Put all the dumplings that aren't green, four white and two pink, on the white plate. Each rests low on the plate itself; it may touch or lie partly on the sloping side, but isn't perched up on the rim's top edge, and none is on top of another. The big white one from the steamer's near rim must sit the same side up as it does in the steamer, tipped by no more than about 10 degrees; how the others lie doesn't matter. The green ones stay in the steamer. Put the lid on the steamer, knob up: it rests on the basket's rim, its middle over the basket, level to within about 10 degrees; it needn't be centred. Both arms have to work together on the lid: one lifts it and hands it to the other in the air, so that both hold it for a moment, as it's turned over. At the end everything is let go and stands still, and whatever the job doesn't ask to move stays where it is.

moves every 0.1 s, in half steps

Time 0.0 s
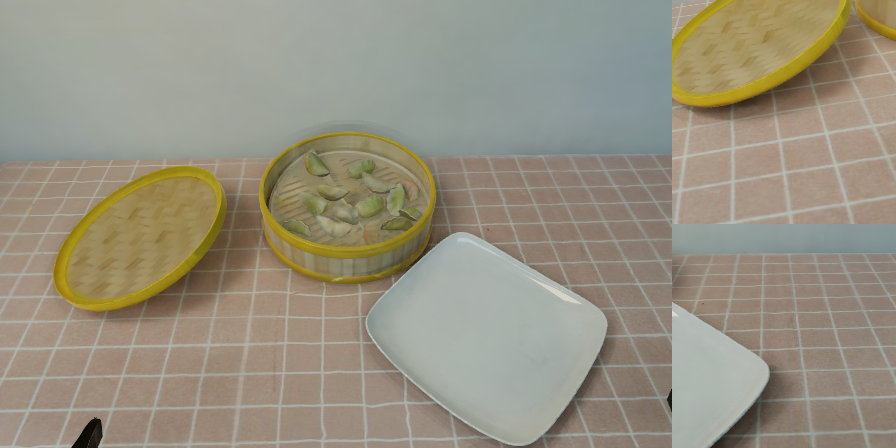C546 R581596292503529596600498498100 L434600288502538593599514492100

R499484502494500500500
R496470507490498501500
R489440520483494499500
R484420530479490500500
R471402550477486499500
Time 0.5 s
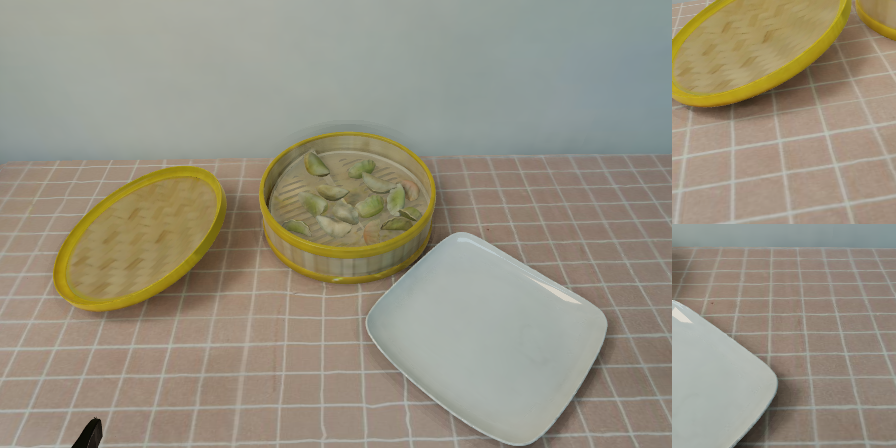C546 R580587295500538593600498501100 L434600288502538593599514492100

R461394566475482499500
R449400582475480499500
R444408592475480499500
R434426601475480499500
R429436604476478497500
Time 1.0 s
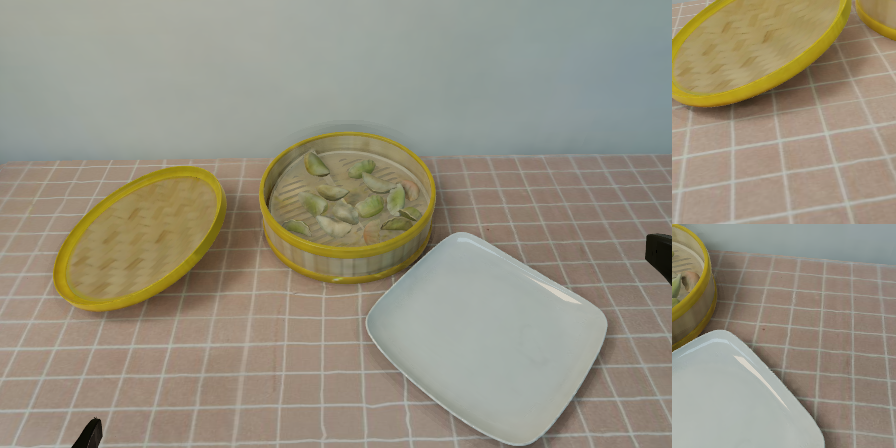C546 R569567312488553584599498515100 L434600288502538593599514492100

R417454608477476494500
R409466608477476494500
R399482605477478494500
R395494602480478495500
R388508595482478495500
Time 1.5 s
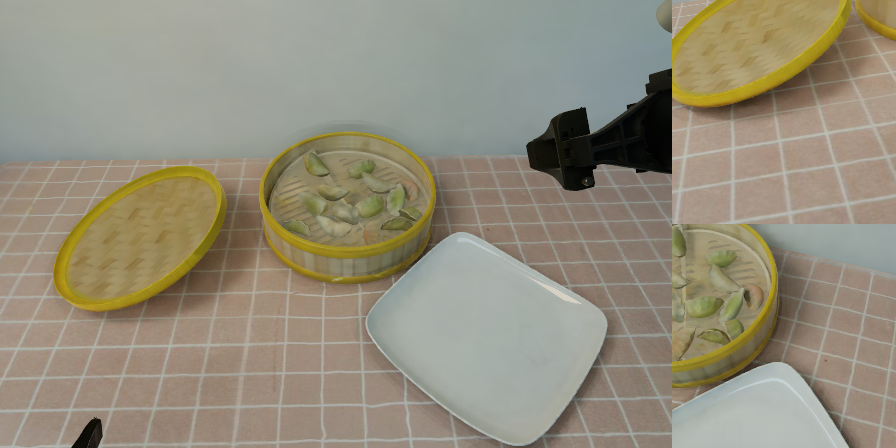C546 R549562335477567571595498532100 L434600288502538593599514492100

R385516592482478495500
R380528581482478495500
R378538574483478492500
R390542558486480494500
R401544546488482493500
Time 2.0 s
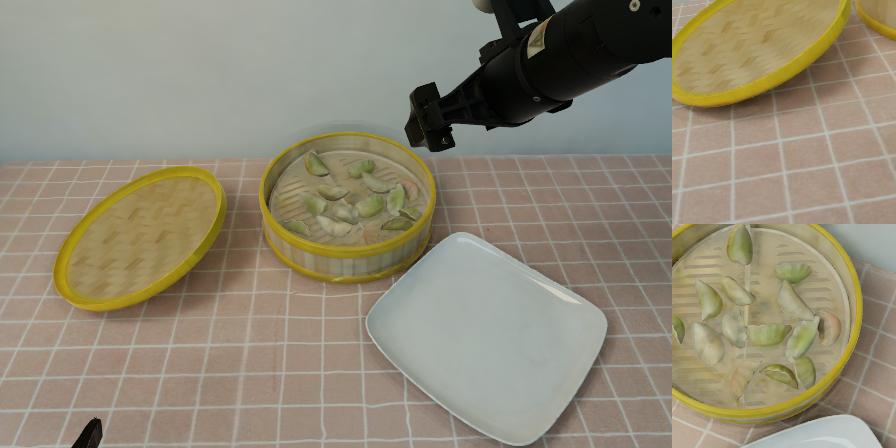C546 R527568350471575560590499544100 L434600288502538593599514492100

R424536533491486497500
R442526523493490496500
R466514512496494499500
R485504505
R494500502
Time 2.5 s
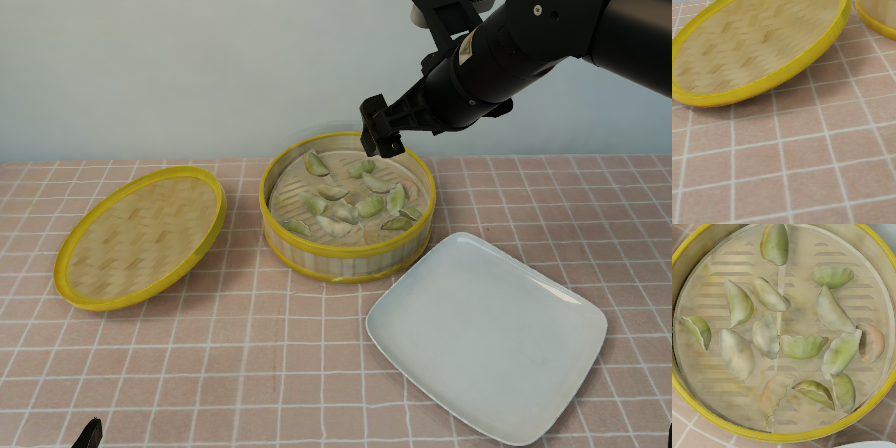C546 R516574354469579554587500550100 L434600288502538593599514492100

R496498501
R496498501
R497498503
hold
hold
hold
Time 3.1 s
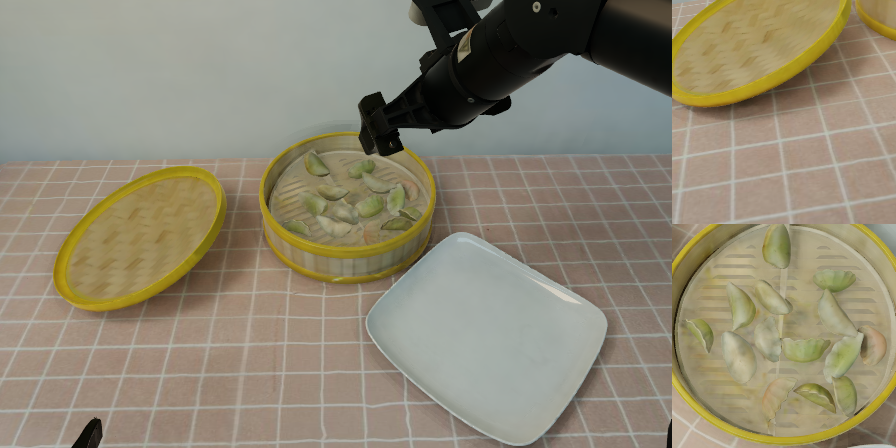C546 R516574354469578554586500550100 L434600288502538593599514492100

hold
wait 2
R494516502495504497460
R490532503489508497460
R481562506480518495460
R477582507473526493470
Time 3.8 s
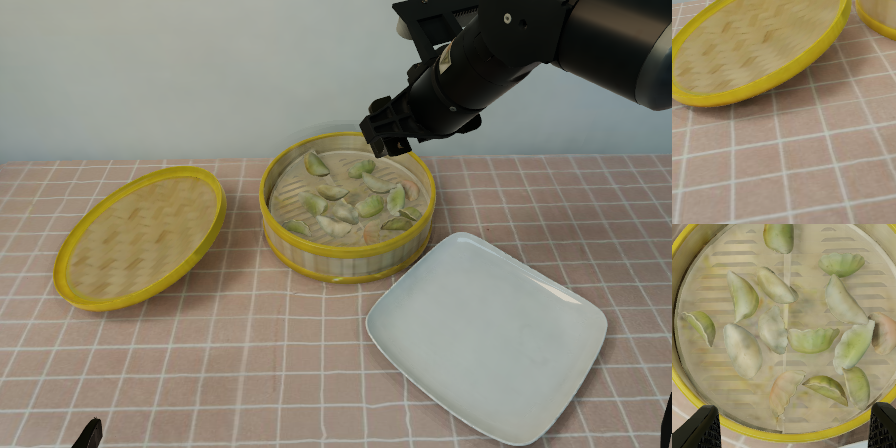C546 R514578355471581550588502548054 L434600288502538593599514492100

R474606505470536490483
R476620503469542486495
R481614499473544485500
R485604498477542484500
R493576498485534486500
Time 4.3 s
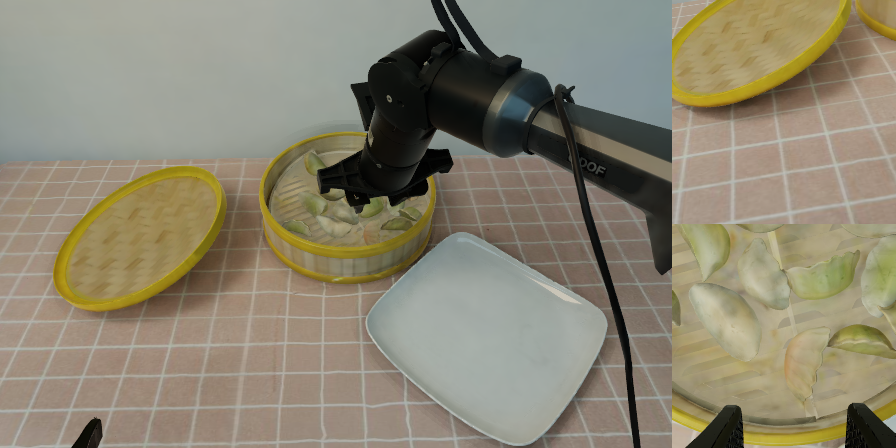C546 R508603355492593536598500521037 L434600288502538593599514492100

R498556499490528488500
R502528499496518493500
R504510501501510496500
R507498502
R505496503
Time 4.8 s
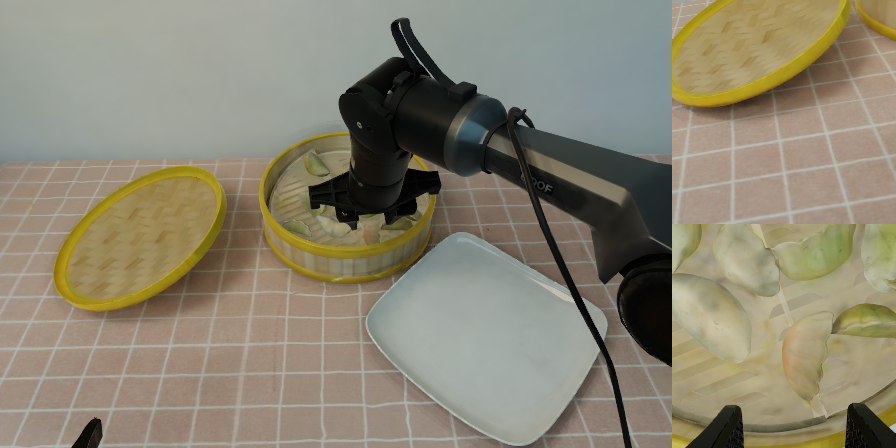C546 R508609355499594534599497512037 L434600288502538593599514492100

R504496501
R504498501
R504498501
hold
hold
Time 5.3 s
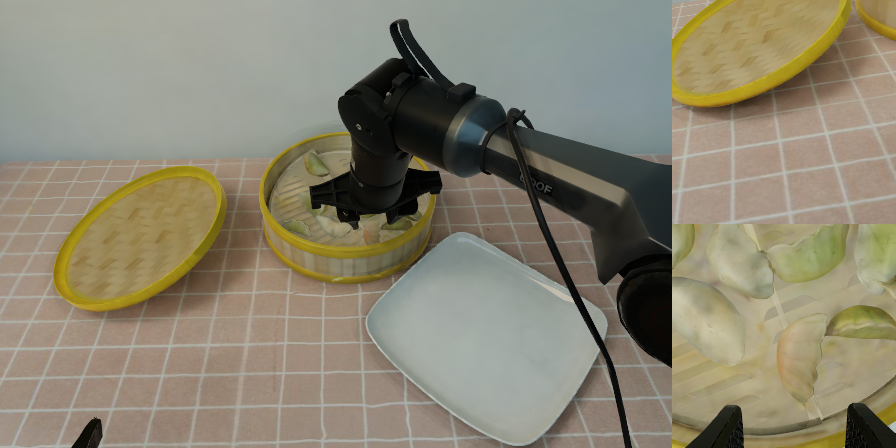C546 R508609355500594534599496511037 L434600288502538593599514492100

hold
hold
hold
hold
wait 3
R497514511500504500500
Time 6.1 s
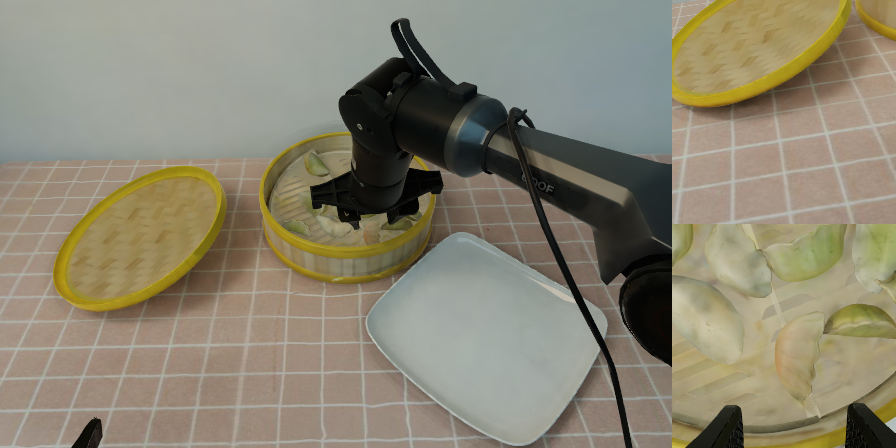C546 R508608355500594535599496511037 L434600288502538593599514492100

R498530521502510499500
R498548528501512498500
R498562530501514496500
R499562525499510496500
R500556521497506497500
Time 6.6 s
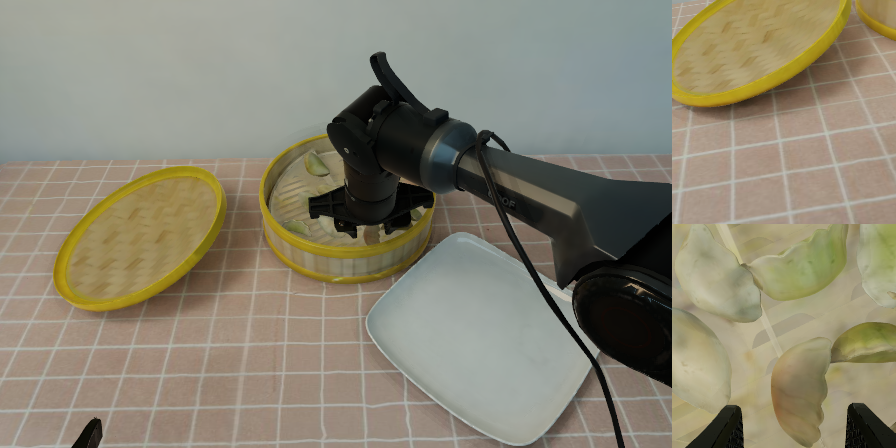C546 R508618358505594534600493504037 L434600288502538593599514492100

R498546515
R500538513497502497500
R501528510
R502520508
R504514505
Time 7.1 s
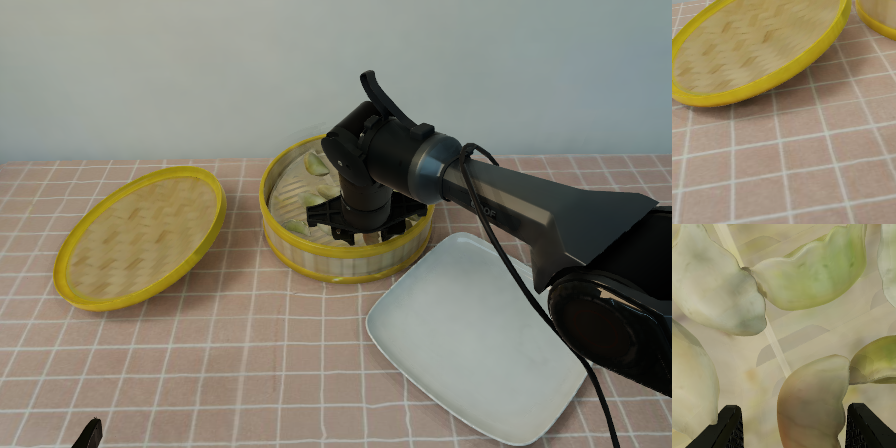C546 R507622360506594534600492504037 L434600288502538593599514492100

R505512503
R505512503
R505512503
R505510503
R504508501
R504506499
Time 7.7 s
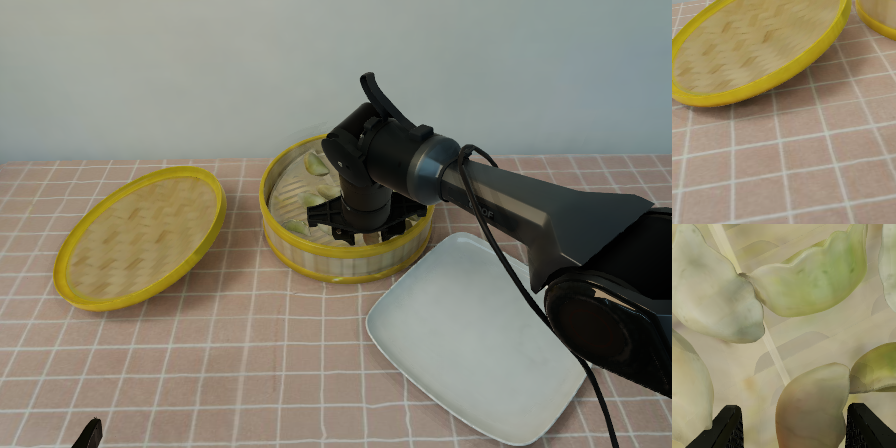C546 R508623360506594534600492504037 L434600288502538593599514492100

R502504499
R502504499
R502504499
R501502498
hold
R499502498500500500495
R501502498500500500495
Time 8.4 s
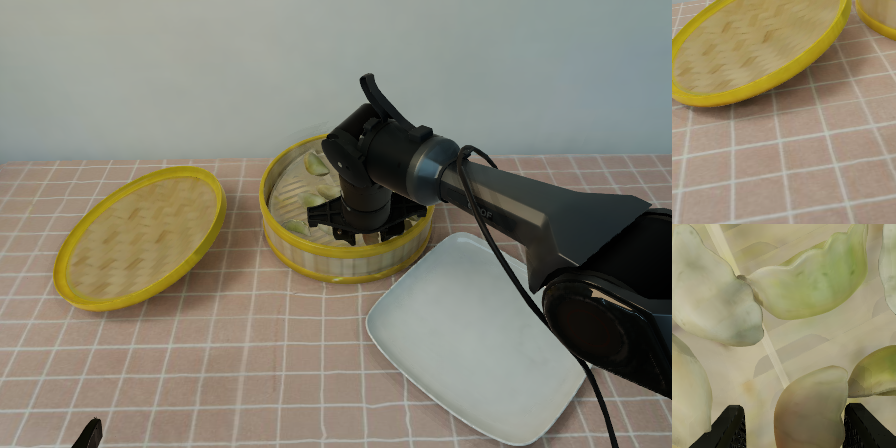C546 R508623361506594533600492504034 L434600288502538593599514492100

R501502498500500500490
R501500498500500500490
R499500498500500500490
R497498497500500500490
R495498497500500500490
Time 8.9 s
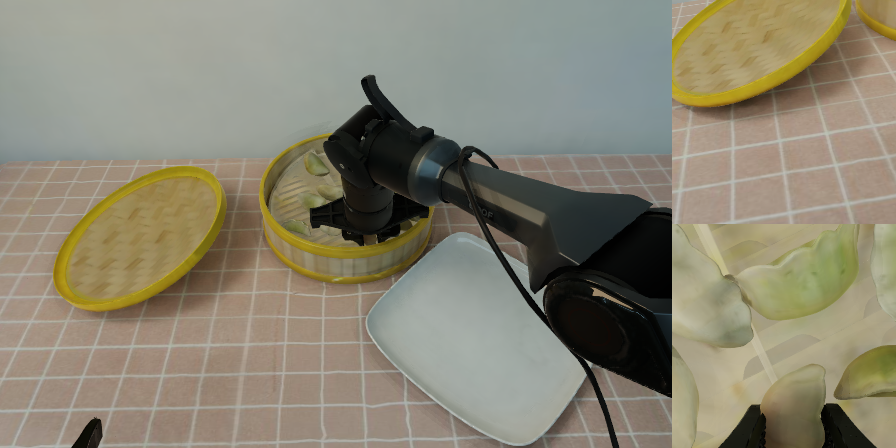C546 R509624361507594533600492503018 L434600288502538593599514492100

R498498499500500500491
R498498499500498500492
R498498501500498500495
R498498501500498500495
R498478499503500503508
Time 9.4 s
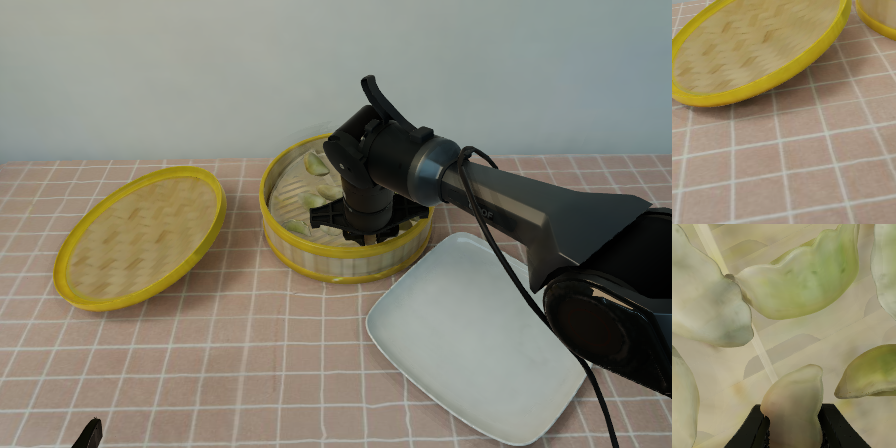C546 R509624361507594533600492503016 L434600288502538593599514492100

R496460499506498505500
R493440498509498508500
R491424498511498509500
R495422491511492509500
R499426484509484510500
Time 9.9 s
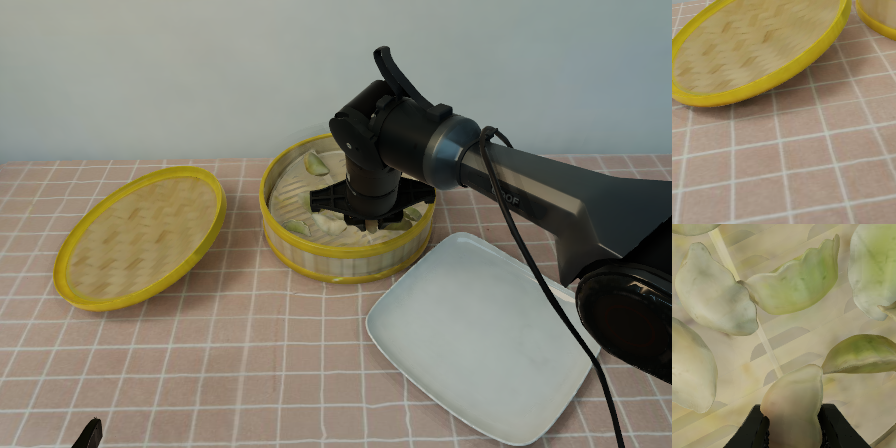C546 R509614359503593536600495504016 L434600288502538593599514492100

R508440471507474510500
R513448465507468510500
R526466453509462510500
R537478447511458509500
R544490437516454512500
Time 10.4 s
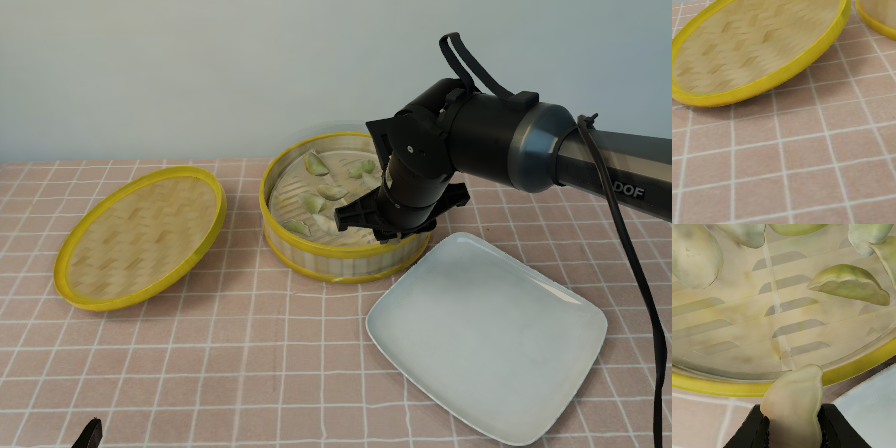C546 R514609347491593536596499528016 L434600288502538593599514492100

R545494433519452513500
R541500440520458511500
R535504450519464509500
R525514464516474504500
R521524473511482501500
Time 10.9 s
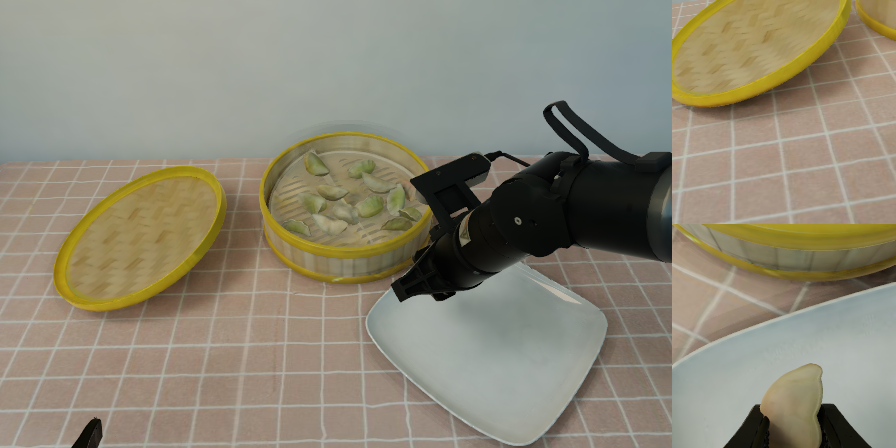C546 R523613332477590537586500551016 L434600288502538593599514492100

R512538484502490499500
R510550493494496495500
R504556501492498494500
R502562506489500493500
R500550508493500496500
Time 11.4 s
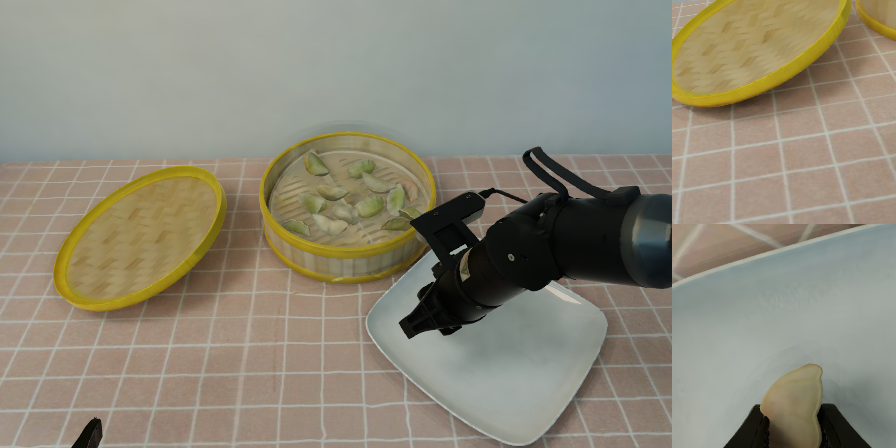C546 R525624328481594530584500554016 L434600288502538593599514492100

R497532511496500499500
R494516516500500500500
R493510519
R493504519
R492498517
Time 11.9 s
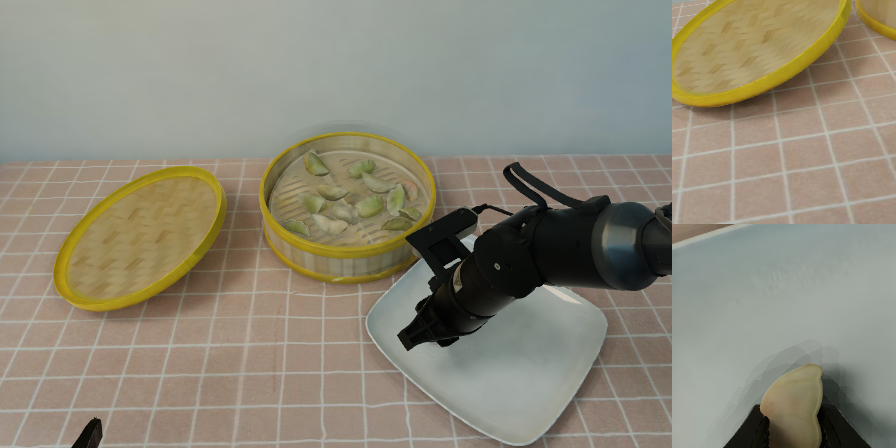C546 R526630328483595526584500554016 L434600288502538593599514492100

R492494517
R494494516
R494494516
R494494516
R496494514
R497496511
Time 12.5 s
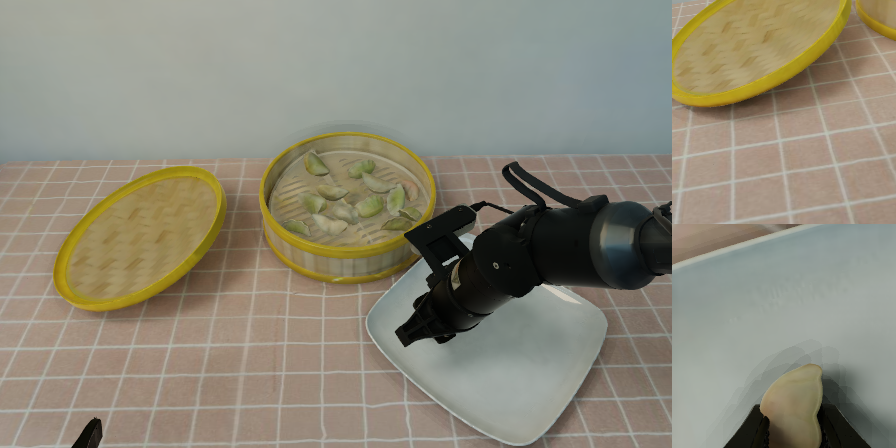C546 R525629329482594528584500554016 L434600288502538593599514492100

R500496506
hold
hold
hold
hold
R500498500500500500521
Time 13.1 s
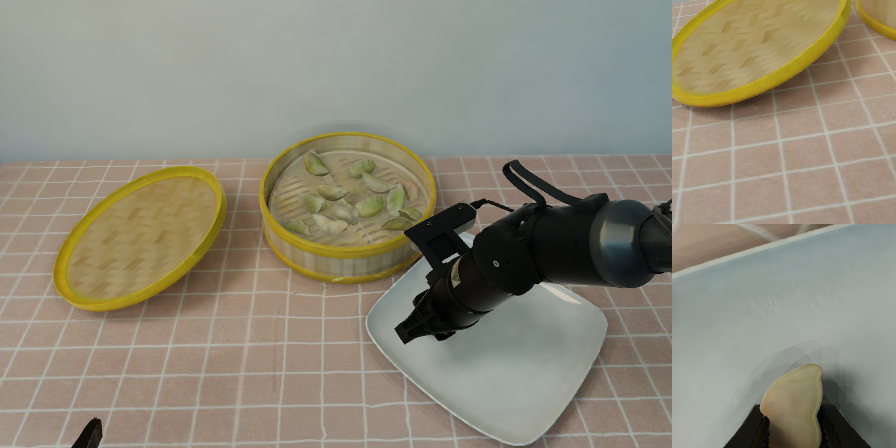C546 R525629330482594529584500554020 L434600288502538593599514492100

R500498500500500500521
R500482500502500501512
R500464500506500505500
R500438500508498506500
R501420498508498506500
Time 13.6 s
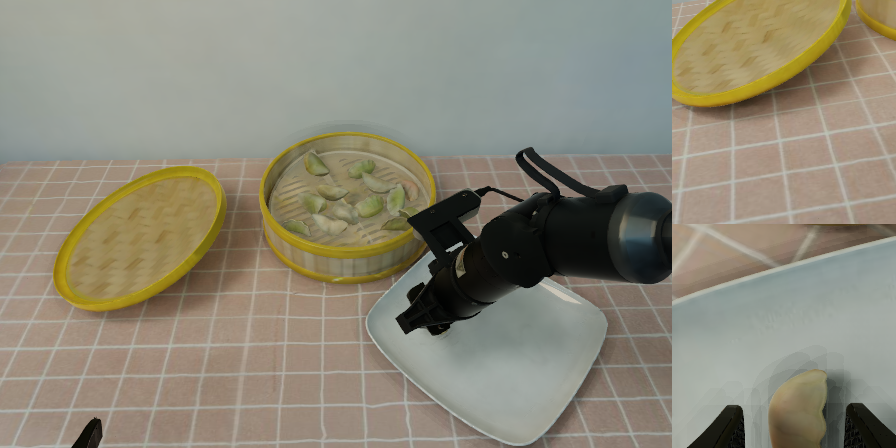C546 R525623331480592532584500554036 L434600288502538593599514492100

R498408499503494503500
R494400502499492502500
R484412515494488502500
R474428524490486501500
R458456542483482499500
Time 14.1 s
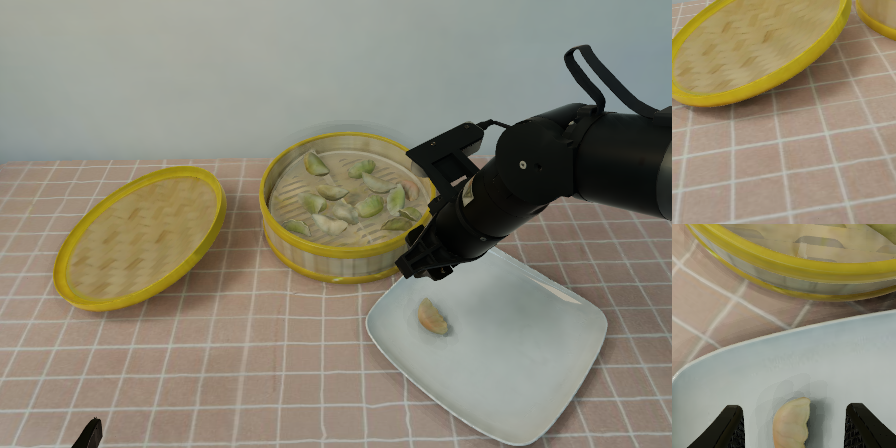C546 R522605335476591533581500559036 L434600288502538593599514492100

R446482556479480498500
R440504564479476498500
R436514565481476499500
R440518559488480501500
R446520551495486504500
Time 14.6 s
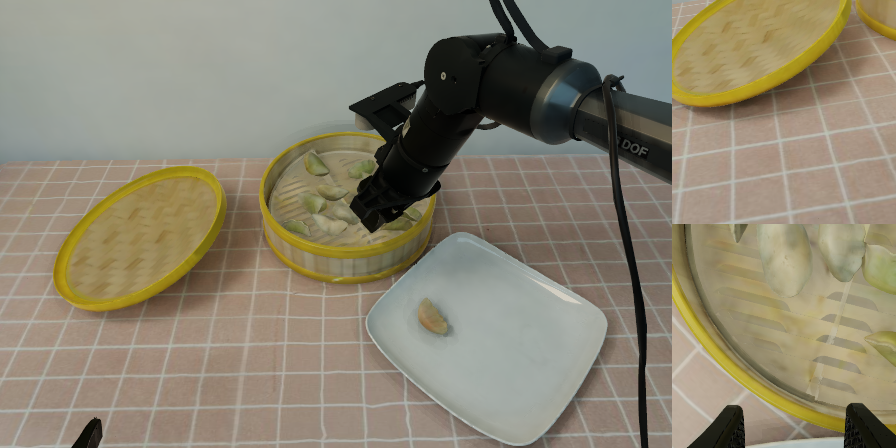C546 R508604352472594521572506569036 L434600288502538593599514492100

R457518540499492504500
R464516534501494504500
R475512516
R484506501
R491502490
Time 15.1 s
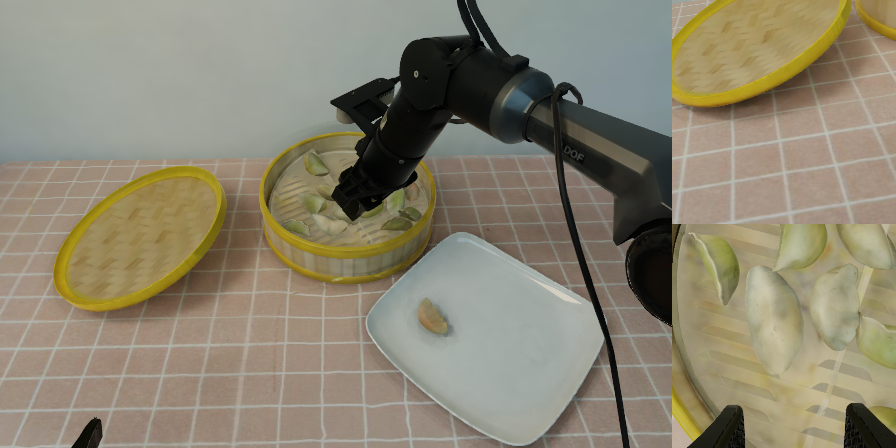C546 R504607359470593522571506570036 L434600288502538593599514492100

R492500488
R492502488
R492502488
R493500490
R496500493
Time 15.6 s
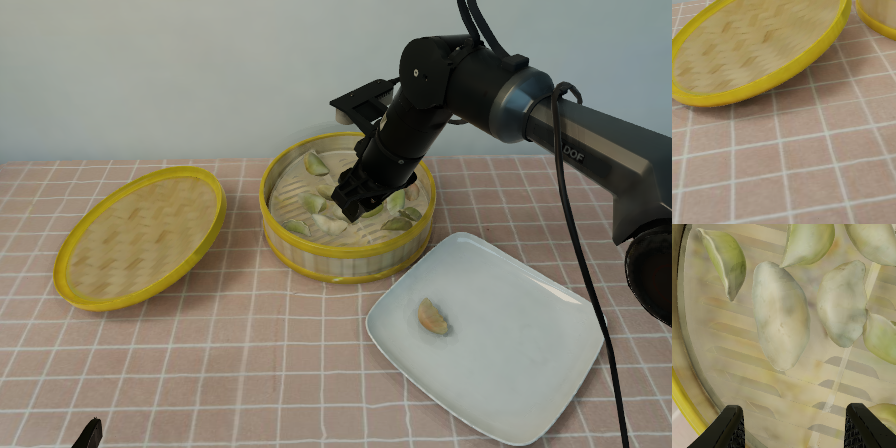C546 R504607358470593521570507571036 L434600288502538593599514492100

R496500495
hold
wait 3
R491512505502502501500
R482524509504504501500
R473542514509508502500
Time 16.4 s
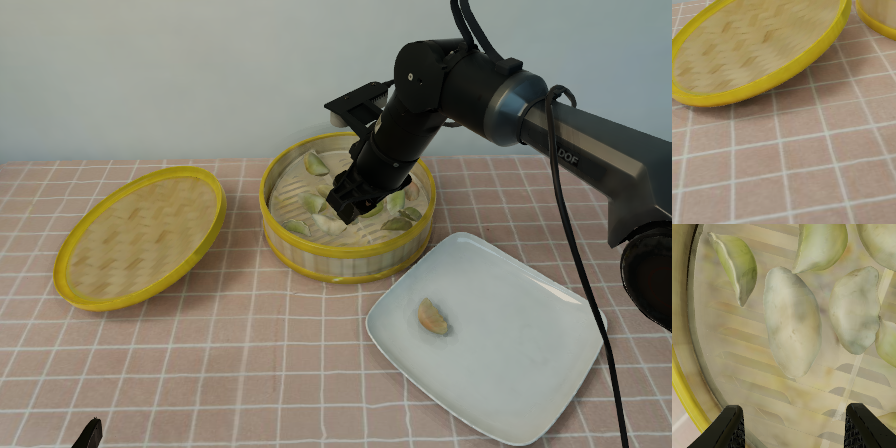C546 R501608358469593521570507571036 L434600288502538593599514492100

R472556519511512501500
R477560519506510500500
R483558520503506497500
R490548515
R492538517501502498500
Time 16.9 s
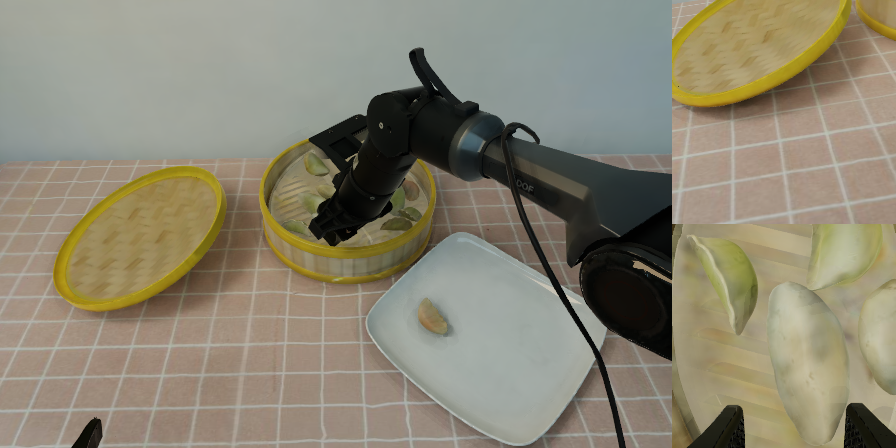C546 R497620359471593523572506569036 L434600288502538593599514492100

R494526516
R493526512
R497520509
R498514507
R497510505
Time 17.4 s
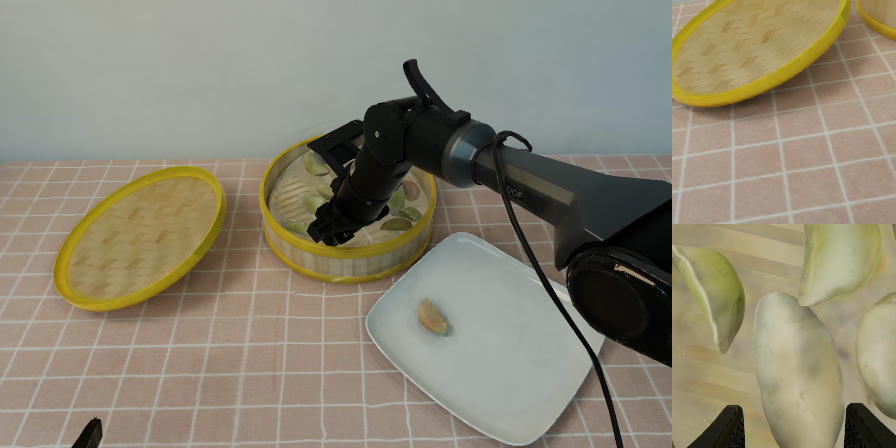C546 R497623361471593524572505569036 L434600288502538593599514492100

R499508502
R499508502
R499508502
R499508502
R500506500
R500504500
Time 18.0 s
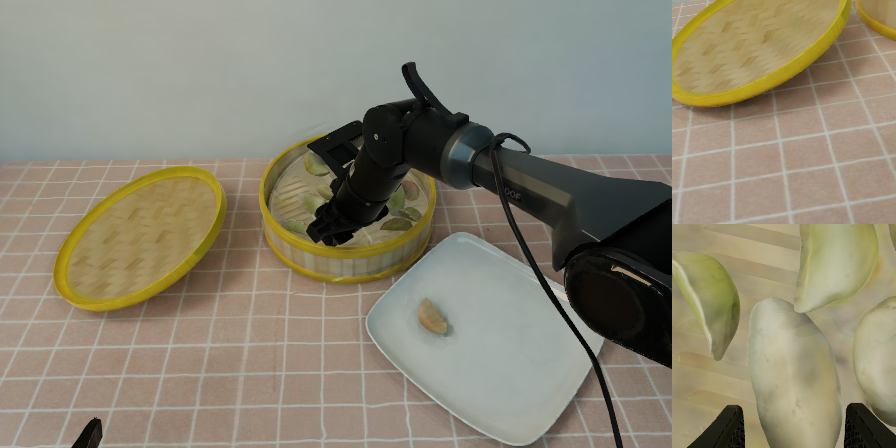C546 R496623361471592525573505568036 L434600288502538593599514492100

hold
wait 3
R499502498498500499495
R499502498498500499495
R501500498498500499490
R501498498498500499490
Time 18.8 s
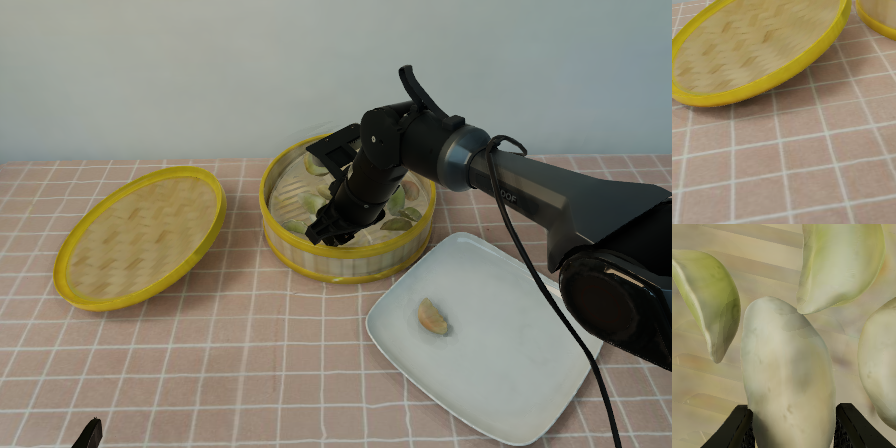C546 R496624361471593524573505568027 L434600288502538593599514492100

R502496499500500500490
R502496501500500500490
R502496501500500500490
R502496501500500500495
R502496501500502500495
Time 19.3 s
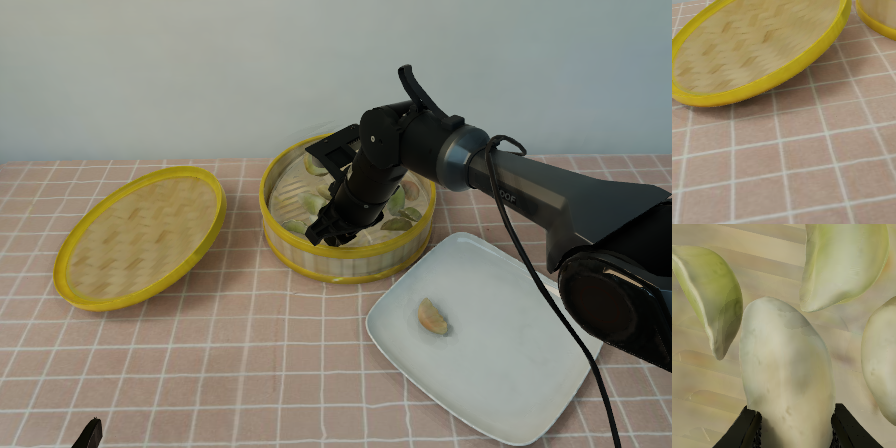C546 R496625361472593523573505568022 L434600288502538593599514492100

R501496502500502500495
R501496502500500500505
R501496502
R499496504
R499498504
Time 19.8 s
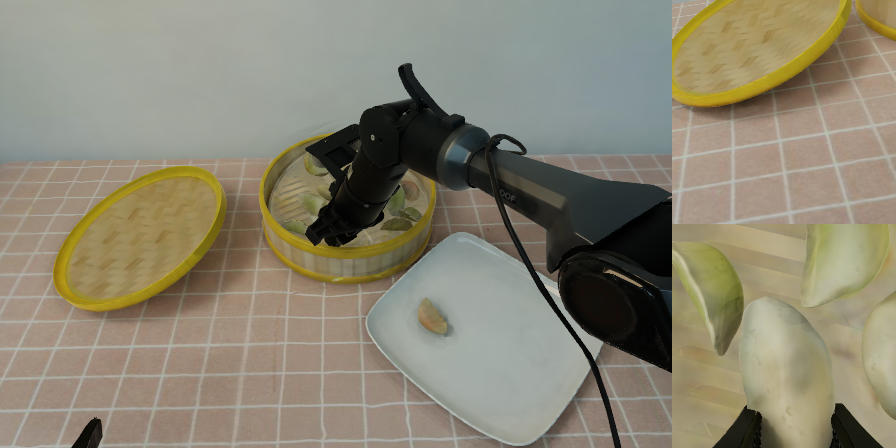C546 R496624361472593522573505568022 L434600288502538593599514492100

R499498504
hold
R502480499505500503500
R505460496506500505500
R512434492508502506500
R514412490511502507500
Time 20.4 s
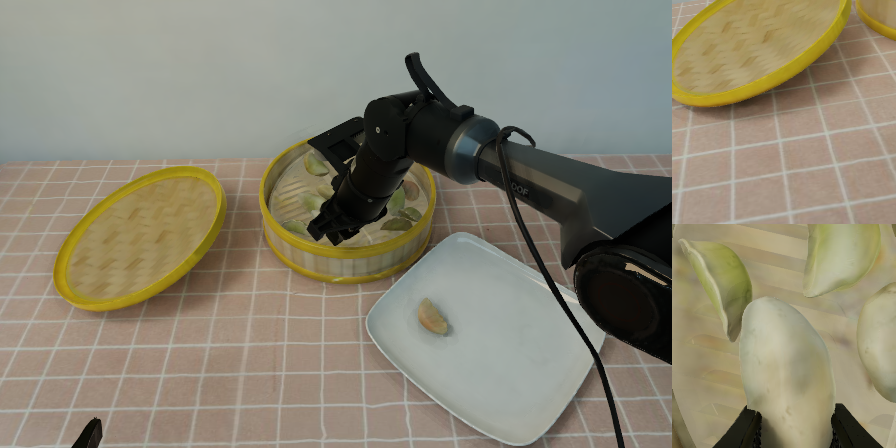C546 R497621360472593523573505568022 L434600288502538593599514492100

R528414483511504507500
R539426478511508507500
R557450468509512508500
R568468461508516506500
R585486450509520508500
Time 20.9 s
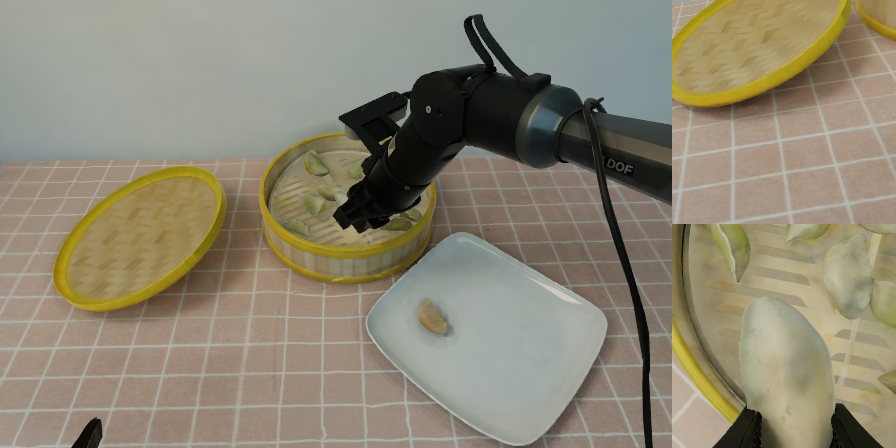C546 R507607352470590530576504565022 L434600288502538593599514492100

R598498442512524511500
R609504437516528512500
R612504436520530513500
R598506442518528511500
R585510450513524509500
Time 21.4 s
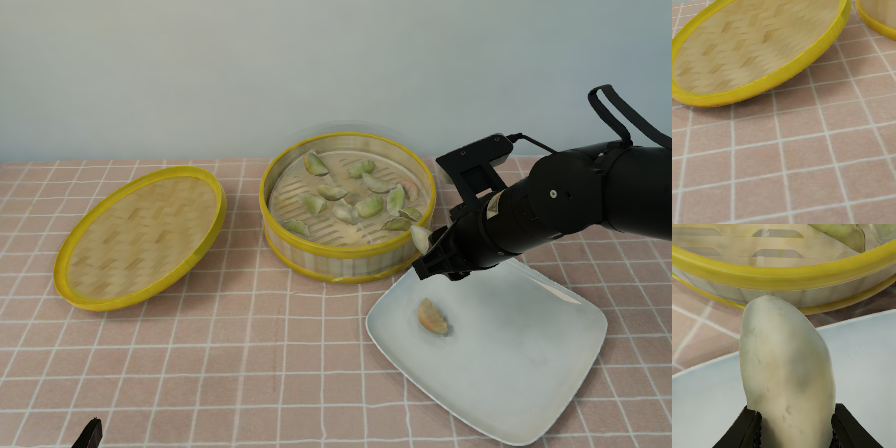C546 R528609337471586542586504551022 L434600288502538593599514492100

R566522464506518505500
R556534471498514501500
R540556480491510497500
R529572485483506492500
R516574491481504493500
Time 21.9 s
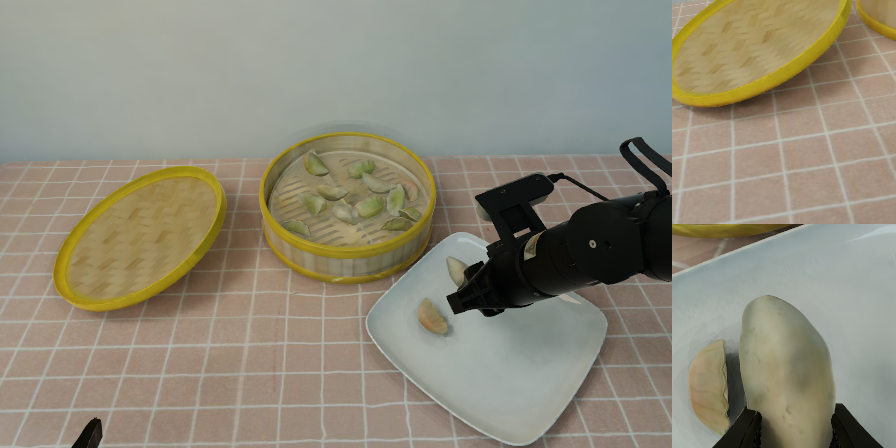C546 R537618332476588540589504545022 L434600288502538593599514492100

R511574495481502493500
R508552498488502495500
R504534501493502498500
R503522503496502499500
R502520506
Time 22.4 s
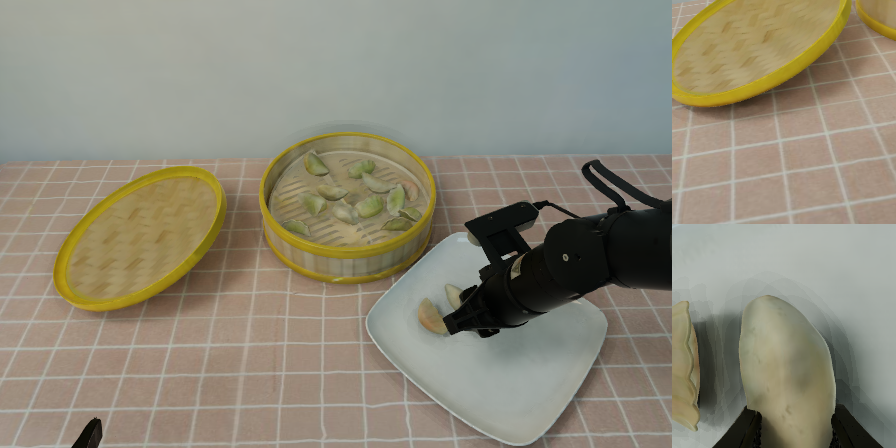C546 R538628330479592532590504544022 L434600288502538593599514492100

R502514506
R502508506
R502502506
R504502505
R503500503
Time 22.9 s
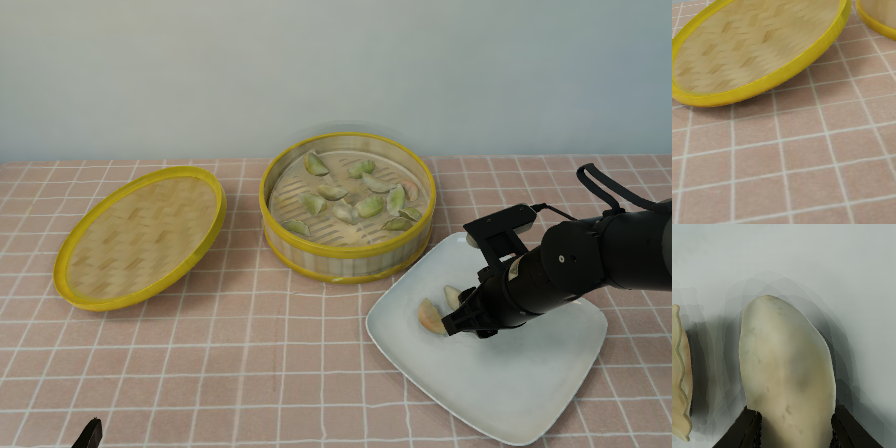C546 R538629331479592532590505544022 L434600288502538593599514492100

hold
hold
hold
hold
R499500498498500499521
R499500498498500499521
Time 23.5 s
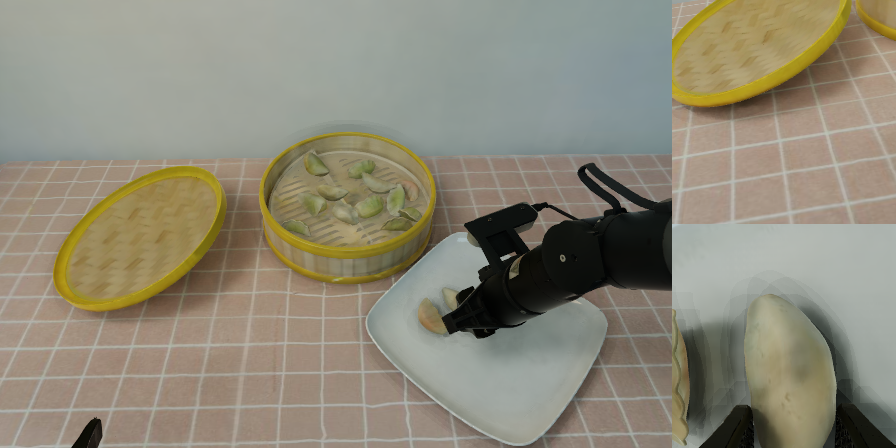C546 R538629331479592533590505543036 L434600288502538593599514492100

R499482498502500501513
R499464498507500502500
R500436500512498505500
R501418498514496504500
R496408499513490500500
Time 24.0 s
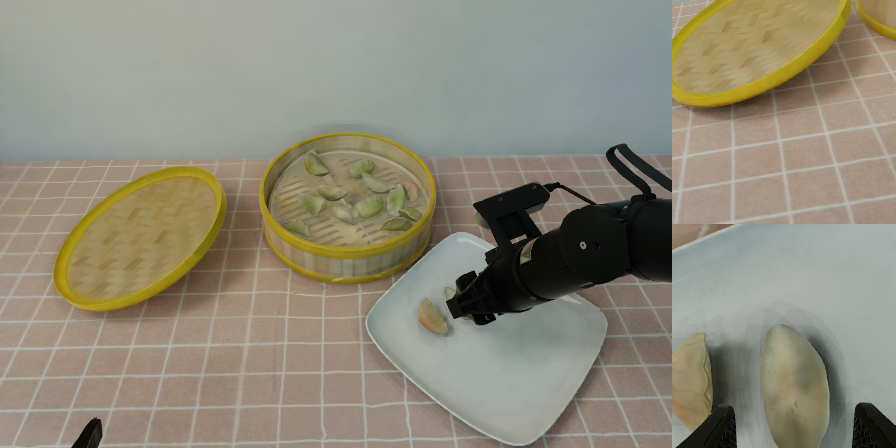C546 R538619332476589539590505544042 L434600288502538593599514492100

R490404503510484497500
R477416519504478493500
R462430534501474489500
R442456552494468485500
R427480563487462479500
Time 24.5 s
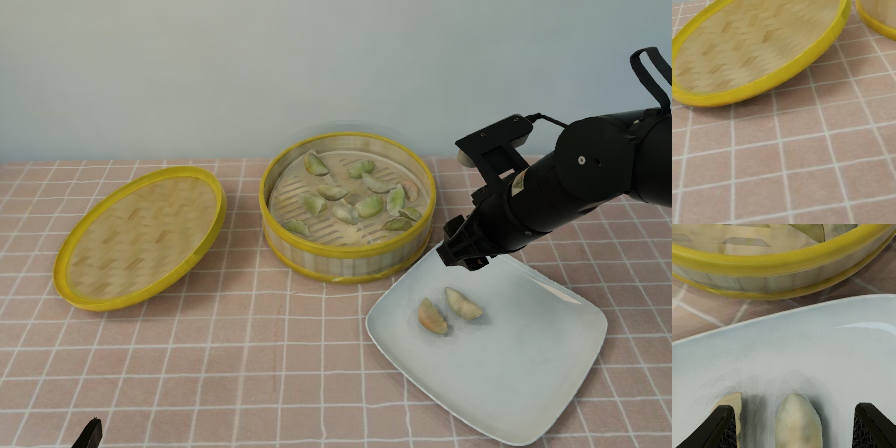C546 R531604341474589537583500556042 L434600288502538593599514492100

R413498574484458475500
R407504580486456475500
R411508578492460479500
R417510572497466484500
R427514563503476491500
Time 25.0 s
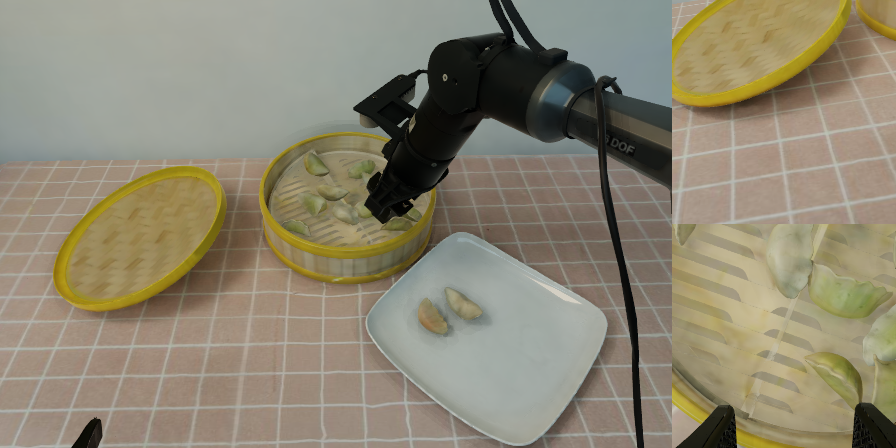C546 R512606359477594526565495576042 L434600288502538593599514492100

R433514557510484497500
R447512545511492501500
R455508538511494503500
R473502521506496500500
R486496508
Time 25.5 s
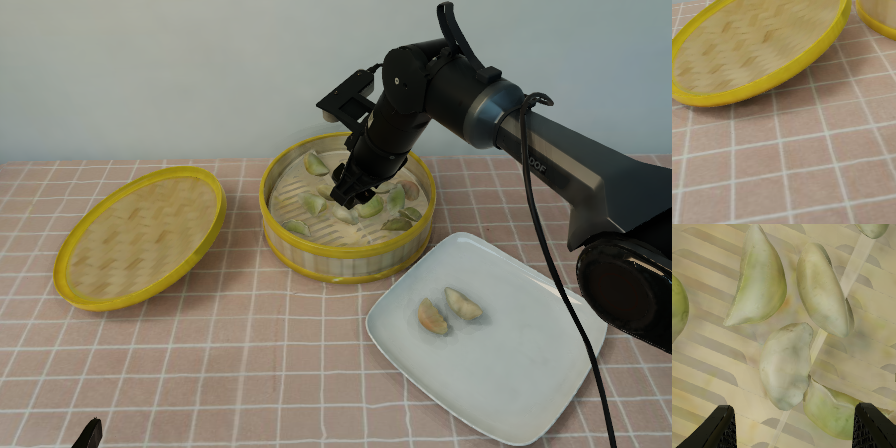C546 R502610368474591531562491578042 L434600288502538593599514492100

R495494497
R498494494
R498494494
R498494494
R499494496
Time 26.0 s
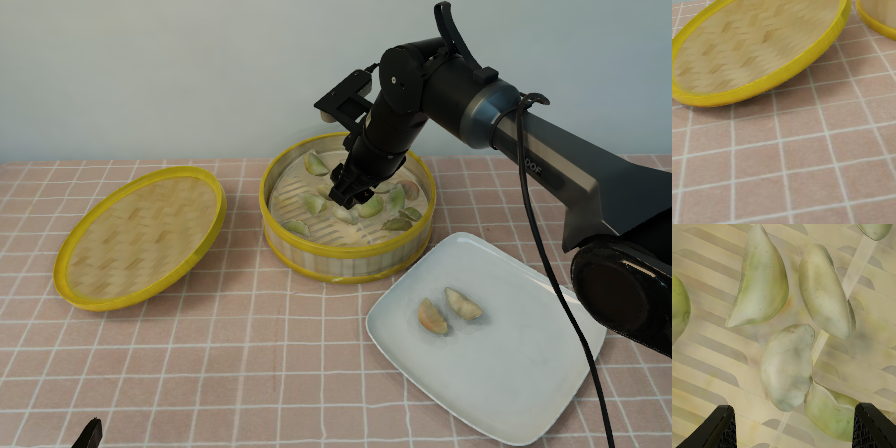C546 R502610368475592530561491579042 L434600288502538593599514492100

R499494496
R499496498
hold
hold
hold
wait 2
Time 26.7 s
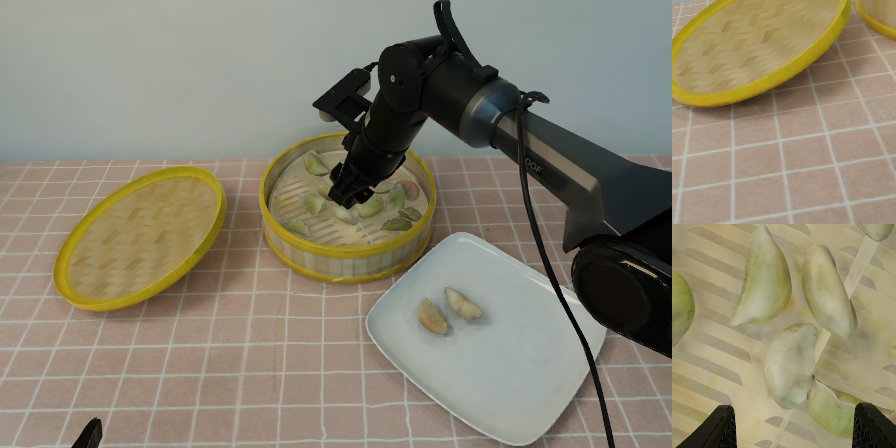C546 R502609368475592530561491579042 L434600288502538593599514492100

hold
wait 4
R493510511502500501500
R487524520505500503500
R481544528
R480564531
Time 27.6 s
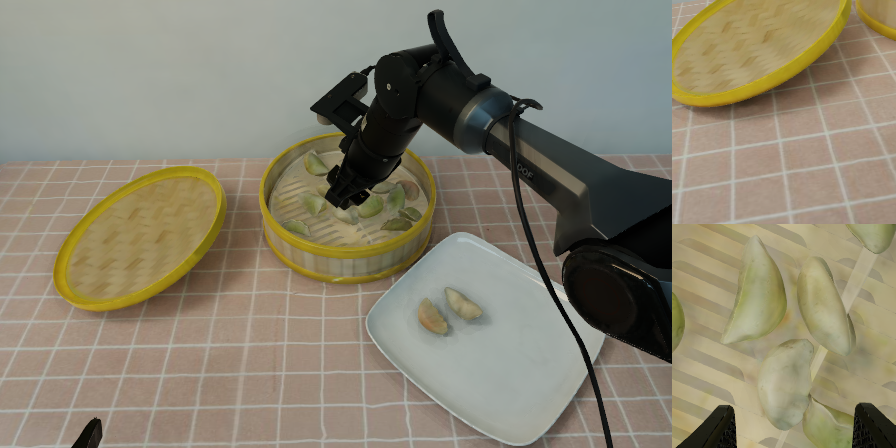C546 R500613370474591532561490579042 L434600288502538593599514492100

R483564522
R488556516498500499500
R491540511
R492532509
R497522503
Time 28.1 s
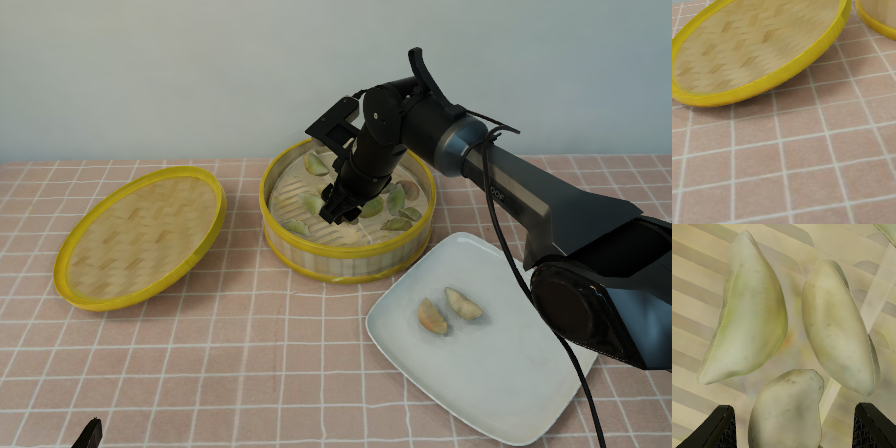C546 R499622373474591531561490579042 L434600288502538593599514492100

R497514503
R497508503
R499504502
R498506501
R498506501
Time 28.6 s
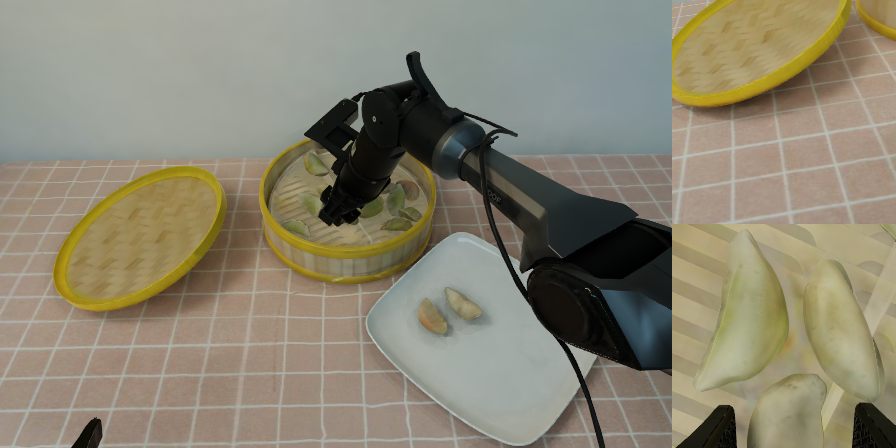C546 R498623373474591531561490579042 L434600288502538593599514492100

R500504500
hold
hold
hold
R501500502500500500495
R501502502500500500495
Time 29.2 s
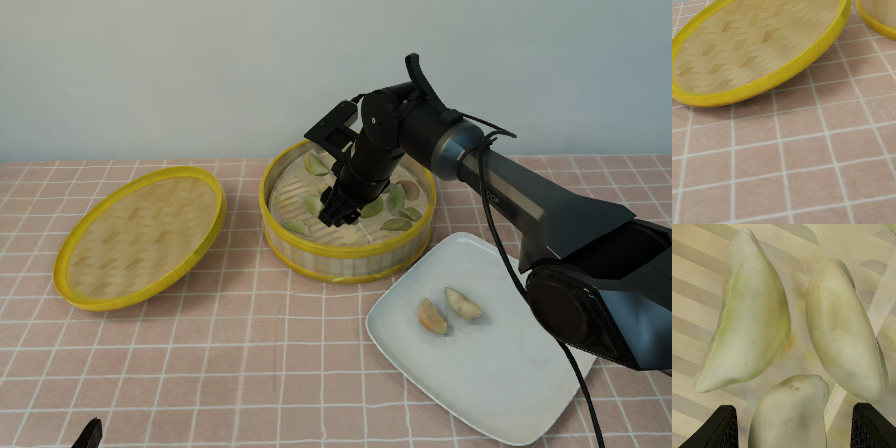C546 R498623373474591531561490579040 L434600288502538593599514492100

R500502500500500500490
R500502500500500500490
R502502499500500500490
R501502498498500501490
R501502498498500501490
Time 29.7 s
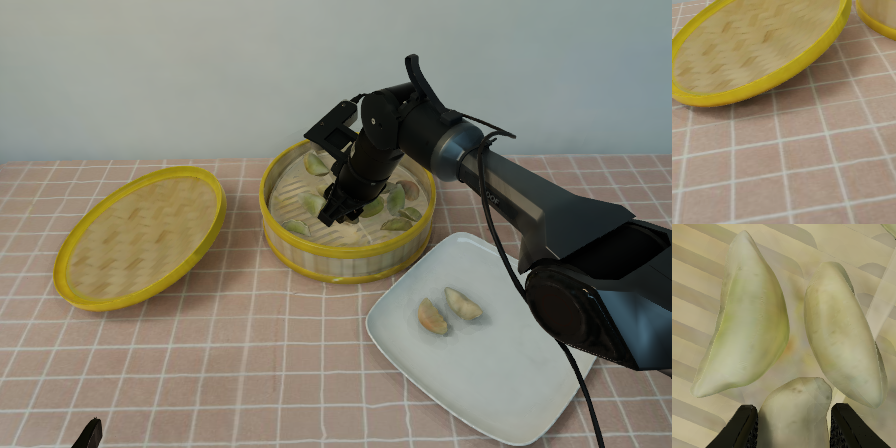C546 R498623373474591532561490579026 L434600288502538593599514492100

R501500498498500499490
R499502498499500498495
R503480495500500500495
R506458492502500501495
R514430485503500503508
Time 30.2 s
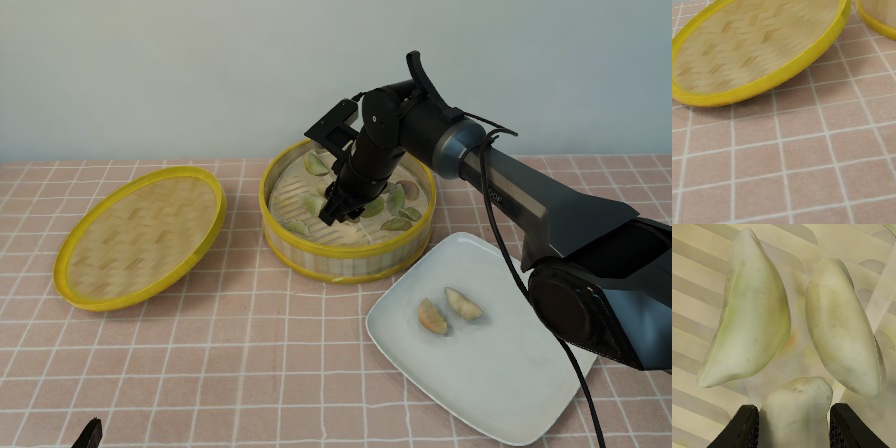C546 R499621372474591531561490579026 L434600288502538593599514492100

R520408482505502503500
R532410474506504505500
R549422467504508505500
R570450461500514508500
R584470461501520510500
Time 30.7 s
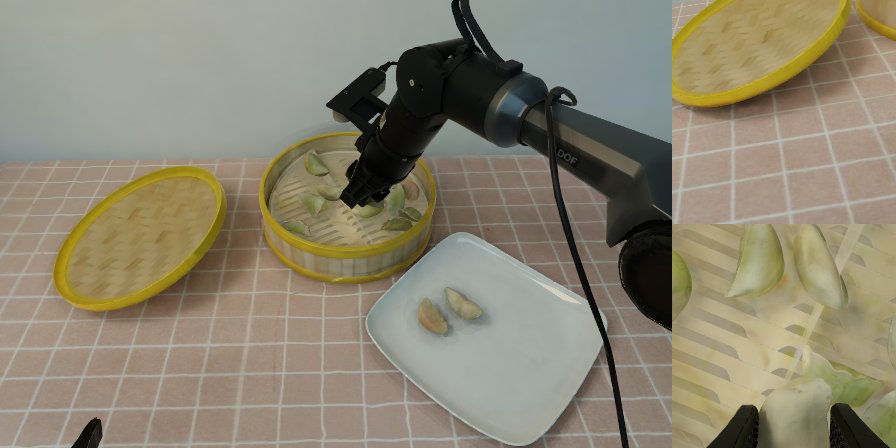C546 R507607364474591533564490577026 L434600288502538593599514492100

R602486451505528515500
R613496444508536521500
R620498442515540523500
R621498444519542523500
R610498449518540520500
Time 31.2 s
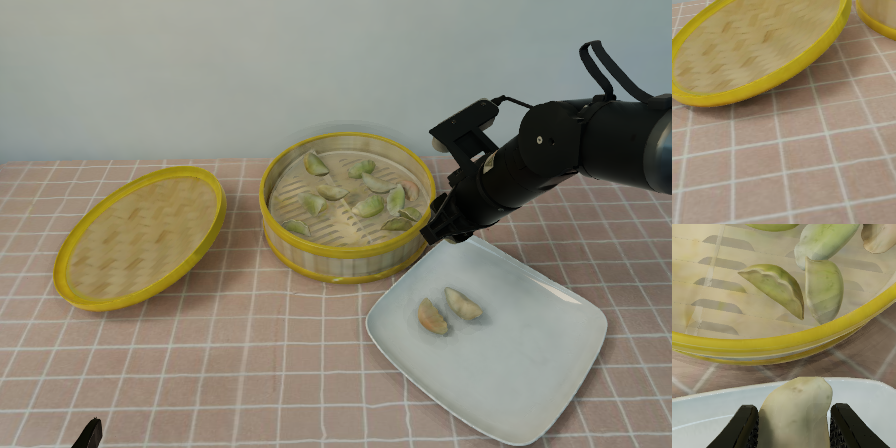C546 R531608350473586543580495560026 L434600288502538593599514492100

R600500456515536514500
R578512467507528508500
R564524475501520504500
R545548483492514500500
R534566488484510496500
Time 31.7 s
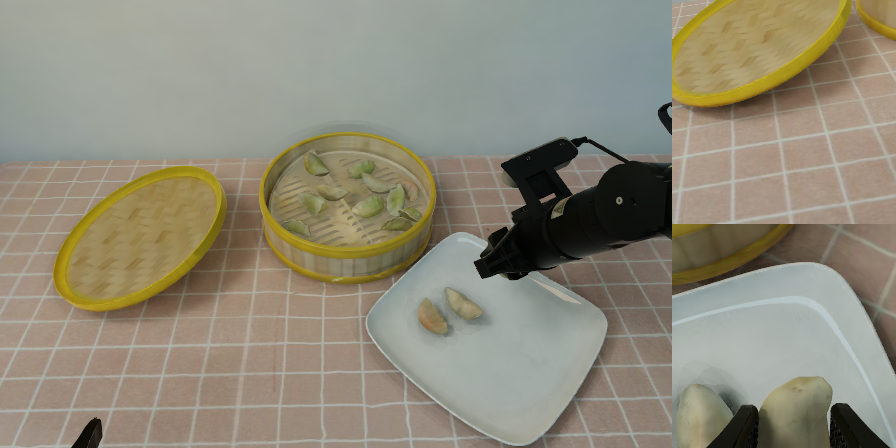C546 R545613343478585548589497546026 L434600288502538593599514492100

R520572496482506495500
R512578499482504495500
R506560500486502496500
R504540505491502498500
R503522510
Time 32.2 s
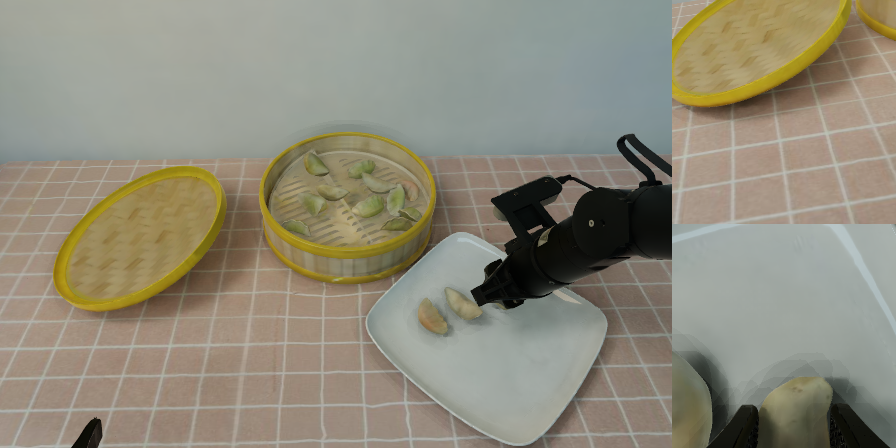C546 R547627340482591537589500545026 L434600288502538593599514492100

R503516512498502501500
R503510512
R501504512
R501500512
R501498512
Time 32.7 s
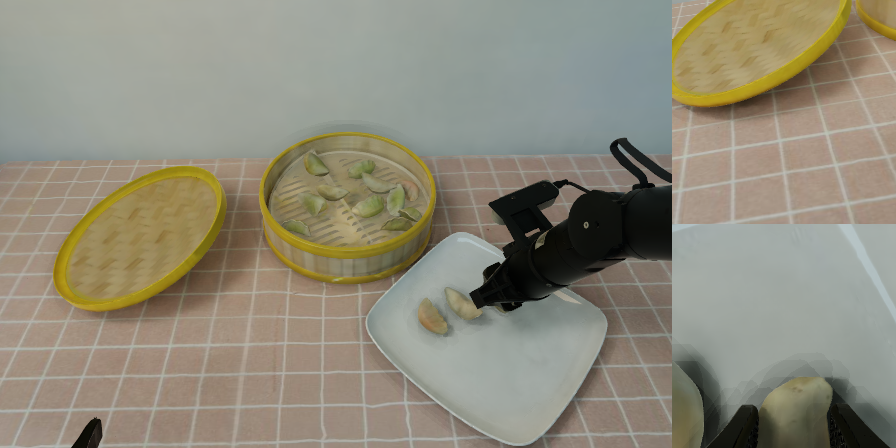C546 R548628341482592536589500545026 L434600288502538593599514492100

R501498510
R503498510
R502498508
R502500506
hold
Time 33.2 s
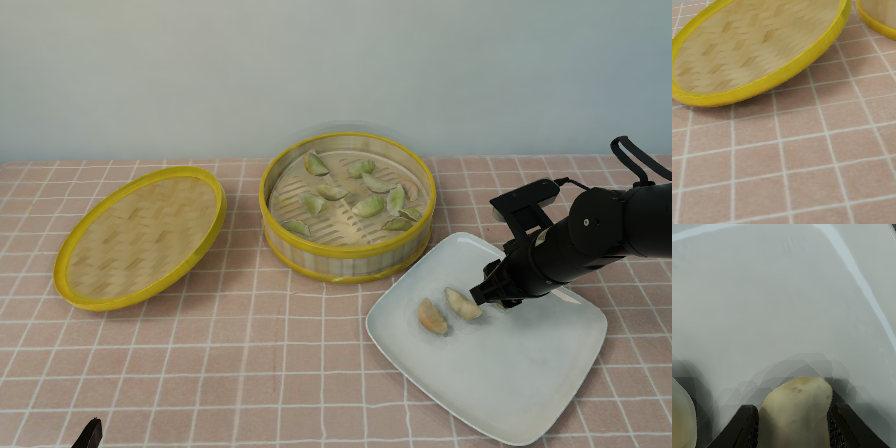C546 R548628342482591536590500545026 L434600288502538593599514492100

hold
hold
hold
R500498500500500500514
R500498500500500500512
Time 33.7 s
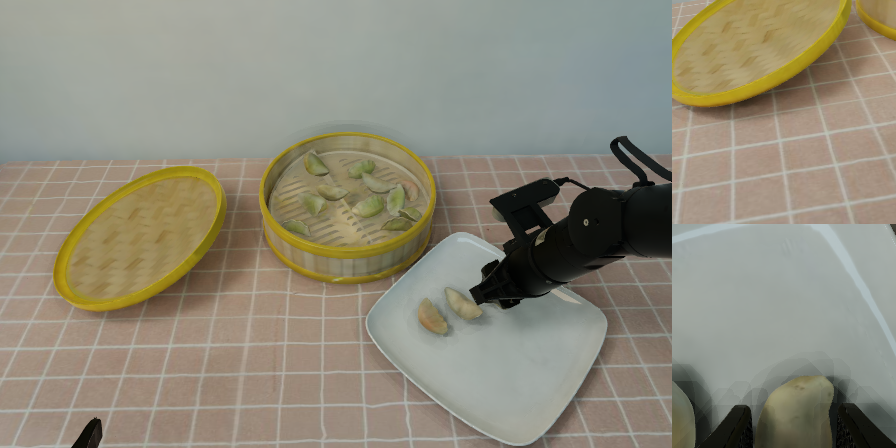C546 R548628342482591536590500544034 L434600288502538593599514492100

R500480500504500501506
R500464500509500502500
R500438500513498502500
R499422496516496504500
R497412497517486501500
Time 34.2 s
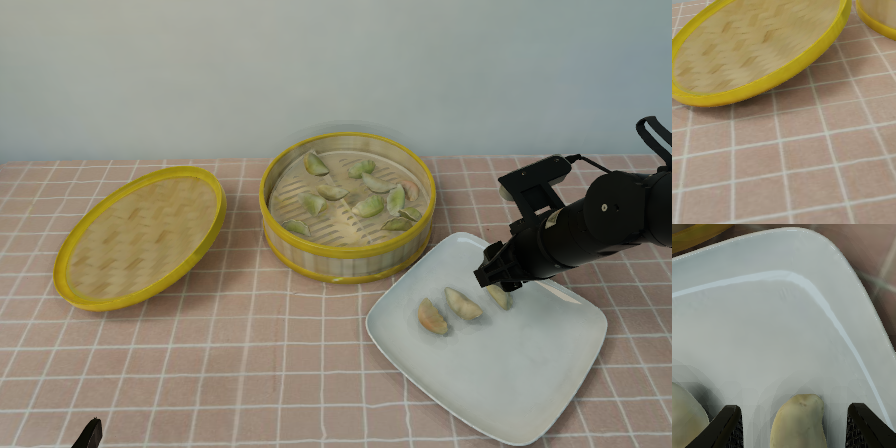C546 R547618344479587544589498545037 L434600288502538593599514492100

R494410495514476498500
R478422504512468497500
R463430517509462495500
R443450533507454494500
R428470544504444493500
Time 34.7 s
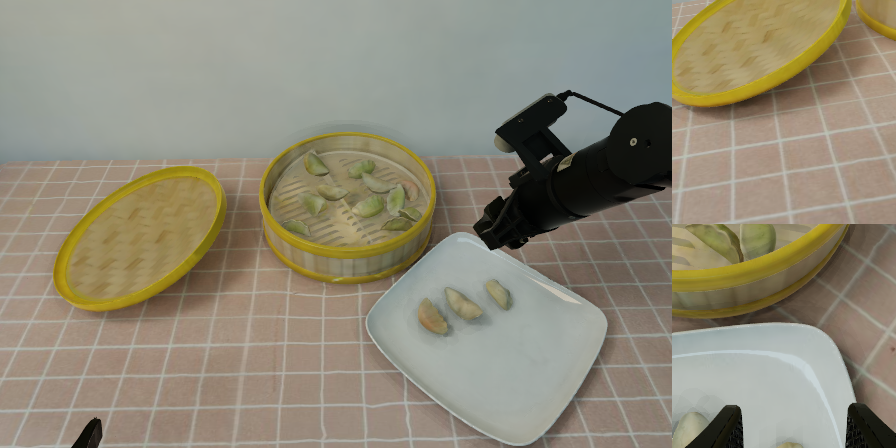C546 R542603350470583547576491564037 L434600288502538593599514492100

R415492550502436493500
R406504550500432494500
R403508552503432497500
R401508552508432500500
R407510546511442501500
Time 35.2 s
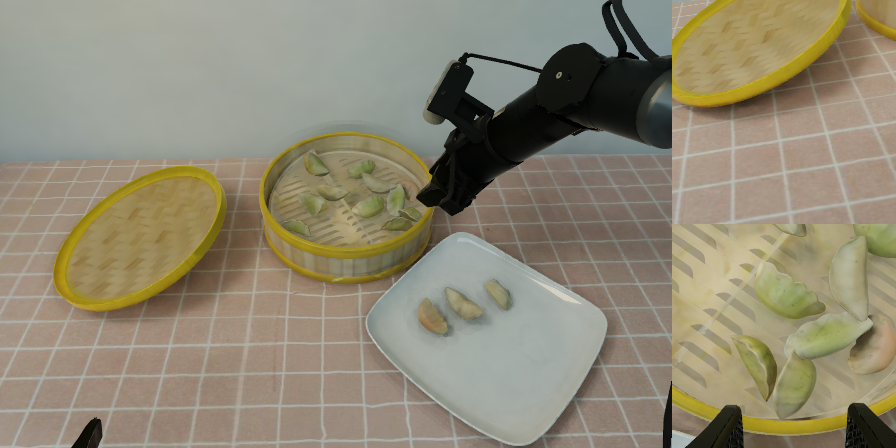C546 R524603364454582535542485590037 L434600288502538593599514492100

R416510541511450501500
R421512538511466503500
R423514537509476503500
R434514530507484504500
R442512523505488503500
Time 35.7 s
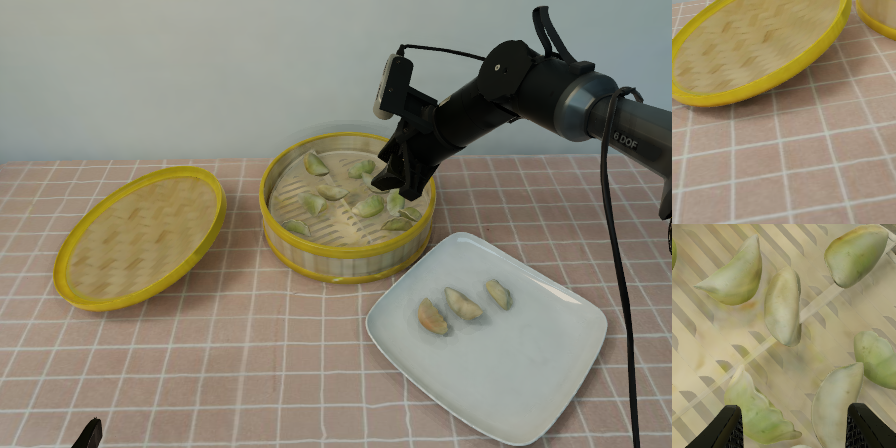C546 R511606374446578533525477594037 L434600288502538593599514492100

R462508507502492501500
R478502496
R489500491
R491498490
R491498490
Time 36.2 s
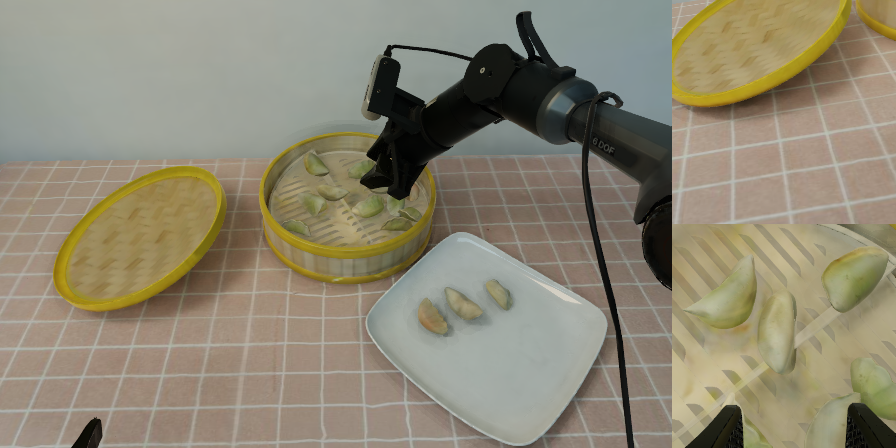C546 R507607376445577534523475594037 L434600288502538593599514492100

R493500490
R493500492
R496500493
R496500495
hold
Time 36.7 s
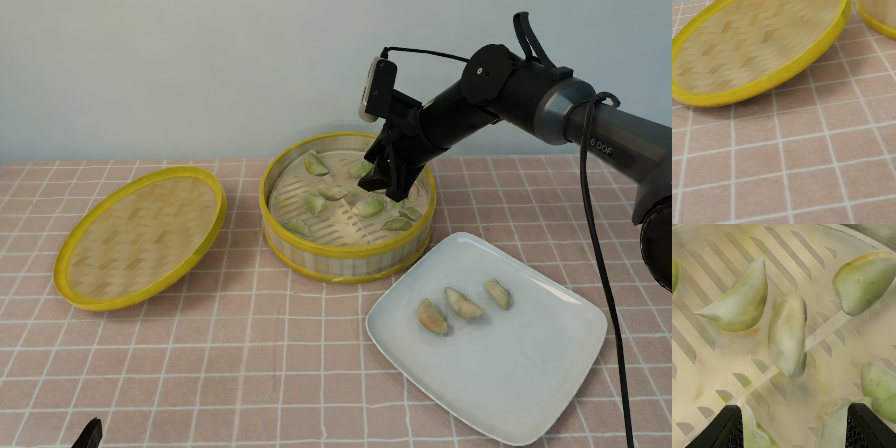C546 R506607375445577532522476595037 L434600288502538593599514492100

hold
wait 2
R484510511500500500495
R468520520501500502495
R455540526
R453560524498502499500
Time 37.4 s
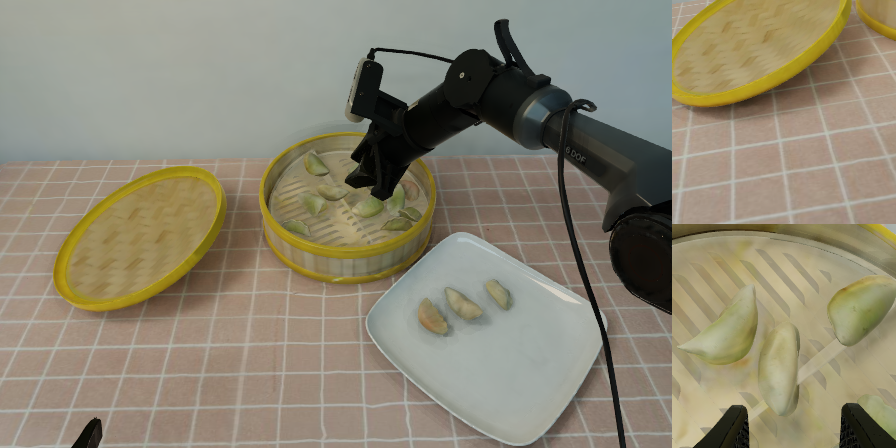C546 R501610378443576533522475594033 L434600288502538593599514492100

R462566520
R473564516
R484552511
R491540511499500498500
R497522509
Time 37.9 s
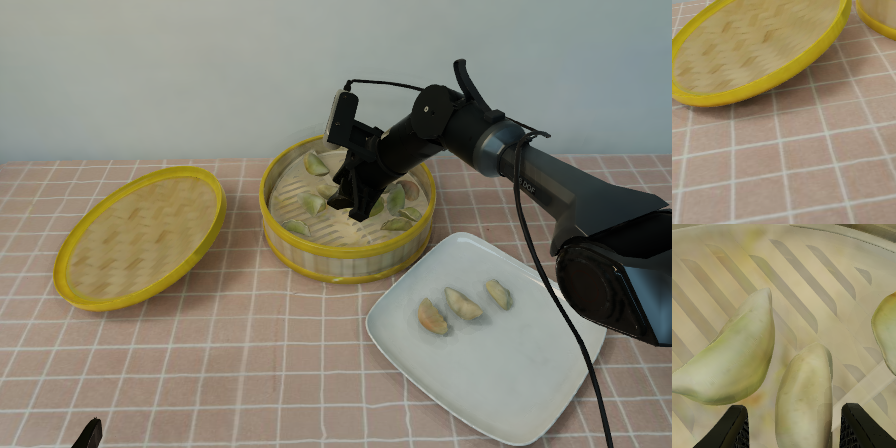C546 R495621380444577531521477595033 L434600288502538593599514492100

R500510508
R504504505
R504502505
R503504503
R502506501
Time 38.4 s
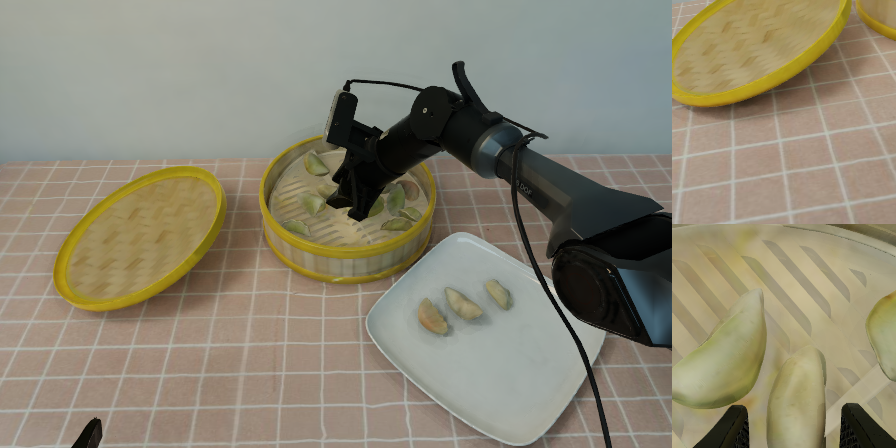C546 R495621380444577531521477595033 L434600288502538593599514492100

R502506501
R502504501
R502504501
hold
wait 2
R500502500500500500495
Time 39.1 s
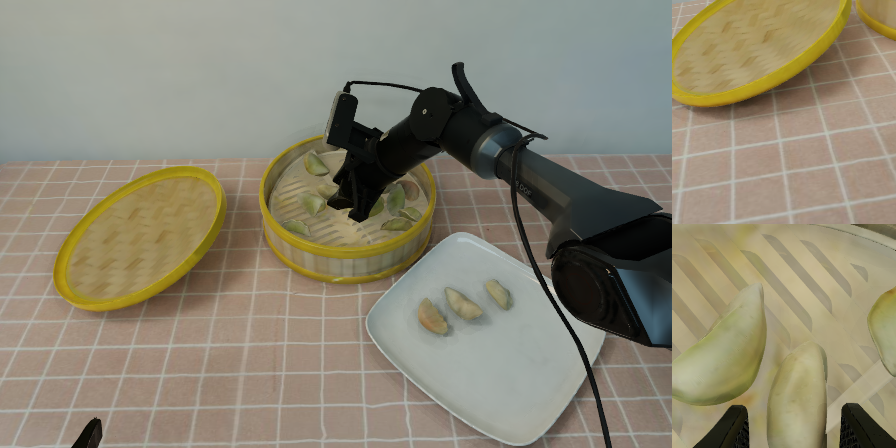C546 R495622380445577531521477595032 L434600288502538593599514492100

R500502500500500500495
R500502500500500500490
R500502500500500500490
R500502500500500500490
R500502500500500500490
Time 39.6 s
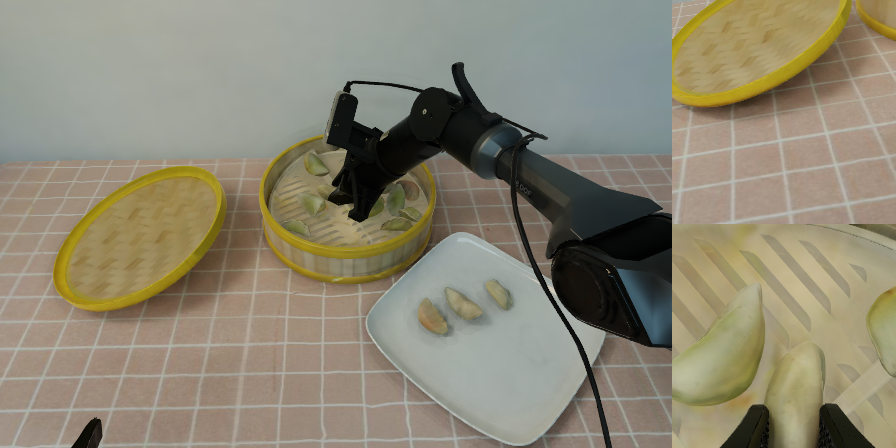C546 R495622380445577531521477595017 L434600288502538593599514492100

R500502500500500500491
R500502500500500500493
R500502500500500500493
R500500500500500500495
R505482496500500500508
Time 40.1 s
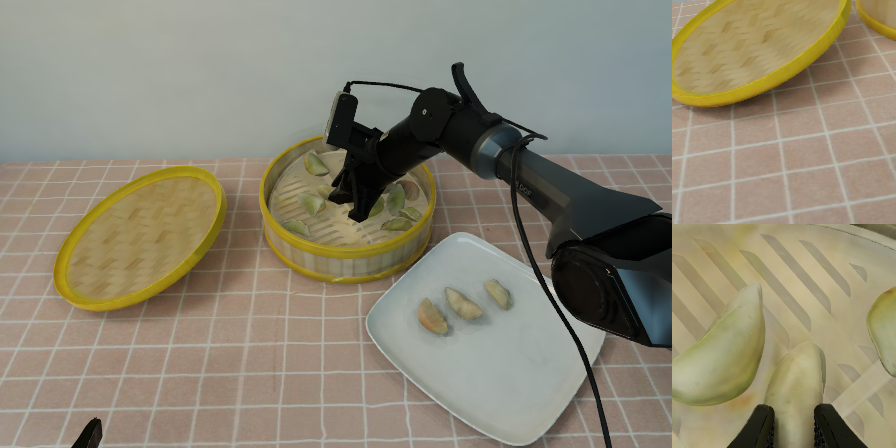C546 R495622380445577531521477595014 L434600288502538593599514492100

R512460492502502501500
R522432483
R532404482505504503500
R536398479505506503500
R536410475502510501500
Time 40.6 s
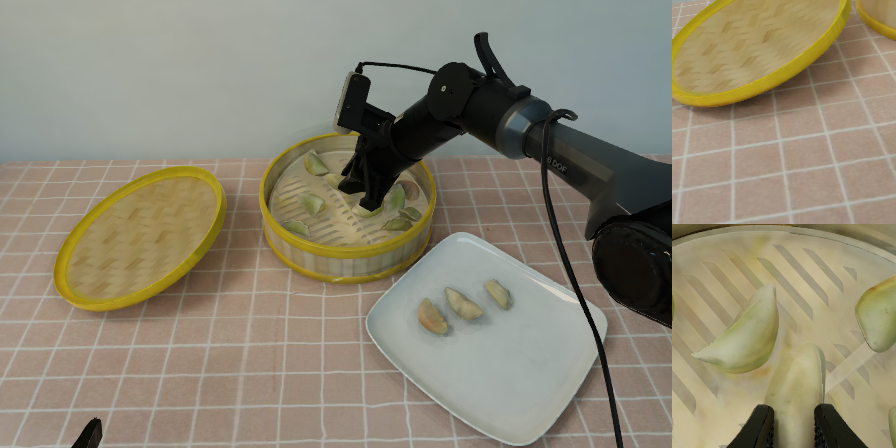C546 R500611375446578531523478595015 L434600288502538593599514492100

R541436455494520500500
R546456438487530498500
R553472420482542497500
R556480406482550497500
R553486397486556502500
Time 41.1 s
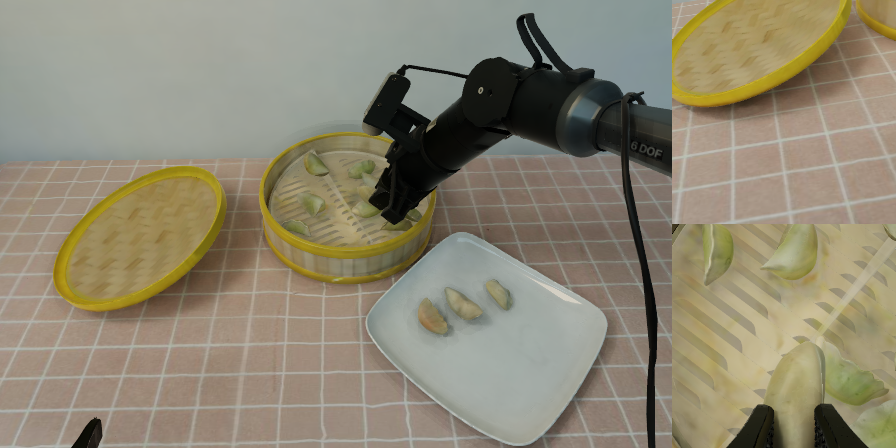C546 R511607359457584533545488588015 L434600288502538593599514492100

R552488395489560505500
R554490394495558510500
R557488396500558513500
R558490393503550516500
R556490394503544518500
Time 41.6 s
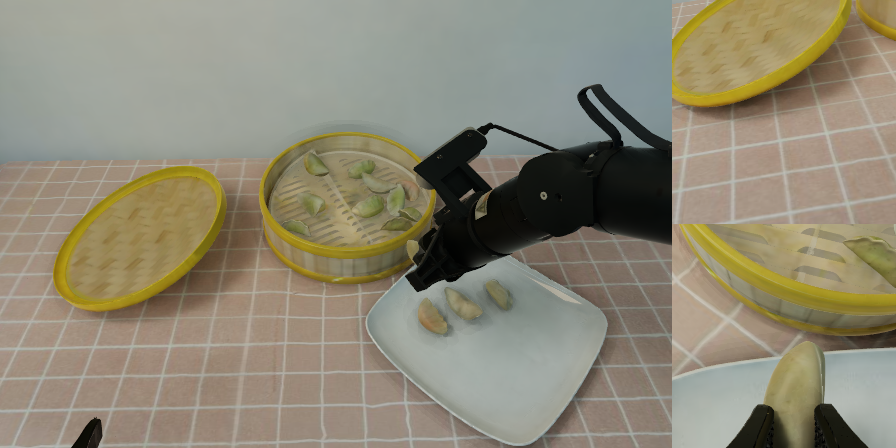C546 R523607335469585543576496565015 L434600288502538593599514492100

R548490407505530515500
R541490419504522513500
R534500432502510508500
R530512439499504502500
R523536451490498495500
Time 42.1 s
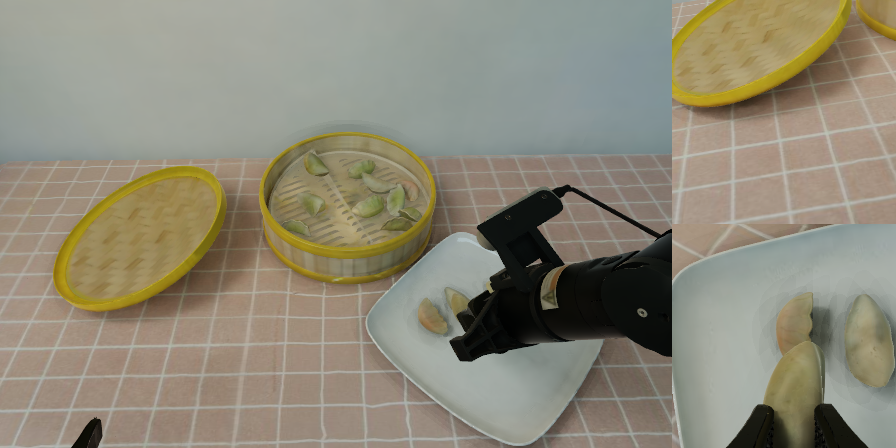C546 R533610318471584545584500555015 L434600288502538593599514492100

R518554461485498490500
R510564476482498489500
R504574486479498485500
R501560496484500488500
R498542501489500493500
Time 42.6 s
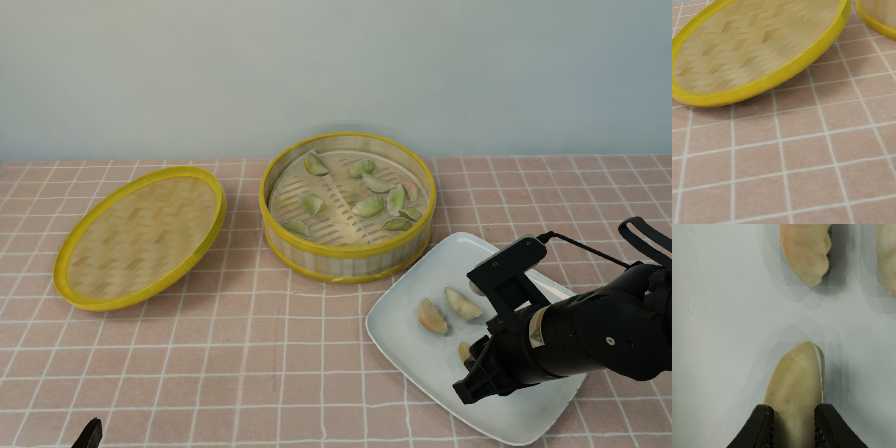C546 R535623312478592533583500555015 L434600288502538593599514492100

R494522508494500495500
R493514511
R493504512
R495500510
R495496510
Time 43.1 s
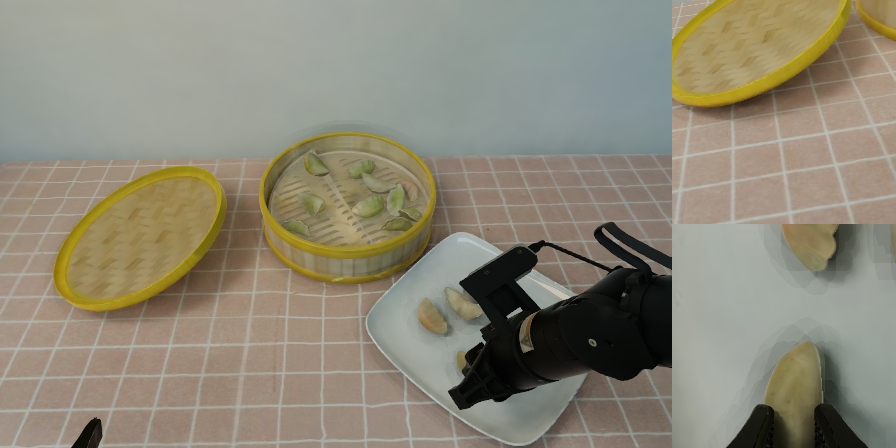C546 R535627312480593530583500555015 L434600288502538593599514492100

R495494510
R495494510
R495496510
R496496507
R495496506
R497498503
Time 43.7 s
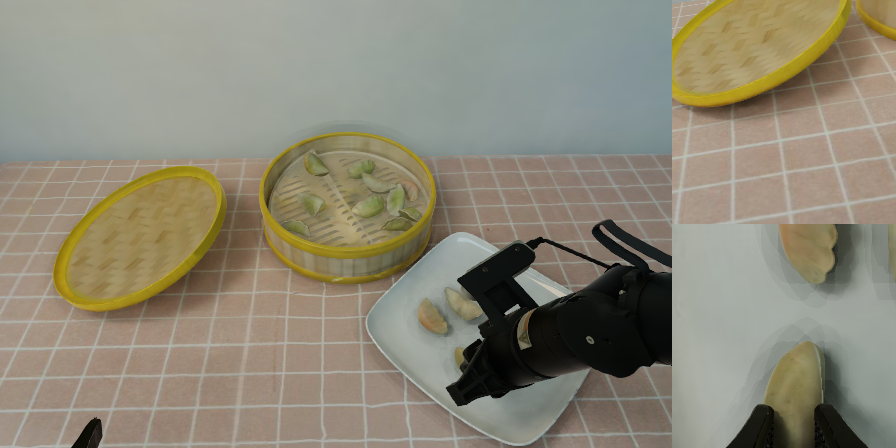C546 R535626313479593531583500555015 L434600288502538593599514492100

hold
hold
hold
R500498500498500501528
R500498500498500501528
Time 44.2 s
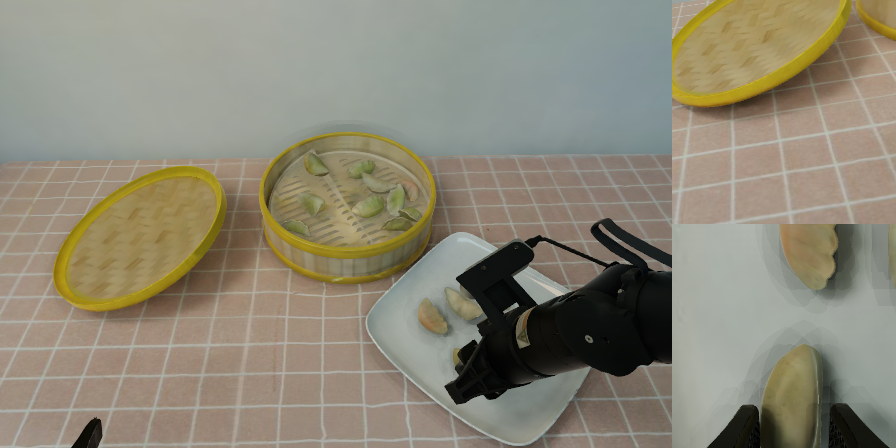C546 R534626313479593531583500556033 L434600288502538593599514492100

R500482500503500503517
R501468498507500504500
R501438498515500510500
R503416497520500513500
R504412505517498509500
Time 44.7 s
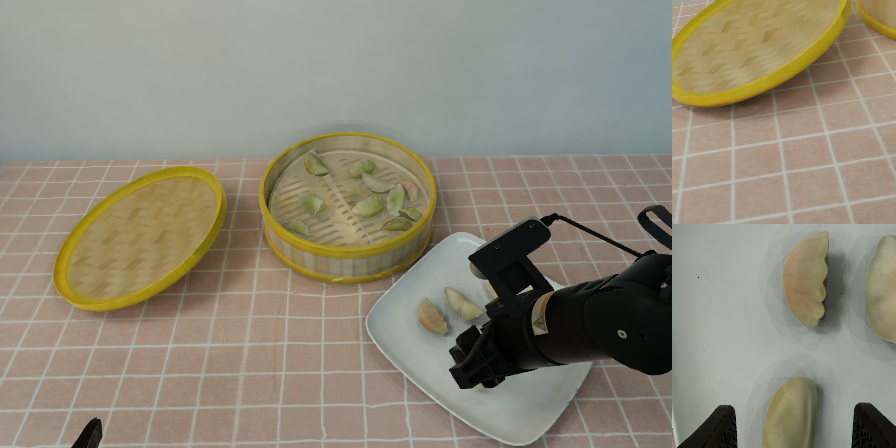C546 R533615315473587540583500556042 L434600288502538593599514492100

R502418514512498507500
R494436535
R489448555500500500500
R483470584492500494500
R478490602484498488500
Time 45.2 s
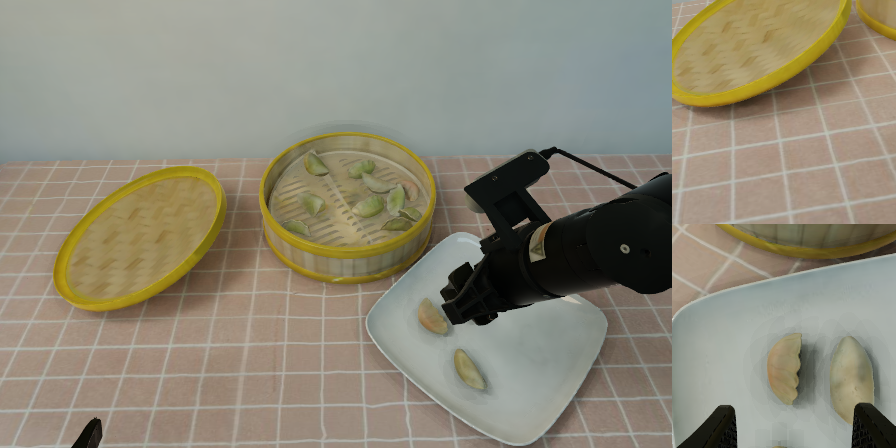C546 R530603327472586543582498557042 L434600288502538593599514492100

R473502621480494487500
R469506630478490490500
R467508637481486493500
R467510637485484498500
R471512627492484500500
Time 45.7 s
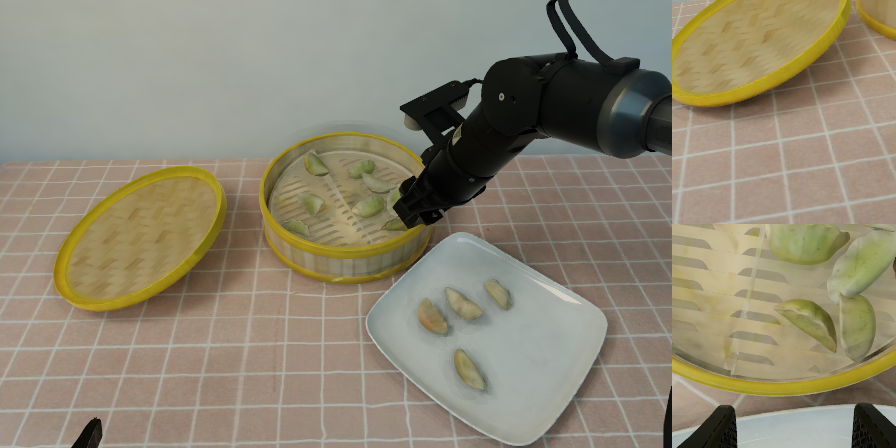C546 R521605357474591532578500563042 L434600288502538593599514492100

R472512617499486502500
R476512603506492505500
R478512594511498507500
R484510573511500507500
R488508558510500505500
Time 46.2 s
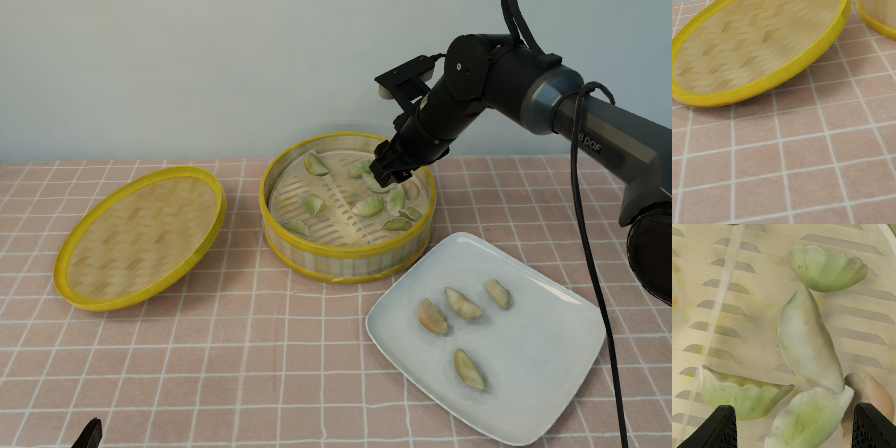C546 R515609378469588537576499566042 L434600288502538593599514492100

R496502530
R501498512
R504496501
R506494498
R506494498
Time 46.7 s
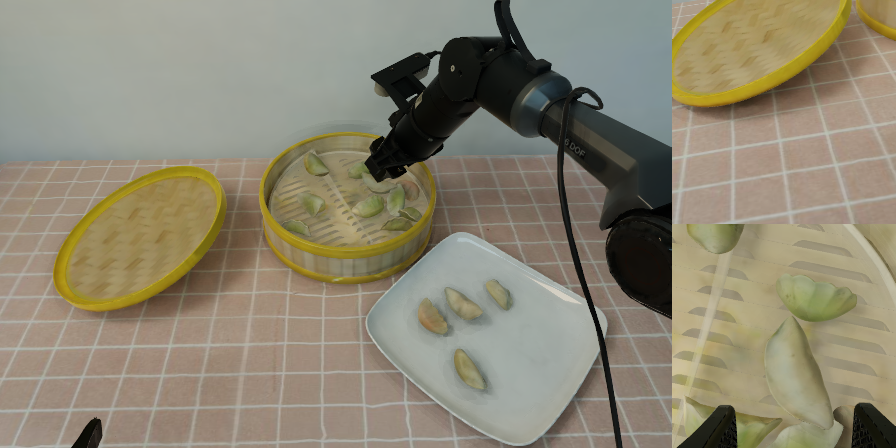C546 R514609381468587539575498566042 L434600288502538593599514492100

R506496498
R506496498
R504498499
hold
hold
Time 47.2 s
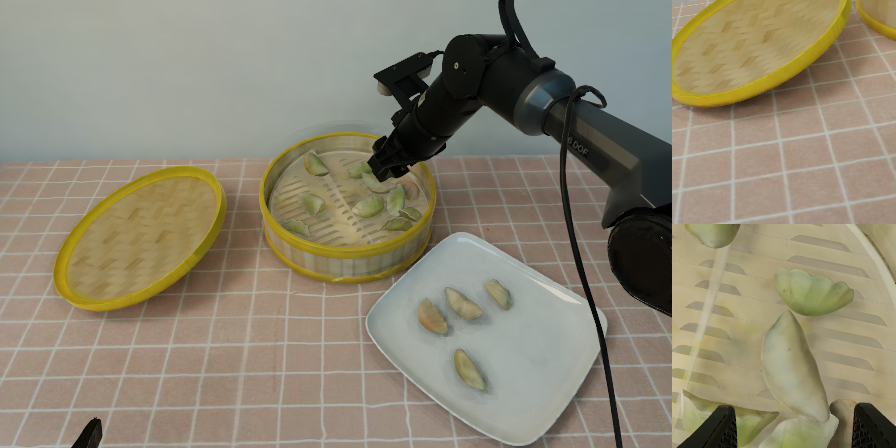C546 R515609381468587538575499566042 L434600288502538593599514492100

hold
R490510509
R483524520
R476546526
R472566525
R478566517
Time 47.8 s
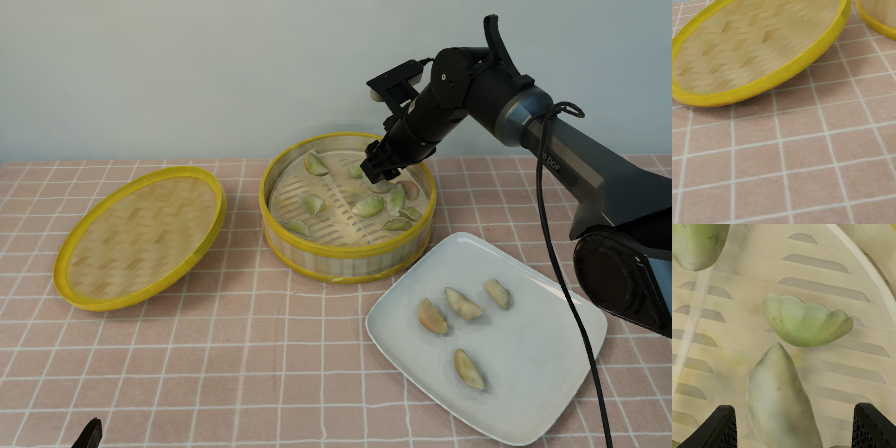C546 R512615386468586539575499566042 L434600288502538593599514492100

R482558509
R485542505
R488530508
R490516507
R493512504
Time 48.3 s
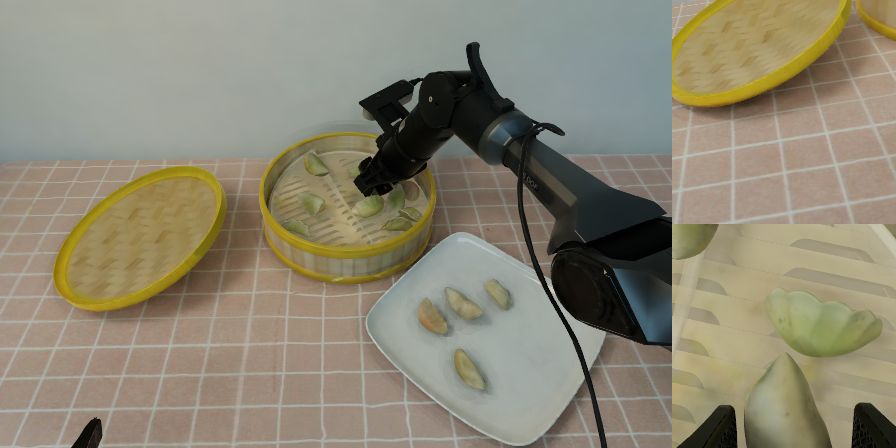C546 R511622386468587537575499566042 L434600288502538593599514492100

R494510502
R494510502
R494510502
R494510502
R494508500
R496504499
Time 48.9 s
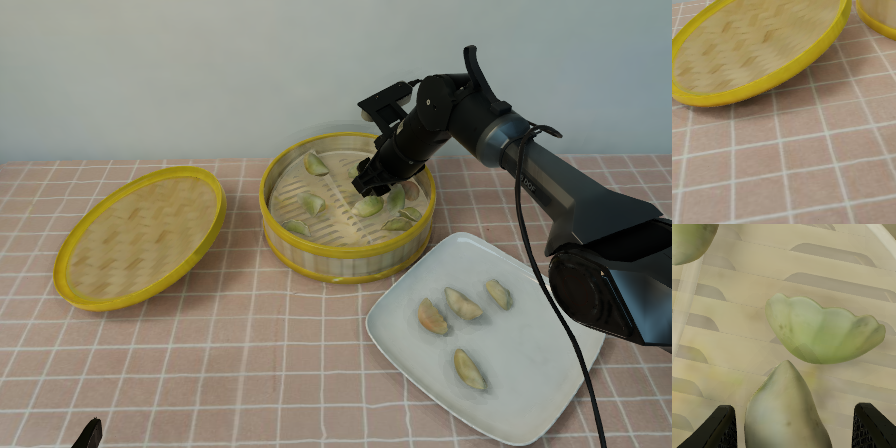C546 R510623387468587538575499566042 L434600288502538593599514492100

R498504499
R501504498
hold
hold
hold
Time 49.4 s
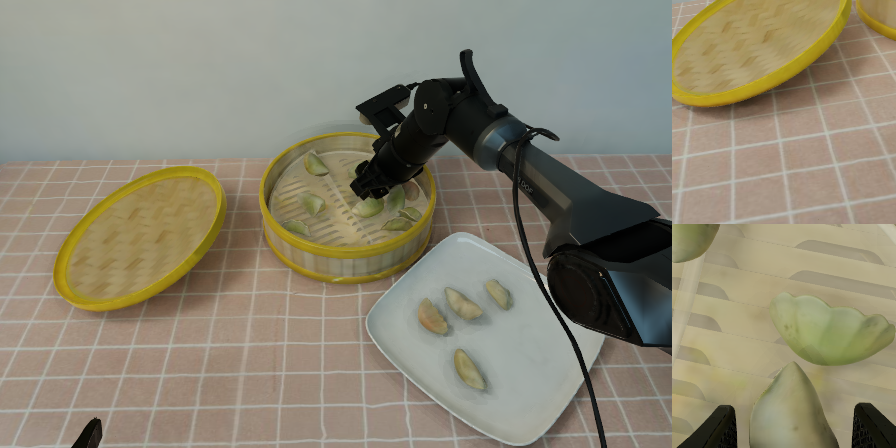C546 R510624387468587538576499565042 L434600288502538593599514492100

hold
R502496499
hold
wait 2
R500496500500500500495
R500498500500500500495
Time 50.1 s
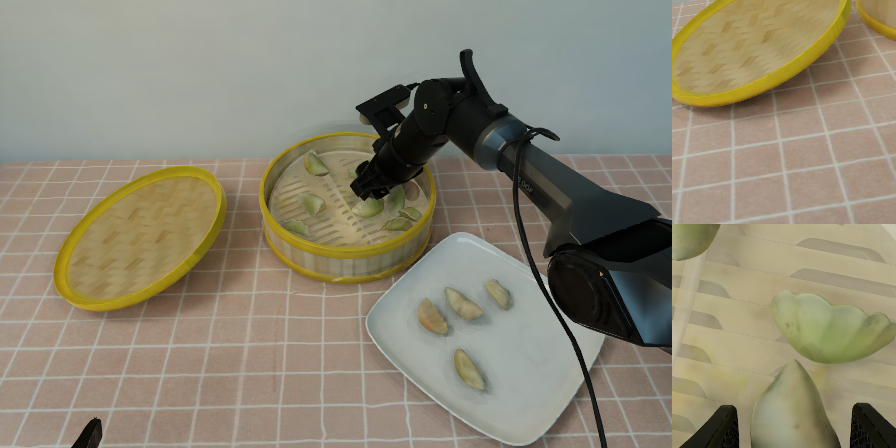C546 R510624386468587538576499565039 L434600288502538593599514492100

R500498500500500500490
R500498500500500500490
R500498500500500500490
R501498502500500500490
R501498502500500500490
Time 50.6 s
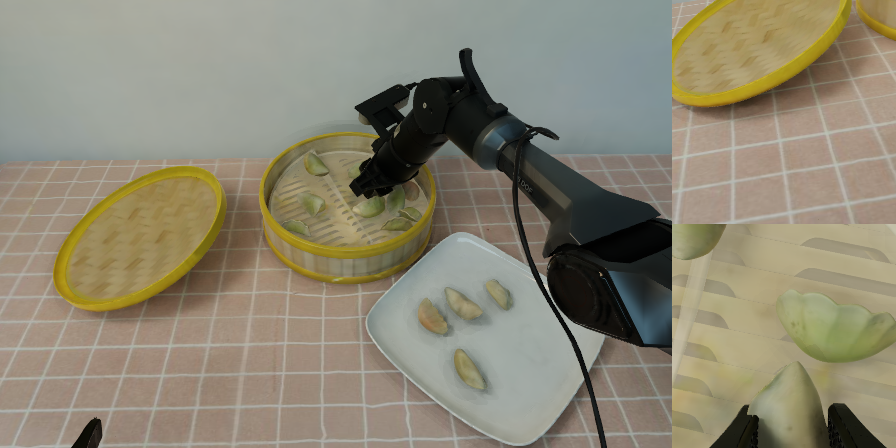C546 R510623386468587537575499566024 L434600288502538593599514492100

R501498502500500500490
R501502502500500500490
R501506502500500500495
R501504502500500500495
R501502502500500500495
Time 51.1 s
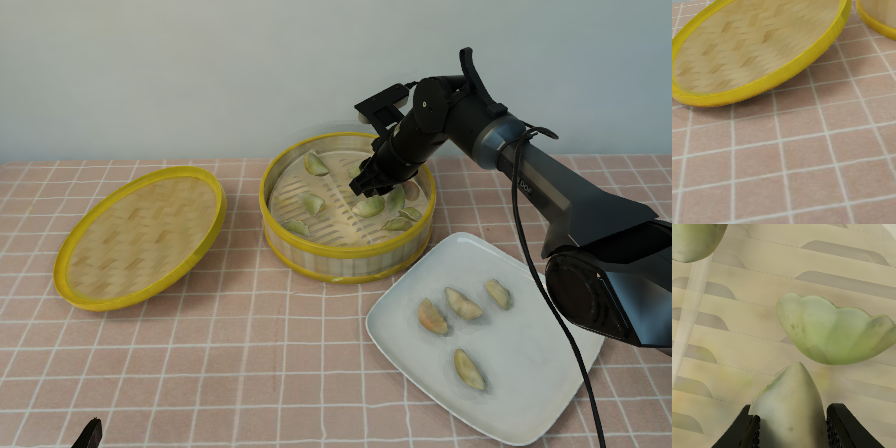C546 R509623386468587537575499566023 L434600288502538593599514492100

R501500502500500500505
hold
hold
hold
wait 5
R503480497
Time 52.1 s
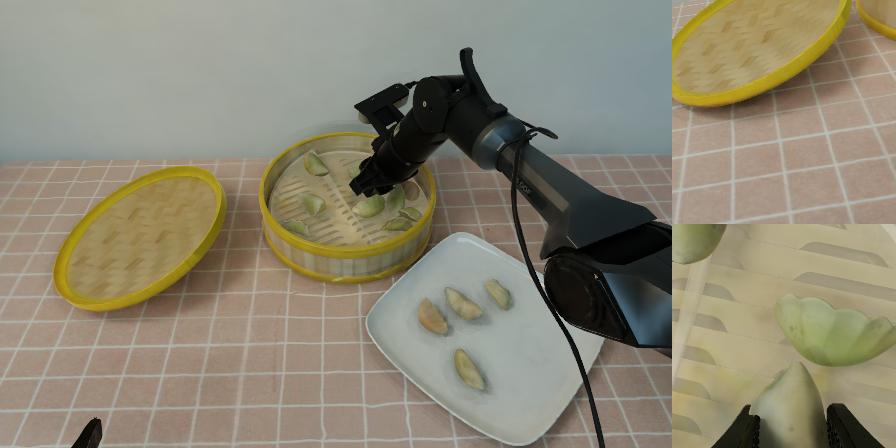C546 R510623386468587537575499566023 L434600288502538593599514492100

R506460492502502501500
R515430481
R520404475505502503500
R530404466505506503500
R536418458502508501500
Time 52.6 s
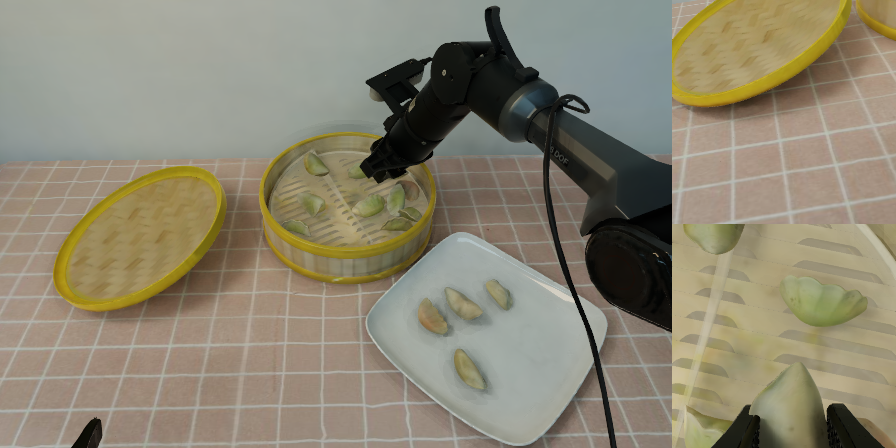C546 R513612382469588537576500565023 L434600288502538593599514492100

R550450437498514501500
R560474422496520499500
R576492403500528500500
R583498394507532502500
R588500389514532504500
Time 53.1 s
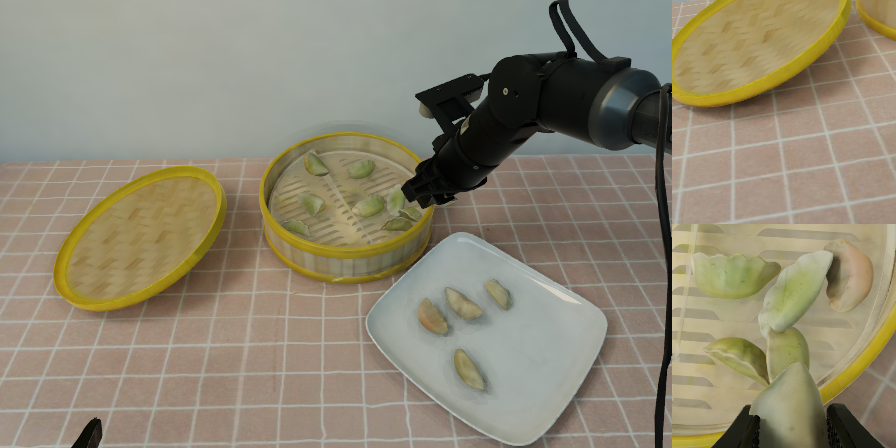C546 R528607361477589538585500552023 L434600288502538593599514492100

R591498390519532507500
R589498392522530510500
R585498394522528512500
R573500408517522509500
R562502419513516509500
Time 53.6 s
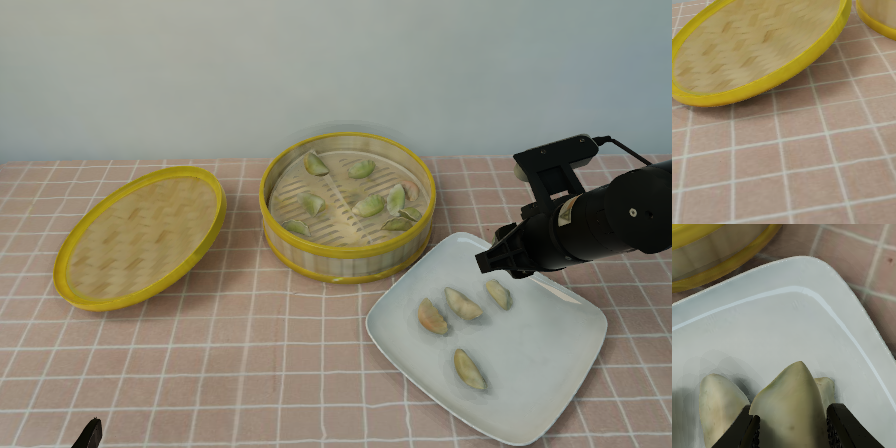C546 R547608338481584551594500535023 L434600288502538593599514492100

R550516435505512503500
R544532443496510499500
R531556457486506496500
R524576468479504494500
R511580482477502494500
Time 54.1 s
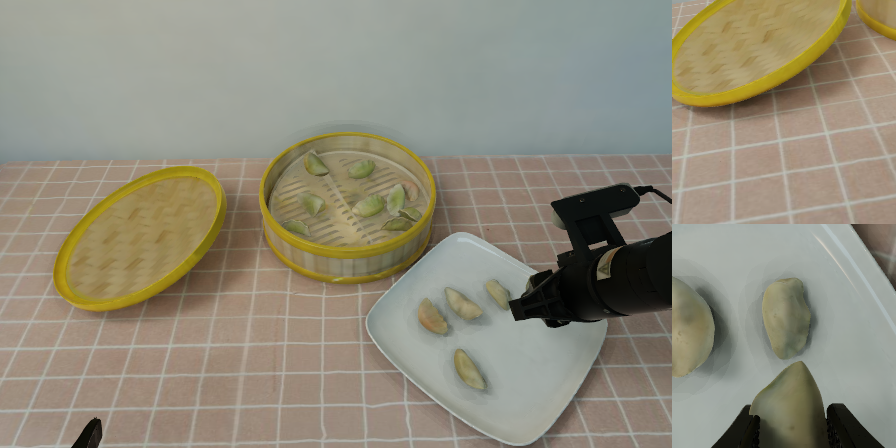C546 R555616328486588546596500529023 L434600288502538593599514492100

R505582488477500494500
R500562494484500496500
R498542501491500497500
R497524505496500499500
R496520507
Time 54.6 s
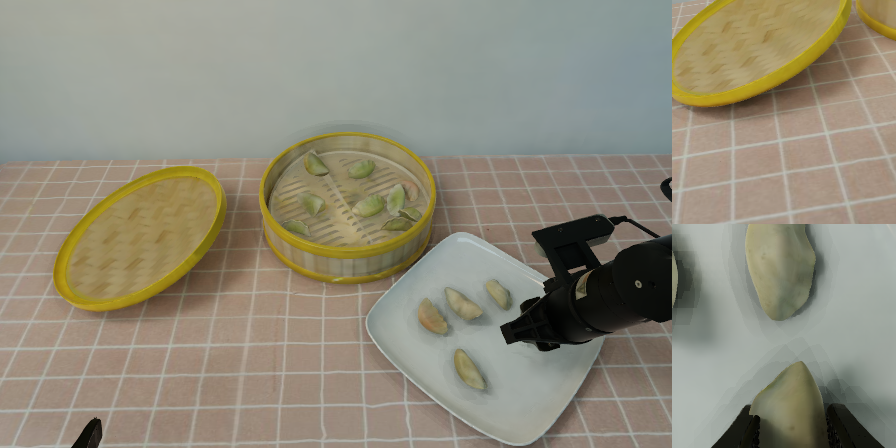C546 R556627326489593535596500529023 L434600288502538593599514492100

R495514506
R497508505
R497502503
R497502503
R497502503
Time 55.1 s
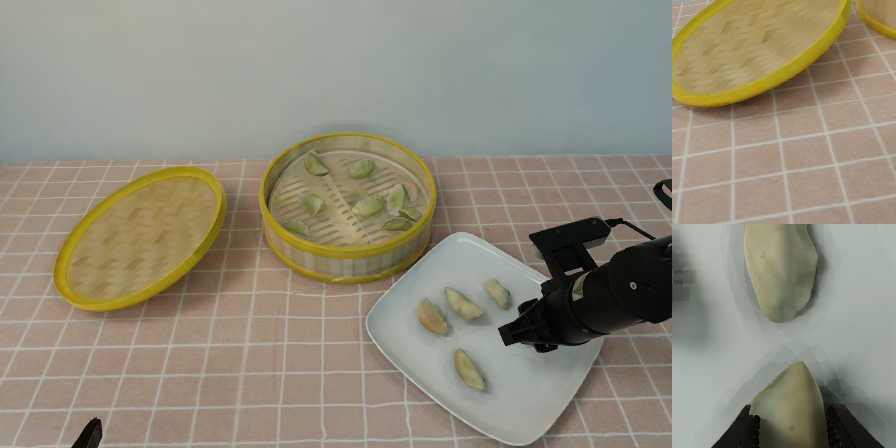C546 R555628326489593535596500530023 L434600288502538593599514492100

R497502503
hold
hold
hold
hold
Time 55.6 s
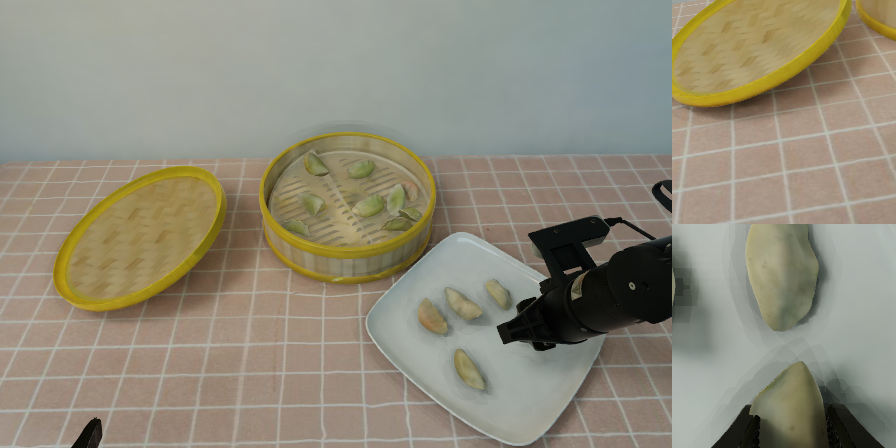C546 R555628327489593536596500530023 L434600288502538593599514492100

hold
R501500498498500499524
R501500498498500499524
R499482498502500501515
R499466498509500503500
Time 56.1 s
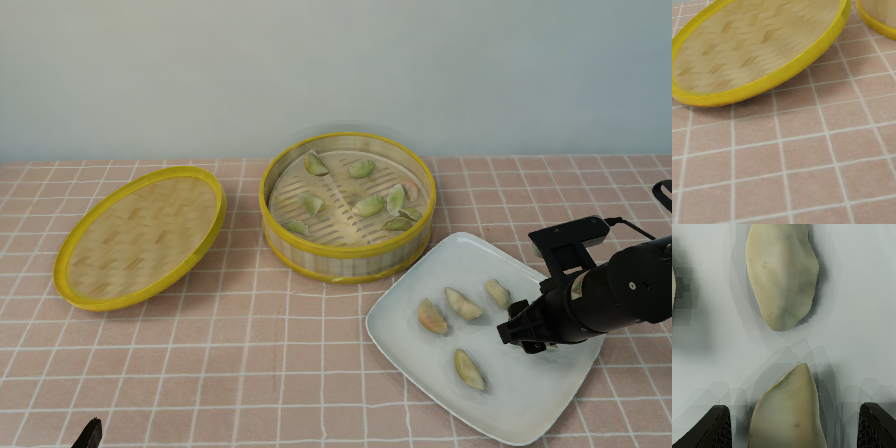C546 R555627327489592537596500530046 L434600288502538593599514492100

R499440498514504504500
R501424498514506506500
R500410500512514507500
R497402505509520508500
R490410522504524507500
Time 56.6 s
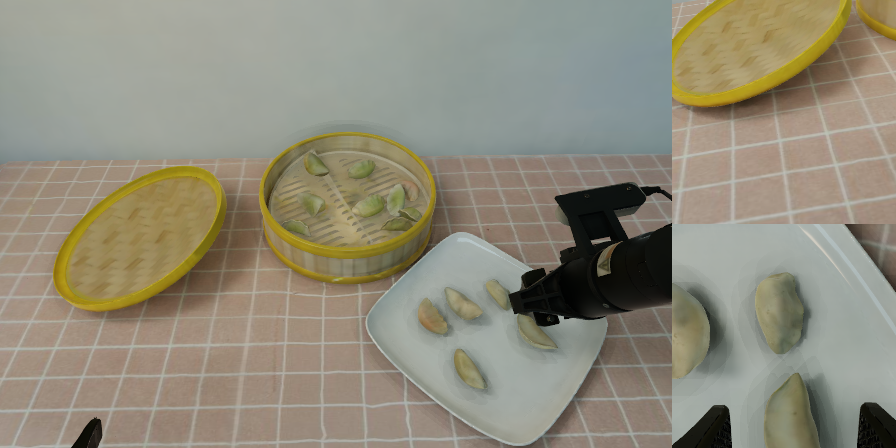C546 R555612329488588546598502522046 L434600288502538593599514492100

R484420536499524504500
R473446558491530498500
R466468575486534496500
R459490593485544490500
R455500603486548487500
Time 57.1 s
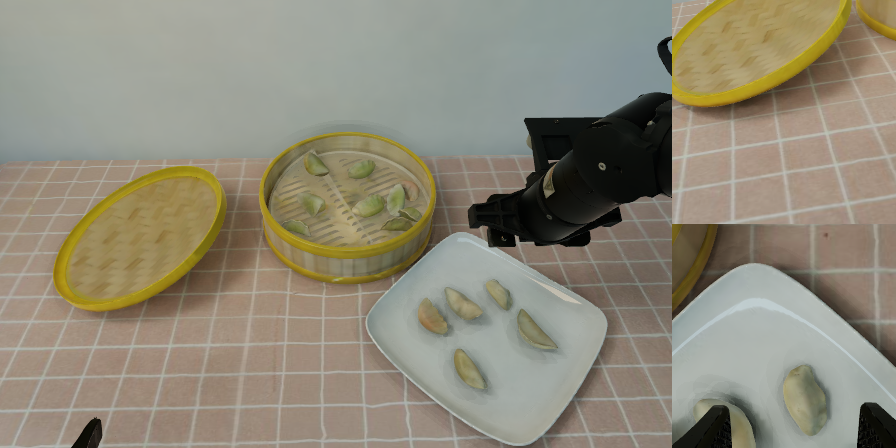C546 R547603344498590543600502499046 L434600288502538593599514492100

R460504597493546490500
R465506587497540490500
R470508576503526495500
R473508571505516496500
R476506559506508500500
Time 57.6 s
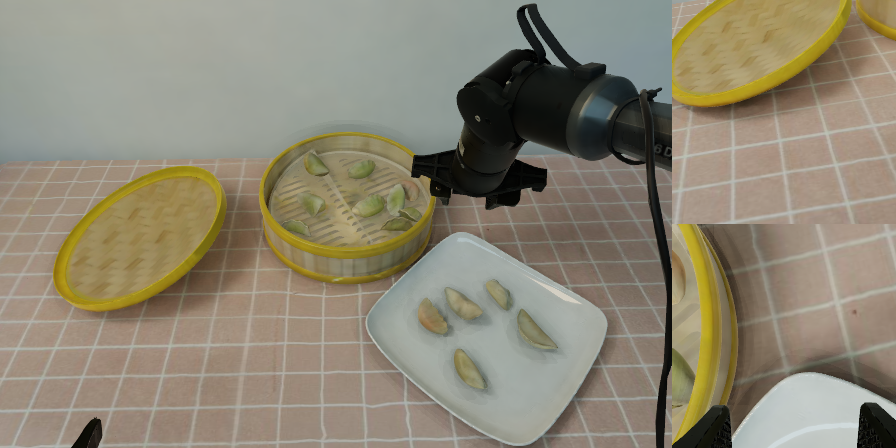C546 R539606362510590542598499479046 L434600288502538593599514492100

R480504552506504500500
R490500530
R498496513
R502494501
R504492501
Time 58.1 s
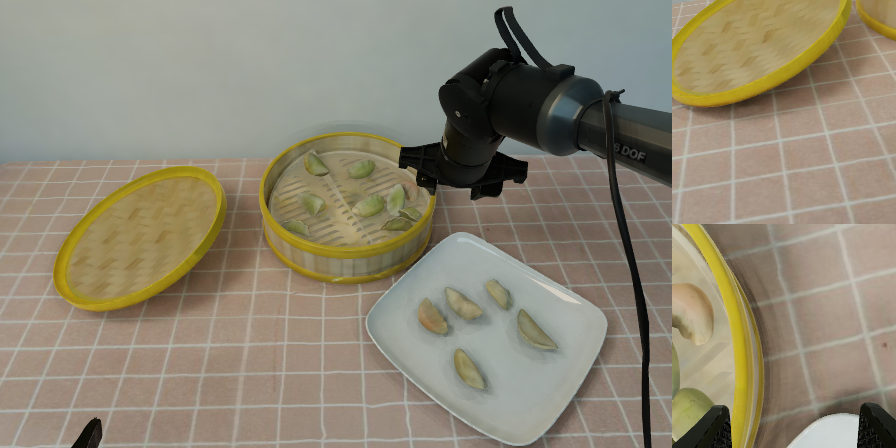C546 R536608367509590544598500478046 L434600288502538593599514492100

R504492499
R502494499
hold
hold
hold
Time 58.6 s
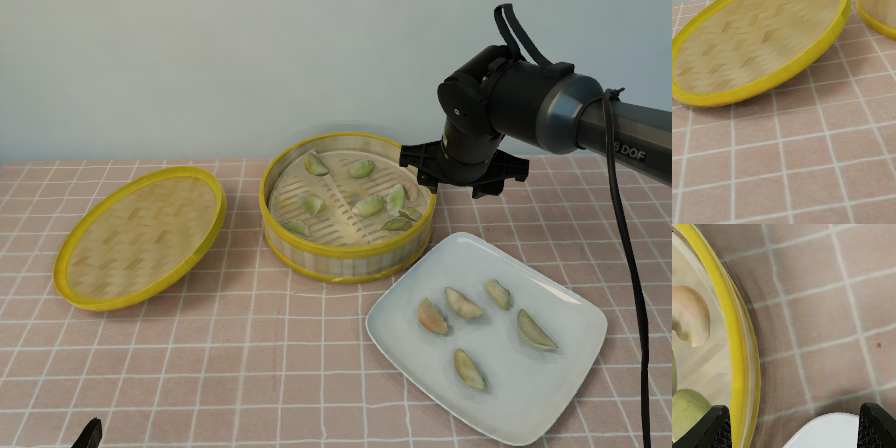C546 R537607367511589544597499478046 L434600288502538593599514492100

hold
hold
R500500500500500500514
R500500500500500500514
R500500500500500500508
hold
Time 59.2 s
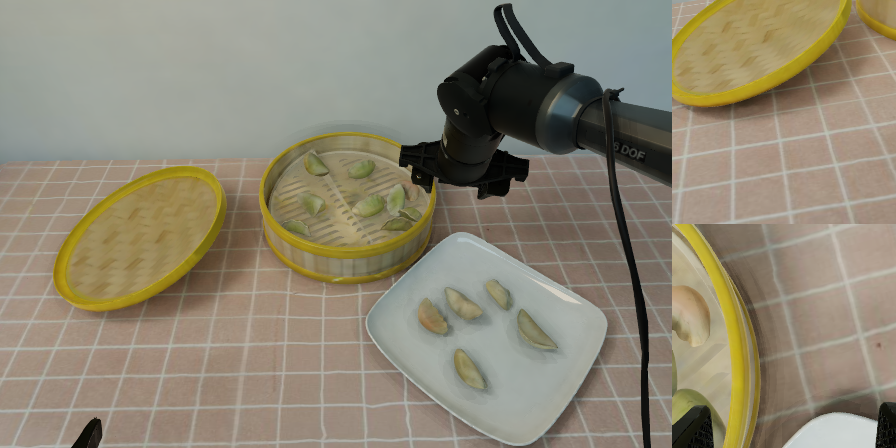C546 R537607367511589544597499478060 L434600288502538593599514492100

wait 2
R493512512502498501500
R486522525507496502500
R485540536507496504500
R485550542509494503500
R496554537505498503500
R507556531500500500500
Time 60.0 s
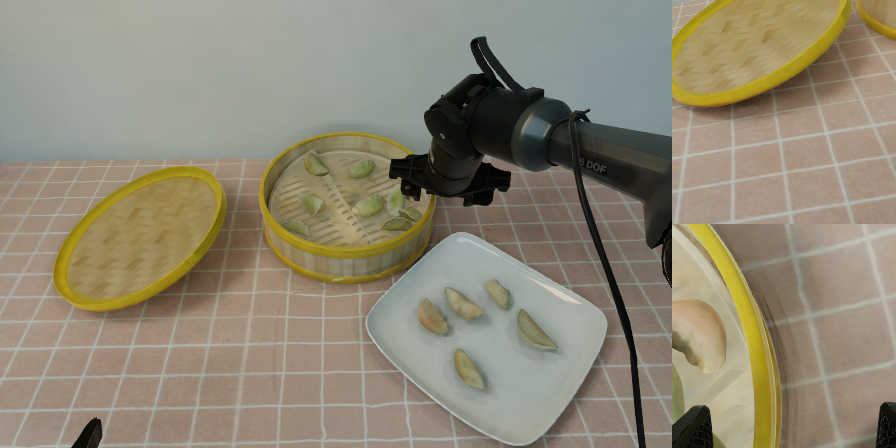C546 R534616372509588546598500480060 L434600288502538593599514492100

R518544524
R520534519498504501500
R519524513
R514522513500504500500
R509514510
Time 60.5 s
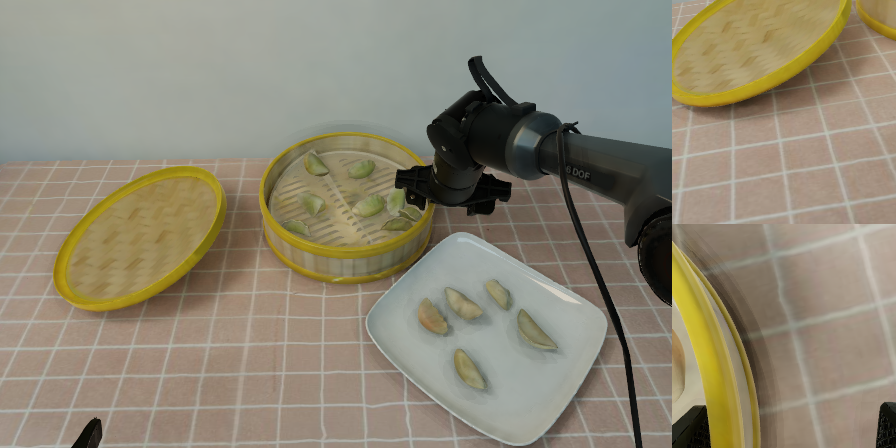C546 R537622374511589544598499478060 L434600288502538593599514492100

R506510507
R506504507
R504502507
R501500516
R497500526
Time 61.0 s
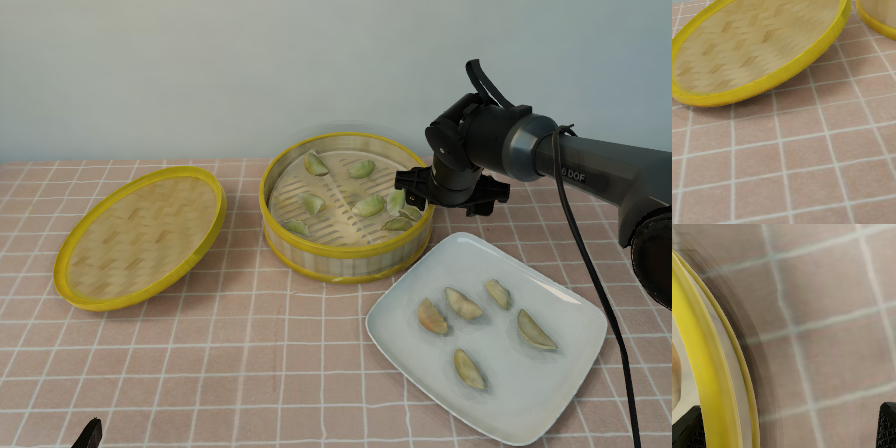C546 R537623376511589544597499478060 L434600288502538593599514492100

R491500528
R488502522
R484506515
R479506514
R477506513
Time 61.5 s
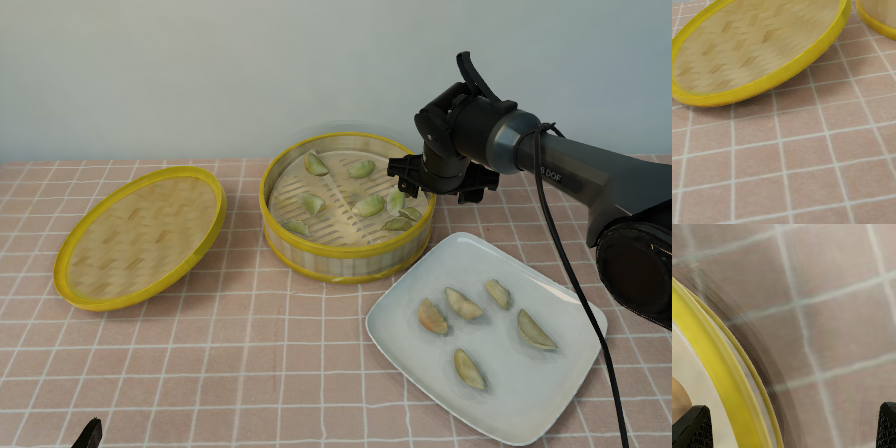C546 R535622382512588545597499476060 L434600288502538593599514492100

R475504514
R473504514
R473504514
R481506506
R489506497
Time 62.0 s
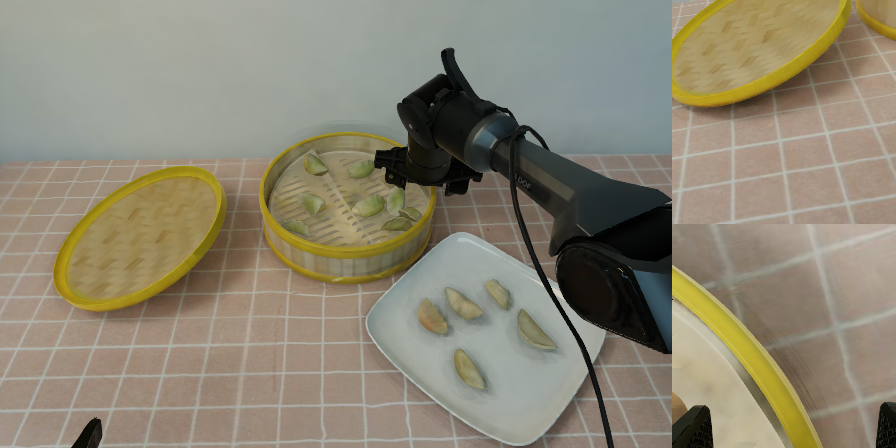C546 R531622386512588545597499476060 L434600288502538593599514492100

R496506493
R498504492
R496486493499496502500
R496468493501496504500
R494450495506496505500
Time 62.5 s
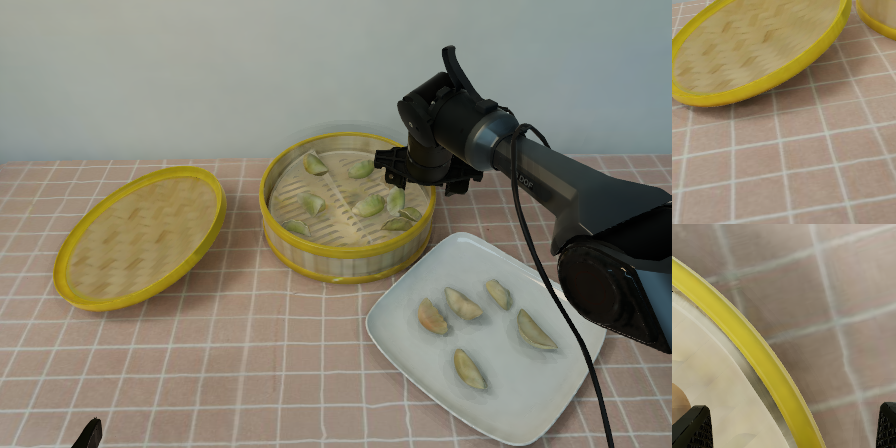C546 R531621385511589545597499477060 L434600288502538593599514492100

R494444495507496504500
R493450496505486503500
R491456497502476499500
R480462495501460496500
R476464497501450496500
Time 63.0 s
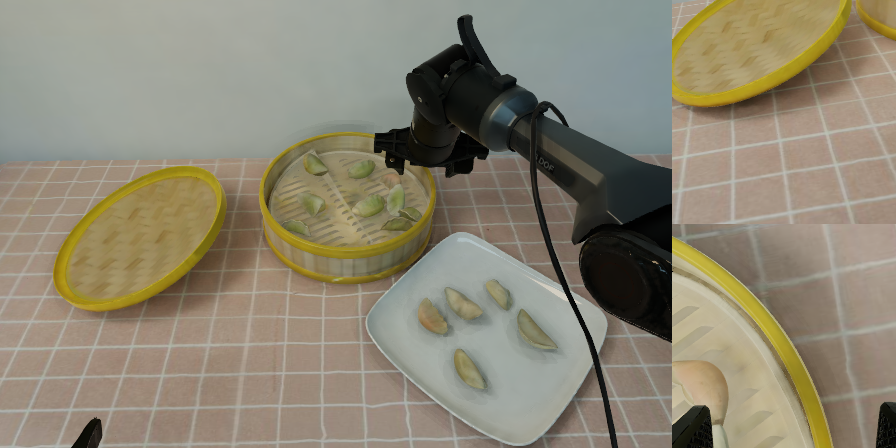C546 R529612384505588548600499490060 L434600288502538593599514492100

R472468496502444493500
R468474497502444493500
R463480496504444493500
R461482495504444493500
R463478496507454496500
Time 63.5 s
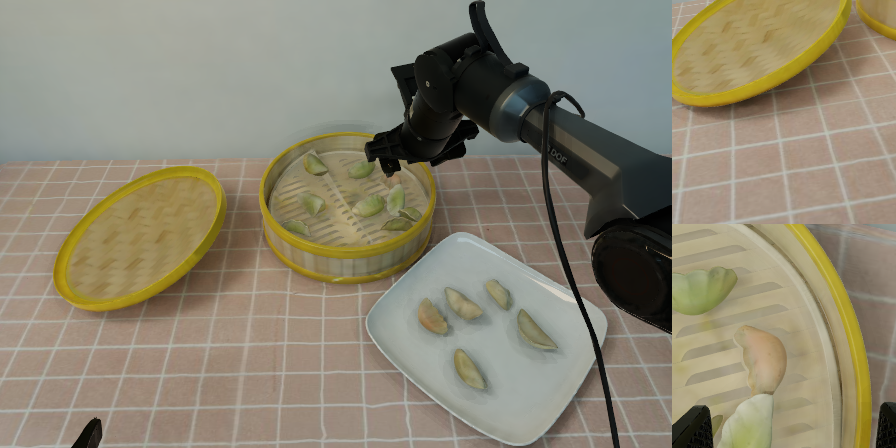C546 R522610383493588546596494528060 L434600288502538593599514492100

R466478498508462498500
R475478501506478500500
R484484501505486503500
R488486501503494503500
R492492500
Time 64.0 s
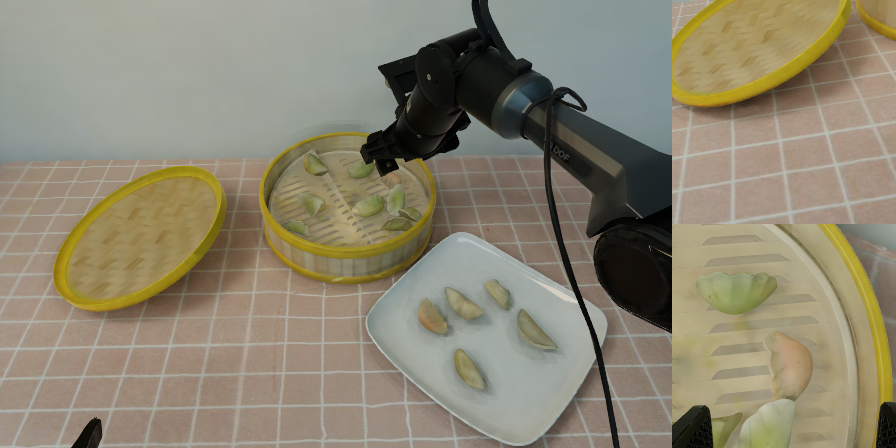C546 R519608383488588547592492539060 L434600288502538593599514492100

R492492500
R492492500
R494494500
R496494499
R498494501
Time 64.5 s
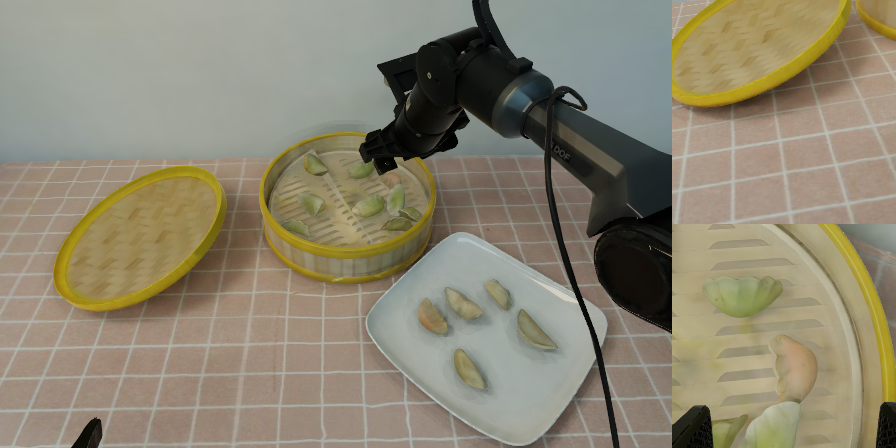C546 R519607383487587547592493540060 L434600288502538593599514492100

R498496501
hold
hold
hold
R497516511501502498479
R494534523503506497479
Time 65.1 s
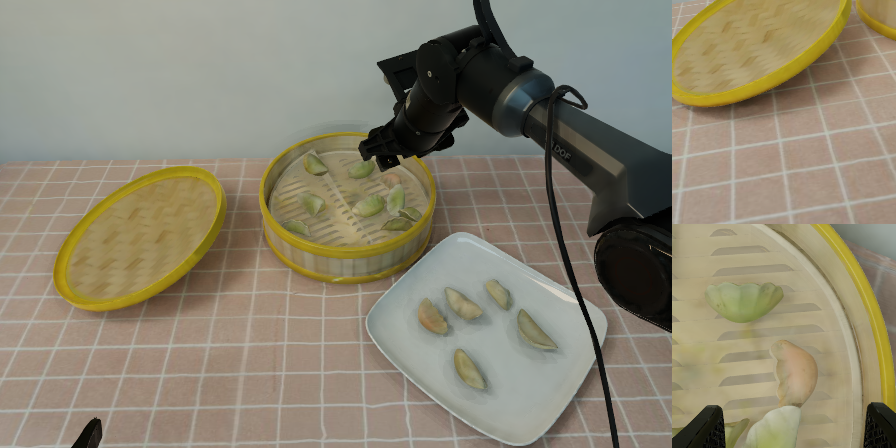C546 R518607383486587548591493540051 L434600288502538593599514492100

R495554533503508495489
R496572535502508493500
R498572530500506494500
R500564523498506494500
R501550516
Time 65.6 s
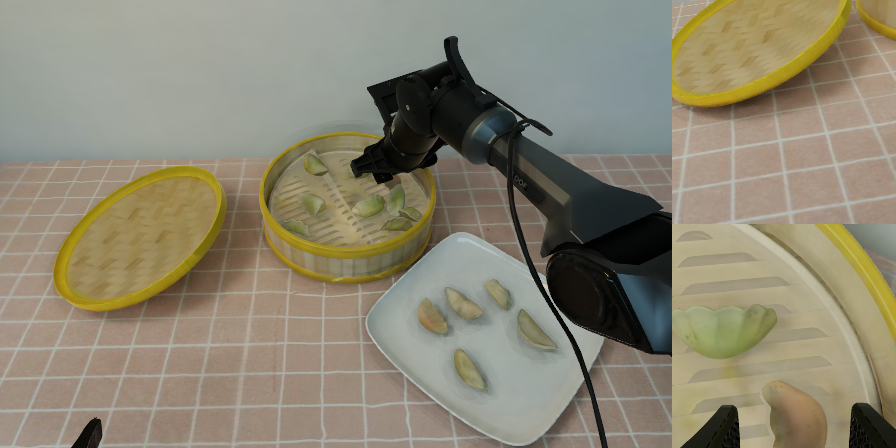C546 R517619389490586550592490537040 L434600288502538593599514492100

R501540510
R503528503
R504516501
R504510501
R504506501
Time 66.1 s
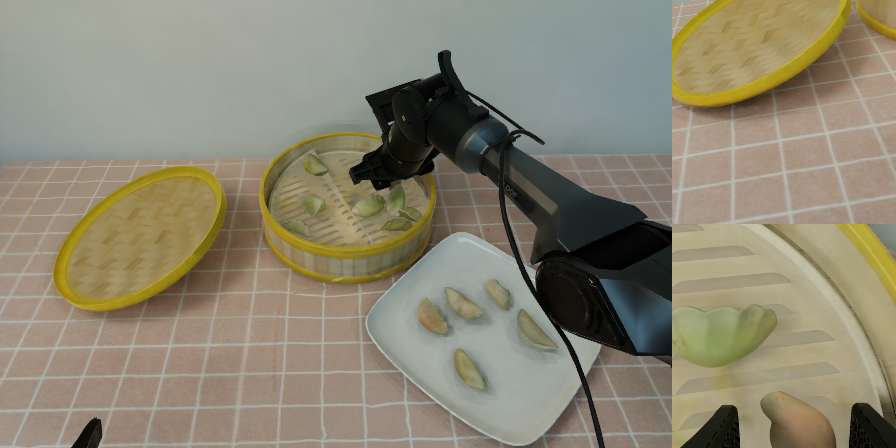C546 R517622390491587549593489536040 L434600288502538593599514492100

R504506501
R504508501
R502506499
R502506499
R502506499
R501502498
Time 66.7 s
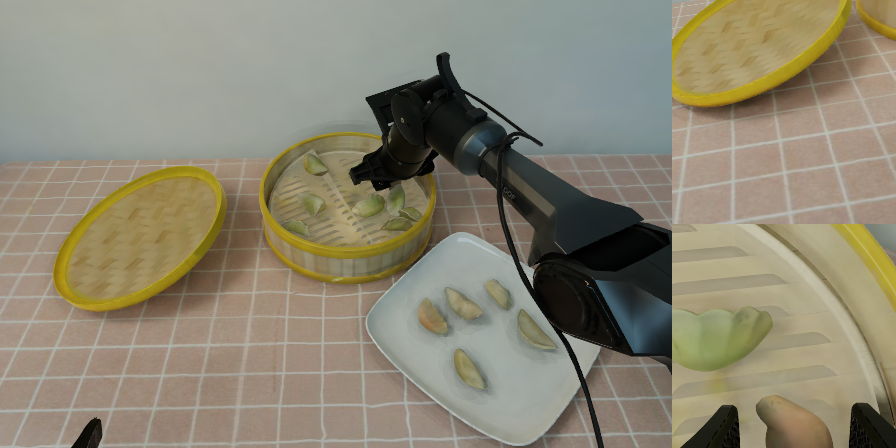C546 R517623391492586550593489535040 L434600288502538593599514492100

hold
hold
hold
hold
hold
R500500500500500500495
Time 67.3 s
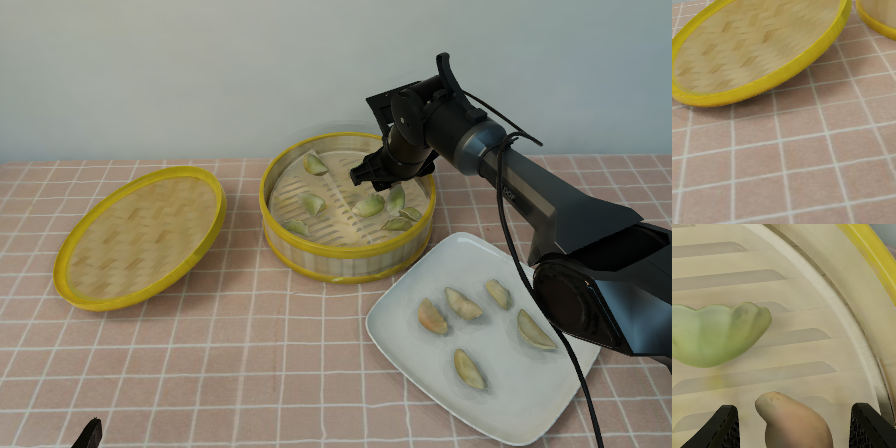C546 R517623390492587549593489535039 L434600288502538593599514492100

R500502500500500500495
R500502500500500500490
R500502500500500500490
R500502500500500500490
R500502500500500500490
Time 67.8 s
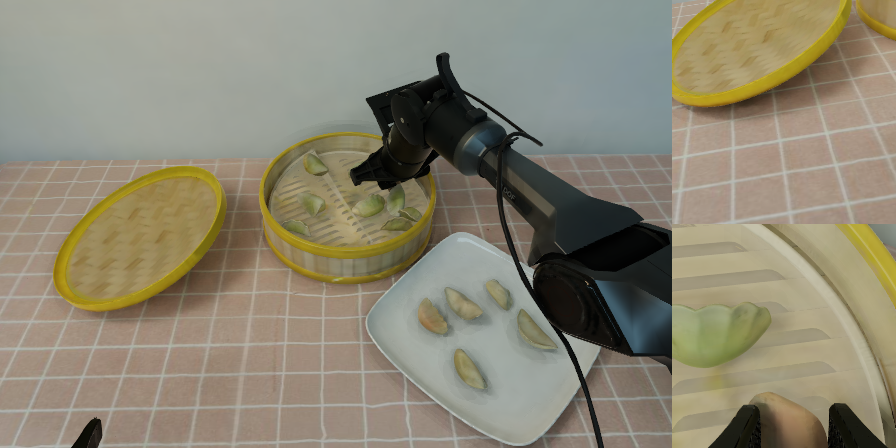C546 R517623390492587549593489535023 L434600288502538593599514492100

R500500500500500500490
R500500500500500500490
R500500500500500500492
R500502500500500500493
R500500500500500500495
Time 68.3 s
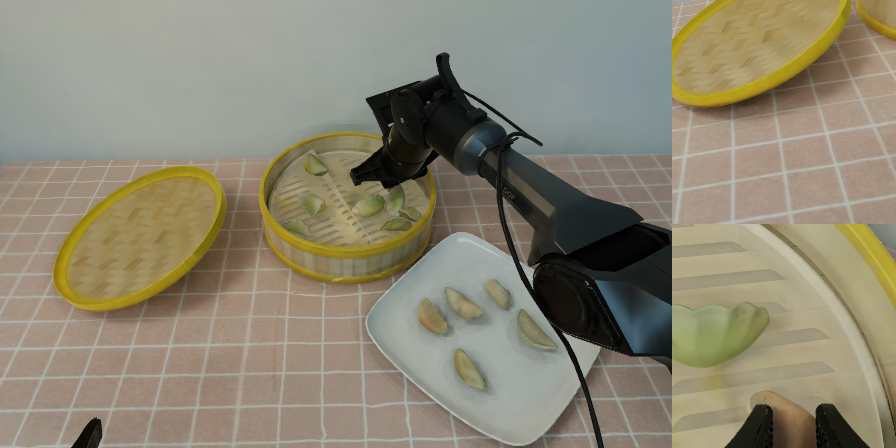C546 R517623390492587549593488535016 L434600288502538593599514492100

R499486498500500500495
R499472498500500500508
R499460496
R499452496
R499468496
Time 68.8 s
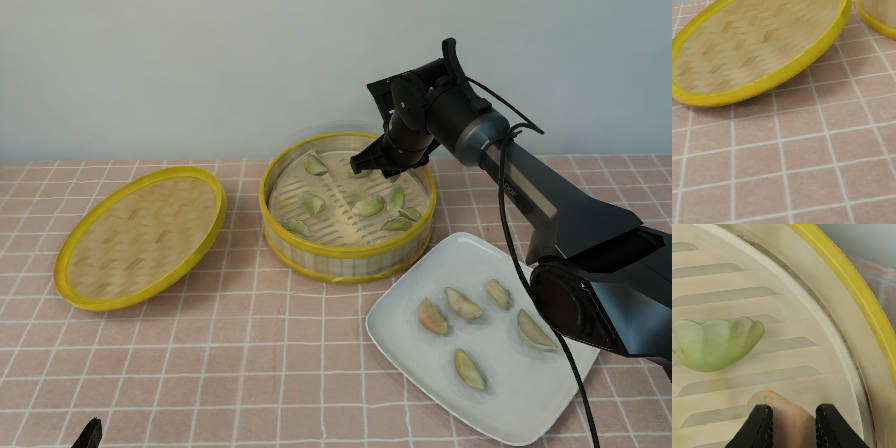C546 R518617390493586550593488534016 L434600288502538593599514492100

R499486496
R499498496
R499502496
hold
hold
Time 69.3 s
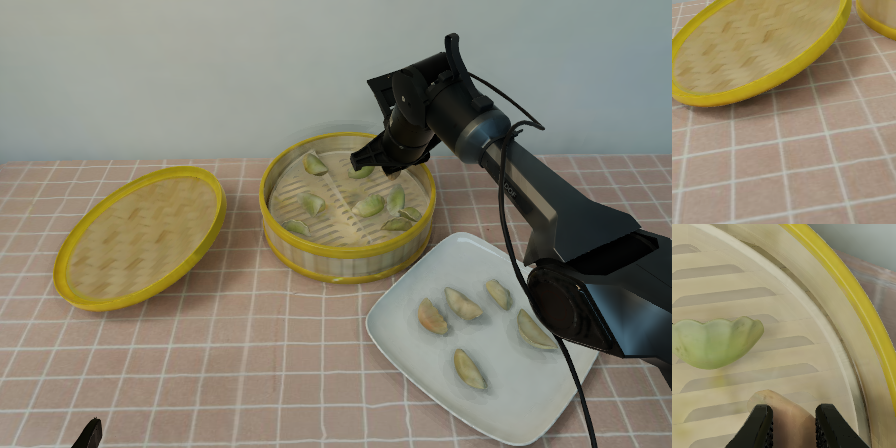C546 R518616390493587549593488534015 L434600288502538593599514492100

hold
hold
hold
hold
hold
R503478495
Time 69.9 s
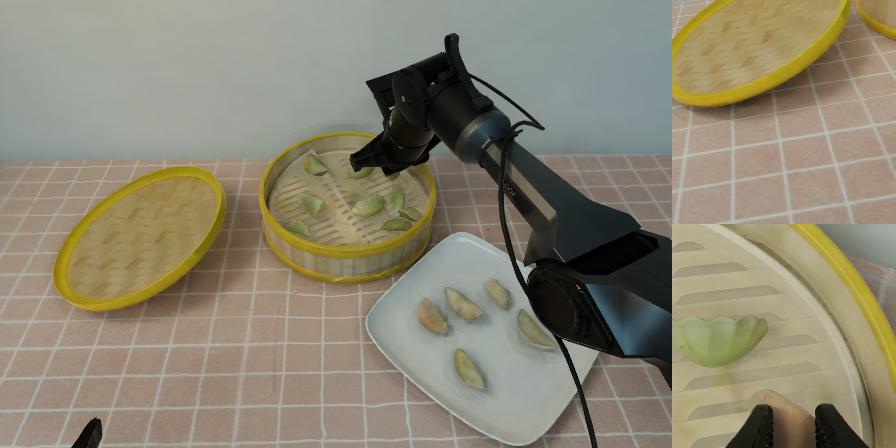C546 R517616390492587549593488535015 L434600288502538593599514492100

R503458489
R510440470498498501500
R514430456496498501500
R523444435494500500500
R527458423494500500500
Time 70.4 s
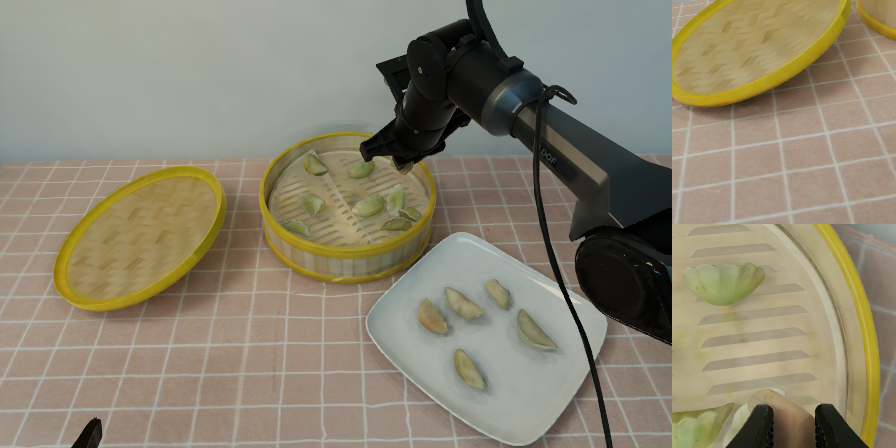C546 R521606380494590544592489537015 L434600288502538593599514492100

R538482395493502504500
R545498378496504507500
R550504366504506513500
R552502364510508520500
R550500366515508523500
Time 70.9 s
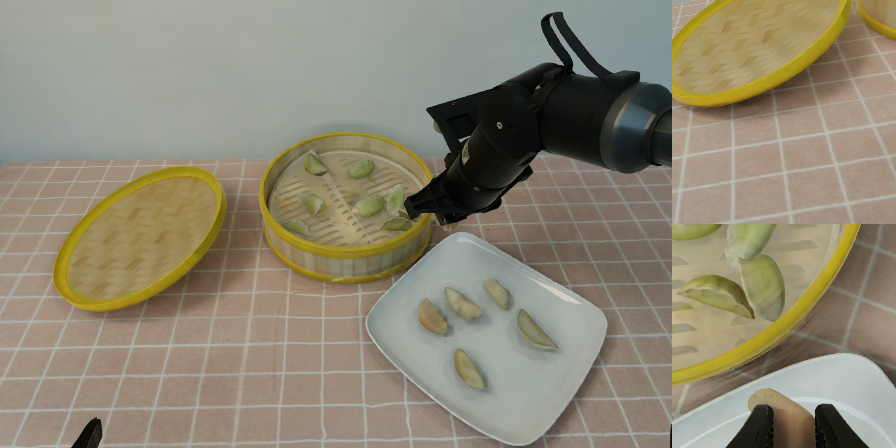C546 R532606351490591541594494535015 L434600288502538593599514492100

R549500371518508524500
R541502386517508522500
R537504399514506519500
R530516424505504511500
R526528438499502502500
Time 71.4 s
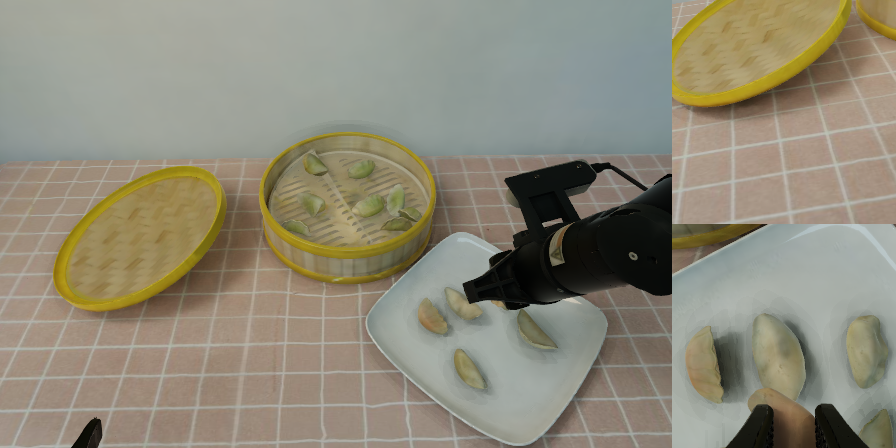C546 R541607328483587547595502532015 L434600288502538593599514492100

R517554458489502497500
R512574469481502493500
R506582486478500490500
R503586495478500490500
R500568500483502492500
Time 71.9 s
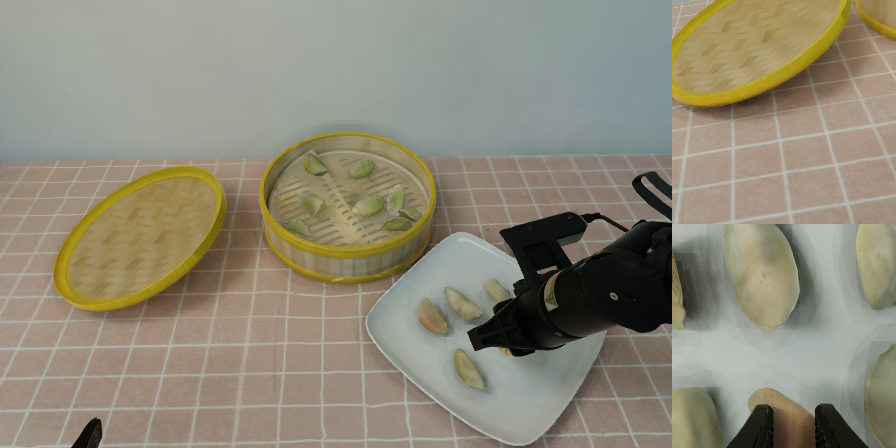C546 R545622320489594533595500531015 L434600288502538593599514492100

R497546505490502495500
R495528510495500497500
R493522512498500499500
R495514512
R495508512
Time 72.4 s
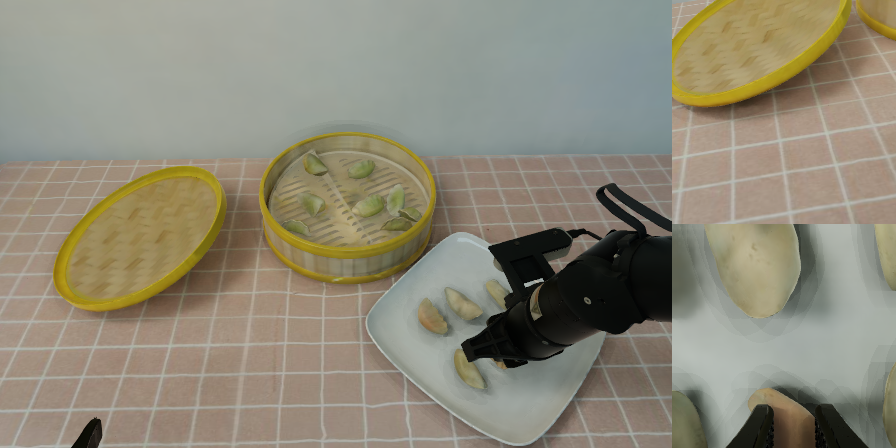C546 R545628320492596528595499530015 L434600288502538593599514492100

R495504512
R495502510
R495502510
R495502510
R497502509
R497502505
hold
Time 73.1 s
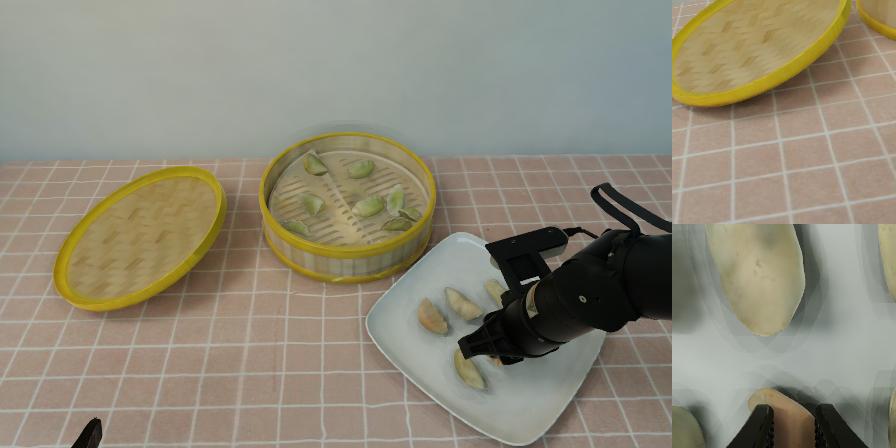C546 R544628321491595529595500531015 L434600288502538593599514492100

hold
hold
hold
R500498500500500500522 L502480506502500501460
R500498500500500500522 L503462512504502501460
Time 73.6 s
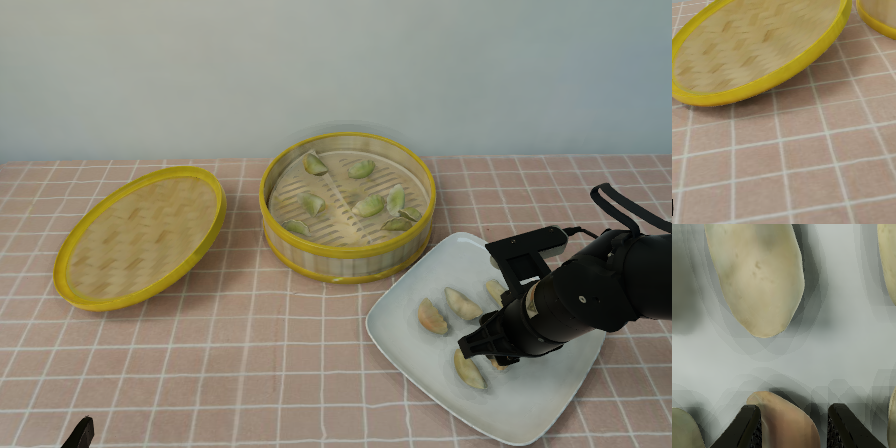C546 R544628321491595529595499531024 L434600288502538592599514492086

R500478506500500500512 L513432530507506504460
R497460511 L519412542509510508476
R492424517500504500500 L529414562509516516488
R489394518501504502500 L536426573507522525500
R480366518503506510500 L540456586504524534500
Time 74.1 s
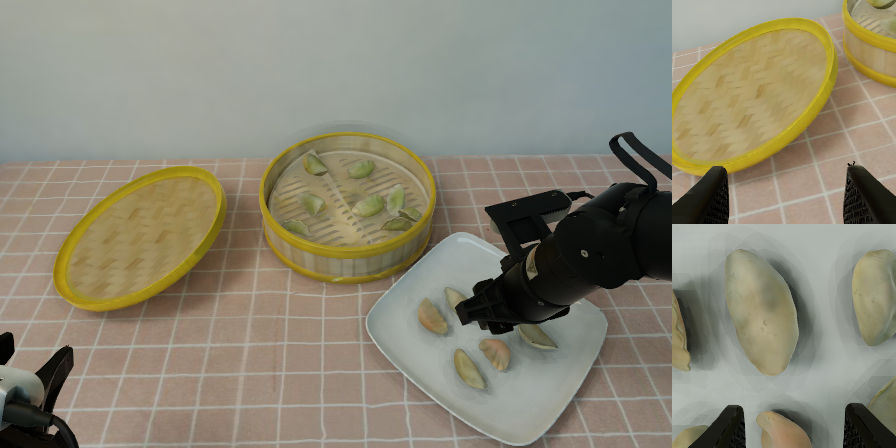C546 R542616326491594532596499529036 L438586298506537593596522485043

R473350514503508516500 L541478596502526541500
R458350514503510524500 L534510601500524548500
R450354513503510530500 L529534600499524554500
R439364518505510538500 L519550586500520556500
R454412507502506529500 L509540558501512546500
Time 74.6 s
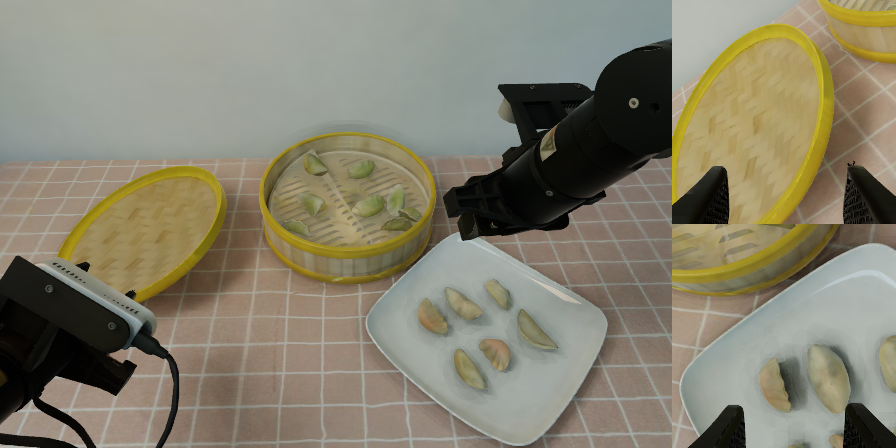C546 R533587333476589538596516523036 L444592316509543590579551468043

R451416510503506530500 L495550554501506548500
R443410519505508538500 L483568547497504555500
R428392532507510546500 L476578545496506566500
R421388538507512552500 L469576530495504566500
R422390540508512554500 L465566516495502562500
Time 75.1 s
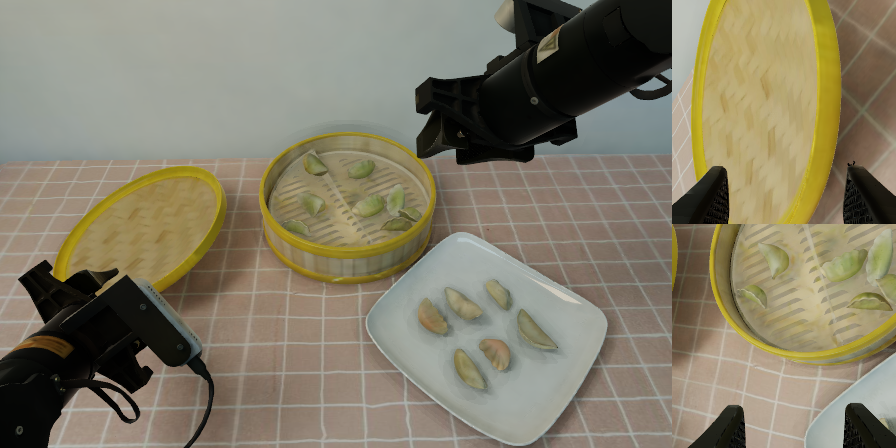C546 R520567340456577546590540518036 L440606325494548588551577461043

R432398537506510550500 L469550507496502549500
R439404535506508548500 L475538501494502537500
R455424526505506538500 L487522498496502522500
R466440518503504530500 L494512495499500511500
R482464509501504518500 L497506497
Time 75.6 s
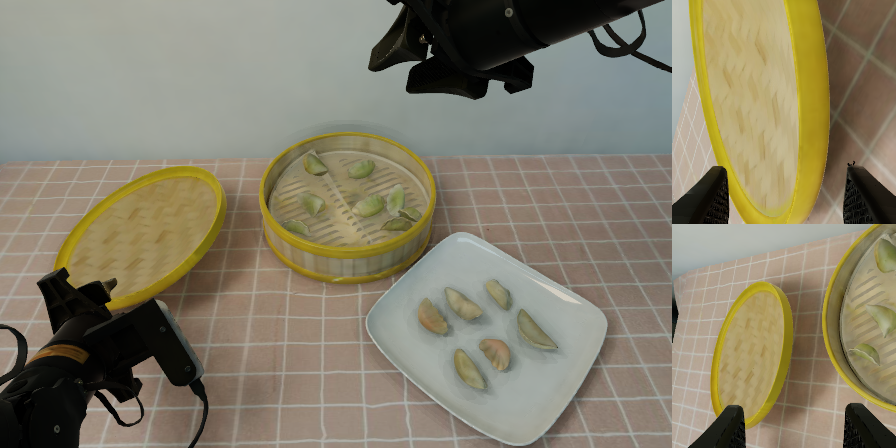C546 R510552345441562551578561516036 L436612326486548587535585459043

R491480505501502510500 L499506496
R496492501 L499506496
R498494501 L501506496
R498494501 L499504496
R498494499
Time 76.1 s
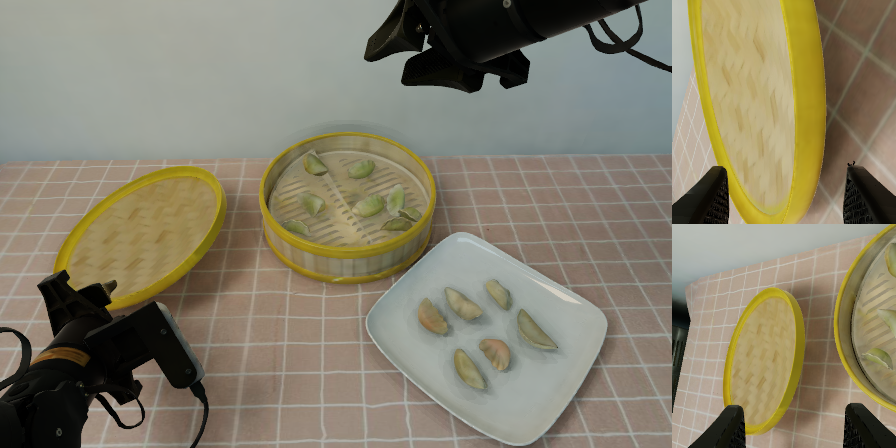C546 R509550346439560552575564515036 L436612325485547587534585460043

R498496501
hold
hold
hold
hold
L500514513500504500500
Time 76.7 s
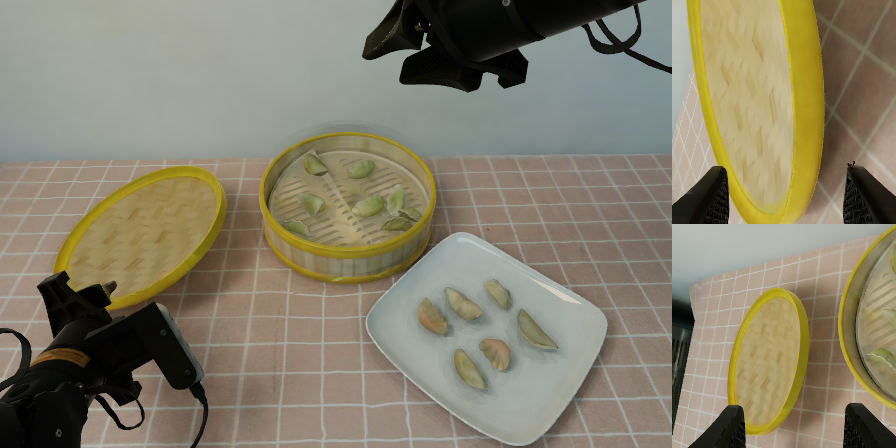C546 R509550346438559552575565515036 L436613325485548587534585459043

L499530525501506502500
L499536538502506499500
L501530548506506498500
L501522552505502496500
L501520554503498497500
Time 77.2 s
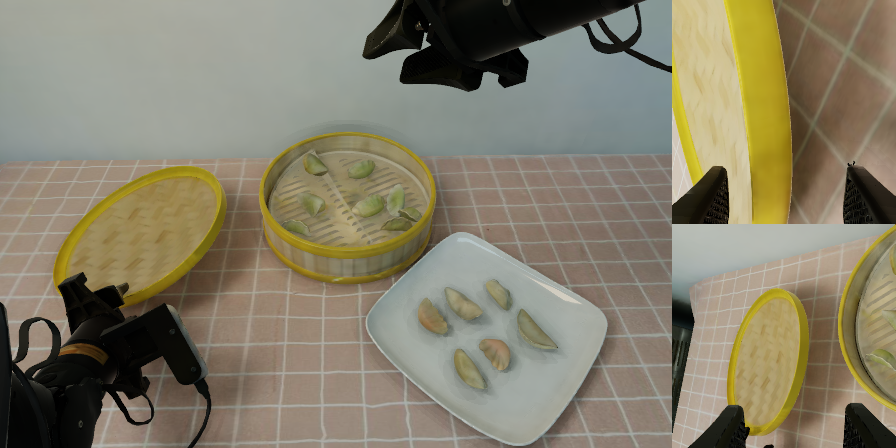C546 R509550346438559552575564516036 L435621331486549586533584457043

L499516546
L497512540
L497504526
L501498516
L503494512
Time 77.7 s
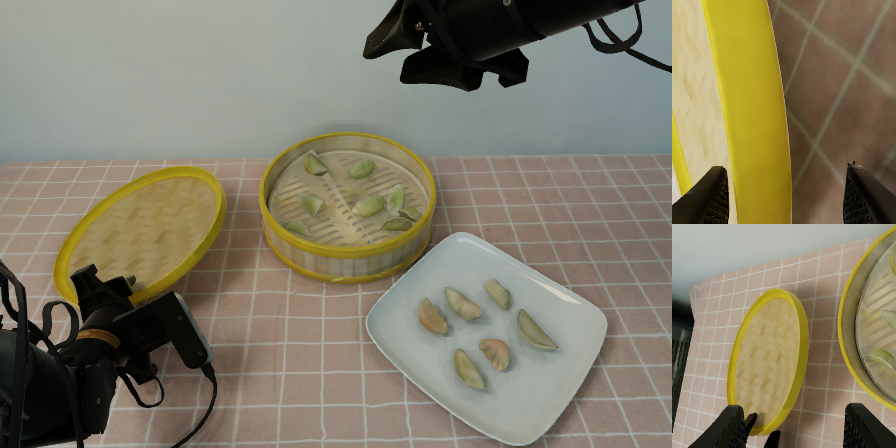C546 R509550346438559552575564515036 L434624336485549586534584457043

L503494510
L503494510
L503494510
L502494508
L501496504
hold
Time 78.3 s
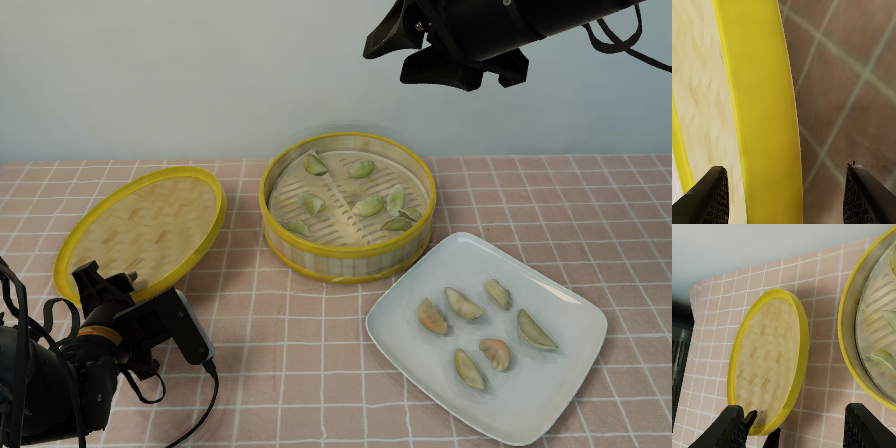C546 R509550346438559552575564515036 L435623337486548586534584458043

hold
hold
L500500500500498500460
L500500500500498500460
L500500500500500500472
L499504498498500501486
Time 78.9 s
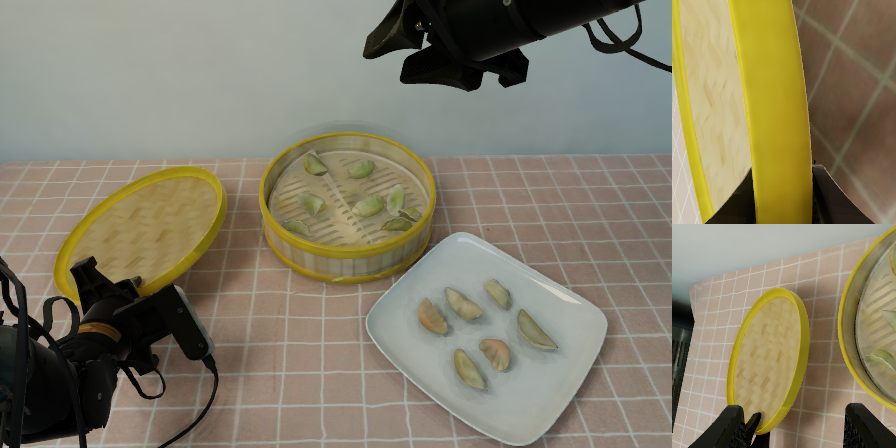C546 R509550346438559552575564515036 L434622338485546588534586461014

L500510494494500500487
L500510494494500500487
L500510494
L500508494
L501506496
L501506496
L501506496
L501506496
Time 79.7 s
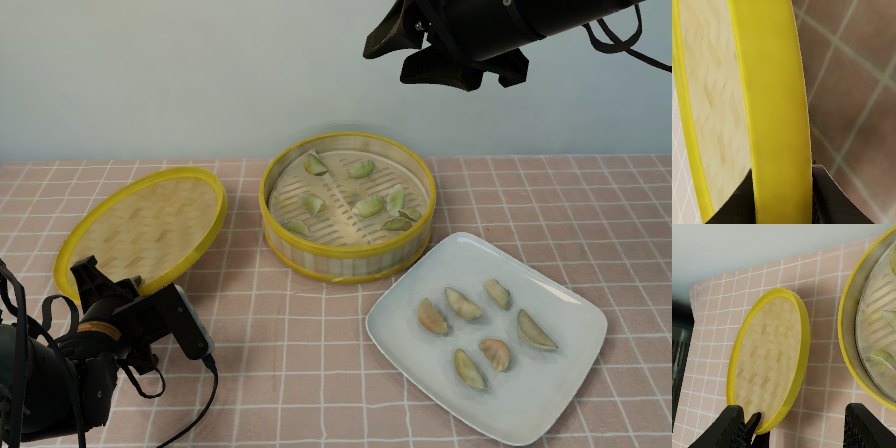C546 R509550346438559552575564515036 L434622338485546587533585460014

L499506496
L499506496
L499506496
L501506496
L501506496
L499506496
L499504498
L499504496
L501504498
L501504498
L501504498
L499504498
L499504498
L499504498
L499504498
L496486499500498500490
L490470503499496502490
L487440506501492502490
L483412511506488500490
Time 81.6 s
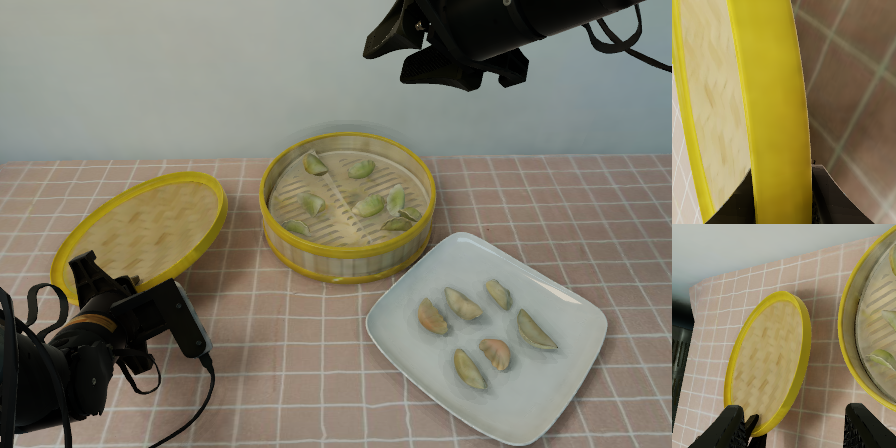C546 R509550346438559552575564515036 L434620336485552584532583454014

L487386519516482489490
L491366528526480482490
L501348537539478470490
L509332545548478465490
L515328550557476458490
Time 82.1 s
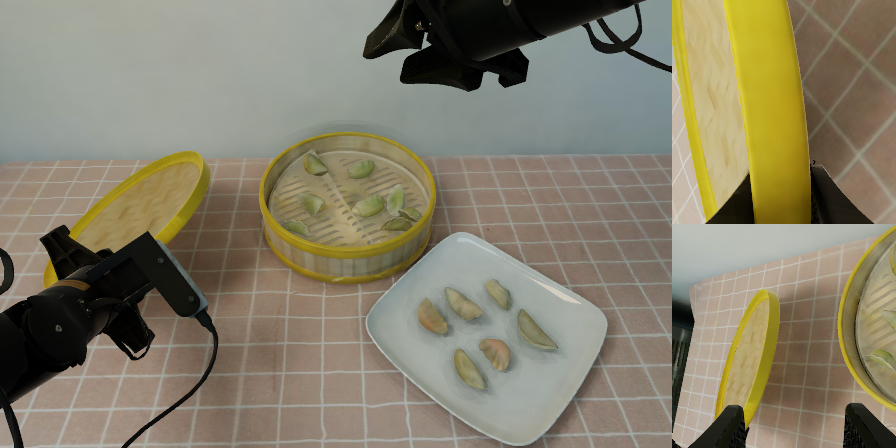C546 R509550346438559552575564515036 L437607336487555582554574459014

L517330549561474453490
L515338545562472448490
L517342543563474444490
L516344541564476442490
L518342539565476439490
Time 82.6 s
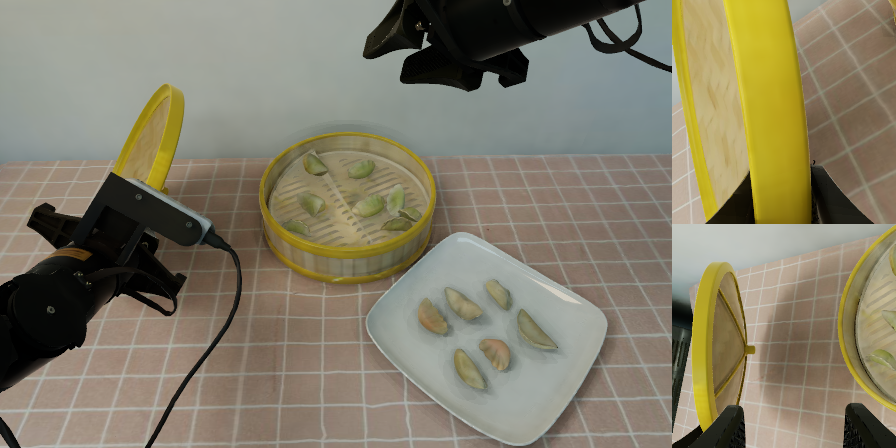C546 R509550346438559552575564515036 L444594339493545589584551481014

L523342535565482437490
L528340531565486437490
L533344528562490434490
L540344524561494432490
L545348518559498431490
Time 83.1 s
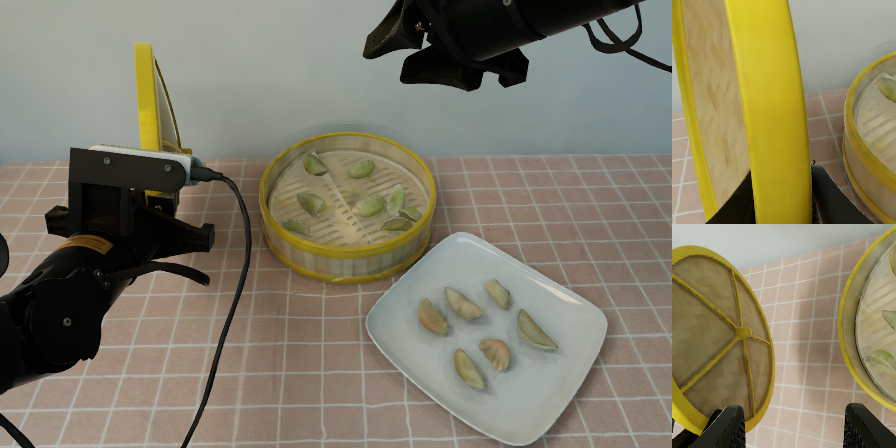C546 R509550346438559552575564515036 L454585341503532595599509494014

L548350513558502429490
L552356508554508428490
L557362502551512425490
L561374495545516426490
L564384490539520426490
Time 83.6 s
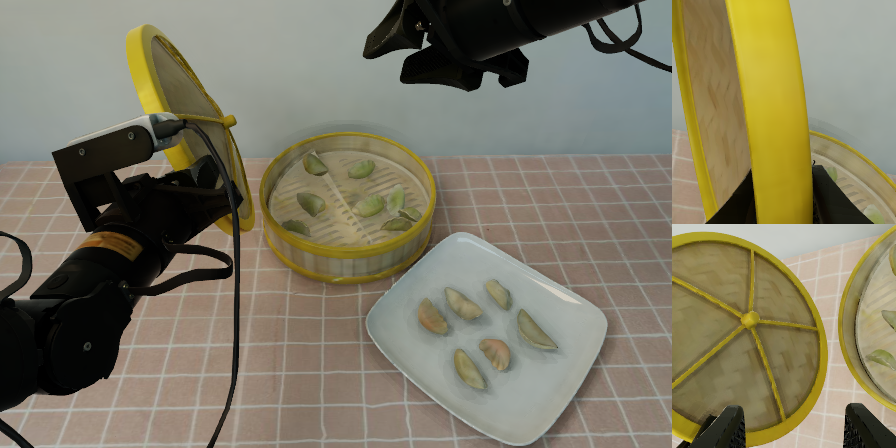C546 R509550346438559552575564515036 L466577341519519596592461489014

L564396483533522428490
L567404478529524429490
L562408478527524436490
L556412477525522443490
L542412481526518453490
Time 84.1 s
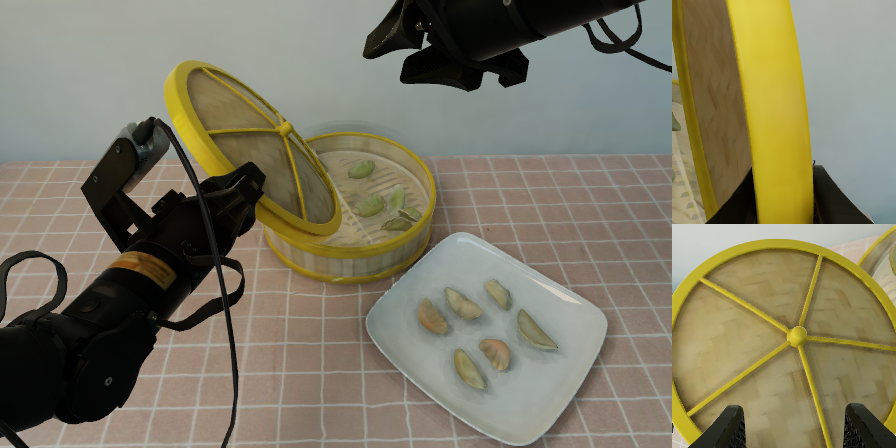C546 R509550346438559552575564515036 L478577337535514593569430485014

L535412485528516460490
L521410492531510472490
L513408496536506481490
L508406498538502487490
L506404500538502487490
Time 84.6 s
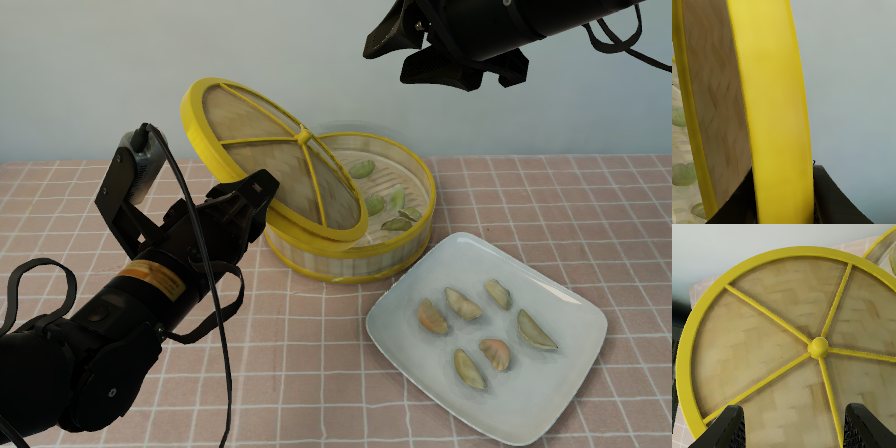C546 R509550346438559552575564515036 L481577335541514590559421485014

L506404500538502489490
L504406501538500489490
L504410501536500487490
L502420499530500489490
L499436498524500491490
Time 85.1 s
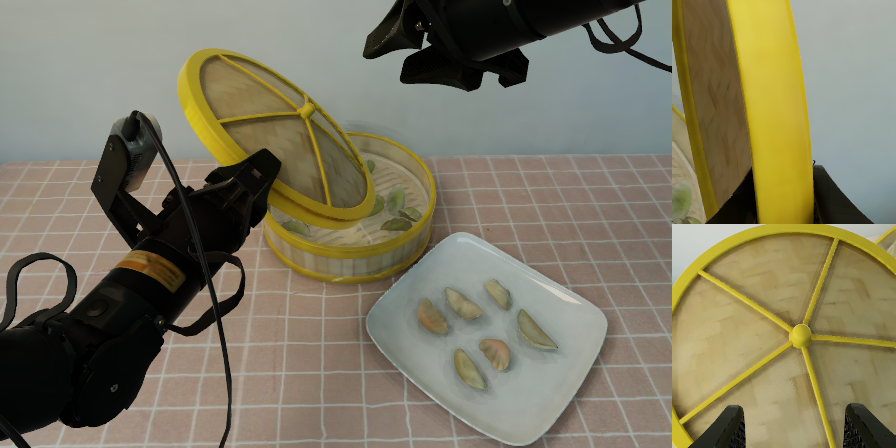C546 R509550346438559552575564515036 L482570335542504591557421477014

L498456499517500493490
L498474499512500497490
L498488499506500498490
L498496501
hold
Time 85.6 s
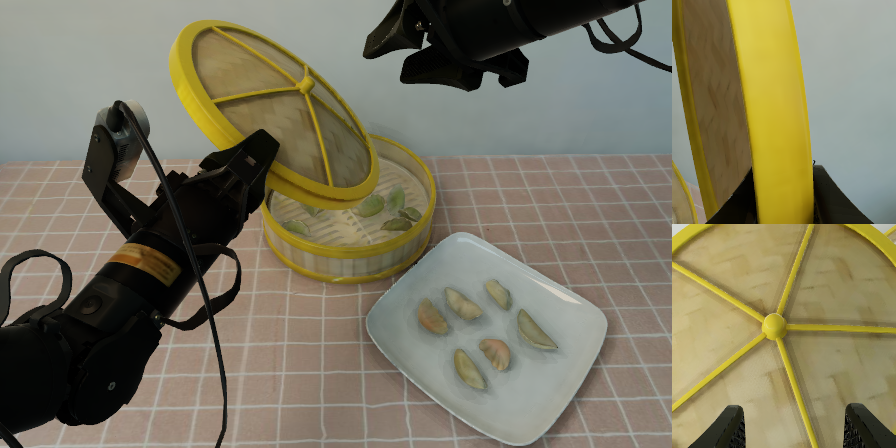C546 R509550346438559552575564515036 L483566335542497590555422471014

hold
hold
R484506511502502499500
R471514521504502499500
R454522536508506500500
R443530542511508501500
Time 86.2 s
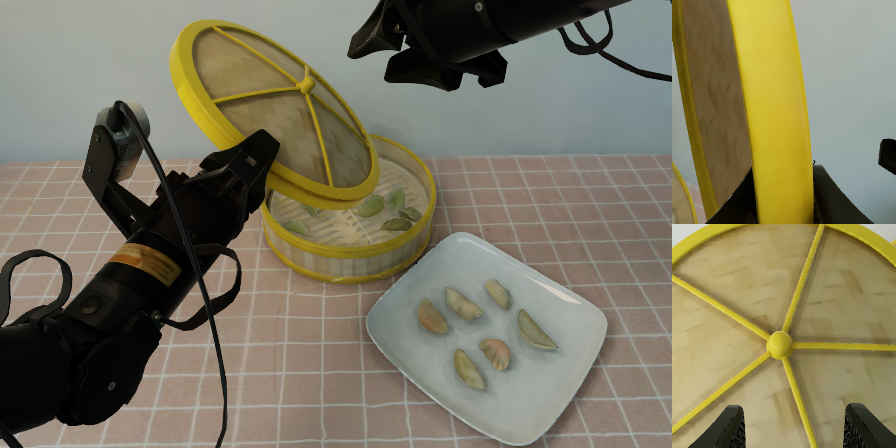C546 R504552350439558555575564516036 L483566335543497590555422471014

R440534545508506500500
R443536546
R449534540502500499500
R454532534500498500500
R466524525
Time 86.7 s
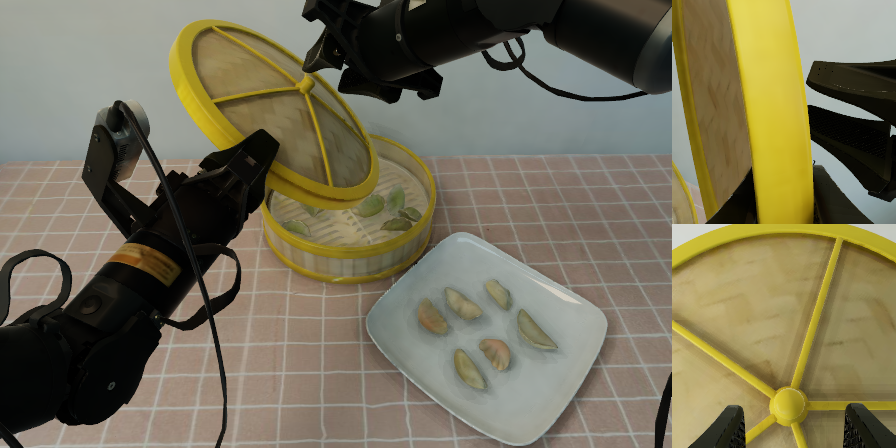C546 R494560359440557557576564516036 L483566335543497590555422471014

R474518518
R479512513
R480510510500498500500
R485506505
R490502501
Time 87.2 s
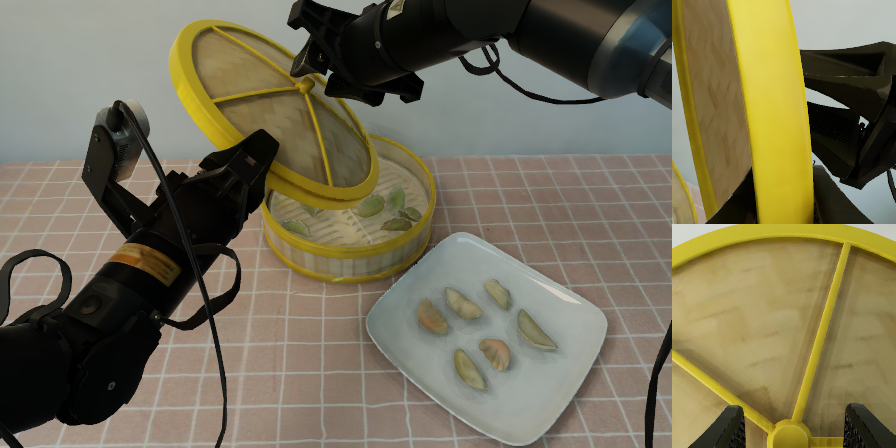C546 R491562362440557556576564516036 L483566335542497590555422471014

R493502496
R494500493
R494502493
R494502493
R496502495
R499502496
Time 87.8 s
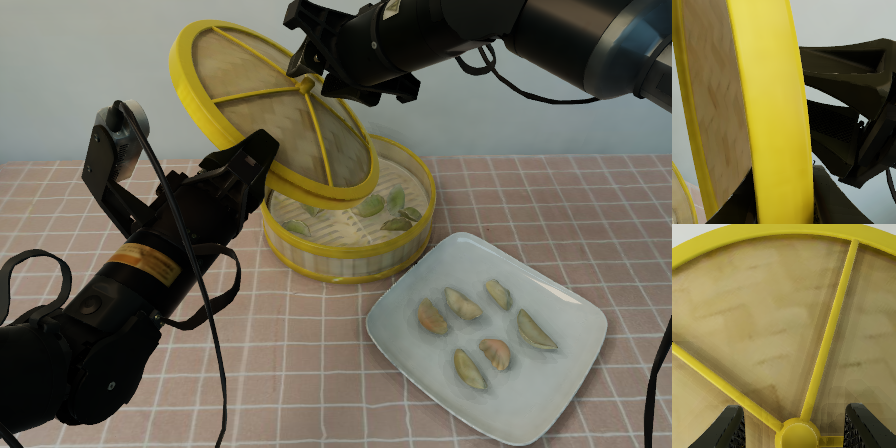C546 R490562362440557556575564517036 L483566335542497590555422471014

hold
hold
R499502498499500498465
R499502498499500498465
R500500500500500500479
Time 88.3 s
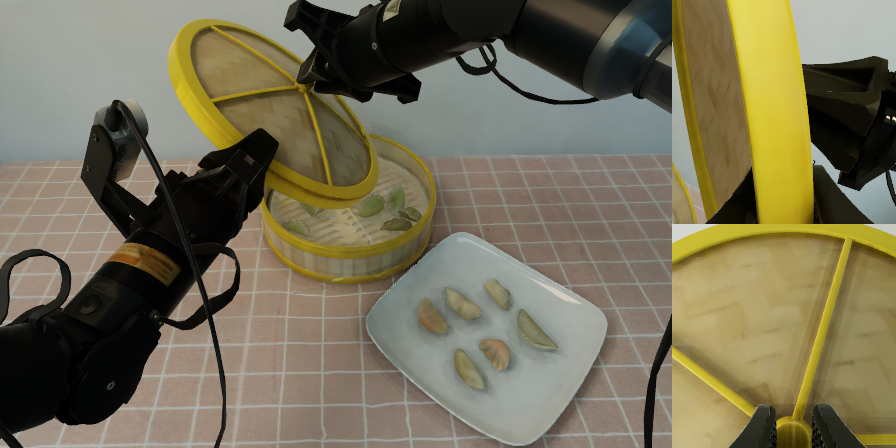C546 R491563362440557556576563516013 L482566335542496591555421471014

R499498498500500500488
R498498499500498500488
R499498498500500500488
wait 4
R498500499500498500514
R498500501500498500514
R497500503498498501512
R496502507498498501500
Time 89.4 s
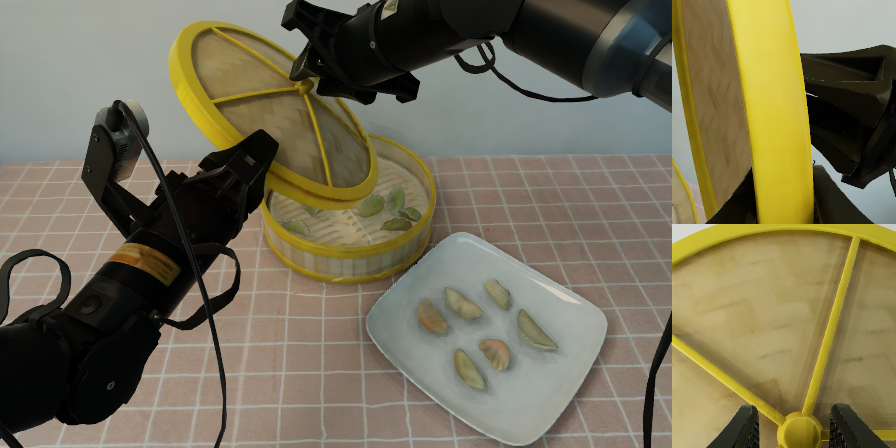C546 R490562361440558555576563517026 L482566335542497591555421472014

R497504509
R499508511496498499500
R500508508
R502508508
R502508506
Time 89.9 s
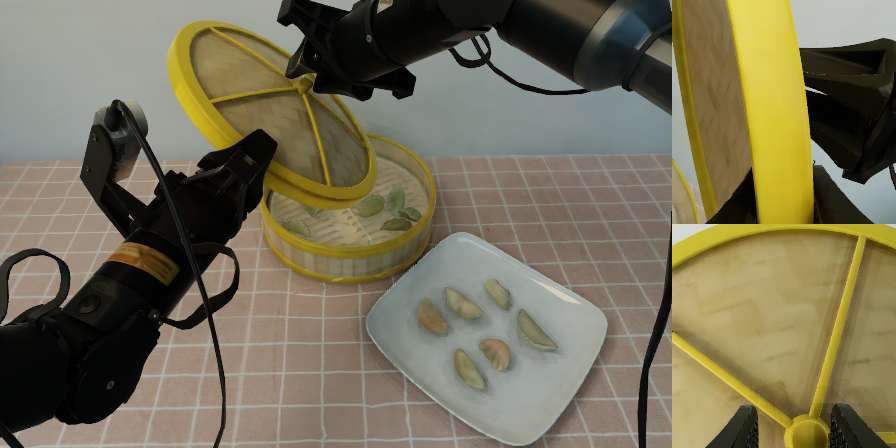C546 R489562362439558554576563517026 L482566335542497591555421472014

R502508506
R502508506
R501506504
R504502505
R505498503
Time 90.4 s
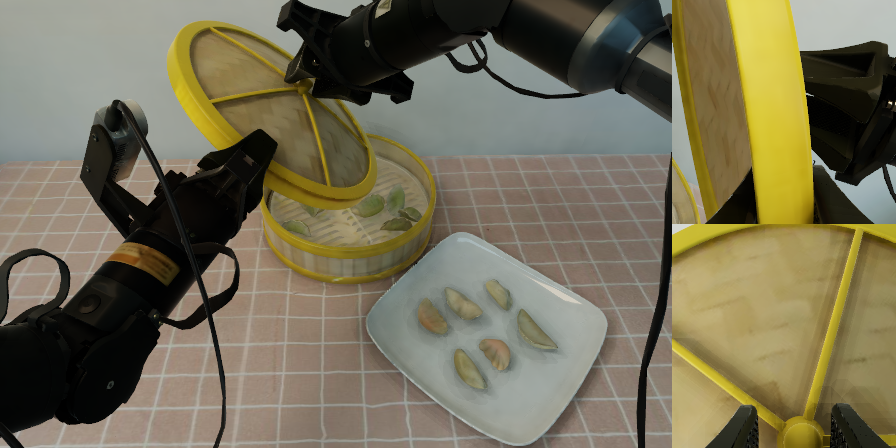C546 R489563362439559553576563516026 L482566335542497591555422472014

R505496503
R502496501
hold
hold
R500498500502500499474
R500498500500500500474
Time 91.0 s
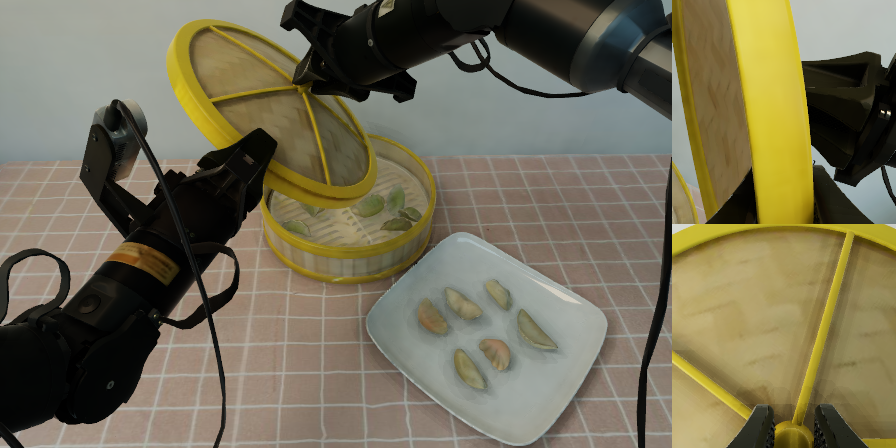C546 R490564362440559553576563516015 L482566335542497591555422472014

R498496499501500502487
R498496499501500502487
R498498499501500502487
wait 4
L499500498500500500537
L499500496500500500537
L492504479498500501529
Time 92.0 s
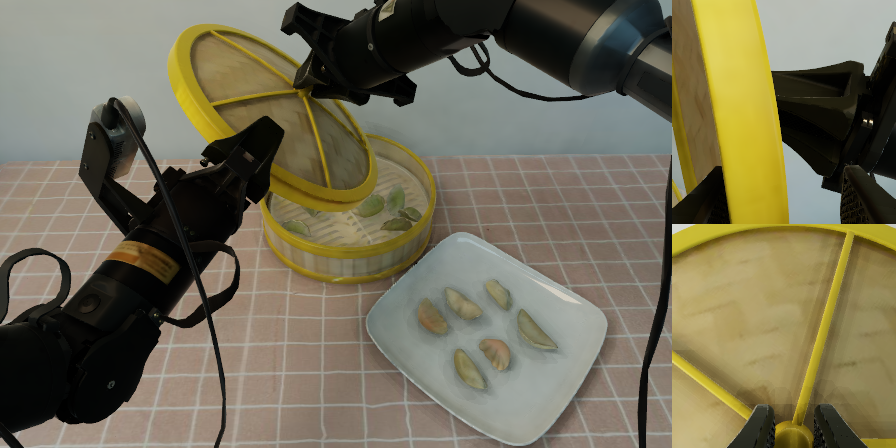C546 R490565362440560553576563516015 L483564335542494590554422469044

R501492502 L483514463496498501509
R501490502 L472524446492498502500
R501492502 L463534438490496503500
R491492505507494494490 L454550445485494505500
R484494509511488488490 L451566454481492508500
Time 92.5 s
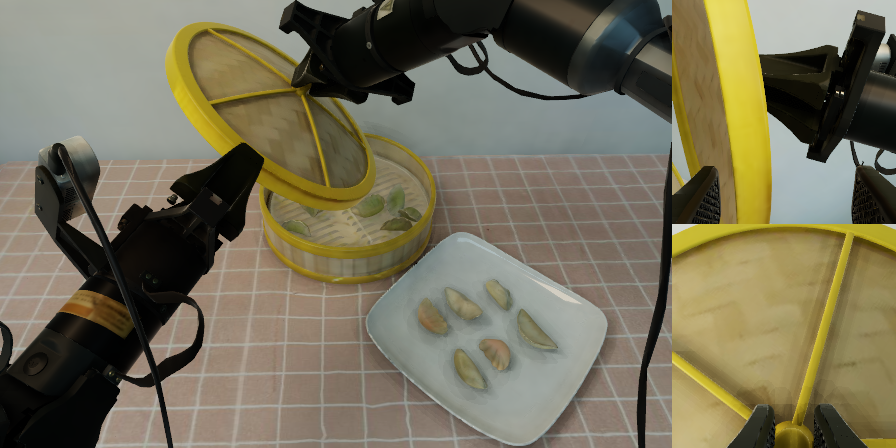C546 R489564363439559553576563518015 L478565324543494590555423469049

R470502511518480476490 L446584464476490509500
R459514508521472467490 L442596467470488513500
R458528506524468460490 L445582475474486510500
R463534509524466455490 L448568480478486509500
R484540517524472455490 L457532490488488503500
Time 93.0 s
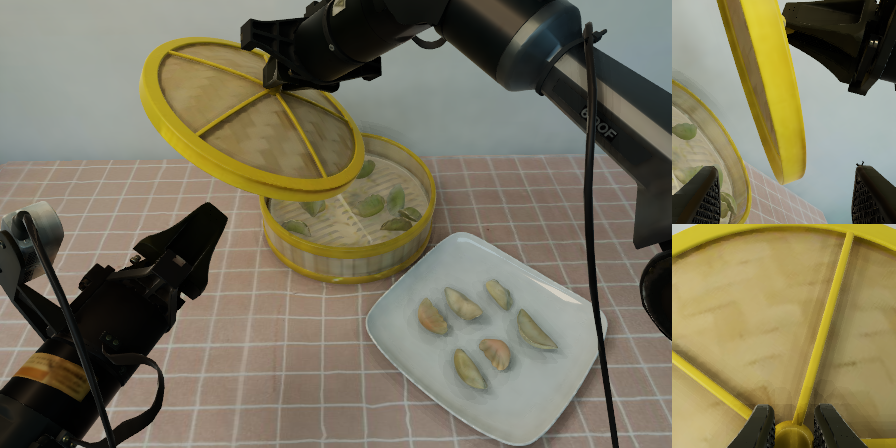C546 R480566365441563551580542542015 L470574318538503593560423478049

R504544526522480456490 L467506493496490499500
R529554543521488456490 L476476497505492494500
R550560556519492457490 L480458497510494491500
R572574566514498456490 L483456499510494491500
R586584573511504459490 L484458501508494491500
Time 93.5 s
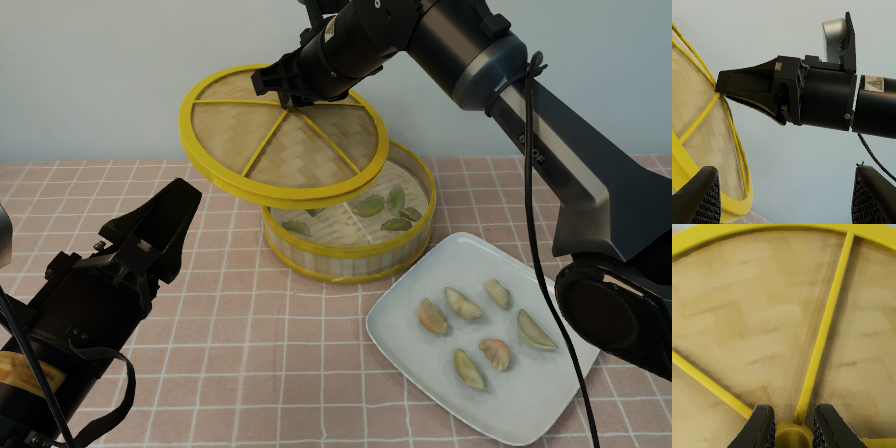C546 R485577374453570554583514554015 L467564317535492593557422472049

R585592562504506463490 L484482501503494495500
R577598548499506469490 L486502502
R556592527496504478490 L488516503492496500500
R541584511495504485490 L491518505492496500500
R527554500497502490490 L491520505492496500500
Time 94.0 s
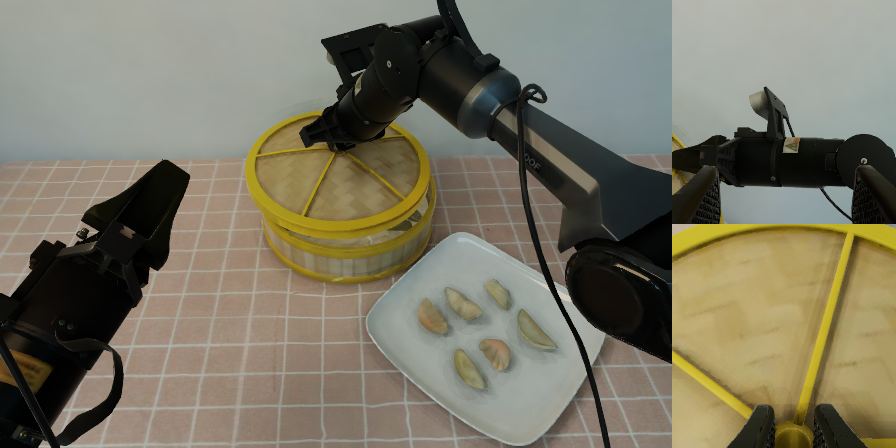C546 R497598380467579552585501552015 L466561317534488593555422470049

R518526499 L493520504492498502500
R513508502 L495518504492498502500
R512502507 L498516501494500502500
R511504507 L500510500
R512508505 L500506500
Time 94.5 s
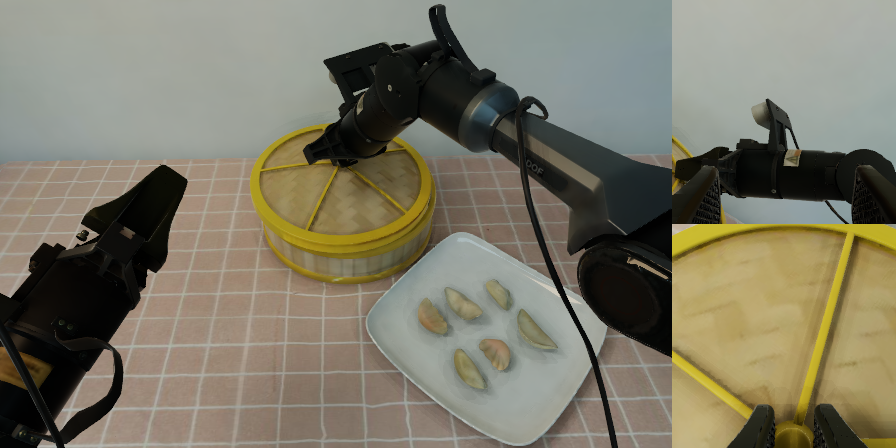C546 R497602379467579552585501552015 L465563317533491594556422473049

R512504505
R512502505
R512502505
R512502505
R512502505
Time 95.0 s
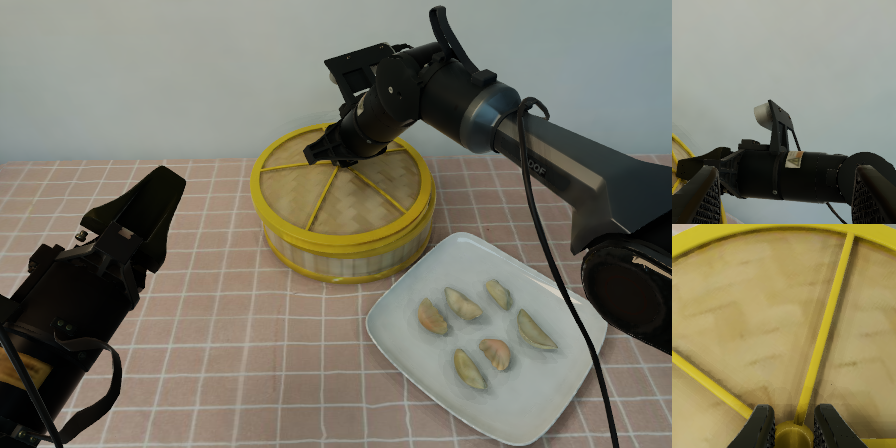C546 R497602379467578553585501552015 L465563317533492594556421473049

R512502505
R512502505
R509502503
R507500502
hold
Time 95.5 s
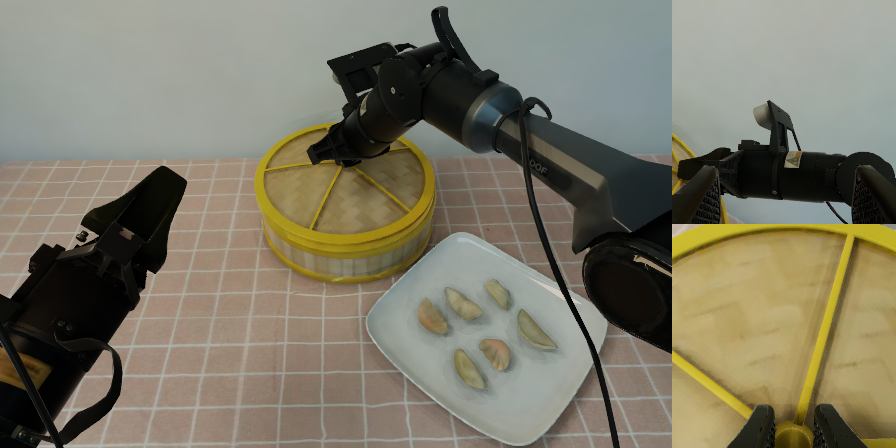C546 R499602380468578553586499552015 L465563317533491594556422473049

hold
hold
hold
R499500498499500498527
R499500498499500498527
R505486488498500499521
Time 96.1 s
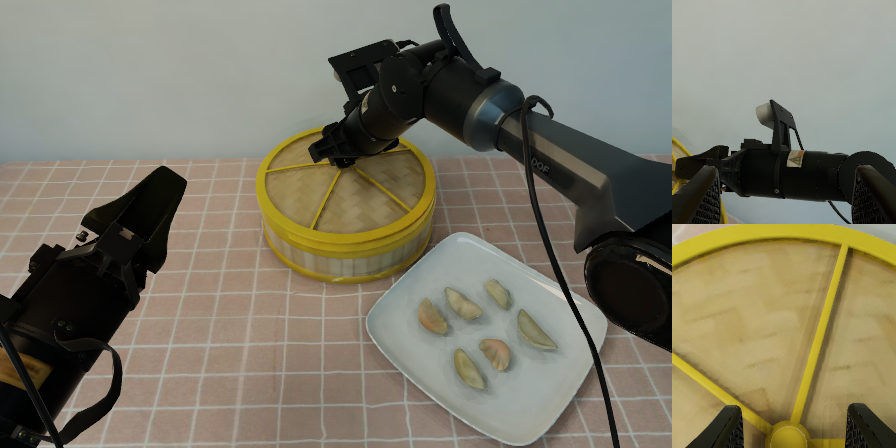C546 R499601380469578554586498552038 L465563317533491594556422473049

R508478479
R519460459
R527450444493500498500
R531444437493500498500
R531442437493500498500
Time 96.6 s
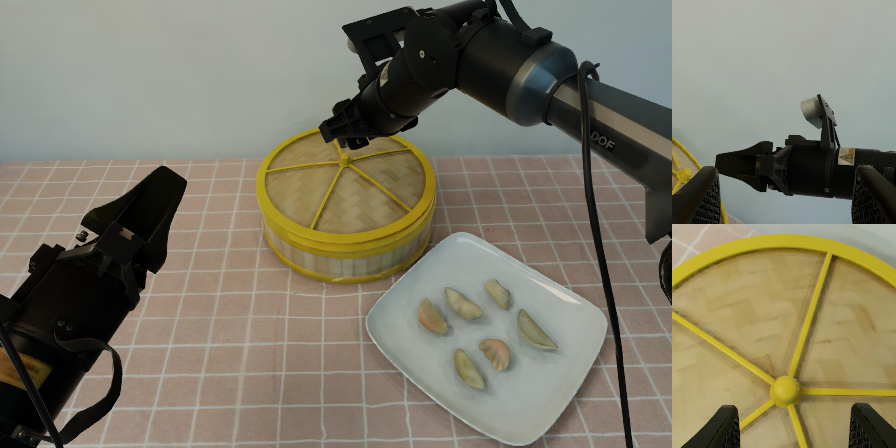C546 R503587373468577555586498552040 L465563317533491594556422473049

R526458446493500498500
R521474456493500498500
R512498471493500498500
R505514482493500498500
R501522489493500498500
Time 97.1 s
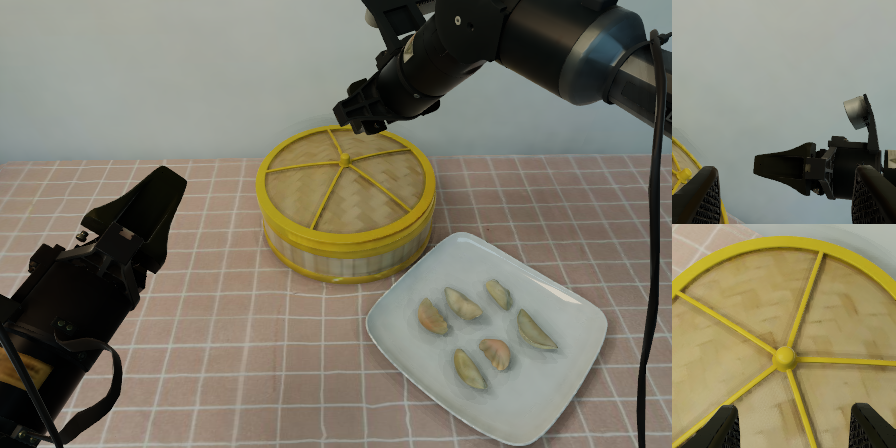C546 R507579367468576556586498552040 L465563317533491594556422473049

R500524492493500498500
R498520494493500498500
R498518494493500498500
R498516494
R499514496
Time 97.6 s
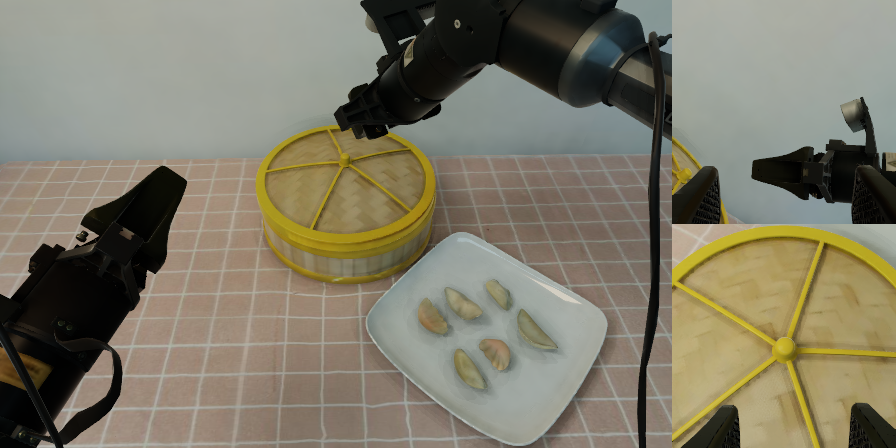C546 R507581367469578555586498552040 L465563317533491594556422473049

R497512497
R498508499
R498504499
hold
R498496501
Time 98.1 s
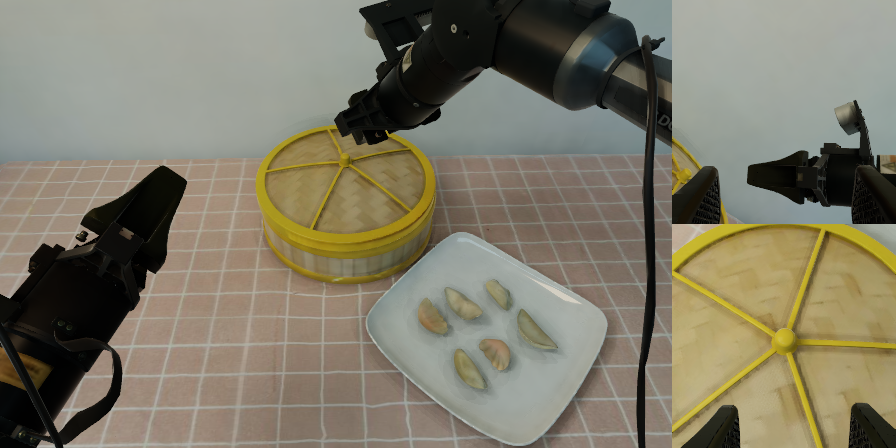C546 R507582366469579553586498552040 L465563317533491594556422473049

R498496501
hold
hold
hold
hold
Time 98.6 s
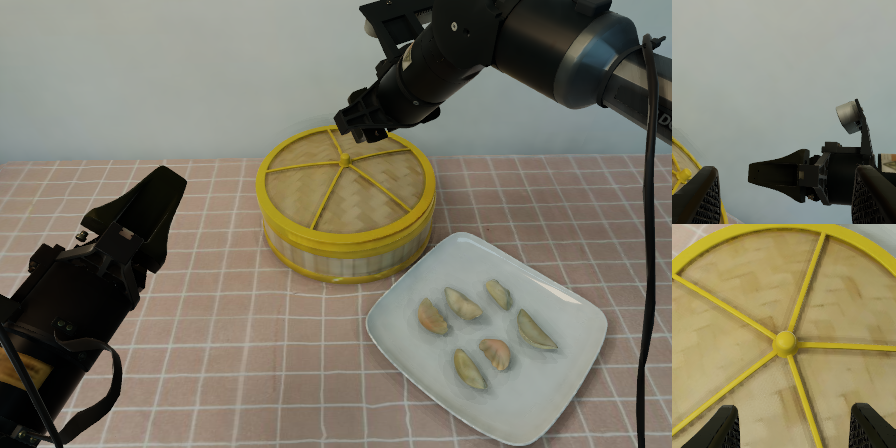C546 R507582366469579554586498552040 L465563317533491594556422473049

hold
hold
hold
hold
hold
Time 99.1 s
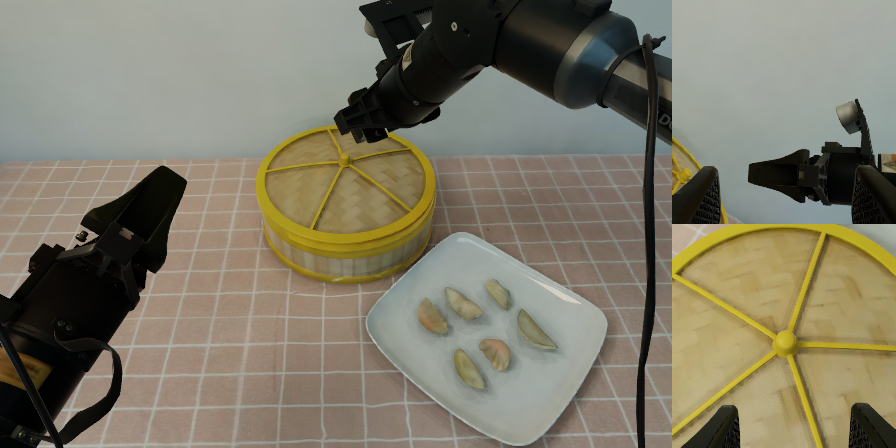C546 R507582366469579554586499552040 L465563317533491594556422473049

hold
hold
hold
hold
hold
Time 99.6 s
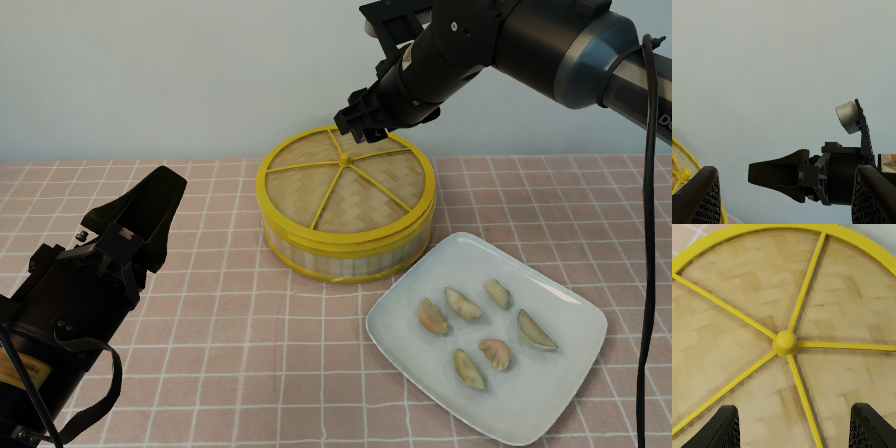C546 R507582366469579554586499552040 L465563317533491594556422473049

done
